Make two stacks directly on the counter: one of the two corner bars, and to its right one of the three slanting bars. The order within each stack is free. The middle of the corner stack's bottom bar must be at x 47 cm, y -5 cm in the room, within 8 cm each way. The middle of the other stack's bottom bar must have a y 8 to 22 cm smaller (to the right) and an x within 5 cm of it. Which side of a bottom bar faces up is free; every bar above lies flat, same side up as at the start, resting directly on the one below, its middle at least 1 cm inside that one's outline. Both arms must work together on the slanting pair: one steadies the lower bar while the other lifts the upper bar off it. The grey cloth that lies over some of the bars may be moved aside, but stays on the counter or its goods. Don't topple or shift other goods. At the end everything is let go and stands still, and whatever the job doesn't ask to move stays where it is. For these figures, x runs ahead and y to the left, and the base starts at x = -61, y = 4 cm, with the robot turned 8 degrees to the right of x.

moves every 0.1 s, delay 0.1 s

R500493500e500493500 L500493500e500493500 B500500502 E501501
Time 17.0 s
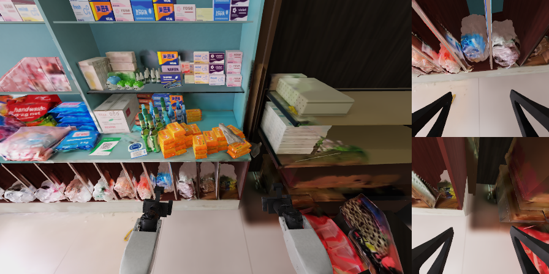C536 R585682368504558581599489502089e579656215 L440686365491560579599515500089e451656213 E500536

R502486499e499486499 L497488499e500486500
R501481499e499480499 L497482499e500480500
R501478500e499478500 L497479499e500478500
R501476500e499477500 L499478499e500477500
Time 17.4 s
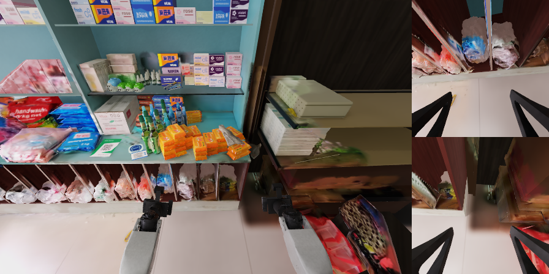C536 R585684367504558581599489502089e579658215 L441688364491560579599515500089e452658212 E500536

R501476500e499477499 L500478499e500477500
R501477499e499477499 L499478500e500477500
R501477499e499477499 L499478500e500477500
R500477499e499477499 L499478500e500477500
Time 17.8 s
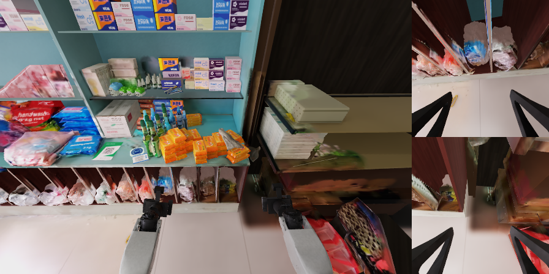C536 R586682367505558581599489502089e579656215 L441686365491560579599515499089e451656214 E500536

R500476500e500477500 L499477500e500477500
R501476500e499477500 L499477500e500477500
R501477500e499477500 L499477500e500476500
R501477500e499476500 L499477499e500476500
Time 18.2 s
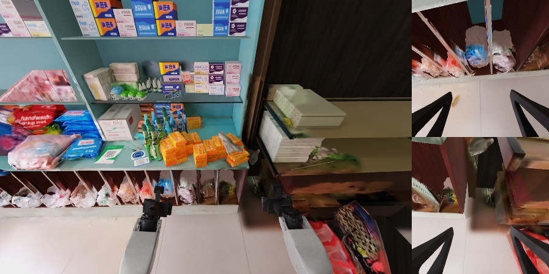C536 R589683366505558581599489502089e582658213 L444688363491560579599515499089e455657212 E500536

R501477499e499477499 L499477500e500477500
R501476499e499477499 L499478500e500477500
R501477500e500477500 L499478499e500477500
R501477500e500477500 L499477500e500477500
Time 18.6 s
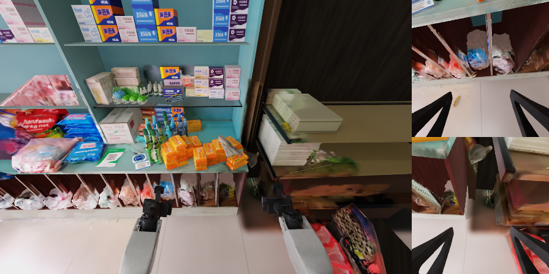C535 R583680369505558581599489501089e575655216 L439685367492560579599515499089e448654215 E500536

R501476500e499477500 L500477500e500477500
R501476499e499477499 L499478499e500477500
R500477499e499477499 L499477500e500477500
R501477500e499477499 L499477500e500476500
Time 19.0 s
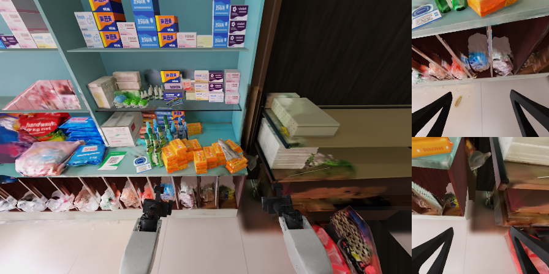C535 R583684366505558581599489501089e575659213 L438689364492560579599515499089e448658213 E500536

R501476500e499477500 L499478499e500476500
R501476500e499477500 L500477500e500477500
R501477499e500477499 L500477500e500477500
R500477499e499477499 L499477499e500477500
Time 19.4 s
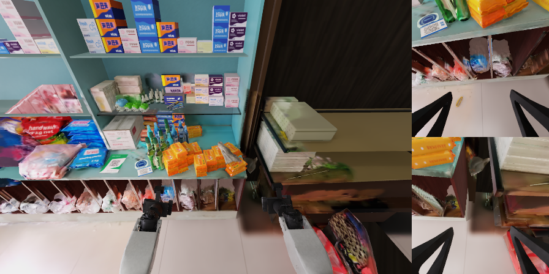C536 R586682368504558581599489502089e580656216 L441686365491560579599515500089e453656214 E500536

R500476500e499477500 L499477500e500477500
R501476500e499477500 L499478500e500477500
R501476500e499477500 L499478500e500477500
R501477499e499477499 L500477500e500477500
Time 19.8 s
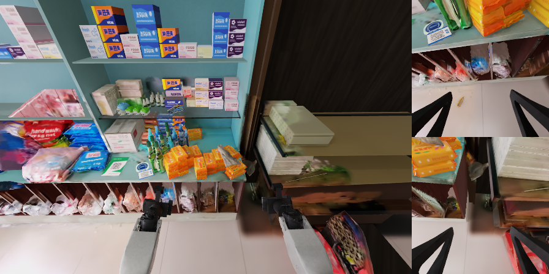C537 R586683364507558581599489499089e574657211 L441687365493560579599515497089e447657213 E500536

R501477500e499477500 L500477500e500477500
R501477500e499476500 L499477500e500476500
R500476500e499476500 L499477500e500476500
R500476499e499477499 L499477500e500477500
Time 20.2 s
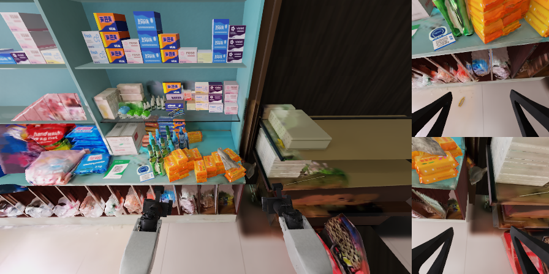C536 R583684365505558581599489502089e576659212 L438689362491560579599515499089e449658210 E500536

R501477499e499477499 L499477499e500477500
R501477499e499477499 L499477500e500477500
R501476500e500477500 L500478500e500477500
R500477500e500477500 L500478499e500477500
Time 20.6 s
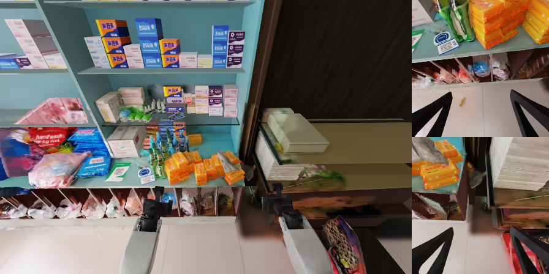C536 R584682367505558581599489502089e577657214 L439687364491560579599515499089e450656212 E500536

R501477500e499477500 L499477500e500477500
R501477500e499477499 L499477500e500477500
R501476499e499477499 L499477499e500477500
R501476499e499477499 L499477499e500477500
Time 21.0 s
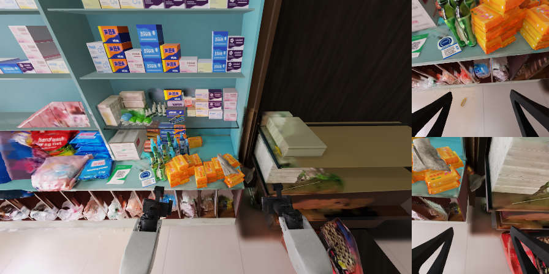C536 R582684370506558581599489501089e573658217 L437688369492560579599515498089e446658218 E500536

R501477500e499477499 L500478500e500477500
R500476500e499477500 L500478500e500477500
R500476500e499477500 L499477500e500477500
R501477499e499477499 L499477500e500476500
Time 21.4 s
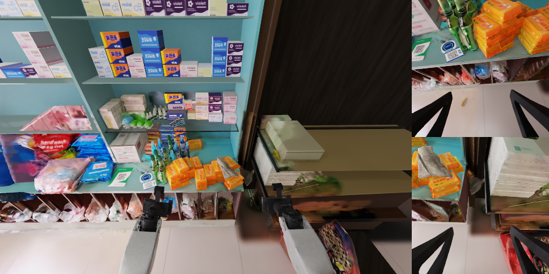C536 R586679366505558581599489501089e578654214 L441684365492560579599515499089e451653213 E500536

R501477500e500476499 L499477499e500476500
R501476500e499477500 L500477499e500476500
R501476500e499477500 L499478500e500477500
R501477499e499477499 L499478500e500477500
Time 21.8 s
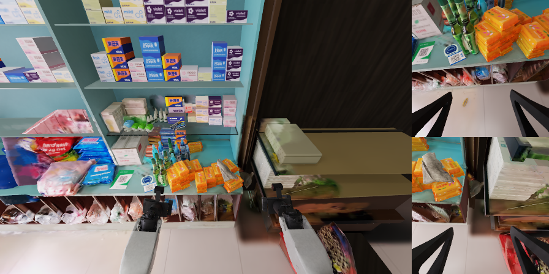C536 R585680362505558581599489501089e578654210 L440684361492560579599515499089e450654209 E500536

R501477499e499477499 L499477500e500477500
R500477499e499477499 L500477500e500477500
R500476500e500477500 L500477500e500477500
R501476500e499477500 L499477500e500477500
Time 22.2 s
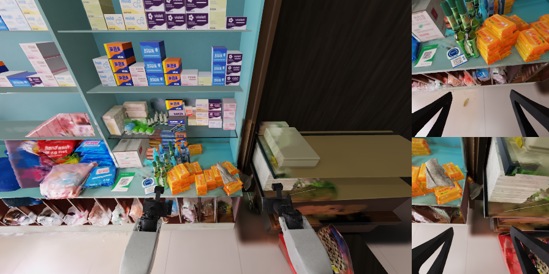C536 R587682365505558581599489501089e578656212 L442686364492560579599515498089e451656212 E500536

R501476500e499477500 L499477500e500477500
R501477500e499477500 L499477500e500477500
R501477500e499477499 L499477500e500477500
R500477499e499477499 L499477499e500477500
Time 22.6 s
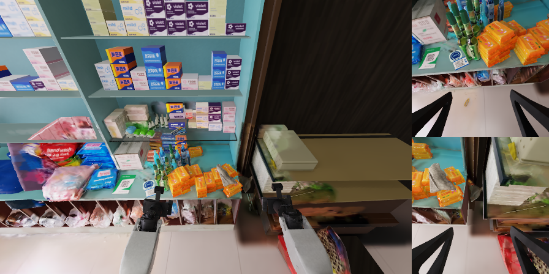C536 R585682365506558581599489501089e576657213 L440687365492560579599515498089e449657213 E500536

R500482499e499483499 L500483499e500482500
R501489500e499489499 L500490500e500489500
R501495500e499495500 L500497500e500495500
R501498499e499496499 Le500496500
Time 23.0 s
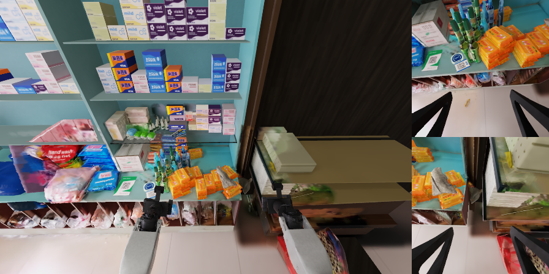C537 R582683365505558581599489502089e575657212 L437687363491560579599515499089e448657210 E500536

Re499497499 Le500497500
Re499497500 Le500497500
R500498500
R500498500
R500498500
hold
L499498500
R500498500 L499498500
R500498500 L500498500
L500498500
R500498500 L500498500
R500498500 L499498500
R500498500 L500498500
R500498500 L500498500
R500498500 L500498500
R492501494499499500500 L500498488499502500500
R485504489498498500500 L500499475499504499500
R470512476495496500500 L499501451497508498500
R457519467493494500500 L497506433495510498500
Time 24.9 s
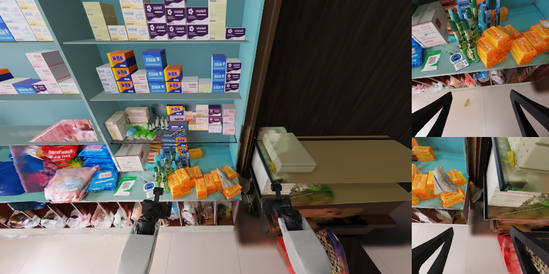C537 R579683363503559581599489504089e575657210 L438685357495560580599514495089e445656205 E500536

R448522460492492501500 L495507420494512498500
R446523457492492501500 L496505414494513498500e461473422
R448522457492493501500 L498504409494515497500e459465419
R448522458492493501500 L499504401494516497500e457456414
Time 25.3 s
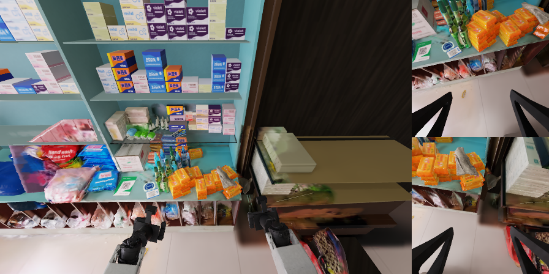C537 R559692348495567574598490515089e572657199 L437688334507565575598511482089e435652185 E500536

R447521459492493501500 L499504393493518496500e456446410
R448520459493493500500 L500504385493519496500e456436407
R449520459493493500500 L501502381493520496500e458429408
R448521458492493501500 L502502377492521495500e461423409
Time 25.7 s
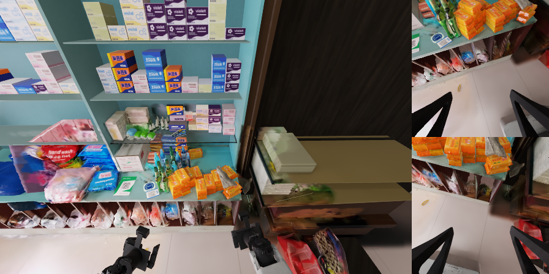C537 R537701331487575565596493527089e567656190 L436690313518568571595507470089e426642166 E500536

R449521458492493501500 L502501390493519496500e469429421
R469512475495496500500e499496492 L503499411494515496500e476441437
R490505491e509498501 L503498432495512497500e482453453
R504500501e515500506 L503498453496508498500e488467469
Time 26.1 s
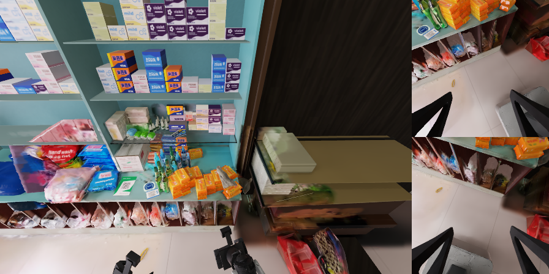C537 R519708317481580557594498535089e565654184 L436691291528571565591503458089e420631150 E500536

R509498505e518500508 L502499475498504499500e494481484
R482507486497496500500 L501499484499502499500
R478508484497496500500e504498499 L501496493e500493494
R486504490e508498501 L500497495e501495496
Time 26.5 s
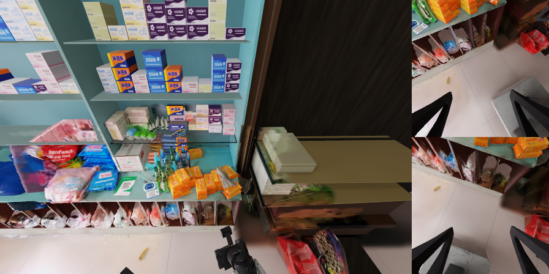C537 R518709316481581556593496536089e570655186 L437691281533572561588500452089e417623143 E500536

R500500498e513499505 L501498498e501497499
R506499501e517499507 L500498500e501498499
R489505490498498499500 L500498500
R487505489498497500500e508498503 L501498500e503499499
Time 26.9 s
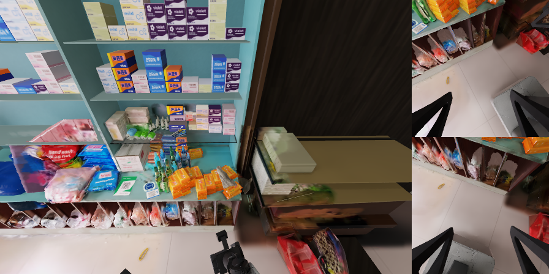C537 R516710314481581555593497537089e572655186 L437691280534572561588500452089e417623142 E500536

R489503492e511499505 L501497500e503499499
R499500498e515499508 L500498500e503499499
R490506489498499499500 L500498500
R489505491e509499506 Le504500499
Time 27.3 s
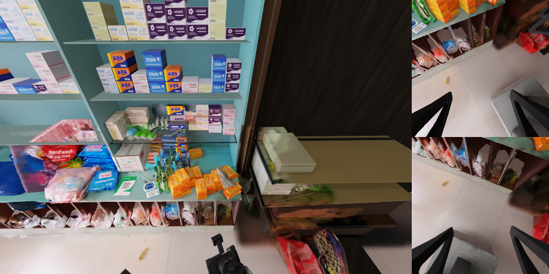C537 R511712310478583552592499540089e574655187 L437691280534572561588499452089e418623142 E500536

R485505488497498500500 L500498500
R492501493e510499507 Le505500500
R498503496
R501502499
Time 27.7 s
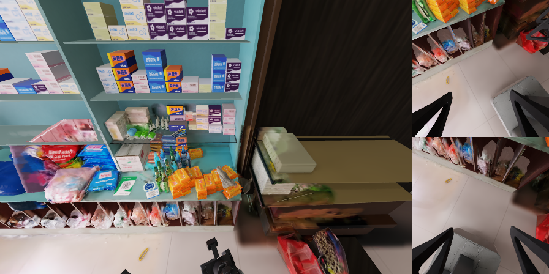C537 R505713306477584550591500542089e575655188 L437691280534572561588499452089e419623142 E500536

R499501497
R499499498
R499499498
hold
R500500498
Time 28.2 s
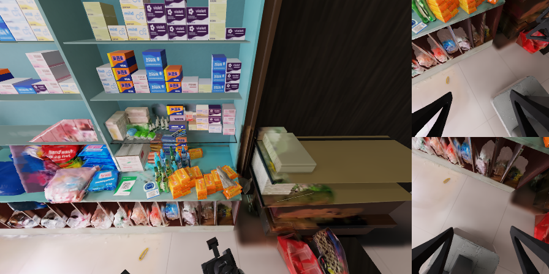C537 R506714307478584550591499542089e576655189 L437691280534572561588499452089e419623142 E500536

hold
hold
hold
hold
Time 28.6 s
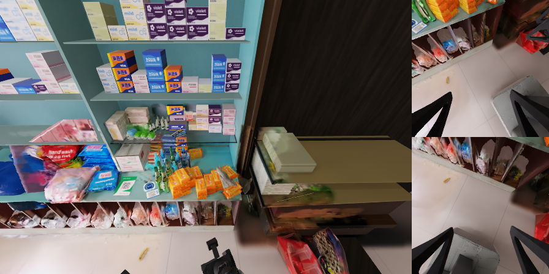C537 R506714306478584550591499541089e576655189 L437691280534572561588499452089e419623142 E500536

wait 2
R500498500
R500498500
L500498500 B505499499
R500498500 B510498499
R500498500 B514498499
R500498500 B518497500
R500498500 B519496500
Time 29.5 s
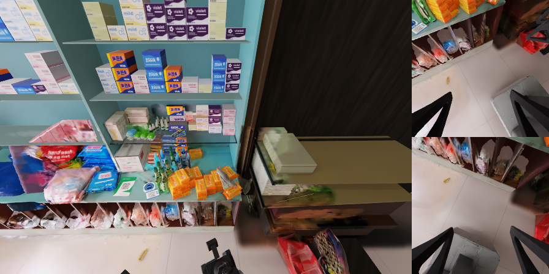C537 R506714307478584550591500541089e577655190 L437691280534572561588499452089e419623142 E500536

R500498500 B519496500
R500498500 B519496500
R500498500 B519496499
R500498500 B520496499
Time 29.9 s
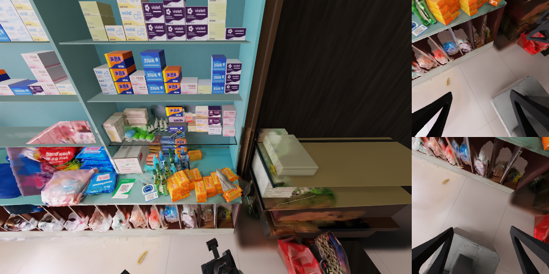C535 R512715311478584550591499541089e582655194 L443691285534572561588499452089e425624147 E500536

R500498500 B520496499
R500498500 B520495500
R500498500 B520495500
R500498501 B519495500
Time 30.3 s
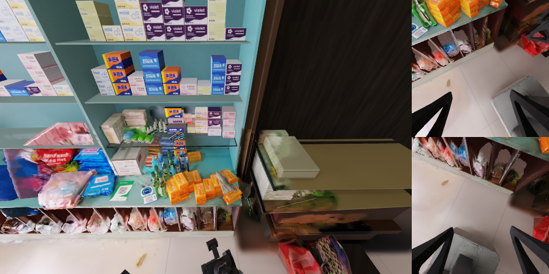C536 R508714310477584549591499542089e580655193 L439691283533572561588499453089e423623145 E500536

B519496500
R500498500 B519496499
R500498500 L501498500 B519496499
R500498500 B520496499
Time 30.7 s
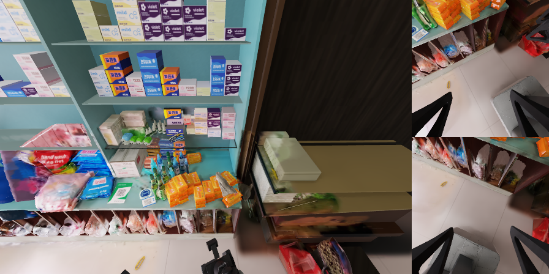C536 R509715309478584550591499541089e580656192 L440692283534572561588499452089e422624145 E500536

B520496499
B520496500
B519496500
R500498500 B519496499
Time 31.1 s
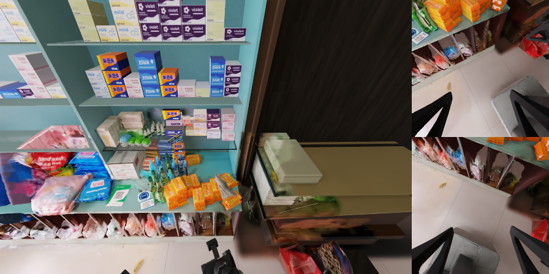C536 R514713312478584550591499540089e583654194 L445690287534572560587499451089e425622149 E500536

B519496499
B519496499
B520496500
B520495500
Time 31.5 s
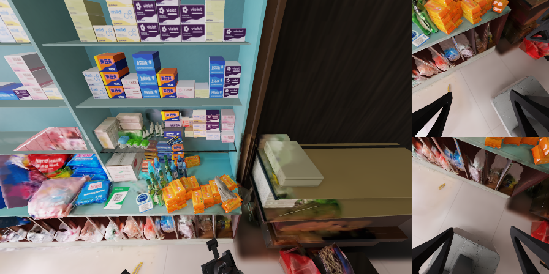C536 R504715305479584550592499540089e574656187 L435691280534572560587499451089e416624142 E500536

R500498500 B520495499
B519495499
B519496499
B519496499
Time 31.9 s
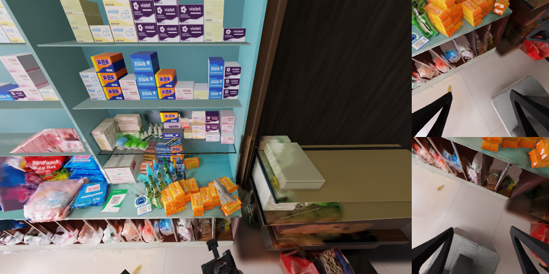C536 R509710311479584550592499540089e578651193 L440687286534572560587499451089e420619148 E500536

B519496500
B520496500
B520496499
R500498500 B520496499
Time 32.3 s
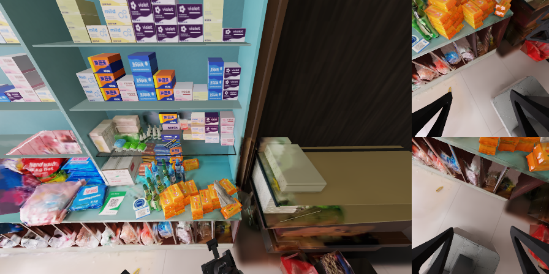C536 R509714308478584550591499541089e578655190 L439691282534572560587499451089e421623144 E500536

B519496499
L499498500 B519496499
B519496500
B519496500
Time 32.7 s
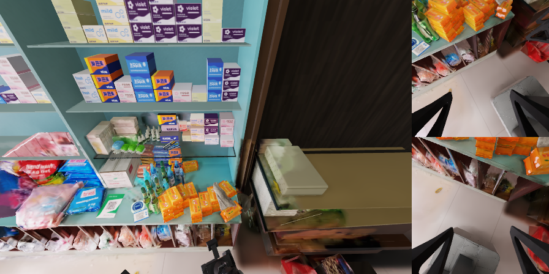C536 R508719309478584550591499541089e578659191 L439695283534572560587499451089e420628145 E500536

B520495499
B520495499
B520495499
B519496499
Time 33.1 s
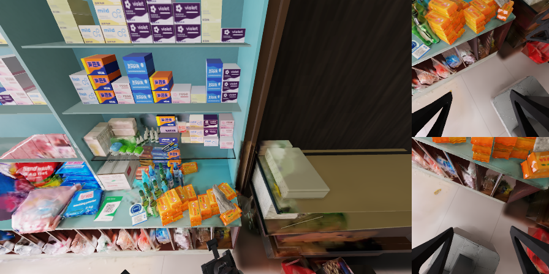C536 R509714309478584550591499541089e579655192 L440690283534572561588499452089e422623145 E500536

B519496500
B519496500
B519496499
B520496499
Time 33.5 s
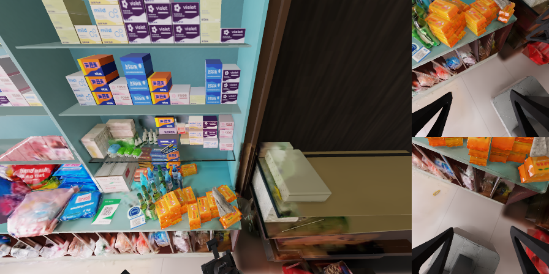C536 R508715309478584550591499541089e578655192 L439691283534572560587499451089e421624145 E500536

B520496500
B520496499
B519496499
B519496499
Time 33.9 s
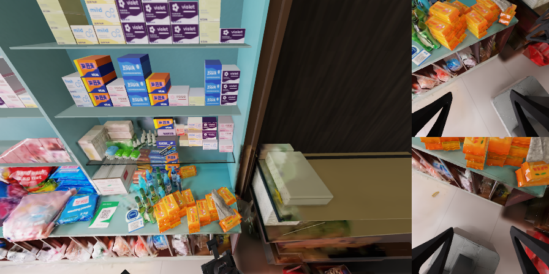C536 R509713311478584550591499541089e580654194 L440690285534572561588499452089e422622147 E500536

B519496500
B519496500
R500498500 B520495499
R499498500 B520495499
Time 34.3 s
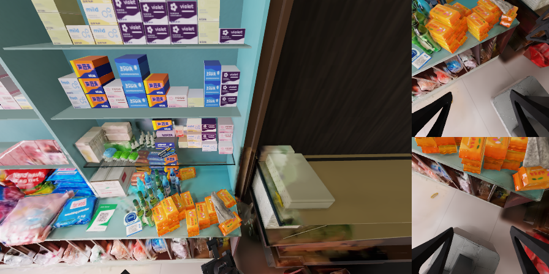C536 R507713310478584550591499541089e577654193 L438689285534572560587499451089e419622147 E500536

B520495499
B519496499
R500498501 B519496500
R500498501 B519496500
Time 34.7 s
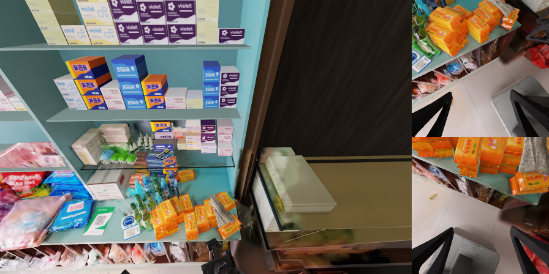C536 R510714309478584550591499541089e580654191 L441690283534572560587499451089e423623145 E500536

R500498500 B519496499
R500498500 B520496499
B520496499
B520496500
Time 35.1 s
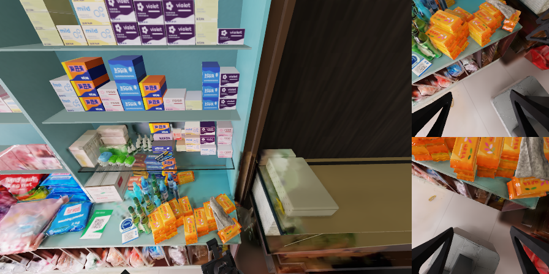C536 R509716307478584550591499541089e579657190 L439693282534572560587499451089e421625143 E500536

B519496500
B519496499
B519496499
B519496499
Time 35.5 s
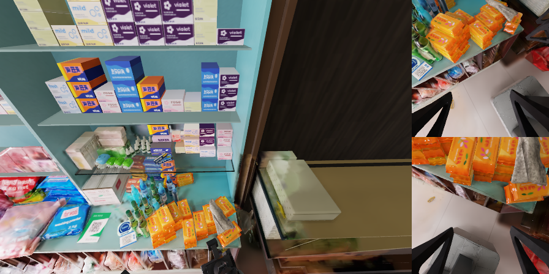C536 R504713310478584550591499541089e574654193 L435690285534572560587499452089e416622147 E500536

B520495500
B520495500
B520495499
B519496499
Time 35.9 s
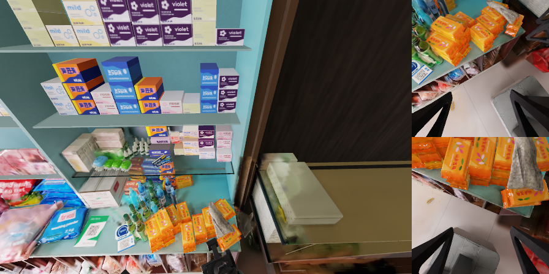C536 R507713311479584550592499540089e576654193 L438689286535572560587499451089e418622148 E500536

B519496499
B519496499
B519496500
B520496500
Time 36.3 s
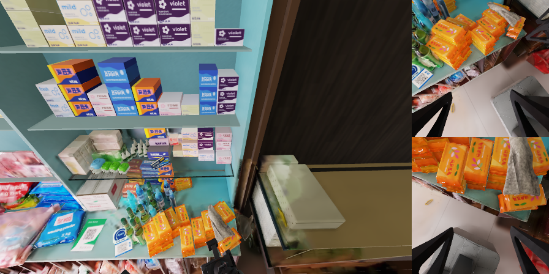C536 R509713308478584550591499541089e579653190 L440689282534572560587499451089e422622144 E500536

B520496499
B520496499
B519496499
B519496499
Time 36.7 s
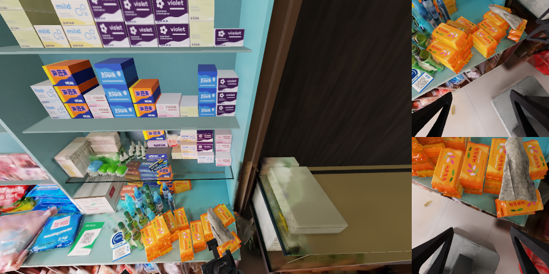C535 R510712311478584550591499541089e581653194 L441689286534572560587499451089e423621148 E500536

R500498500 B519496500
B519495500
B520495499
B520495499
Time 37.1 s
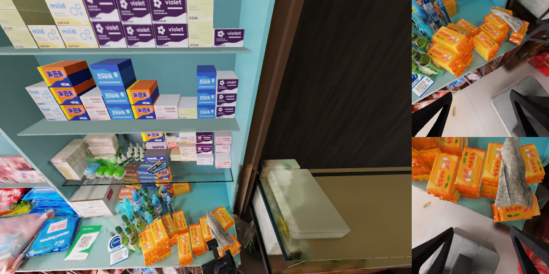C536 R510715308478584550591499541089e580655190 L441691282534572560587499451089e423624144 E500536

B520496499
B520496499
B519496499
B519496500
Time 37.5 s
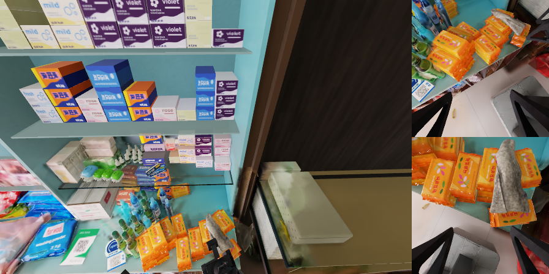C536 R508713308478584550591499541089e579654191 L439689282534572561588499452089e421622144 E500536

R500498500 B519496500
B519496499
B519496499
B519496499
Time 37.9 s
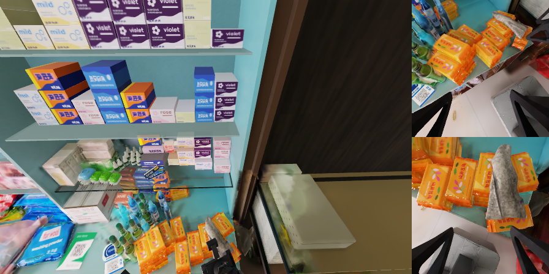C536 R504712306479584550591499540089e573653189 L434689281534572560587499451089e415621143 E500536

B520496499
B520496500
B520496500
B520495499
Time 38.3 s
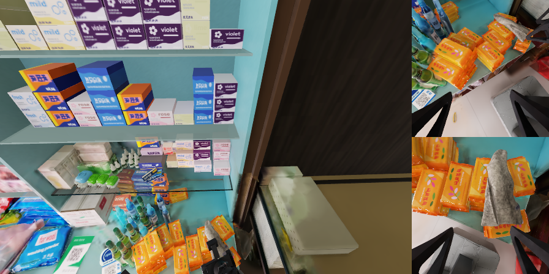C536 R509714308478584550591499541089e579655191 L440691283534572560587499451089e421623145 E500536

B519495499
B519495499
R500498501 B519496500
B519496500
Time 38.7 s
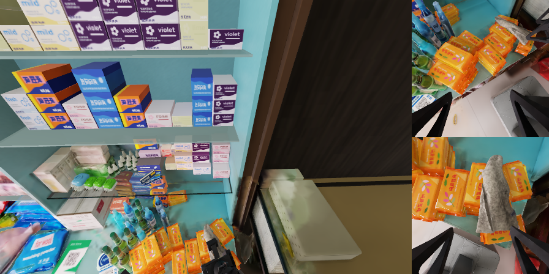C536 R509714309478584550591499541089e579655192 L440691283534572561588499452089e422623145 E500536

B520496499
B520496499
R499498500 B520496499
B520496499
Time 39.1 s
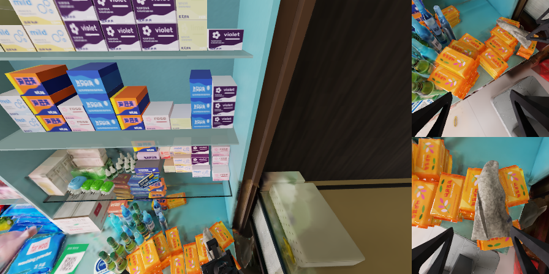C536 R513716307477584549591499542089e585657190 L444693280533572561588499453089e428625141 E500536

B514497500
R500498500 B509497500
R500498500 B505498500
hold
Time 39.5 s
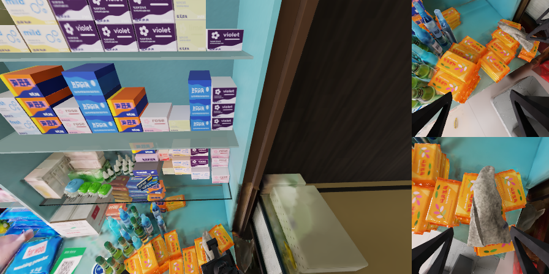C536 R512716304478584550591499541089e582657187 L443693278534572560587499451089e424625140 E500536

hold
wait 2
R500503508496499506500
R499507517493499511500
R504511530491500515500
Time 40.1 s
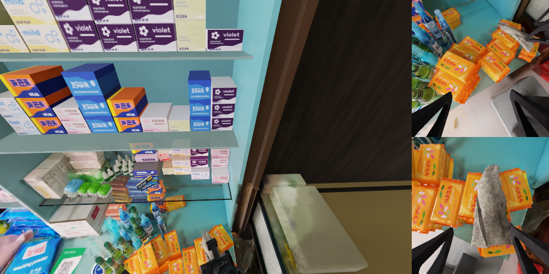C536 R510718304472584546590508542089e582657189 L443693278534572560587499451089e424625140 E500536

R507512538490501517500
R504513532490500515500e512501542
R502513527492500512500e513499539
R499513518496499506500
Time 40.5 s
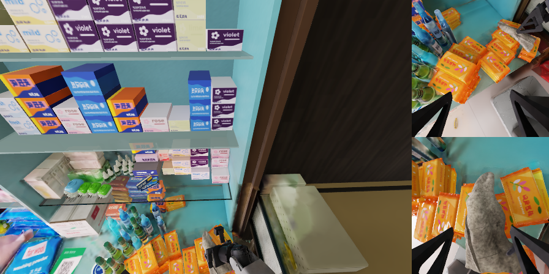C536 R511723316453582534586534538089e584659202 L443693278534572560587499451089e424625140 E500536

R499515513
R493515505
R492517503
R493508503500500500495e501498510
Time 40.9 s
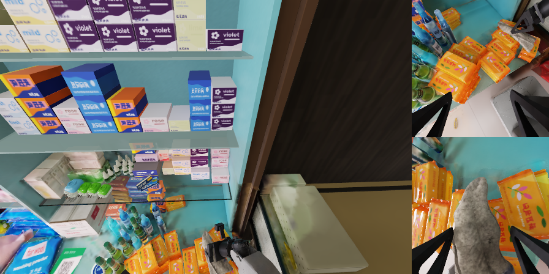C536 R511730320451581532585537537089e586659209 L443693278534572560587499451089e424625140 E500536

R496500503501500500495e504498507
R499495504501500500490
R504497503501500500490
R504498501500500500490
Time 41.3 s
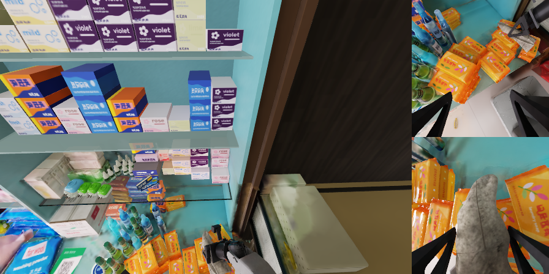C536 R508731320450581531584538538078e585659211 L443693278534572560587499451089e424625140 E500536

R503498501500500499490
R501498501500500500490
R499497501500500500490
R500498500500500500490
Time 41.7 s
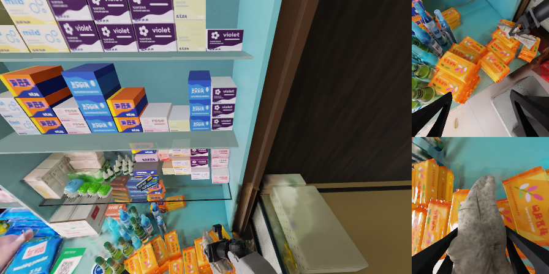C536 R509731320450581532585538538068e586659211 L443693278534572560587499451089e424625140 E500536

R499498499500500500490
R500499499500500500490
R499499499500500500490
R499501498499500500494
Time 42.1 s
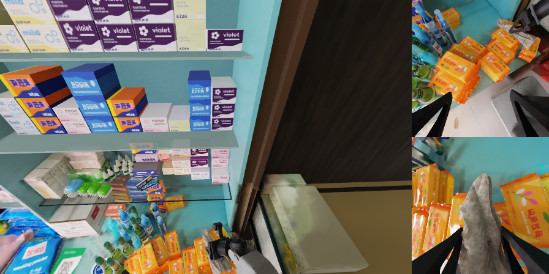C536 R509730322450580533585537538057e586659212 L443693278534572560587499451089e424625140 E500536

R499501497
R500501497
R501501497
R500500498
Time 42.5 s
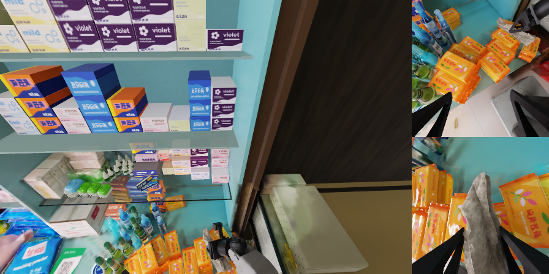C536 R509730322450580533585537538053e586659212 L443693278534572560587499451089e424625140 E500536

R500500498
R502498499502500496495
R505496500504500491495
R505493500504499490490
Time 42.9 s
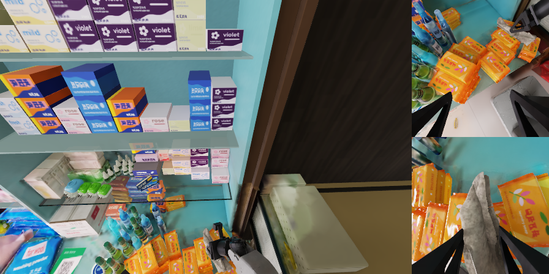C536 R510730322453581534586534538050e586659212 L443693278534572560587499451089e424625140 E500536

R504491502504499491490e506497503
R503492505503500495490e506497505 L500498500
R501492506502500499490
R503493507502501500490
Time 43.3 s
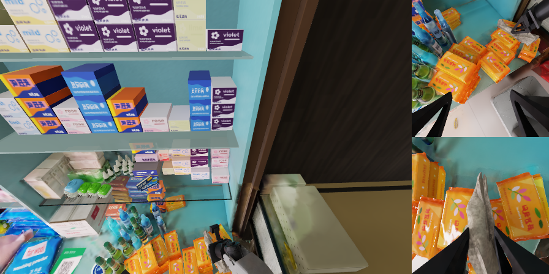C536 R510730321462585536589523540035e586659211 L443693278534572560587499451089e424625140 E500536

R503493506502501500490
R502493506501501501490
R502493506501500501490
R502494506501500500490
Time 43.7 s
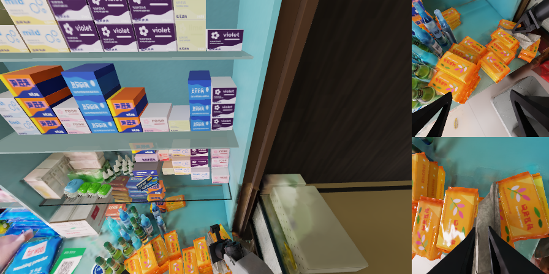C536 R511730321462585536589523540018e586659211 L443693278534572560587499451089e424625140 E500536

R501495504501500500492
R499495503501500500494
R499496502501500500495
R499497501500500500495
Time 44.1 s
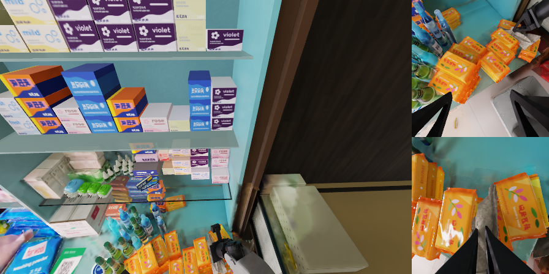C536 R511730321462585536589523540011e587658211 L443693278534572560587499451089e424625140 E500536

R499498501500500500495
R499498500500500500505
hold
hold
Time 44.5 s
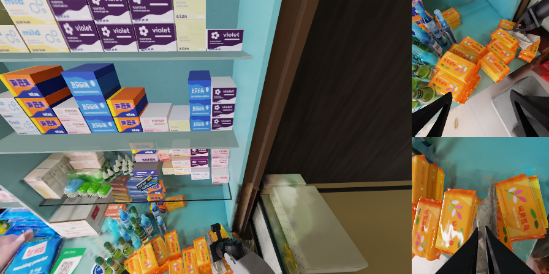C536 R511730321462585537589522540011e587658211 L443693278534572560587499451089e424625140 E500536

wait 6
R500498501
hold
hold
hold
R500485500501501502500
R500471500502501504500
R493460499503501506500
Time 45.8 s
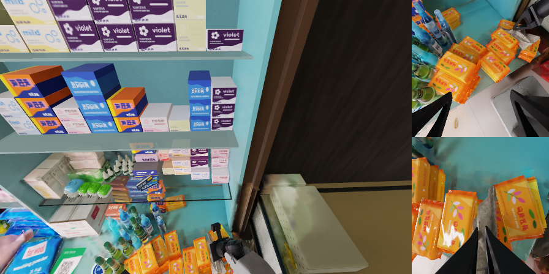C536 R511726322461584538589523540011e587658210 L443693278534572560587499451089e424625140 E500536

R489460496503501507500
R469476490502501506500e495499494
R452491485500502505500e482500498
R442499482499501505500
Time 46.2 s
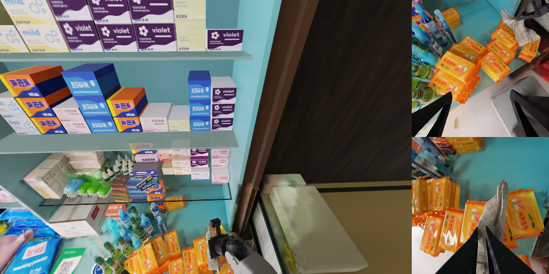C536 R505715320457580542588528538011e586659207 L443693278534572560587499451089e424625140 E500536

R439495487500501506500
R443497488500501506500
R466498493500501503500e486499504 Le499498500
R470501493499501503500
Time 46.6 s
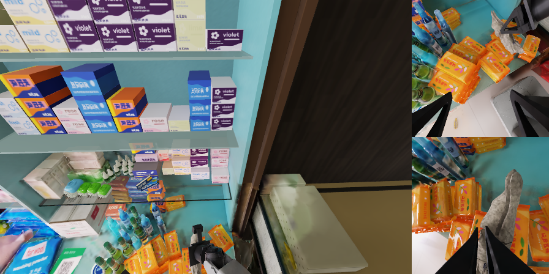C536 R484715315452577543587533537011e575659207 L443693278534572560587499451089e424625140 E500536

R483502496e499498508 Le500498500
R490508501
R489511501499499499500
R489516499
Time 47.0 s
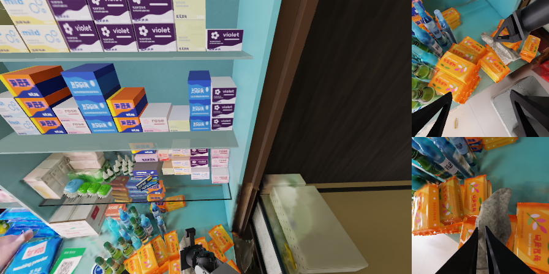C536 R476718313451576542586536536011e573659209 L443693278534572560587499451089e424625140 E500536

R490518498497499499500
R494511499
R499507498e501498505
R501506495e504498503
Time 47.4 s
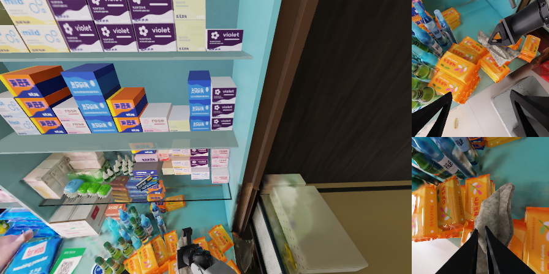C536 R472721315450576541586537537011e570659212 L443693278534572560587499451089e424625140 E500536

R503505496
R504505497
R504505496
R504505497
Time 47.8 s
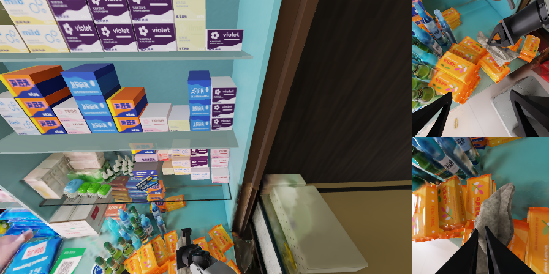C536 R472721314450576541585537537011e570659213 L443693278534572560587499451089e424625140 E500536

R504504497
R503504497
R503504497
R503503497
R503503497
R503503498
R503503498
R503503497
R503503497
R503503497
R503503497
R503503497
R503503497500500499540
R503503497500500499540
R501501498500500500540
R497494502500500501524
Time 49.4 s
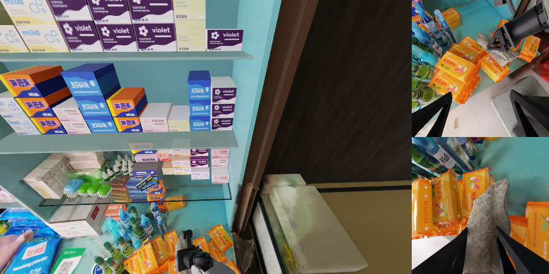C536 R473724312451578539586536536048e571659212 L443693278534572560587499451089e424625140 E500536

R495490505501500501512
R496491504
R497493503
R497494503
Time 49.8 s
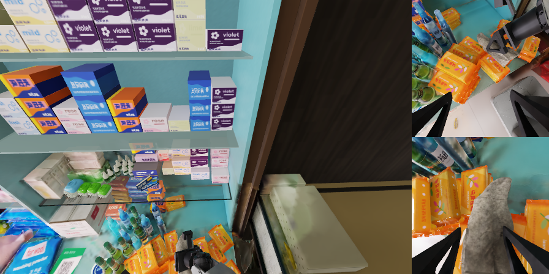C536 R474724312452578539586535536065e571659212 L443693278534572560587499451089e424625140 E500536

R498495502
R500482497
R502469493
R512459488502500500500
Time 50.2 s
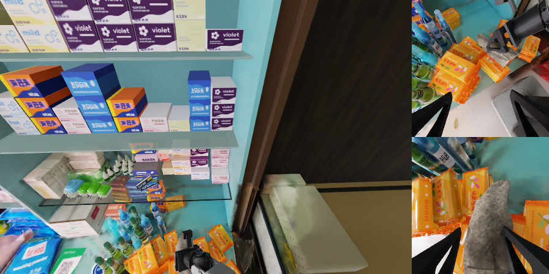C536 R473720312452578539586535537065e572659211 L443693278534572560587499451089e424625140 E500536

R523460482503500497500
R548471477505500492510
R563477474508499489510e562491476 Le510503500
R572481472509499487512e573486477 Le512504499
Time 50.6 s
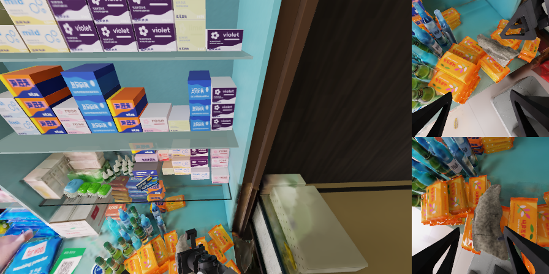C536 R483705306455578544588528538071e581659202 L443693278534572560587499451089e425625140 E500536

R578479471510499486507e577481476
R581471472511499486510e579475474 L501498501
R584468470512499485508e582468473 L500498501
R589467471510501488506e585460470 L512501502500503501500e512507503
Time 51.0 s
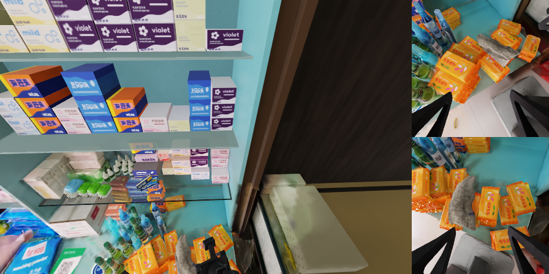C536 R506698298467578552591511541084e603654195 L443693278534572561587499452089e427626140 E500536

R593463472509502492500e587452468 L525504503499505501500e513509505
R597458475508504495500e590443467 L547508505498507501500
R600455476507505497500e592432466 L560510506497509501500
R600452476506505499500e592423467 L564510508498510502500
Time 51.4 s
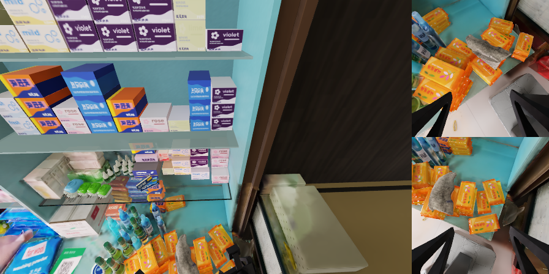C536 R529690293474576560592501539087e623644187 L456696278538574556583500444089e430630143 E500536

R596452476506505500500e588417469 L561509510498511503500
R577460480504503500500e572427477 L533504508499506502500
R563465481503502500500e561433482 L533506510499506502500
R550471483503501500500e550440487 L544512511498508504500
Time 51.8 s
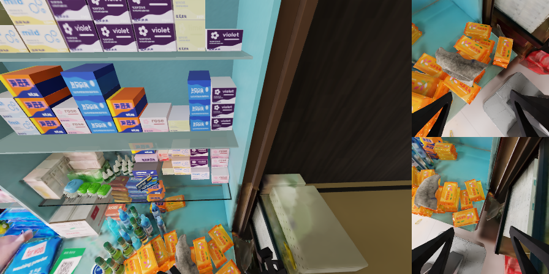C536 R552680289478573565594499533087e642629180 L477700281542576549576500435089e431637151 E500536

R531481487e532459493 L565517513496511502500
R513493490e516478497 L559514522498509502500
R500499494 L550516530499507504500
R497498499 L551520530498506504500
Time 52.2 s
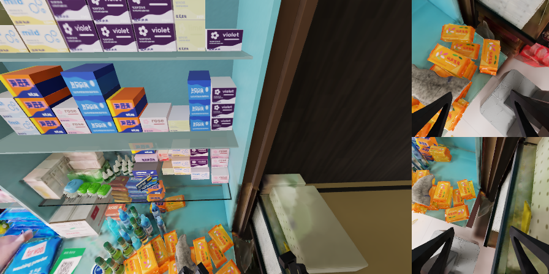C536 R563674286479571567595497533087e653615177 L500708284545580539566500425089e435645164 E500536

R499498500 L554520530498506504500
R499498500 L554520531498507503500
R499498500 L551521531498507503500
R499498500 L547521531498506504500e540515545
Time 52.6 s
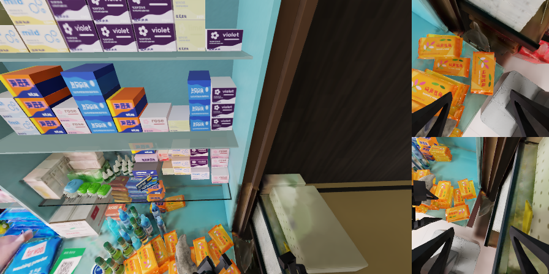C536 R563675285479571567595498533087e653615177 L520718293544584532559501419089e445654180 E500536

R499498500 L529522521499503502500e534508527
R499498500 L517521511
R500498500 L506515500
R500498500 L500507498
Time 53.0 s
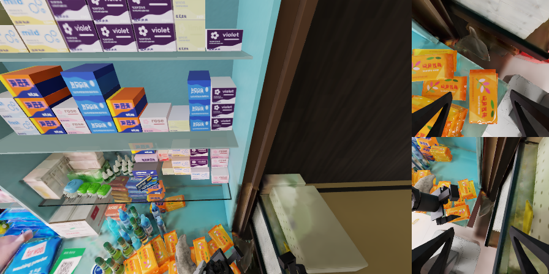C536 R563675285479571567595498532087e653615177 L530727300543585529555501417089e455658191 E500536

L501498500
L501497500
L501498500
L501498500
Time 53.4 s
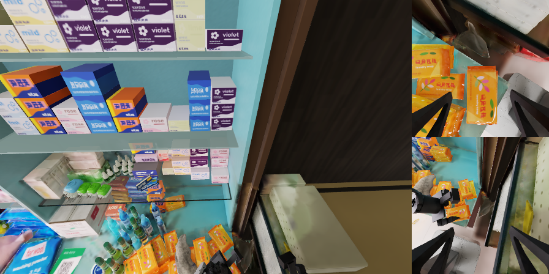C536 R563675285479571567595498532087e653615177 L530728300542586529555501417089e456658191 E500536

L501498500
L501498500
L501498500
L501497500
L500498500
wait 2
L500498500
L501498500
L505508502500501500500
L510519503500502500500
L508522503
L506518503
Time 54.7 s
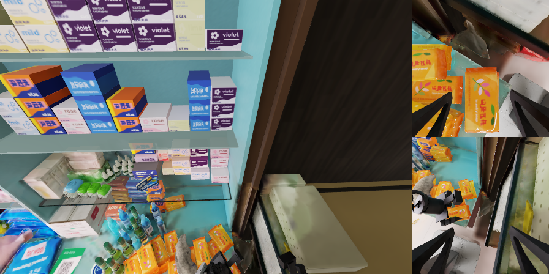C536 R563675285479571567595498532087e653615177 L531733300543586528554500416089e457658192 E500536

L503515502
L502514502
L500512501
L500509501
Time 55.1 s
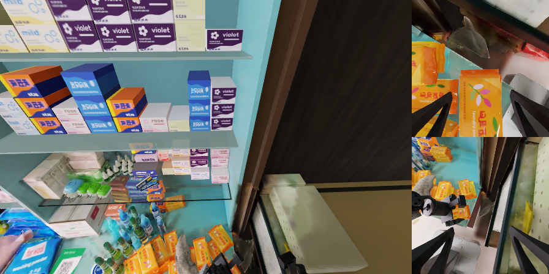C536 R563675285479571567595498532087e653615177 L533740300543586528554501416089e460659194 E500536

L501503501500500500460
L501499502500500500460e506498500
L501497502500500500460e505498499
L501498501500500500460
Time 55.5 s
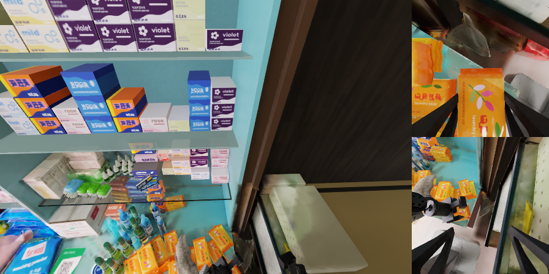C536 R563675285479571567595498532087e653615177 L532742301543586528554501416060e461659195 E500536

L501498500500500500460
L501498499500500500460
L500498500
L500497500
L501497500
L501498500
hold
L500498500
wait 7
L500484501
L500470501
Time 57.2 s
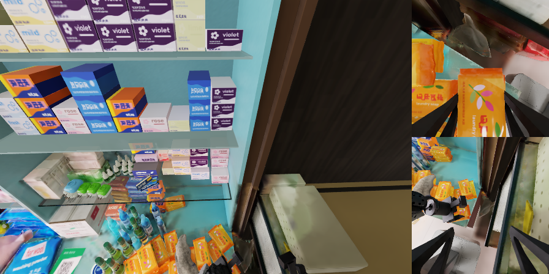C536 R563675285479571567595498532087e653615177 L532742301542586528554501416060e462659195 E500536

L501464511501494499490
Re499499500 L498480510501493499490e503498497
Re499499500 L498494504500496500490e496498502
L501488507499493499490
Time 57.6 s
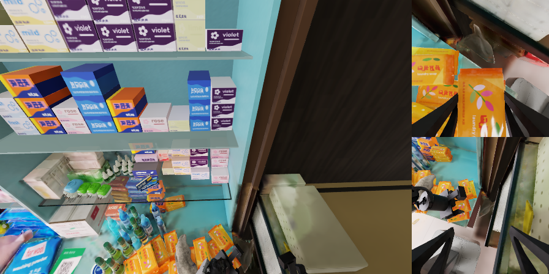C536 R563675285479571567595498532087e653615177 L533732305541585532559502420060e462659194 E500536

Re500499500 L498489508500494500490e502498501
Re500499500 L497490510502496500490e496499504
Re500499500 L501496503e487499508
L498492515500491499490
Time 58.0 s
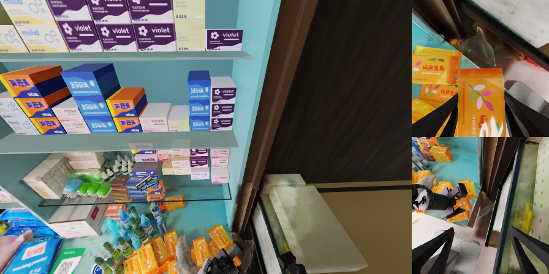C536 R563675285478571567595498533087e653615177 L534729305540585534564500423060e462659194 E500536

Re500499500 L493493518501490500490e509499504
Re500499500 L498493512501495500490e501499506
Re500499500 L508496498e489499507
Re500499500 Le485499508
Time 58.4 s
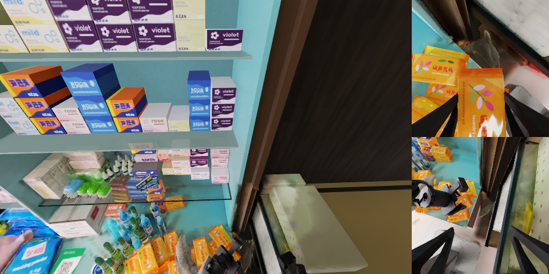C536 R563675285478571567595498533087e653615177 L534728309538585537570500429060e463659195 E500536

L492492520502489500490
Re500499500 L491491521502489500490e511499504
Re500499500 L504492509500495499490e502499506
Re500499500 L516496493498502497490e490499507
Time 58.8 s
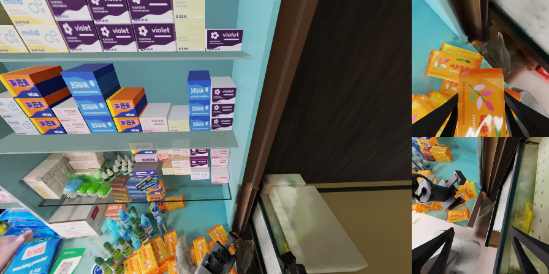C536 R563675285478571567595498533087e653615177 L530726315532585543577503436060e463659197 E500536

L500497512500491499490
Re500499500 L490498518501490501490e509499505
Re500499500 L496497511500495500490e500499507
Re500499501 L513496496499502497490e489499508
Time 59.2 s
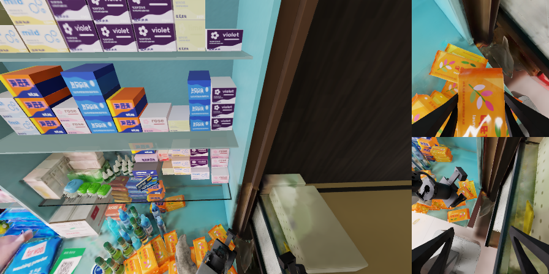C536 R563675285478571567595498533087e653615177 L529726318529584545582503443060e465659198 E500536

L500497512500491499490
Re500499500 L492497517501490501490e510499506
Re500499500 L498496511500494500490e500499508
L504499514499491497490
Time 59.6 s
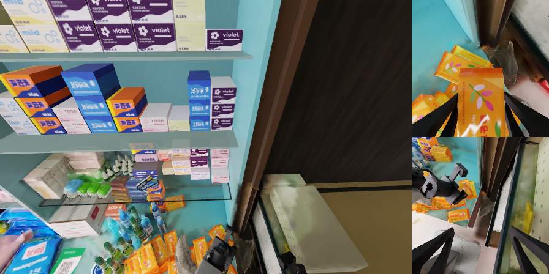C536 R563675285478571567595498533087e653615177 L529725322525584548587502450060e467659200 E500536

Re500499501 L495502514500491499490e509498508
Re500499501 L495500510501495500490e499499508
L500500516500491498490
L487505534500483500490
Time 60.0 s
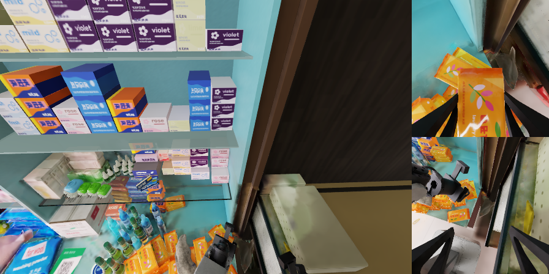C536 R563675285478571567595498533087e653615177 L528727325522584549591500459060e470659203 E500536

Re500499501 L491501530500487500490e517497520
L501496531501489498490
L498497539501492498490
L485502550500492500490
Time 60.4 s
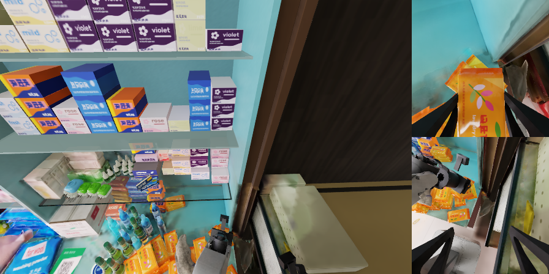C536 R563675285478571567595498533087e653615177 L523729337513584552597500476060e476659211 E500536

L489496554501495499490e495494552
L488492558502495500490e493491555
L484494554502497500490
L474499549501496501490
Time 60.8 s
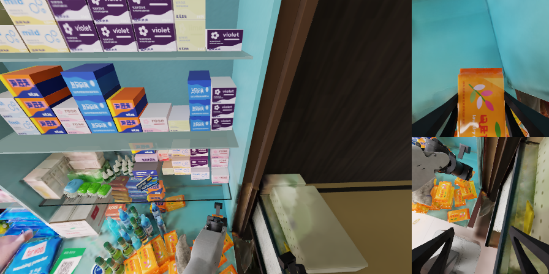C536 R563675285478571567595498533087e653615177 L518731356509584553599500484060e478657227 E500536

L464505532500498500490
L458509518499501500490
L449513508499502501490e458498512
L444517501498502503490e456498508
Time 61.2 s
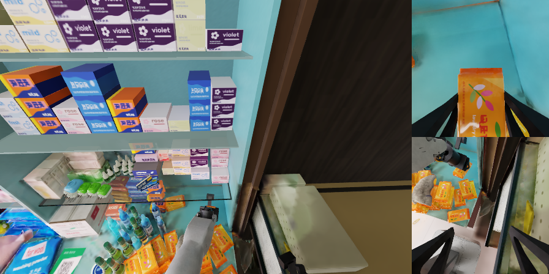C536 R563675285478571567595498533087e653615177 L507732367510584553599499484060e472655238 E500536

R500498500 L442516500498502503490
L444513503499501502490
L454511504500502501490
L459512504
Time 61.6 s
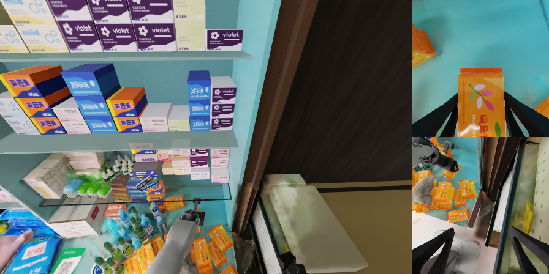C536 R563675285478571567595498533087e653615177 L487741366510586550598500481060e459654240 E500536

L473514504
L486517503
L497513503
L503508504
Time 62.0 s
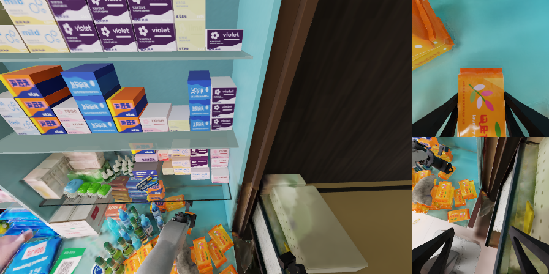C536 R563674285478571567595498533087e653615177 L476748366508586550598501481060e454653243 E500536

L503501505
L501498504
L500498501
L500498501
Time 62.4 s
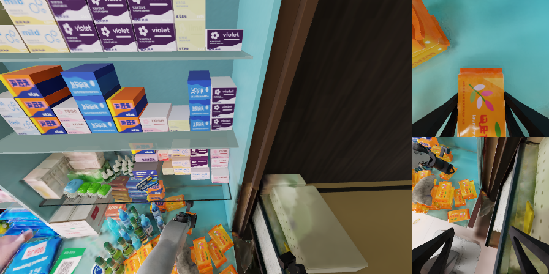C536 R563674285478571567595498533087e653615177 L477750367509586550598501481060e456653245 E500536

hold
hold
hold
hold
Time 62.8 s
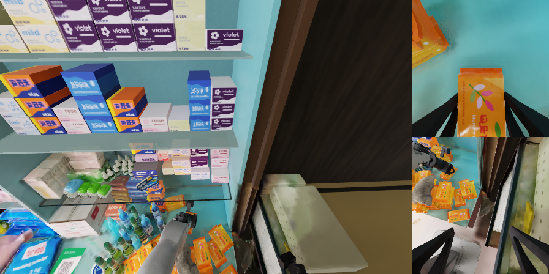C536 R563674285478571567595498533087e653615177 L478750367509586550598501480060e456652245 E500536

hold
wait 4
L500498500499500500517
L500498500499500500517
L500498500500500500515
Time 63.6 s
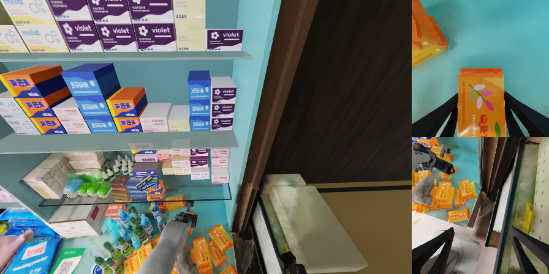C536 R563674285478571567595498533087e653615177 L478750367509586550598501481067e456652245 E500536

hold
L499501497
L499500498
hold
L499486498
L499473497
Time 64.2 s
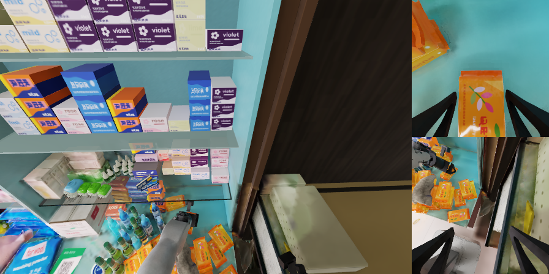C536 R563674285478571567595498533087e653615177 L478748368509586551598501480075e455653245 E500536

L508465496
L514466494
L532476494501498499500
L546485495501497499500
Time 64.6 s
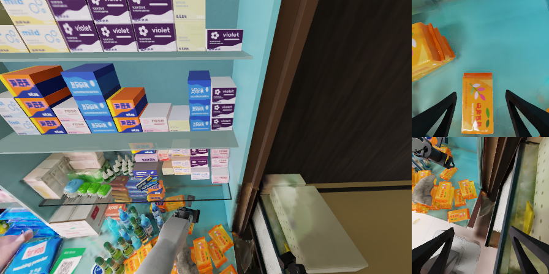C536 R563674285478571567595498533087e653615177 L481735368508585552598502482075e455654239 E500536

L559490495501498498500
L564491494501499497500
L558489492501498498500
L553489488501497499500
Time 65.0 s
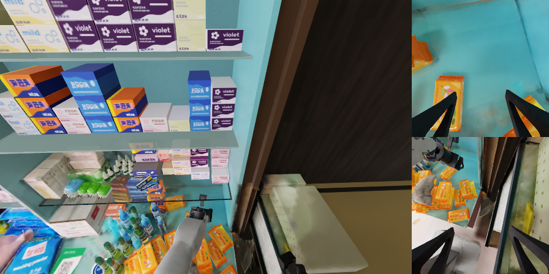C536 R563674285478571567595498533087e653615177 L500731366507584554599501485075e466655237 E500536

L544492473501500499500
L537495460500504498500e500506469
L525500451499506499500e487507463
L512505448499505501500
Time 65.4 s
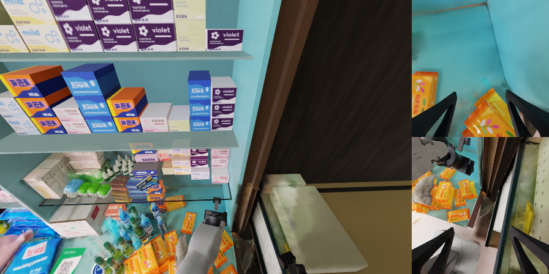C536 R563674285478571567595498533087e653615177 L520726357511582556599499483075e473657229 E500536

L506503450499504502500
L512501448499506501500
L518497448499514500500
L517495449500521500500
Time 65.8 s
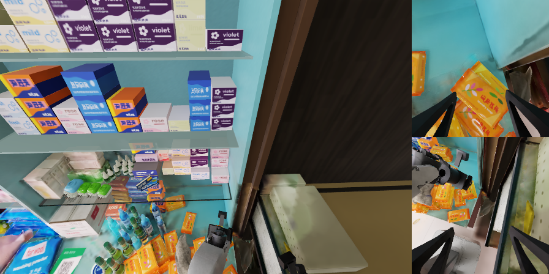C536 R563674285478571567595498533087e653615177 L525727337515583554597499475075e467659215 E500536

L506497452500524502500e441496490
L498497456500523503500e439493498
L498499458502524505500
L498499463504524506500
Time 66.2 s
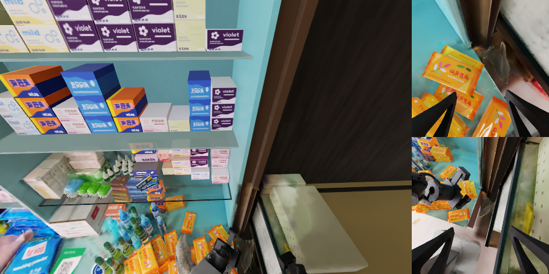C536 R563674285478571567595498533087e653615177 L532726317531584546584499445075e449658209 E500536

L496501469506522508507
L493503474506521509507
L492504479507521508509
L493505481507520507505
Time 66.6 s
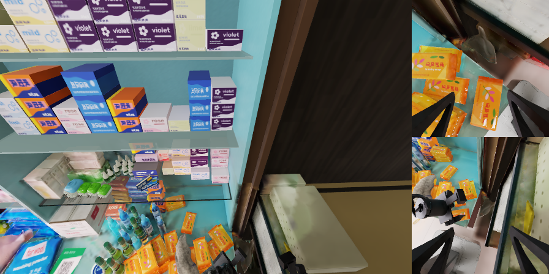C536 R563674285478571567595498533087e653615177 L533729301536585539561511421082e433655212 E500536

L492513492505511505500
L494520499502503502500e497497508
L498514502
L502503501
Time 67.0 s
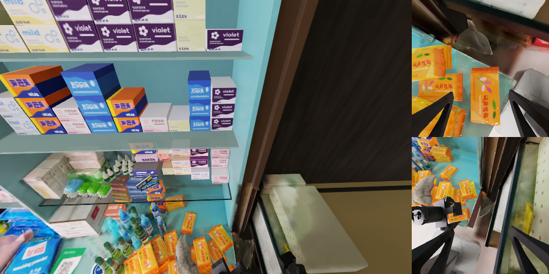C536 R563674285478571567595498533087e653615177 L530735296536585538549518414085e427652216 E500536

L504496501
L504495502
L503496502
L502497501
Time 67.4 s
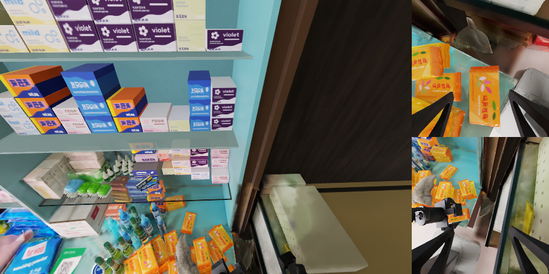C536 R563674285478571567595498533087e653615177 L530736296536585539549518414085e427652217 E500536

L501498501
hold
hold
L500498500
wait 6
L501508500500501500500
L502518500500502500500
L502521500
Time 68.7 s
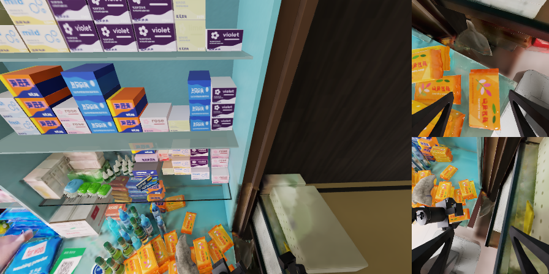C536 R563674285478571567595498533087e653615177 L531737297538584538548518414085e428653217 E500536

L501518501
L501514501
L502513501
L501511501
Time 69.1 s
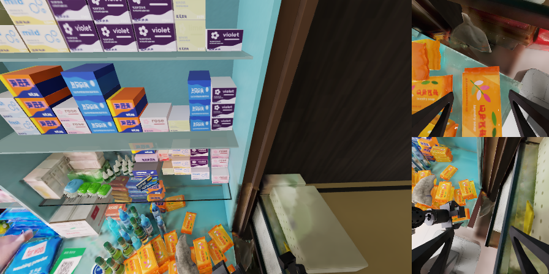C536 R563674285478571567595498533087e653615177 L531745297538584538548517414085e431654218 E500536

L501509500
L501503500500500500460
L501499501500500500460
L500498501500500501460
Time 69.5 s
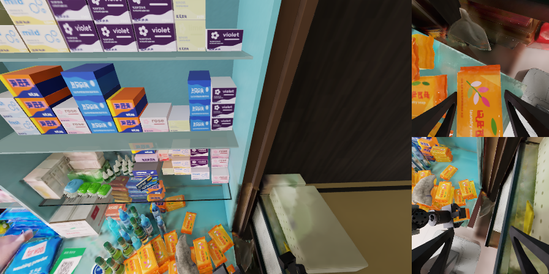C536 R563674285478571567595498533087e653615177 L531749297538585538548517414067e432654219 E500536

L501498500500501501460
L501498500500501500460
L501498501500500500460
hold
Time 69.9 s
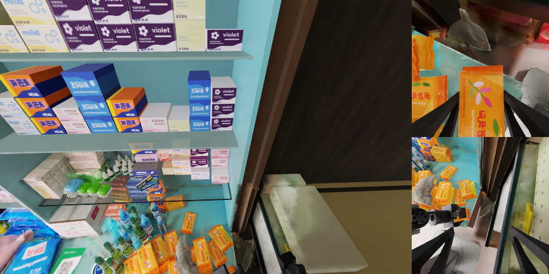C536 R563674285478571567595498533087e653615177 L532749297538585537547517413063e432654219 E500536

L501498500
L501498499
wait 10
L500484500
L500470500
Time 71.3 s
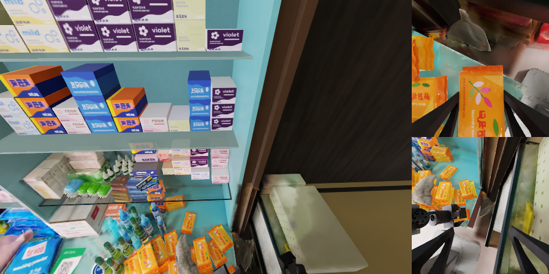C536 R563674285478571567595498533087e653615177 L532748297537585537547517413063e432654219 E500536

L501457504
L498455508
L497465517499490497490
L500475525496481493490
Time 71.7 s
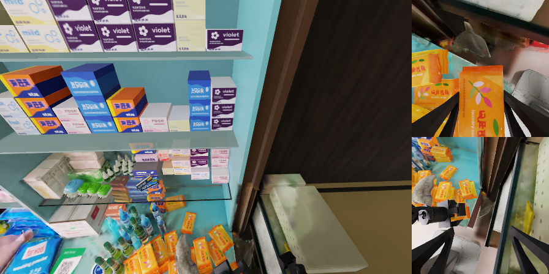C536 R563674285478571567595498533087e653615177 L533734298537585537549516414063e430653218 E500536

L503482530495478492490
L512487522493479491490
L509491524495478492490
L504493529496477493490
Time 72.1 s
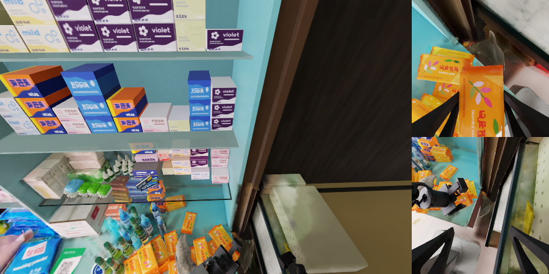C536 R563674285478571567595498533087e653615177 L531727312532584543574506433063e439656214 E500536

L495497534498477496490
L491501536499477498490
L489502539500476499490
L490502540500476498490e543499513
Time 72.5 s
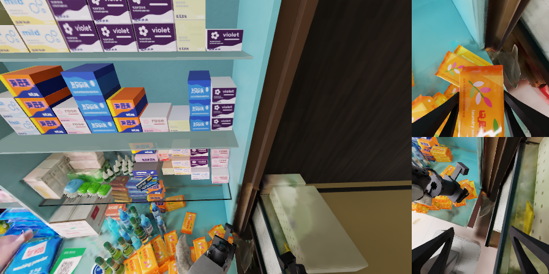C536 R563674285478571567595498533087e653615177 L526728327519584550592502461063e456659212 E500536

L492501543500484498490e527497526
L492498549501493498490
L486493557503495499490
L481491561503494500490
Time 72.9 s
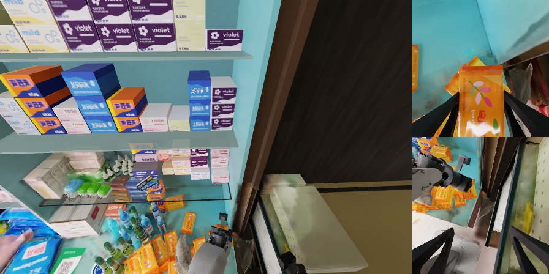C536 R563674285478571567595498533087e653615177 L523731341511585551598500479063e467659220 E500536

L480493556502495500490
L483493553501496499490
L472495540501498502490
L460497528501499505490
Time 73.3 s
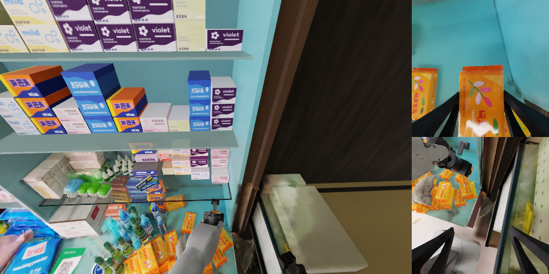C536 R563674285478571567595498533087e653615177 L514731361507585553599501486063e468656235 E500536

L449501514501501507490
L441505505501501509490e462496504
L439506501500501509490
L441505502500502508490
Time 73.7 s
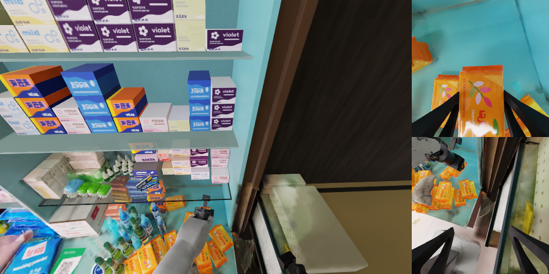C536 R563674285478571567595498533087e653615177 L498733365501585553598509485063e460654240 E500536

L448502505501502507490
L454502506501501507490
L471508505501501504490
L484513505
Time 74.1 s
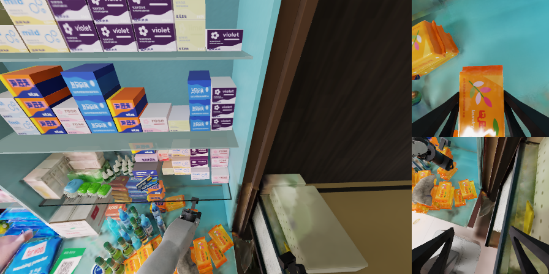C536 R563674285478571567595498533087e653615177 L479737365494585552597517482063e449653240 E500536

L496511505
L499507505
L500500506
L500497505
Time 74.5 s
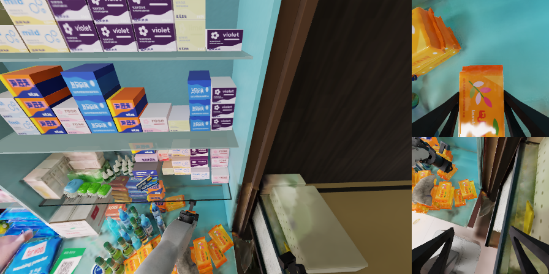C536 R563674285478571567595498533087e653615177 L477741365494585552597518482063e449653242 E500536

L500497503
L500497503
L499497502
L499497501
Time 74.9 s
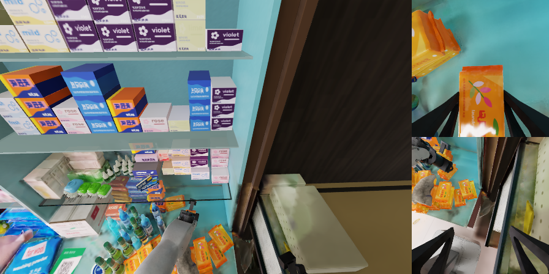C536 R563674285478571567595498533087e653616177 L477741366494585553597518482063e449653242 E500536

L499497501
L499498501
L499498501
L500498501
L500498501
L500498500
L500498500
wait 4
R492504509498498499500 L500498500500500500514
R485510518496497498500 L500498500500500500514
R475516534494495498500 L500487492500499500513
R469519543493494497500 L501476485
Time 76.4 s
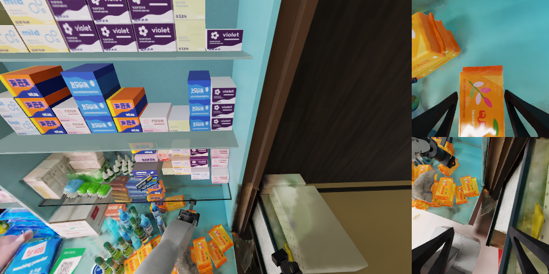C536 R559678288478575562593498536087e650621181 L477740367494584553597518482073e449653241 E500536

R464523549492492496500e464546558 L505471475
R458527554490491496500e461544571 L502475467499501499500
R453531559489489495500e459541584 L503480454503500492488
R448535566487488494500e454538596 L505482445507500486488
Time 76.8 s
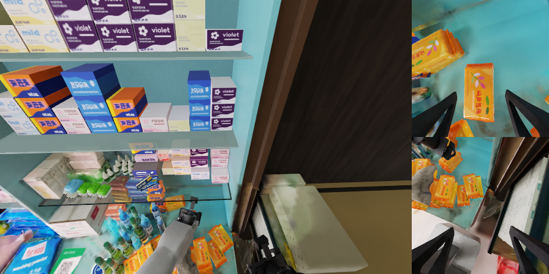C536 R551685298477580555591498542087e641633192 L480727360496583556597516483072e444655231 E500536

R445540571487487493500e452533605 L507485435508504491481e462497433
R441545575486487493500e452524617 L510486427507510498489e456491435
R440551577487487493500e450519620 L511482427506514505483e455486443
R440557580488488492500e447513622 L509484431504515508489
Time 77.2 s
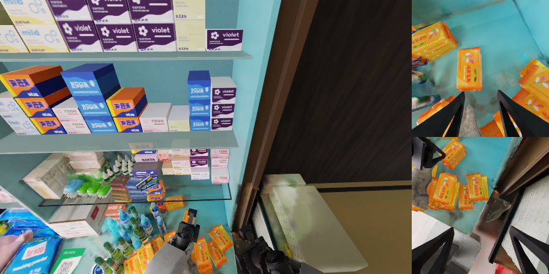C536 R543694308476585546588499548087e634640207 L484720340507576564597511477048e432654211 E500536

R441563582489489492500e444508623 L511486438504515510481
R441568584489489492500e439503623 L514487443505515510488
R443571584490489492500e436498622 L527494452505513513483
R445574584491490491500e431493620 L537499461505512515490
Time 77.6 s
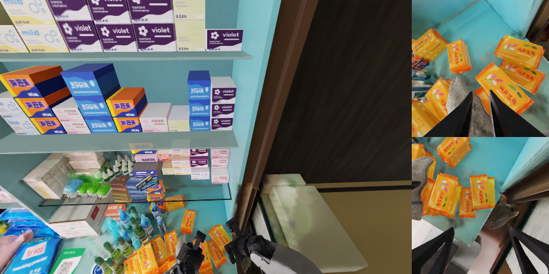C536 R534705318475589539585500553087e626643224 L491714317510572569587527459024e420650198 E500536

R454572575493492492500e438490606 L551508476504509515489
R463568566495493493500e444489592 L557511490504506515495
R473553555497495494500e456486577 L559512505505504515494
R483536545498497495500e468485562 L560511508505504514500
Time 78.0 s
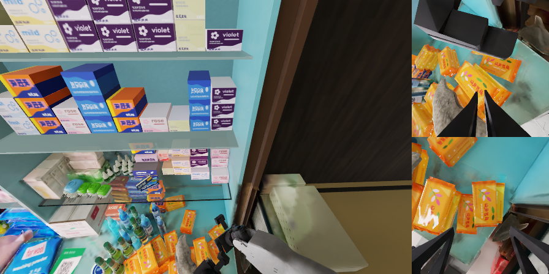C536 R525721328477592531581501558087e617643242 L509719306502568573572549451009e428653198 E500536

R491519535500498496500e481484546 L556514515503503513493
R496505526e490488529 L534509511501501507500e535507521
R499495515e496494512 L513500508e510501516
R499495505 L516505514501500507500
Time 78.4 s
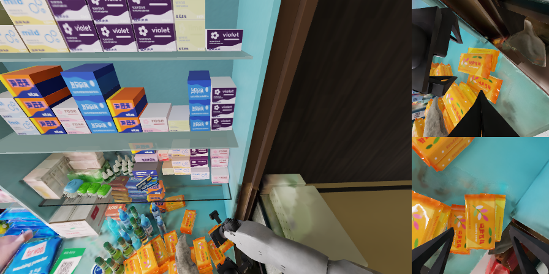C536 R521728338480593530580498560087e610640256 L528723309496565576563560451000e447658207 E500536

R500501497 L524520528500500512500
R500501496 L537523540499500512500
Re505491510 L539511540500499507500
Re506488513 L530505535500499506500e549496528
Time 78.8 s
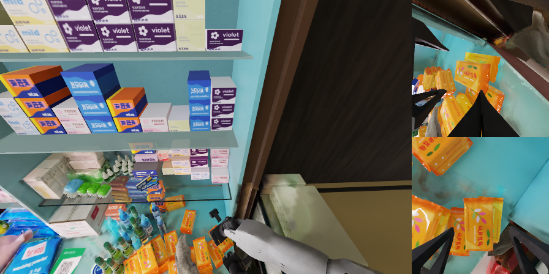C536 R521728338479593530580499560087e610639257 L534732319487564576554569452000e458659217 E500536

R502496504 L514503517500499504500
R505493511 L503502503
R503498503 L498504495
R500502495 L497504495
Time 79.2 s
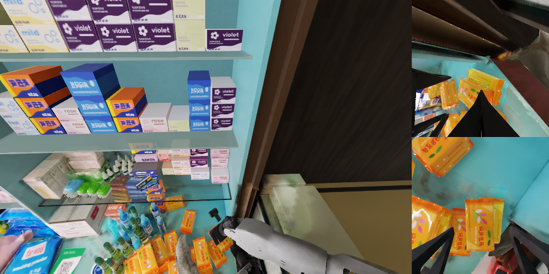C536 R520727340479593530580499560087e611638259 L541731328484561577552572454000e470658224 E500536

R498502493 L498503495
R500501497 L499502495
L499502496
L499501497
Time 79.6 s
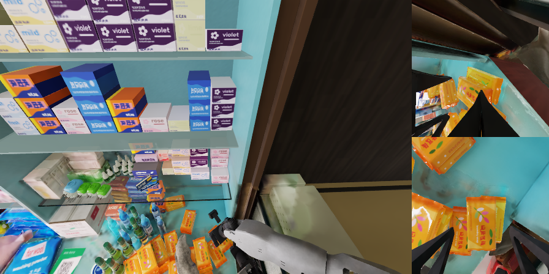C536 R520728338479593529580499560087e611637260 L540732327484562577552572453000e470658224 E500536

R500498500
hold
hold
L500498500
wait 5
L500507507499499500500
L501517514497497501500
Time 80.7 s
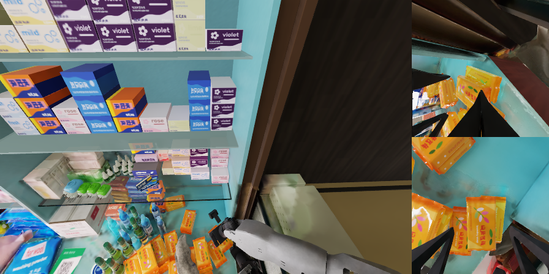C536 R520728338479593529580499560087e611637260 L540733326483562576552572453000e470658224 E500536

R498510502 L503521517497496501500
R496521504500500502500e490497510 L509512523499497499500
R498525503e489497510 L511506517
R494518503 L508505509
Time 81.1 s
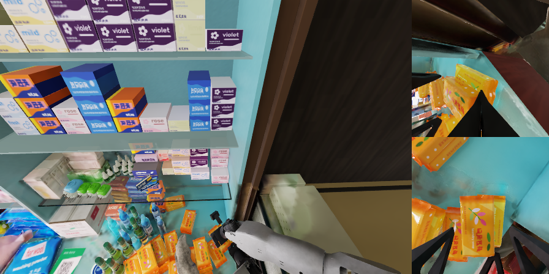C536 R522735338479593529580499560087e610637261 L539743331478565573552571452000e477657228 E500536

R493511505 L504506504
R493511503 L503508502
R496511501 L503504503
R497510499 L505497504
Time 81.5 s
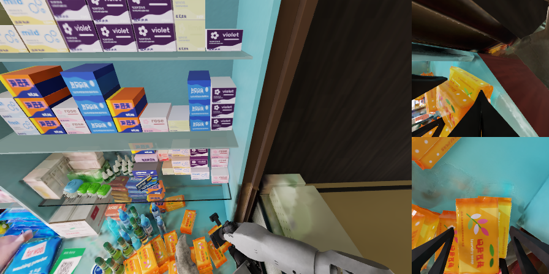C536 R521741340478593530580500559087e606638262 L538748331478566572552571452000e481656230 E500536

R496504499500499500460 L506492505
R496499500500499500460 L506492506
R496498500500499500460 L505494504
R498498500501500499460 L504495504
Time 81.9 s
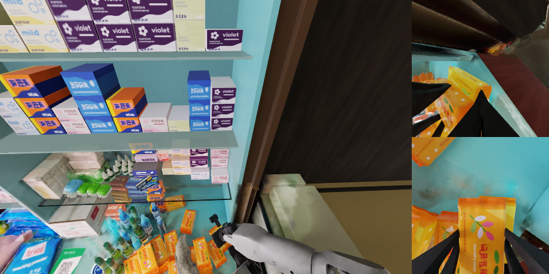C536 R520743339477593529580501560060e605638263 L539747331478566572552570452000e481656231 E500536

R498498500500500500460 L504495503
R498498500500500500460 L502496502
R498498500 L500498501
R498499499
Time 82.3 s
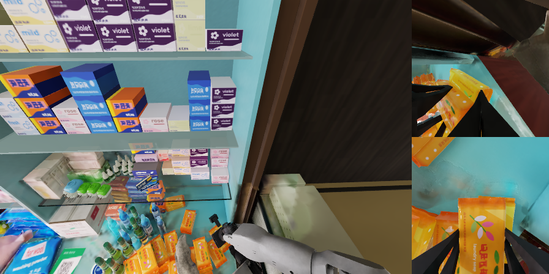C536 R520743340478593530580500560060e605638262 L540747332479565573553570452000e482655231 E500536

R498498500
R499498500 L500498500
R499498500
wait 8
R500486500
R500474500
R495473511500505501490
R495478526501511500490
R490490539501518499490
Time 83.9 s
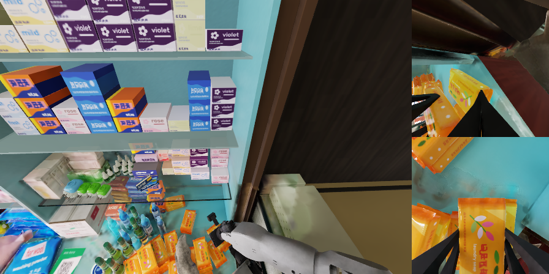C536 R519737340479593530583500556060e604638262 L540747332479565573553570452000e482655231 E500536

R476499539500520501490
R465504528500522502490 L501489494
R464506518499523503490 L503478488
R470509508499523502490 L501472482
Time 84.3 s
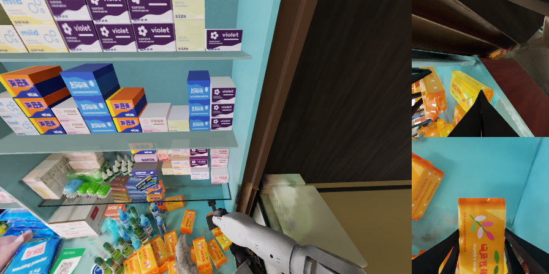C536 R514736357491593537596498529060e588641265 L541743332480565573553570453000e480656230 E500536

R476510503499523501490 L496475476
R482510501499522501490 L482475470500502495500
R484510501499521501490 L472474467501505490500
R487511504500513501490 L459473462501506489500e421501461
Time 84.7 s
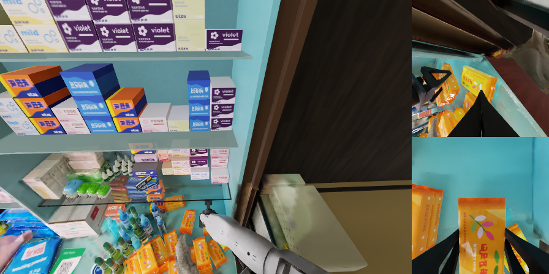C536 R507741358502593537600499497060e569644263 L541731325484565574556568453000e470658221 E500536

R488511507500505501490 L454471458501507488500e416495459
R494513510 L452471454500506485500e416489454
R500514513 L450470451500504482500e416483451
R502510511 L445474450498500479500e420478446
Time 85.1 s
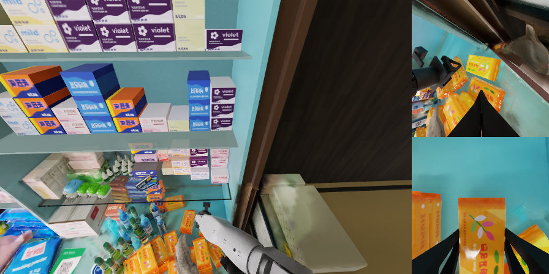C536 R503748360504593536599501489060e556641265 L530724314498566575562560449000e447658210 E500536

R500505508 L439479448497497477500e423472442
R499501505 L437483446496495477500e427467440
R500499502 L439486445495495477500e433463441
R503498501 L451490453495496481500e446465452
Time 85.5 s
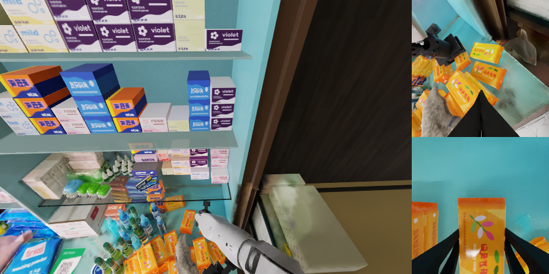C536 R503750363504593536599500488060e549637268 L513717301512566574577541451000e426651195 E500536

R504499501 L461492462496497486500e458470463
R502498502 L478497476497499494500
R503499500 L493501488
R503499500 L503498498
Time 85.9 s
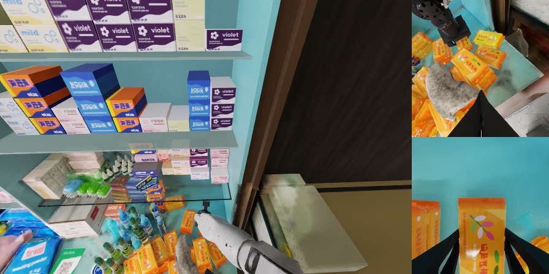C536 R502750362504593536599501488060e549638268 L500715290520567571584527452000e412643183 E500536

R502499500 L503497500
R502498501 L502498500
R502499501 L501498500
R502499501 L501498500
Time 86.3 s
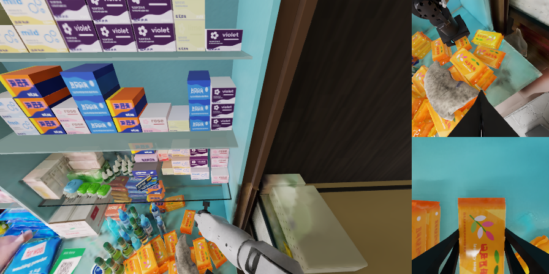C536 R502750362504593536599501488060e549638268 L500715290520567571584526452000e412643183 E500536

L501498500
L501498500
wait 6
R500499500500500500517
R500499500500500500517
R500498500500500500515
R498497499
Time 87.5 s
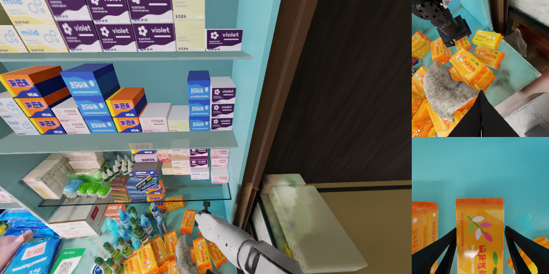C536 R503751363504593537599501488074e549637268 L500715289520567571584526452000e413643183 E500536

R498497499
R498497500
R500498501
R499494492
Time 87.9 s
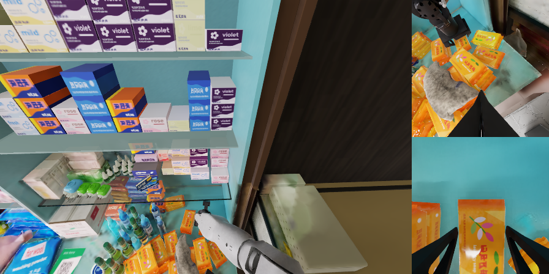C536 R503750363503593537599501488075e550638267 L500715289520567571584526452000e413643183 E500536

R497491484
R497494486
R504503490
R504502497
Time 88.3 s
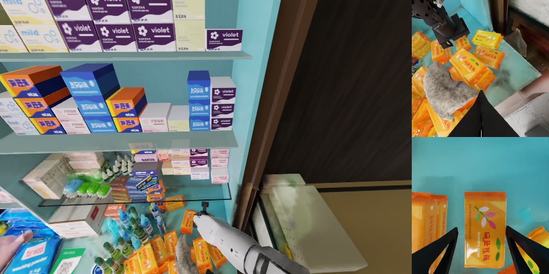C536 R501748359504593538599501489075e555641265 L500715289520567571584526452000e413643183 E500536

hold
R498497501
R498496501
R499497501
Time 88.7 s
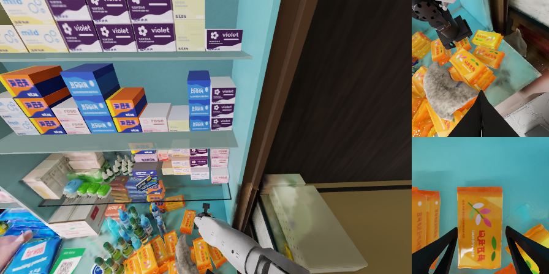C536 R503749358504593537599500489075e556642264 L500715289520567571584526452000e413643183 E500536

R499498500
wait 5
R500491500e500492500 L500491500e500491500
R500484500e500485500 L500484500e500484500
R501479500e500479500 L500479500e500479500
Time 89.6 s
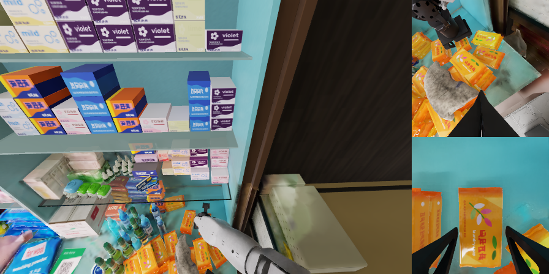C536 R502748359504593537599501488075e556641264 L500714289520567571584526452000e413642183 E500536

R500477500e500477500 L499477500e500477500
R499477500e500477500 L499477500e500477500
R500477500e500477500 L499477500e500477500
R500481500e500481500 L500481500e500481500
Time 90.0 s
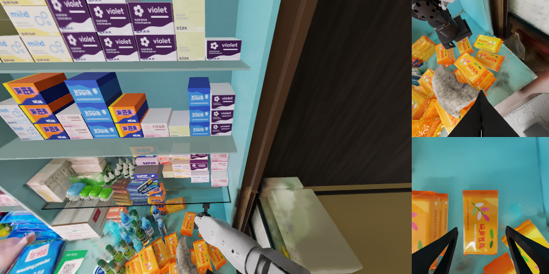C536 R499746361503593537599501489075e553640267 L498713292520567571584526452000e411641185 E500536

R500487500e500488500 L500488500e500487500
R500495500e499493500 L499495500e500493500
R503499500e498494500 L498499499e500495500
R504500500e498494501 L498500499e500495500
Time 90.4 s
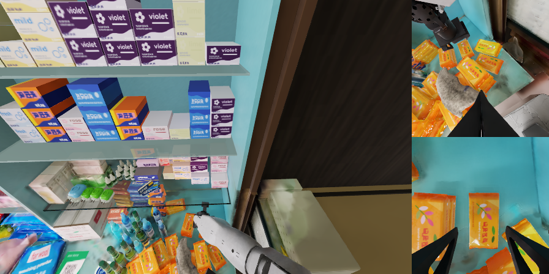C536 R498744361503593537599501489075e552639267 L498711292521567572584526452000e410640184 E500536

R502499500e499496500 L498499499e500496500
R500498500 L499498500
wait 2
R500498501
hold
R499498500
R499498500
R500498500
R499498500
L500498500
R499498500
hold
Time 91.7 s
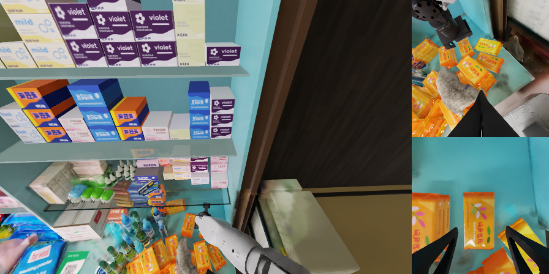C536 R503743362504593537599500489075e557636267 L501709292520567571584526452000e414637185 E500536

L500498500
R501498500
R502499495499495501492
R503499490498490503492
R506499483497484506476 L500498500
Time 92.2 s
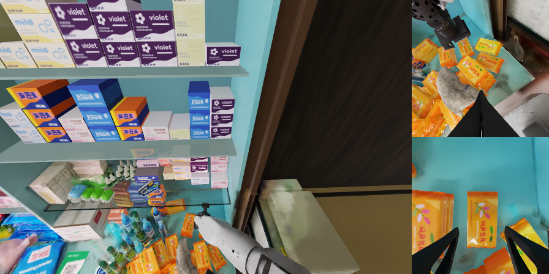C536 R500741361500593536600503494070e559636267 L501709292520567571584526452000e414637185 E500536

R516504476495481506481
R523507473494479505472
R521505476495479505483
R515501477495478506473
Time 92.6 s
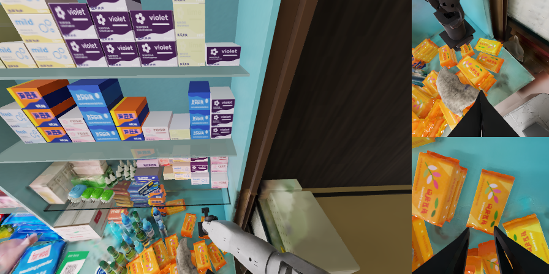C536 R502743351481594527597513521033e574638265 L501709292520567571584526452000e414637185 E500536

R512499478495478506483
R511499488497483505481
R510501495498487504491
R507508498499494502500
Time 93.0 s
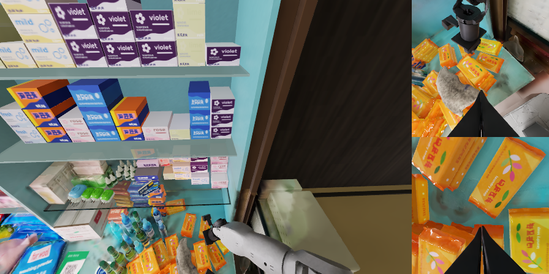C536 R505745341467593513585524546000e585637267 L501709292520567571584526452000e414637185 E500536

R506514501 L500498500
R503517501
R497517498
R500509490
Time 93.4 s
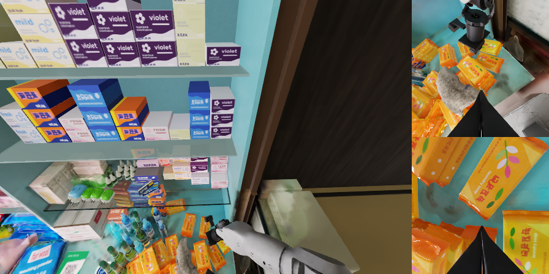C536 R508751342466593512584525548000e584636268 L501709292520567571584526452000e414637185 E500536

R506502483
R511500475 L500498500
R523505475
R527507474
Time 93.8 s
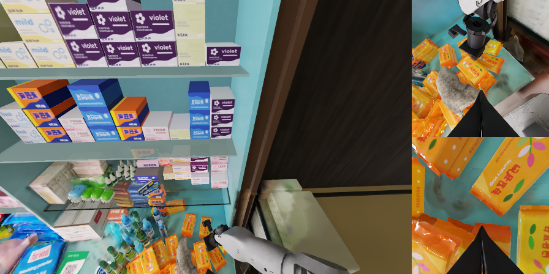C536 R506751336463592513582526550000e586638265 L501709292520567571584526452000e414637185 E500536

R526508471
R523508469 L500498500
R522509468497500498500 L501498500
R518508477497500498500
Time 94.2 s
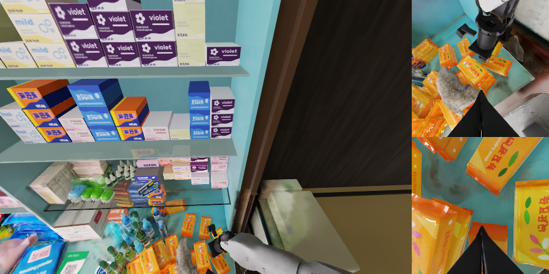C536 R511751330463592514583526550000e595639260 L501709292520567571584526452000e414637185 E500536

R513507485498500498500
R512495492498500498514
R513484495498500498510
R519477489500500496528
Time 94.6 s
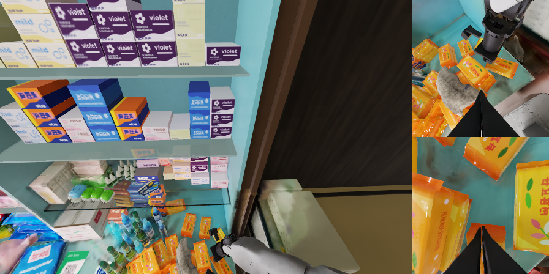C536 R514751325464593512583525550006e600639258 L501709292520567571584526452000e414637185 E500536

R521474486504500494520
R520478472506499492536
R521484460507498490526
R521490453507497490538
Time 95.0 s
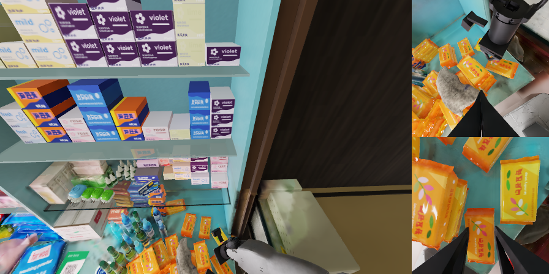C536 R521741321474594520585513551046e611637253 L501709292520567571584526452000e414637185 E500536

R520492455507498490527
R514503473504499494515
R506515487
R505512501
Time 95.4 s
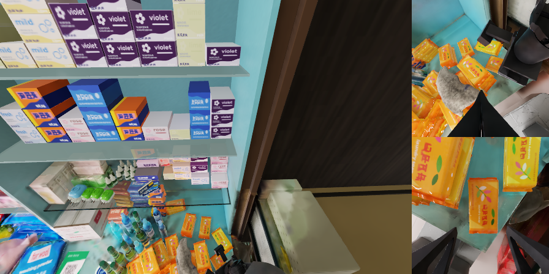C536 R527742305483595526584500554078e619638243 L501709292520567571584526452000e414637185 E500536

R501500505
R498495503
R497496502
R499497501
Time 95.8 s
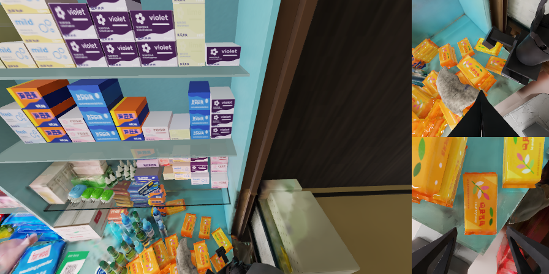C536 R529744305484595526584499554078e618638243 L501709292520567571584526452000e414637185 E500536

R499497501
R500497501
R500497501 L499498501
R500498500
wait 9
R497494514500504500500
R495490529500508500500
R489485546501511501500
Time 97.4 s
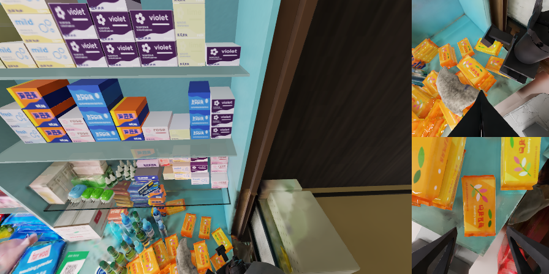C536 R529743308485595527586499551078e616638244 L501709292520567571584526452000e414637185 E500536

R483481555502513501500
R479484558502516501500
R475487556502519502500
R470491553502520502500
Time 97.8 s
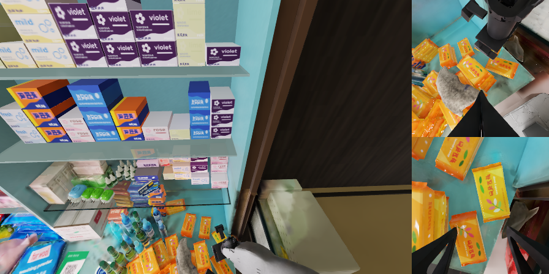C536 R525738331491594532595498531078e605640250 L501709292520567571584526452000e414637185 E500536

R467494551502520502500e434506514
R464500546502518501500e429502516
R462504543501516501500e425495520
R460511539501515501500e420487526
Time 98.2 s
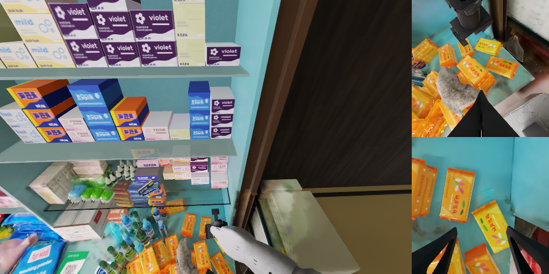C536 R517737350499593537600499506078e584642257 L501709292520567571584526452000e414637185 E500536

R457512542501515501500e411476532
R465514537501511501500e417471533
R473515533501508500500e420465533
R481510522501505500500e442472524
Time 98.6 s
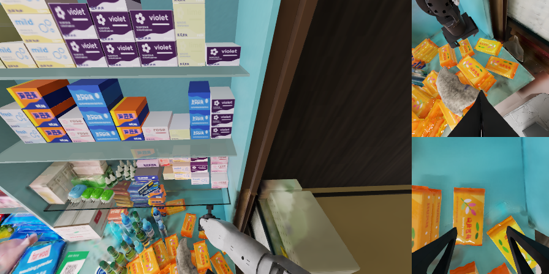C536 R508743360503593537600500493078e562638264 L501709292520567571584526452000e414637185 E500536

R488503512e464481514
R493497504
R495496501
R504501498
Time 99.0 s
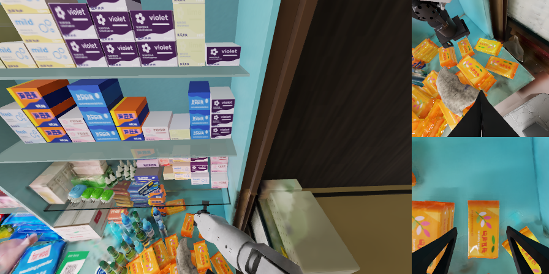C536 R502743366503592538599501490078e549632269 L501709292520567571584526452000e414637185 E500536

R504501498
R503500499
R502499500
R501498501
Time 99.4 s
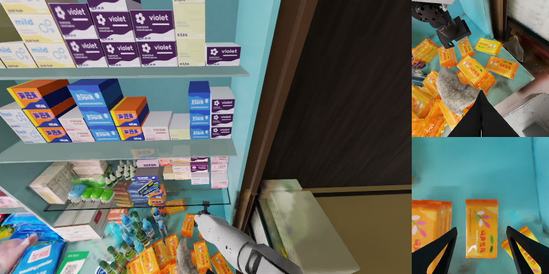C536 R503744365504592538599500490078e549633269 L501709292520567571584526452000e414637185 E500536

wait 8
R500505500e499505500 L500505500e500505499
R500512500e499512500 L501512500e500512499
R499519499e500519500 L500519499e500519499
R498523498e500522500 L500523499e500522499
R498518499e499517500 L500518499e500517499
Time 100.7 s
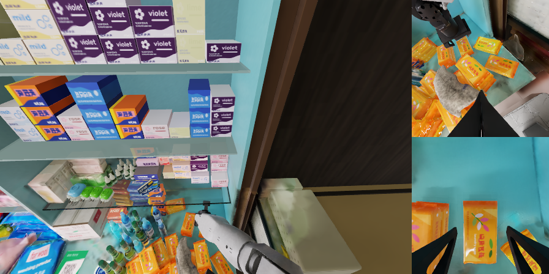C536 R499748365504592538599500489078e545636269 L497713292520567571584526452000e410641184 E500536

R499511500e500511500 L500511500e500511500
R499506499e500508499 L500506500e500507500
R496504500e500506499 L500505500e500506500
R496504500e499505500 L500504500e500505500
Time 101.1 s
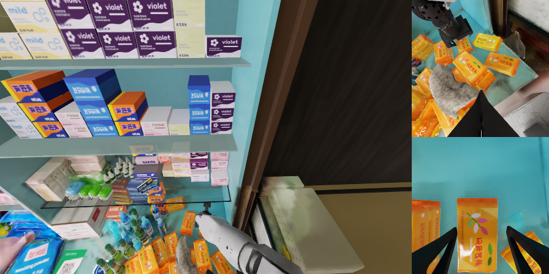C536 R500749365505593538599499489078e544637270 L496713293520567571584526452000e408641186 E500536

R497504500e500506500 L501504500e500506499
R497504499e500507499 L500506500e500506499
R496503500e500506499 L500505500e500506500
R497504499e501507499 L501504500e500506499
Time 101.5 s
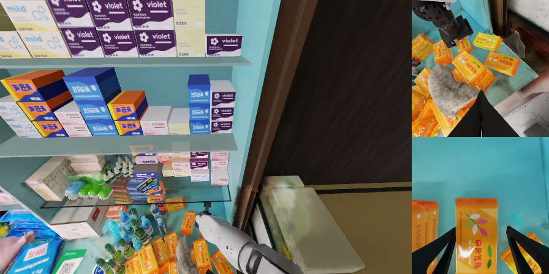C536 R500749366505593538599499489078e544636270 L496713293520567571584526452000e408641186 E500536

R496504500e500506500 L501505500e500506499
R496504500e499505500 L500505500e500505500
R497504499e500507499 L501504500e500506499
R497504500e501507499 L500505500e500506499
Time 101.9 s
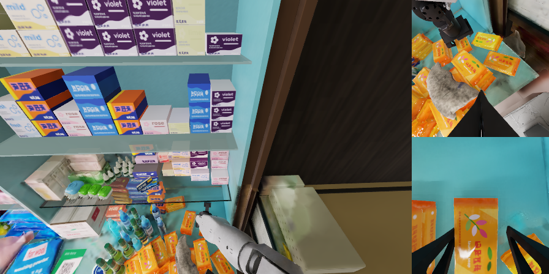C536 R502746370505593538599499489078e546633274 L498710297521567571583526451000e410637190 E500536

R497504500e500506500 L500505500e500505499
R497504500e501507499 L501504500e500506499
R496505499e500507499 L501505500e500506499
R496503499e500506499 L500505500e500506499
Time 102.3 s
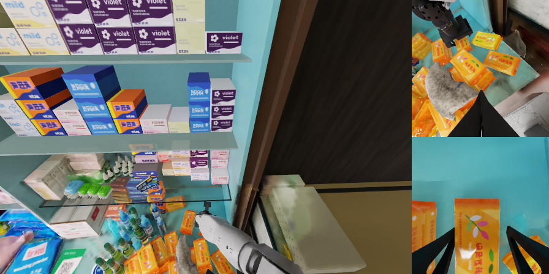C536 R502746370505593538599499488078e546633274 L498710297521567571583526451000e410637190 E500536

R497503499e500505499 L500504500e500504499
R497502500e499503500 L500502500e500503500
R497501500e499502500 Le500503500
R497501500e500503500 Le500503500
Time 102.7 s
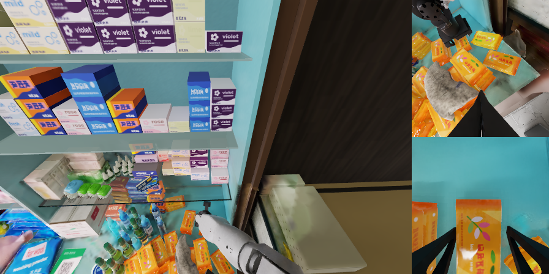C536 R501745370505592538599500489078e546633274 L498710297521567571583526451000e410637190 E500536

R498502500e500503500 L500502500e500503500
R499502500 L500502500
R499502499
R498502499 L500502500
R499502500 L500502500
L500502500
hold
hold
R499502499
L501502500
L500502500
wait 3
R501502500500500500460 L500502500
R501502500500500500460
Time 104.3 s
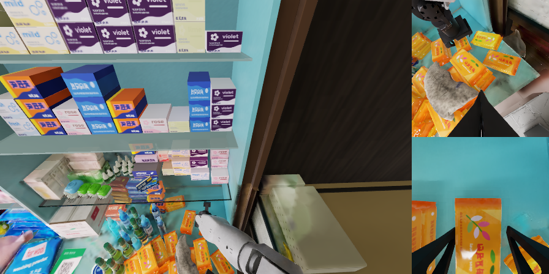C536 R501745370505592538599500489071e546633274 L498709297521567571584526451000e410637190 E500536

R501502500500500500460
R501501501500500500460
R501501501500500500460
R500501501500500500460
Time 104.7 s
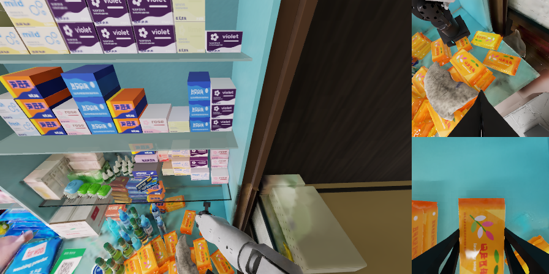C536 R501745370504592538599500489060e546633273 L498709297521567571584526451000e410637190 E500536

hold
R500502500
R501503500
R500503499
R500502500
R501502500
R501502500
R500502500
hold
hold
R501502500
R501502500
R500502500
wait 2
R501502500
R501489499
R500476498
R503471498501496502490 L506504512501500504500
R515477494501493500490 L513507525502501508500
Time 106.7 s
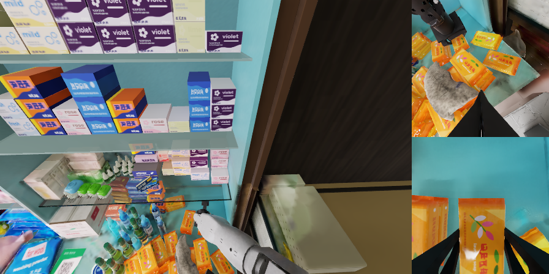C536 R498739368503593537600500491060e553636271 L498710297520567571583526451000e411638191 E500536

R523486493501488500490 L524508542504502513500
R526493492501484500490 L531507553505502515500
R528498487500482499490 L540510550505502517500
R530499483501483499490 L547512542504503518500
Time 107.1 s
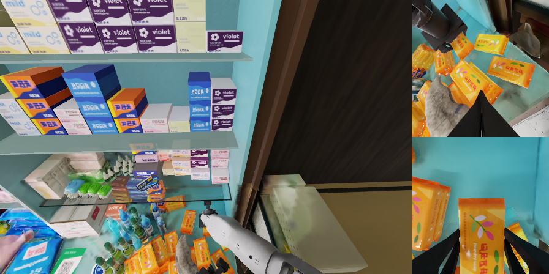C536 R505733364496593536600501509060e571640267 L506714311509567573575544451000e423645202 E500536

R529500478501484500490 L553517531503504518500
R529503474501485500490 L555519527503504518500
R522510482501491499490 L548521532502500515500
R514516491501496499490 L544523538501496513500e577507534
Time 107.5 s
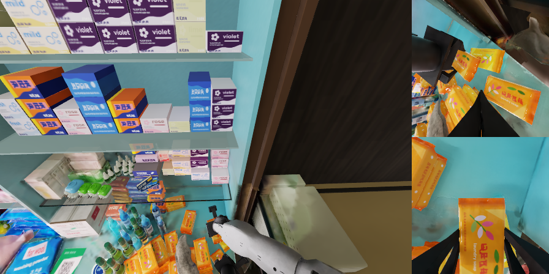C536 R514734355488593534595501531060e588640264 L524722321496565576559563449000e444652217 E500536

R503514498 L535521538501494510500e571503530
R494507501 L531518535501495509500e566499529
R494504502 L523512522500497505500e544499520
R496503500 L514504512e522499510
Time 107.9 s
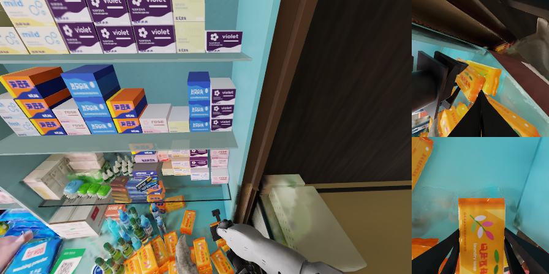C536 R518738354488593535595500533060e591640263 L535729332484563576554570453000e465653226 E500536

R498503499 L504500504
R498502500 L496502502
R498502500 L495504501
R498502499 L495503501
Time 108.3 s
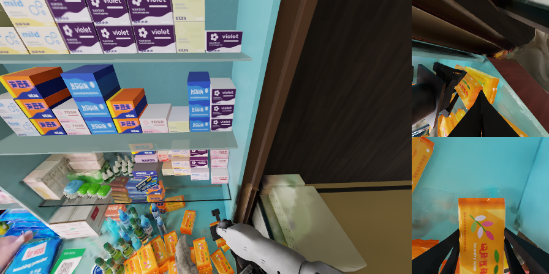C536 R518738354488593535594500533060e591639264 L538728334484563576554570454000e470653228 E500536

R498502499 L496503500
R498502500 L497502500
R498501500 L498502501
R499502500
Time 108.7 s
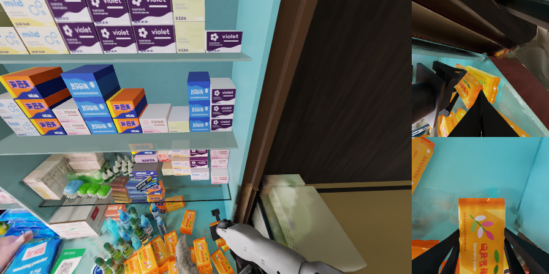C536 R518738354488593536594499533060e590639264 L537729334483563576554571454000e470653228 E500536

R499502500
hold
R499502499
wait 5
R500501500500500500514
R500502500500500500513
R501502500500501500512
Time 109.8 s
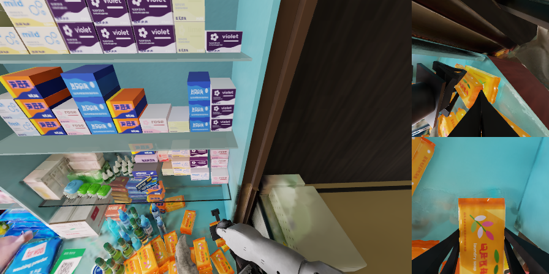C536 R517738354488593536594500533065e590640264 L537729334483563576554571454000e470653228 E500536

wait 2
R501502500
R501502501
R501502500 L498508508499499501500
L497515515498498501500
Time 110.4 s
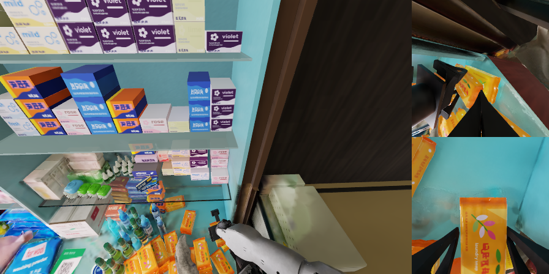C536 R517738354488593535594500533071e590640264 L537729334483563576553571454000e470652229 E500536

L496518522497496501500
R501502501 L502515525498496500500
L506511518
L508509510
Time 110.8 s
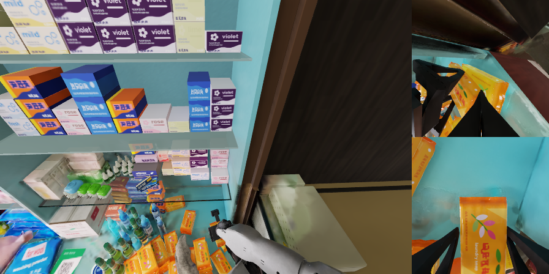C536 R517738354488593535594500533071e590640263 L533736341477564573553571454000e475651235 E500536

L505510504
L502513500
L503512500
Re503498505 L504511501
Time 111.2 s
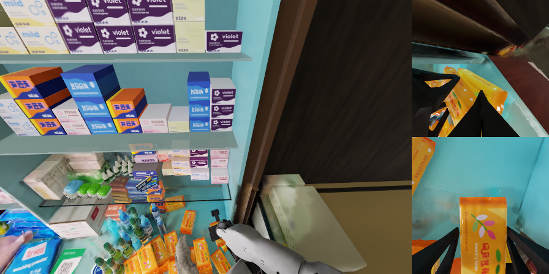C536 R517738354488593535594500533071e590640264 L533740343477564573553571454000e479650238 E500536

R500501500500500500460e503498505 L505507502
R502501501500499500460 L503507500498500498500
R501501501500500500460 L503506498497500498500
R502502501500500499460 L502506497
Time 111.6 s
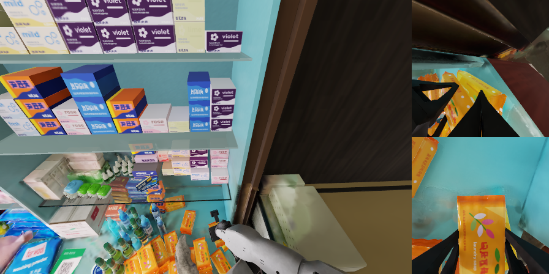C536 R516739353487593535594500533060e590639264 L534740344477563574553572455000e481649239 E500536

R500502500500500500460 L502506497
L502506497
L502506497
L501505497
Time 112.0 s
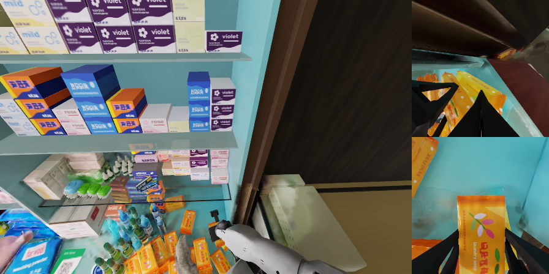C536 R516739353487593535594500533060e590639264 L534740345477564573553571454000e481649240 E500536

L501505497
L501505497
R501502500 L501504498
L500504499
L500504498
R500502500 L500504498
L500504499
L500504499
L500504499
L500504499
L500504498
L500504499
R500491500 L500504498
R500479500 L500504499
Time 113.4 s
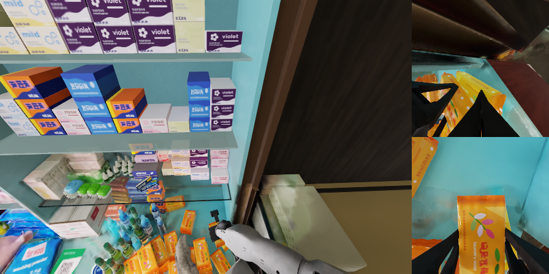C536 R516738353488593535594500533060e591639265 L535740345478565573554571454000e481649240 E500536

R494477509500504501490 L500504498
R488481518500508501490 L500504498
R477494524500512500490 L500504498
R462501526500514501490 L500504498
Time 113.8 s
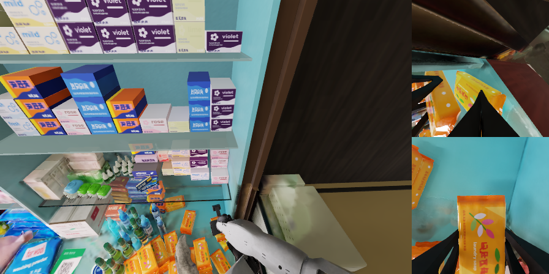C536 R518731358493593536597498524060e589639265 L535740345478565573554571454000e481649240 E500536

R455507519500518502490 L500504499
R456510512500520502490 L500504498
R466514505500519502490 L501494492
R474518501499517501490 L502483487
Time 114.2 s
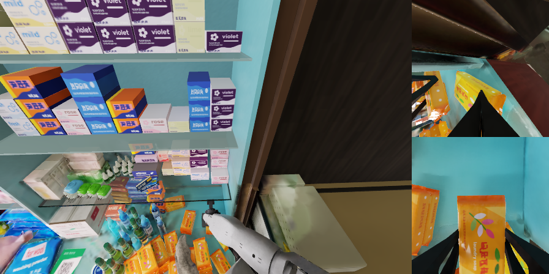C536 R507734366501593538600499499060e569639269 L535740345478565573554570454000e480649239 E500536

R482519501499509501490 L500474481e475510481
R487518502 L498471481503501501500e474509479
R492517505 L486469477503503496500
R497517508 L474468472504505492500
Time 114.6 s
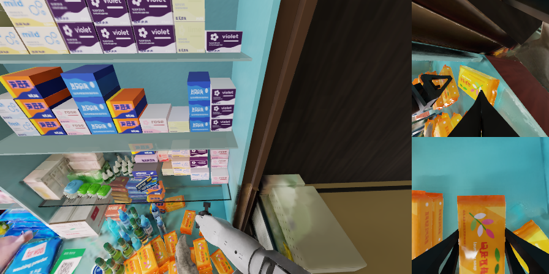C536 R501741366503593536599501488060e554637271 L537731337482567572556567452000e471652232 E500536

R498513506 L462469465504506490500e423505461
R494508503 L456468460504507489500e417499459
R490503500 L454467456503506486500e416494454
R492502498 L453465453503504483500e417487450
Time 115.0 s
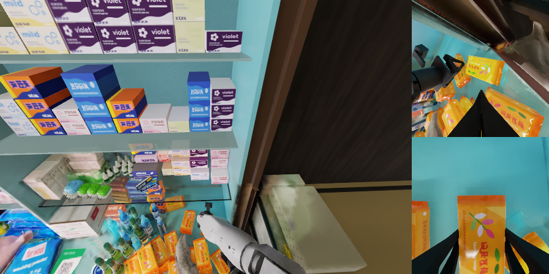C536 R503746369506593537599500486060e548633274 L527722327494568573561561449000e450653221 E500536

R496502498 L447469451501500480500e421482444
R497503498 L440474450499497479500e425477440
R497503498 L437479449498495478500e429472439
R496502498 L439483448498494478500e435467440
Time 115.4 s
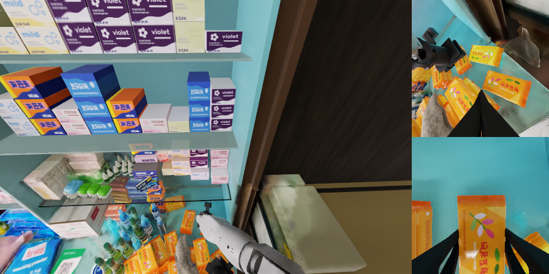C536 R502746369505593537599500487060e547633274 L514714314510568573573544448000e429648207 E500536

R496502498 L450486456498495483500e448470451
R497502498 L460490465498495487500e460474461
R497502499 L476494480500497494500e478485478
R498502500 L491499492
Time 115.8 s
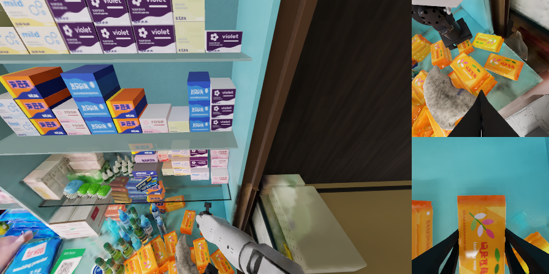C536 R502746369505593537599500487060e547633274 L497710300521568570584525452000e412639192 E500536

R498501500 L501497501
R499502499 L501495504
R502502500 L501496504
R502502501 L500496504
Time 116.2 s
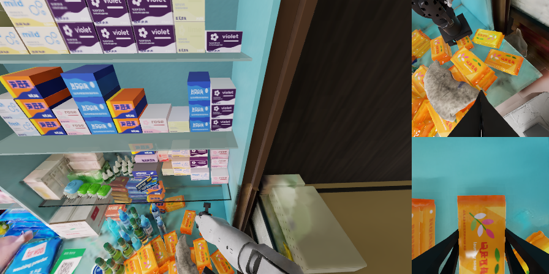C536 R501746369505593537599500487060e546633274 L496710298521568570584524451000e410637190 E500536

R502502501 L500498502
R502502500
hold
R501502500
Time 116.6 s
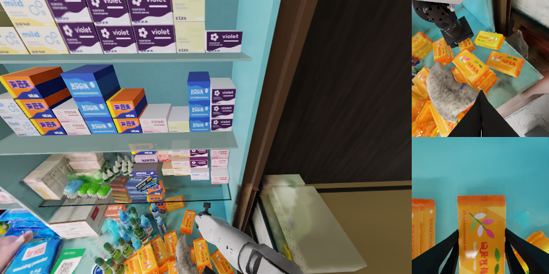C536 R501746369505593537599500487060e546633274 L496709299520567571584525452000e410637190 E500536

R500502500
R501502500
R501502500
R501502500
L500502500
L500502500
R499502500500501500517
R499502499500500500517 L500502500
R500502500500500500516 L500502500
R501502500 L500502500
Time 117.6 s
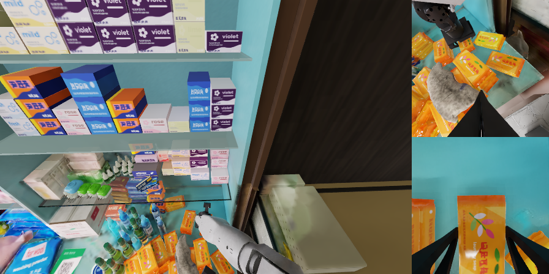C536 R501746369505593537599500487074e546633274 L496709299520567571584525452000e410637190 E500536

L500502500
R501502500 L500502500
R500502500
R499498494
R498494488
R498496490
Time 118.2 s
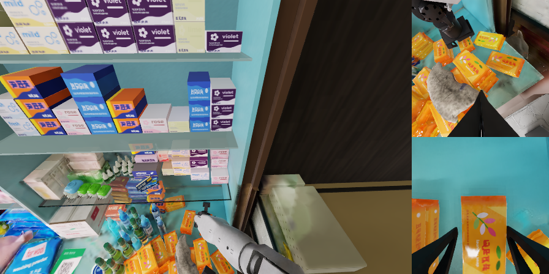C536 R499743369505592538599500487076e547634273 L496709299520567571584525452000e410637190 E500536

R505505492
R506506497
R503503500
R500502501
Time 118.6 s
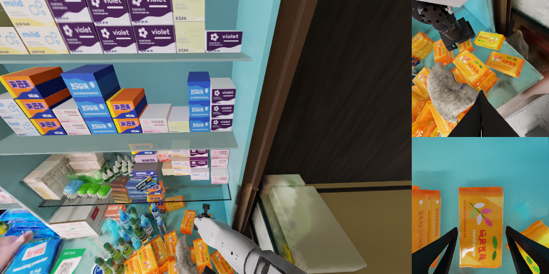C536 R500744365504593537599500488076e551636270 L496709299520567571584525452000e410637190 E500536

hold
hold
R501502500
R501502500
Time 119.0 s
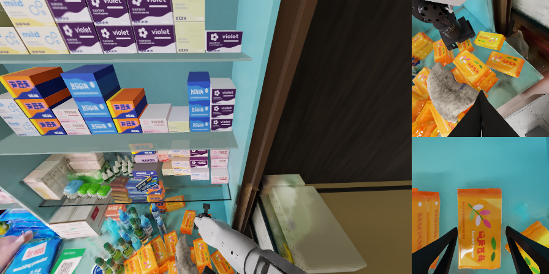C536 R500744366504593537599500487076e551636271 L496709299520567571584525452000e410637190 E500536

R500502499
R499502499
R500502499
R500502500
hold
R500495500e499495500 L500495500e500495500
R500488499e499488500 L500488500e500488500
R500481500e500481500 L500481500e500481500
R500478500e500478500 L500477500e500478500
R501477501e500477500 L500476500e500477500
R501477500e500477500 L500476500e499477500
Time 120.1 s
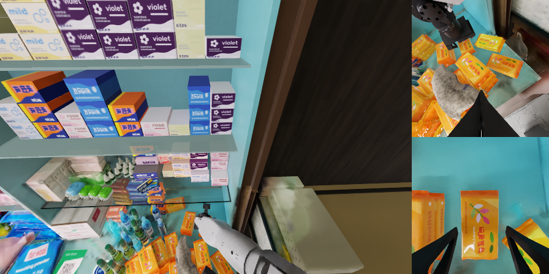C536 R498746362504593537599500487076e550639266 L495712295520567571584525452000e409640185 E500536

R501477500e500477500 L500477500e500477500
R500480500e500480500 L500480500e499480500
R500487501e500487501 L500487500e499487500
R501493501e500493500 L500493500e499493500
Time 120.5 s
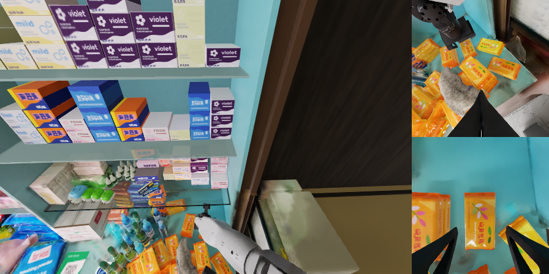C536 R503743361504593537599501488076e555636266 L500708294520567571584525453000e415637184 E500536

R501497500e500497500 L499497500e499497500
Re500498500 Le499498500
Re500498500 Le500498500
R500498501
R500498500
R500498500
hold
R500498500
R500498501
R500498500
R500498500
hold
R500498501
R500498500
R500498500
hold
R509495491500494499500
R517491482499487499500
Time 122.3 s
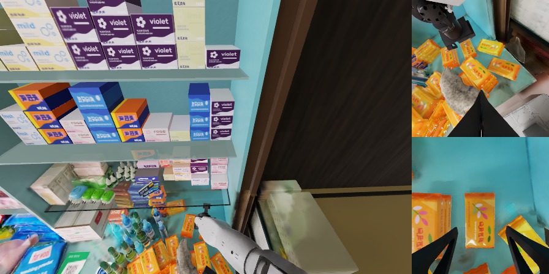C536 R499744361504593537599501488076e553638265 L496710294520567571584525452000e410638185 E500536

R532491470498479499500
R550495460497475497500
R550495451497475497500e588508473
R544493443497475498500e585504470
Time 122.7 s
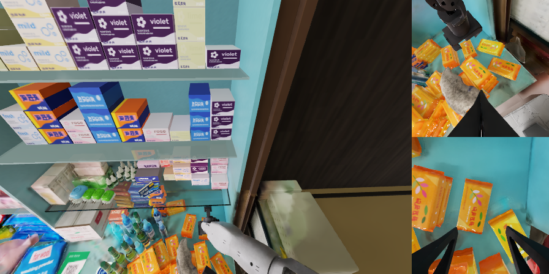C536 R506741353497593536599499511076e572642260 L496710294520567571584525452000e410638185 E500536

R535495434498478499500e577501467
R530499426497480499500e570499465
R526502423497482499500e563497465
R526504425497484499500e556494468
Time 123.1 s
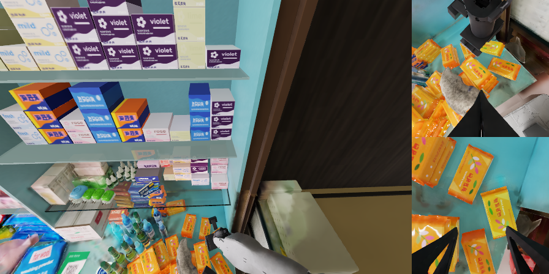C536 R514739334489594533594499534076e594643251 L496710294520567571584525452000e410638185 E500536

R525505433498486498500e548491474
R522504445498488498500
R514512468499493499500
R507518488
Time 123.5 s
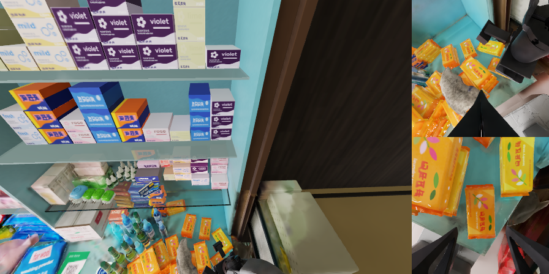C536 R522743308486595526586499552076e610641242 L496710294520567571584525452000e410638185 E500536

R500511500
R497502500
R496497500
R496497499
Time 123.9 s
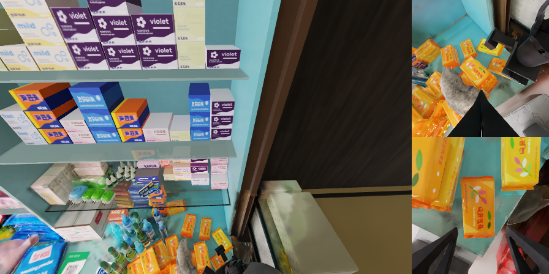C536 R524747307486595527585498552076e611641241 L496710294520567571584525452000e410638185 E500536

R498498499
R498498500
hold
hold
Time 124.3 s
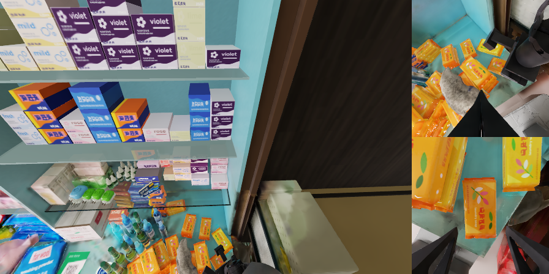C536 R524747307486595527585498552076e610641241 L496710294520567571584525452000e410638185 E500536

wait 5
R500498500
R500498500
R499507500
R498516501
R498519500
R498516500
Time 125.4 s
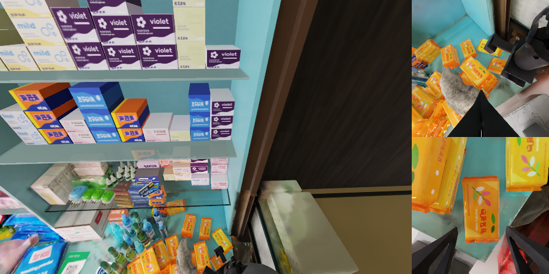C536 R523751307485595527585499552076e608642241 L496710294520567571584525452000e410638185 E500536

R500513502
R501512503
R501510502
R500508502
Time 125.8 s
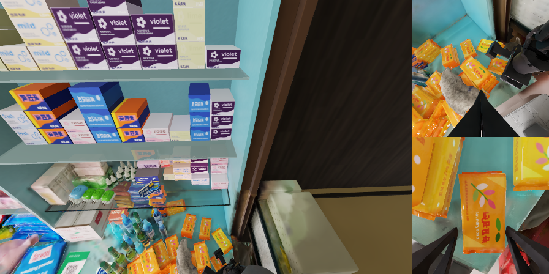C536 R523757306485595526585499552076e605643242 L496710294520567571584525452000e410638185 E500536

R499503501500499500460
R500499501500499500460
R501498502500500500460
R501498502500500500460
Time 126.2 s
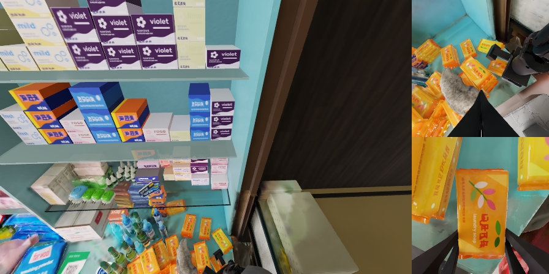C536 R523759306485595526585499553061e603644242 L496710294520567571584525452000e410638185 E500536

R501498502500500500460
R501497502500500500460
R501497502
R501498501
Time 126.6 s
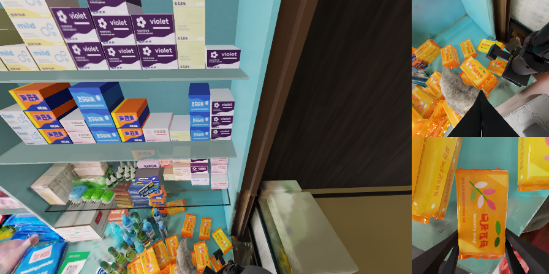C536 R523759306485595526585499553061e604644242 L496710294520567571584525452000e410638185 E500536

R501498501
R501498501
R501498500
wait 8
R503490496
R506481492
R504470494
R506465499
R500471518500504500490
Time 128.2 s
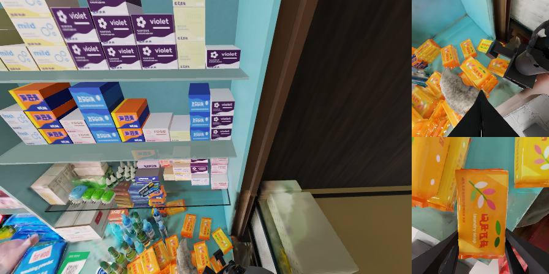C536 R523752304485596526584499553061e607643241 L496710294520567571584525452000e410638185 E500536

R493478536501507501490
R489484548501508500490
R482485550501508501490
R480486550501508502490
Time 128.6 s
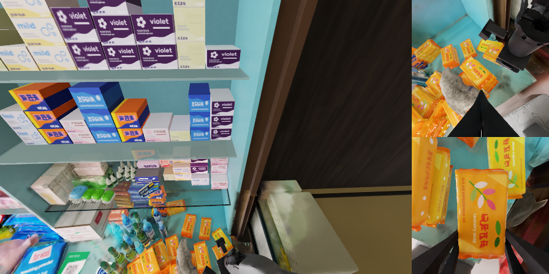C536 R524746317489596527589498545061e606642244 L496710294520567571584525452000e410638185 E500536

R483488549501508501490
R484489549501509500490
R483489550501509500490
R473493543501514501490
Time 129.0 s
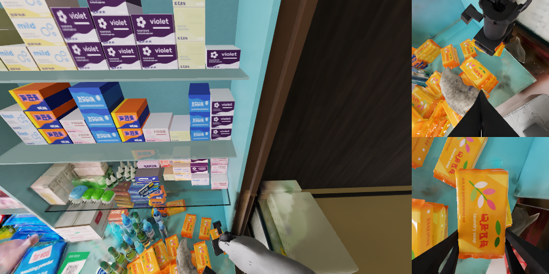C536 R520743336492596529594497533061e593643253 L496710294520567571584525452000e410638185 E500536

R466496536501518501490
R455502526500522502490
R447505520499523502490
R452508515500521502490e422490511
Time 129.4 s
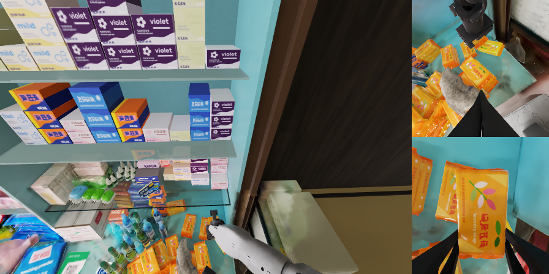C536 R512744349500595531599497510061e574642259 L496710294520567571584525452000e410638185 E500536

R460508515500520501490e426485513
R471512511500513500490e440483514
R480516507500506500490e451481514
R487512503
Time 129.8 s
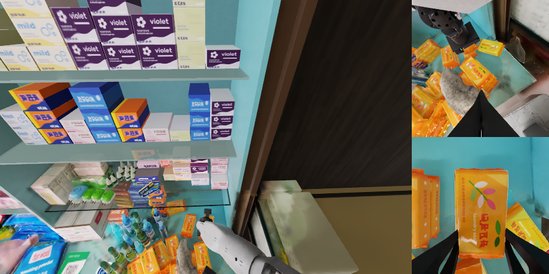C536 R501749353505595530599498490061e553639262 L496710294520567571584525452000e410638185 E500536

R495507502
R499502503
R502499503
R502499501
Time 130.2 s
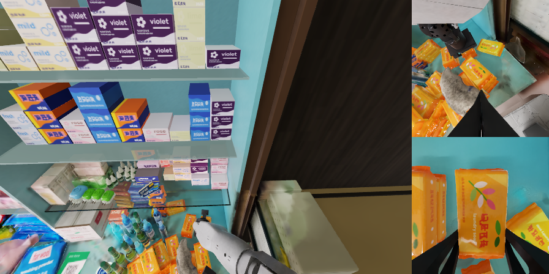C536 R497752354504595530599499489061e544636265 L496710294520567571584525452000e410638185 E500536

hold
R502499500
R503500500
hold
R502499500
R502499499
R502498500
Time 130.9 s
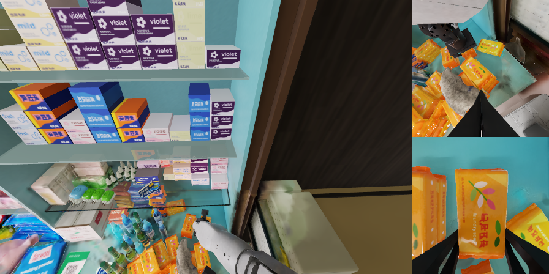C536 R497752354504595530599499490061e544636265 L496710294520567571584525452000e410638185 E500536

R502498501
R501498501
hold
R499498499
R499498499500500500517
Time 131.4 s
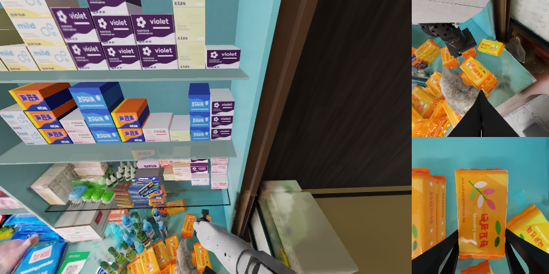C536 R498752355504595531599499489060e544636265 L496710294520567571584525452000e410638185 E500536

R500498500500500500517
R500498500500500500515
R499498500
R499498500
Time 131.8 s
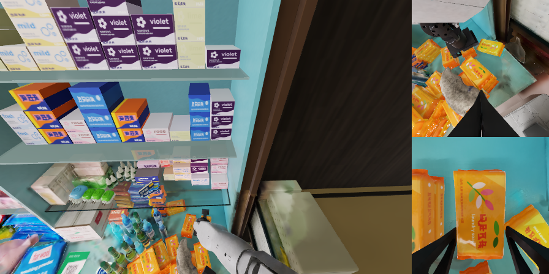C536 R499752355505595531599498489075e545636265 L496710294520567571584525452000e410638185 E500536

R499498500
hold
R500485499
R500470499
R509468488501493501500
R520474478501486501500
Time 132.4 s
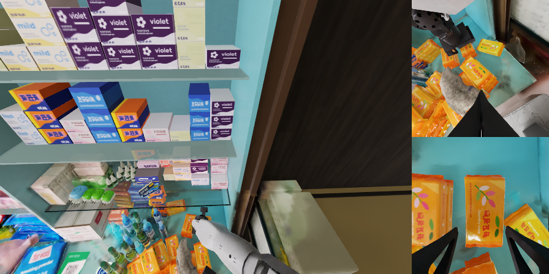C536 R497744355504595532600499491075e552639263 L496710294520567571584525452000e410638185 E500536

R534484465501479500500e580518470
R544489457502475499500e588512470
R550493462502470499505e591501480
R556495468501466500505e594489492
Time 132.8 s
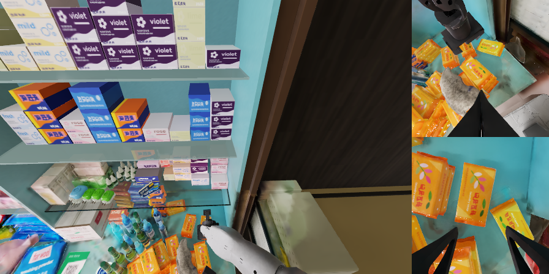C536 R504739346496594533599500512076e574644256 L496710294520567571584525452000e410638185 E500536

R562502477501464499507e589478505
R569506487501462499505e584469517
R561515495500471498500e559473518
R550522501500481497500e533481515
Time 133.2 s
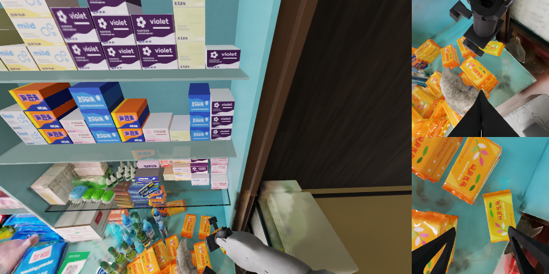C536 R516741338483594530589502546083e594641255 L496710294520567571584525452000e410638185 E500536

R532514507501495497500
R507501508
R486495499
R487496498
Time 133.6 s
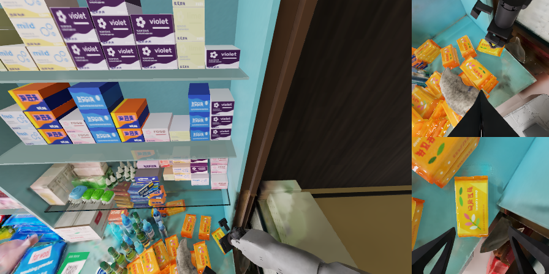C536 R530746340484594530584497554083e603637258 L496710294520567571584525452000e410638185 E500536

R494497499
R497498499
R498498499
R498498499
R498498499
R498499499
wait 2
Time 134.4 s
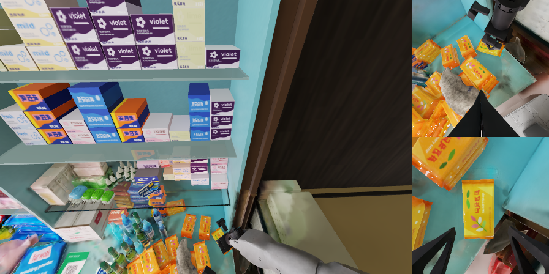C536 R527746340483594529584498555083e602637258 L496710294520567571584525452000e410638185 E500536

hold
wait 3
R499508500
R498518499
R498521498
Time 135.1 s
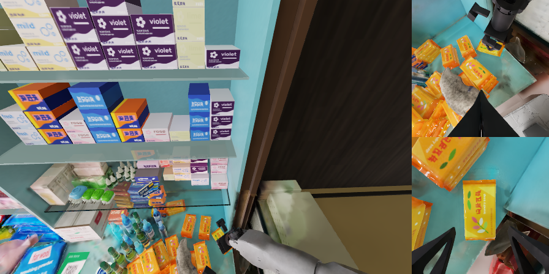C536 R527748339482594529584499554083e600638259 L496710294520567571584525452000e410638185 E500536

R497517499
R498514501
R500513502
R500510502
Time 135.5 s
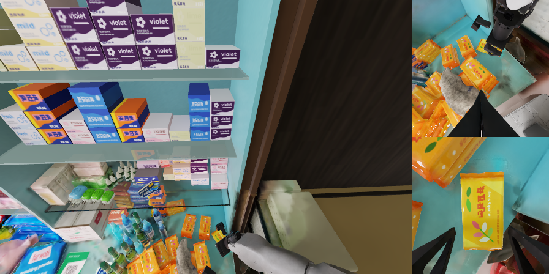C536 R526756339482594529584499555083e595639259 L496710294520567571584525452000e410638185 E500536

R500507502
R500503502500500499460
R501500501500500499460
R500497501500500500460
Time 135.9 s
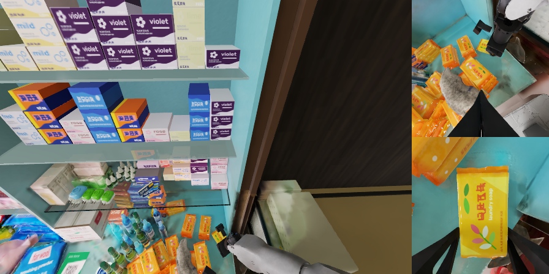C536 R526760338483594529584499554065e592640259 L496710294520567571584525452000e410638185 E500536

R500497501500499500460
R501498502500500500460
R501498502500500500460
R500498500
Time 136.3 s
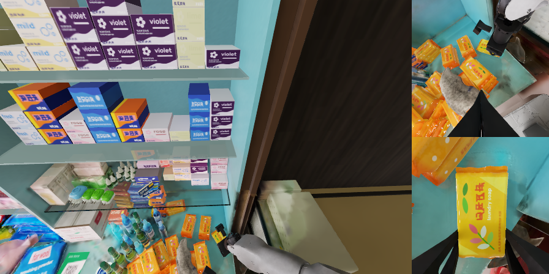C536 R526760338483594529584499555060e592640259 L496710294520567571584525452000e410638185 E500536

R500498500
R500498500
R500498500
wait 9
R504490496
R506482492
R505471496
R509466501
R506462504
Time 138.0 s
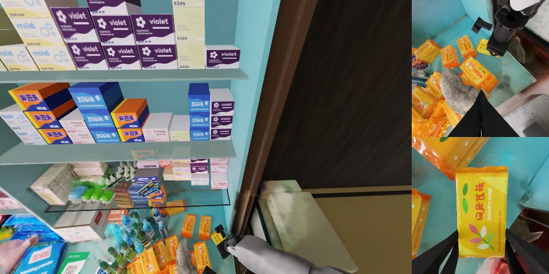C536 R526753334482595526583500556060e598639257 L496710294520567571584525452000e410638185 E500536

R500459507
R486468508502507500490
R473477509502514500490
R455486510501519502490
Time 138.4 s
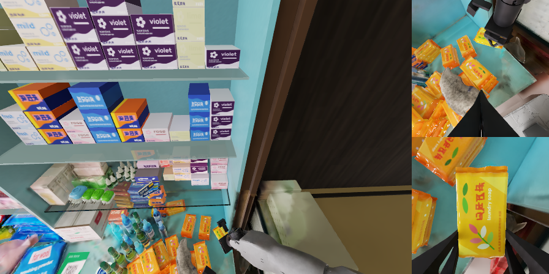C536 R528741338487595530587496549060e603638255 L496710294520567571584525452000e410638185 E500536

R440491506500520504490
R443495511500521503490
R452496517500523502490
R462497526500524501490
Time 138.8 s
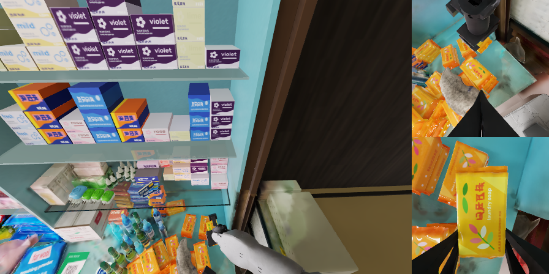C536 R511739342494594532597499522060e584644254 L496710294520567571584525452000e410638185 E500536

R466494535501525500490
R471497530501521500490e437490514
R473499524501518501490e444487514
R477506513501510501490
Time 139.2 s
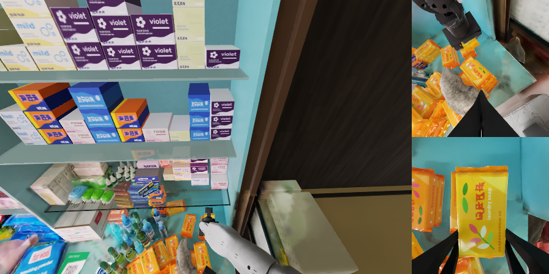C536 R504741352504594533600498493060e563643257 L496710294520567571584525452000e410638185 E500536

R486511506
R495511503
R504508503
R505501505
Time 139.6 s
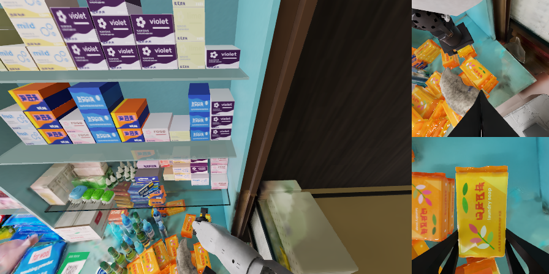C536 R496745353504594533599500489060e552640260 L496710294520567571584525452000e410638185 E500536

R504499504
R504499502
R504499502
R504499502
R504499502
R504499501
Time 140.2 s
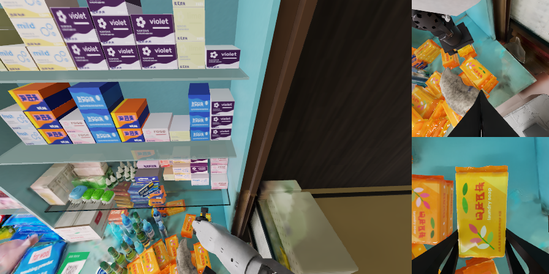C536 R497745354504594533599500488060e551640261 L496710294520567571584525452000e410638185 E500536

R503499501
R503499501
R503499500
R502499500
hold
R501498500
R502499500
R501498500
R501498501
R501498501
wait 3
R500499500500500500517
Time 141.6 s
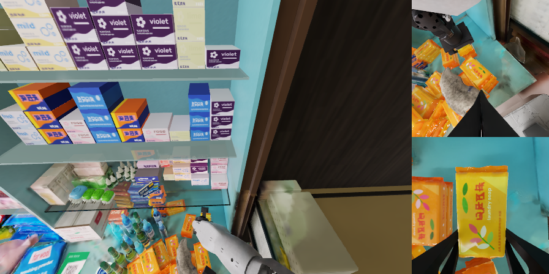C536 R497745355505594534599500488060e551640261 L496710294520567571584525452000e410638185 E500536

R500499499500500500517
R501498499500500500516
R497497499
R494497499
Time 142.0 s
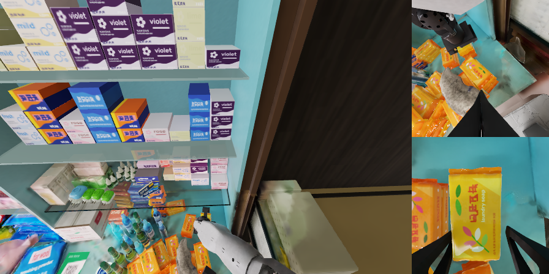C536 R499746355506594534599499487076e552640261 L496710294520567571584525452000e410638185 E500536

R494496499
R496497499
R497486494
R497474489
R497472472
R506478457
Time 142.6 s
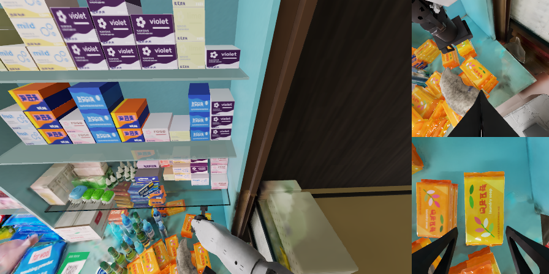C536 R496737354505593536599499488076e556643257 L496710294520567571584525452000e410638185 E500536

R514487454501495500500
R518491459503489500500e541515458
R525490471506485500500e546509465
R528489477507484500500
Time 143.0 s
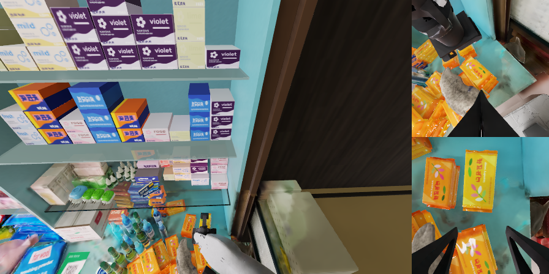C536 R499731338501592539600500498076e571649244 L496710294520567571584525452000e410638185 E500536

R527491481506485499500
R527490488506487499500
R517492495504493499500e522497489
R509496499e506499492
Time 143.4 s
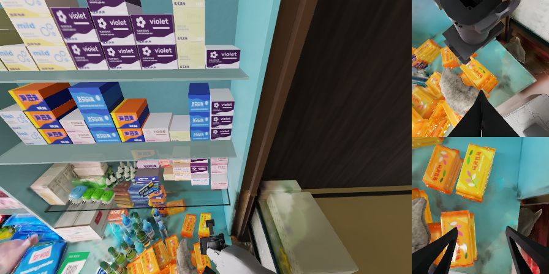C536 R508728332492589546598499518076e588649237 L496710294520567571584525452000e410638185 E500536

R498498498
R491499494
R494498497
R497498499
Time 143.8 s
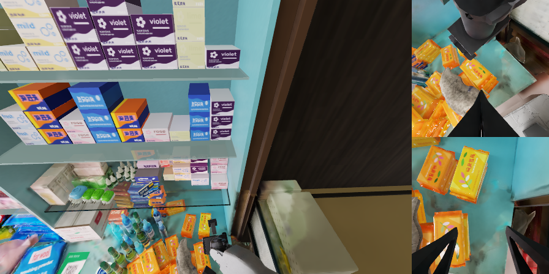C536 R510727332494588547598497518076e590649236 L496710294520567571584525452000e410638185 E500536

R498498499
R499498499
R499498500
hold
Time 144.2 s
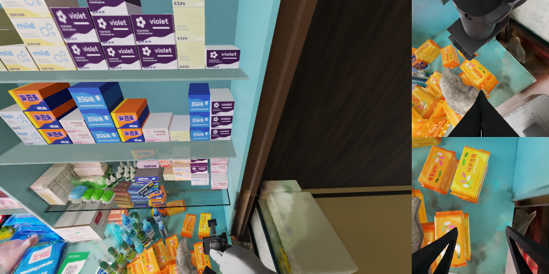C536 R510727332493588547598498518076e590649236 L496710294520567571584525452000e410638185 E500536

hold
hold
hold
hold
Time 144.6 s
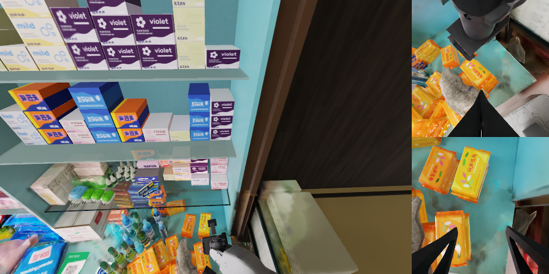C536 R510727332493588547598498518076e590649236 L496710294520567571584525452000e410638185 E500536

hold
hold
R499498500
hold
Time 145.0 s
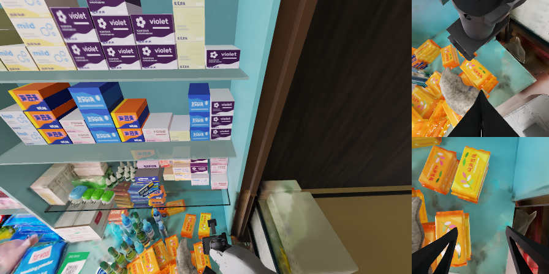C536 R509727332493588547598498518076e590649236 L496710294520567571584525452000e410638185 E500536

done
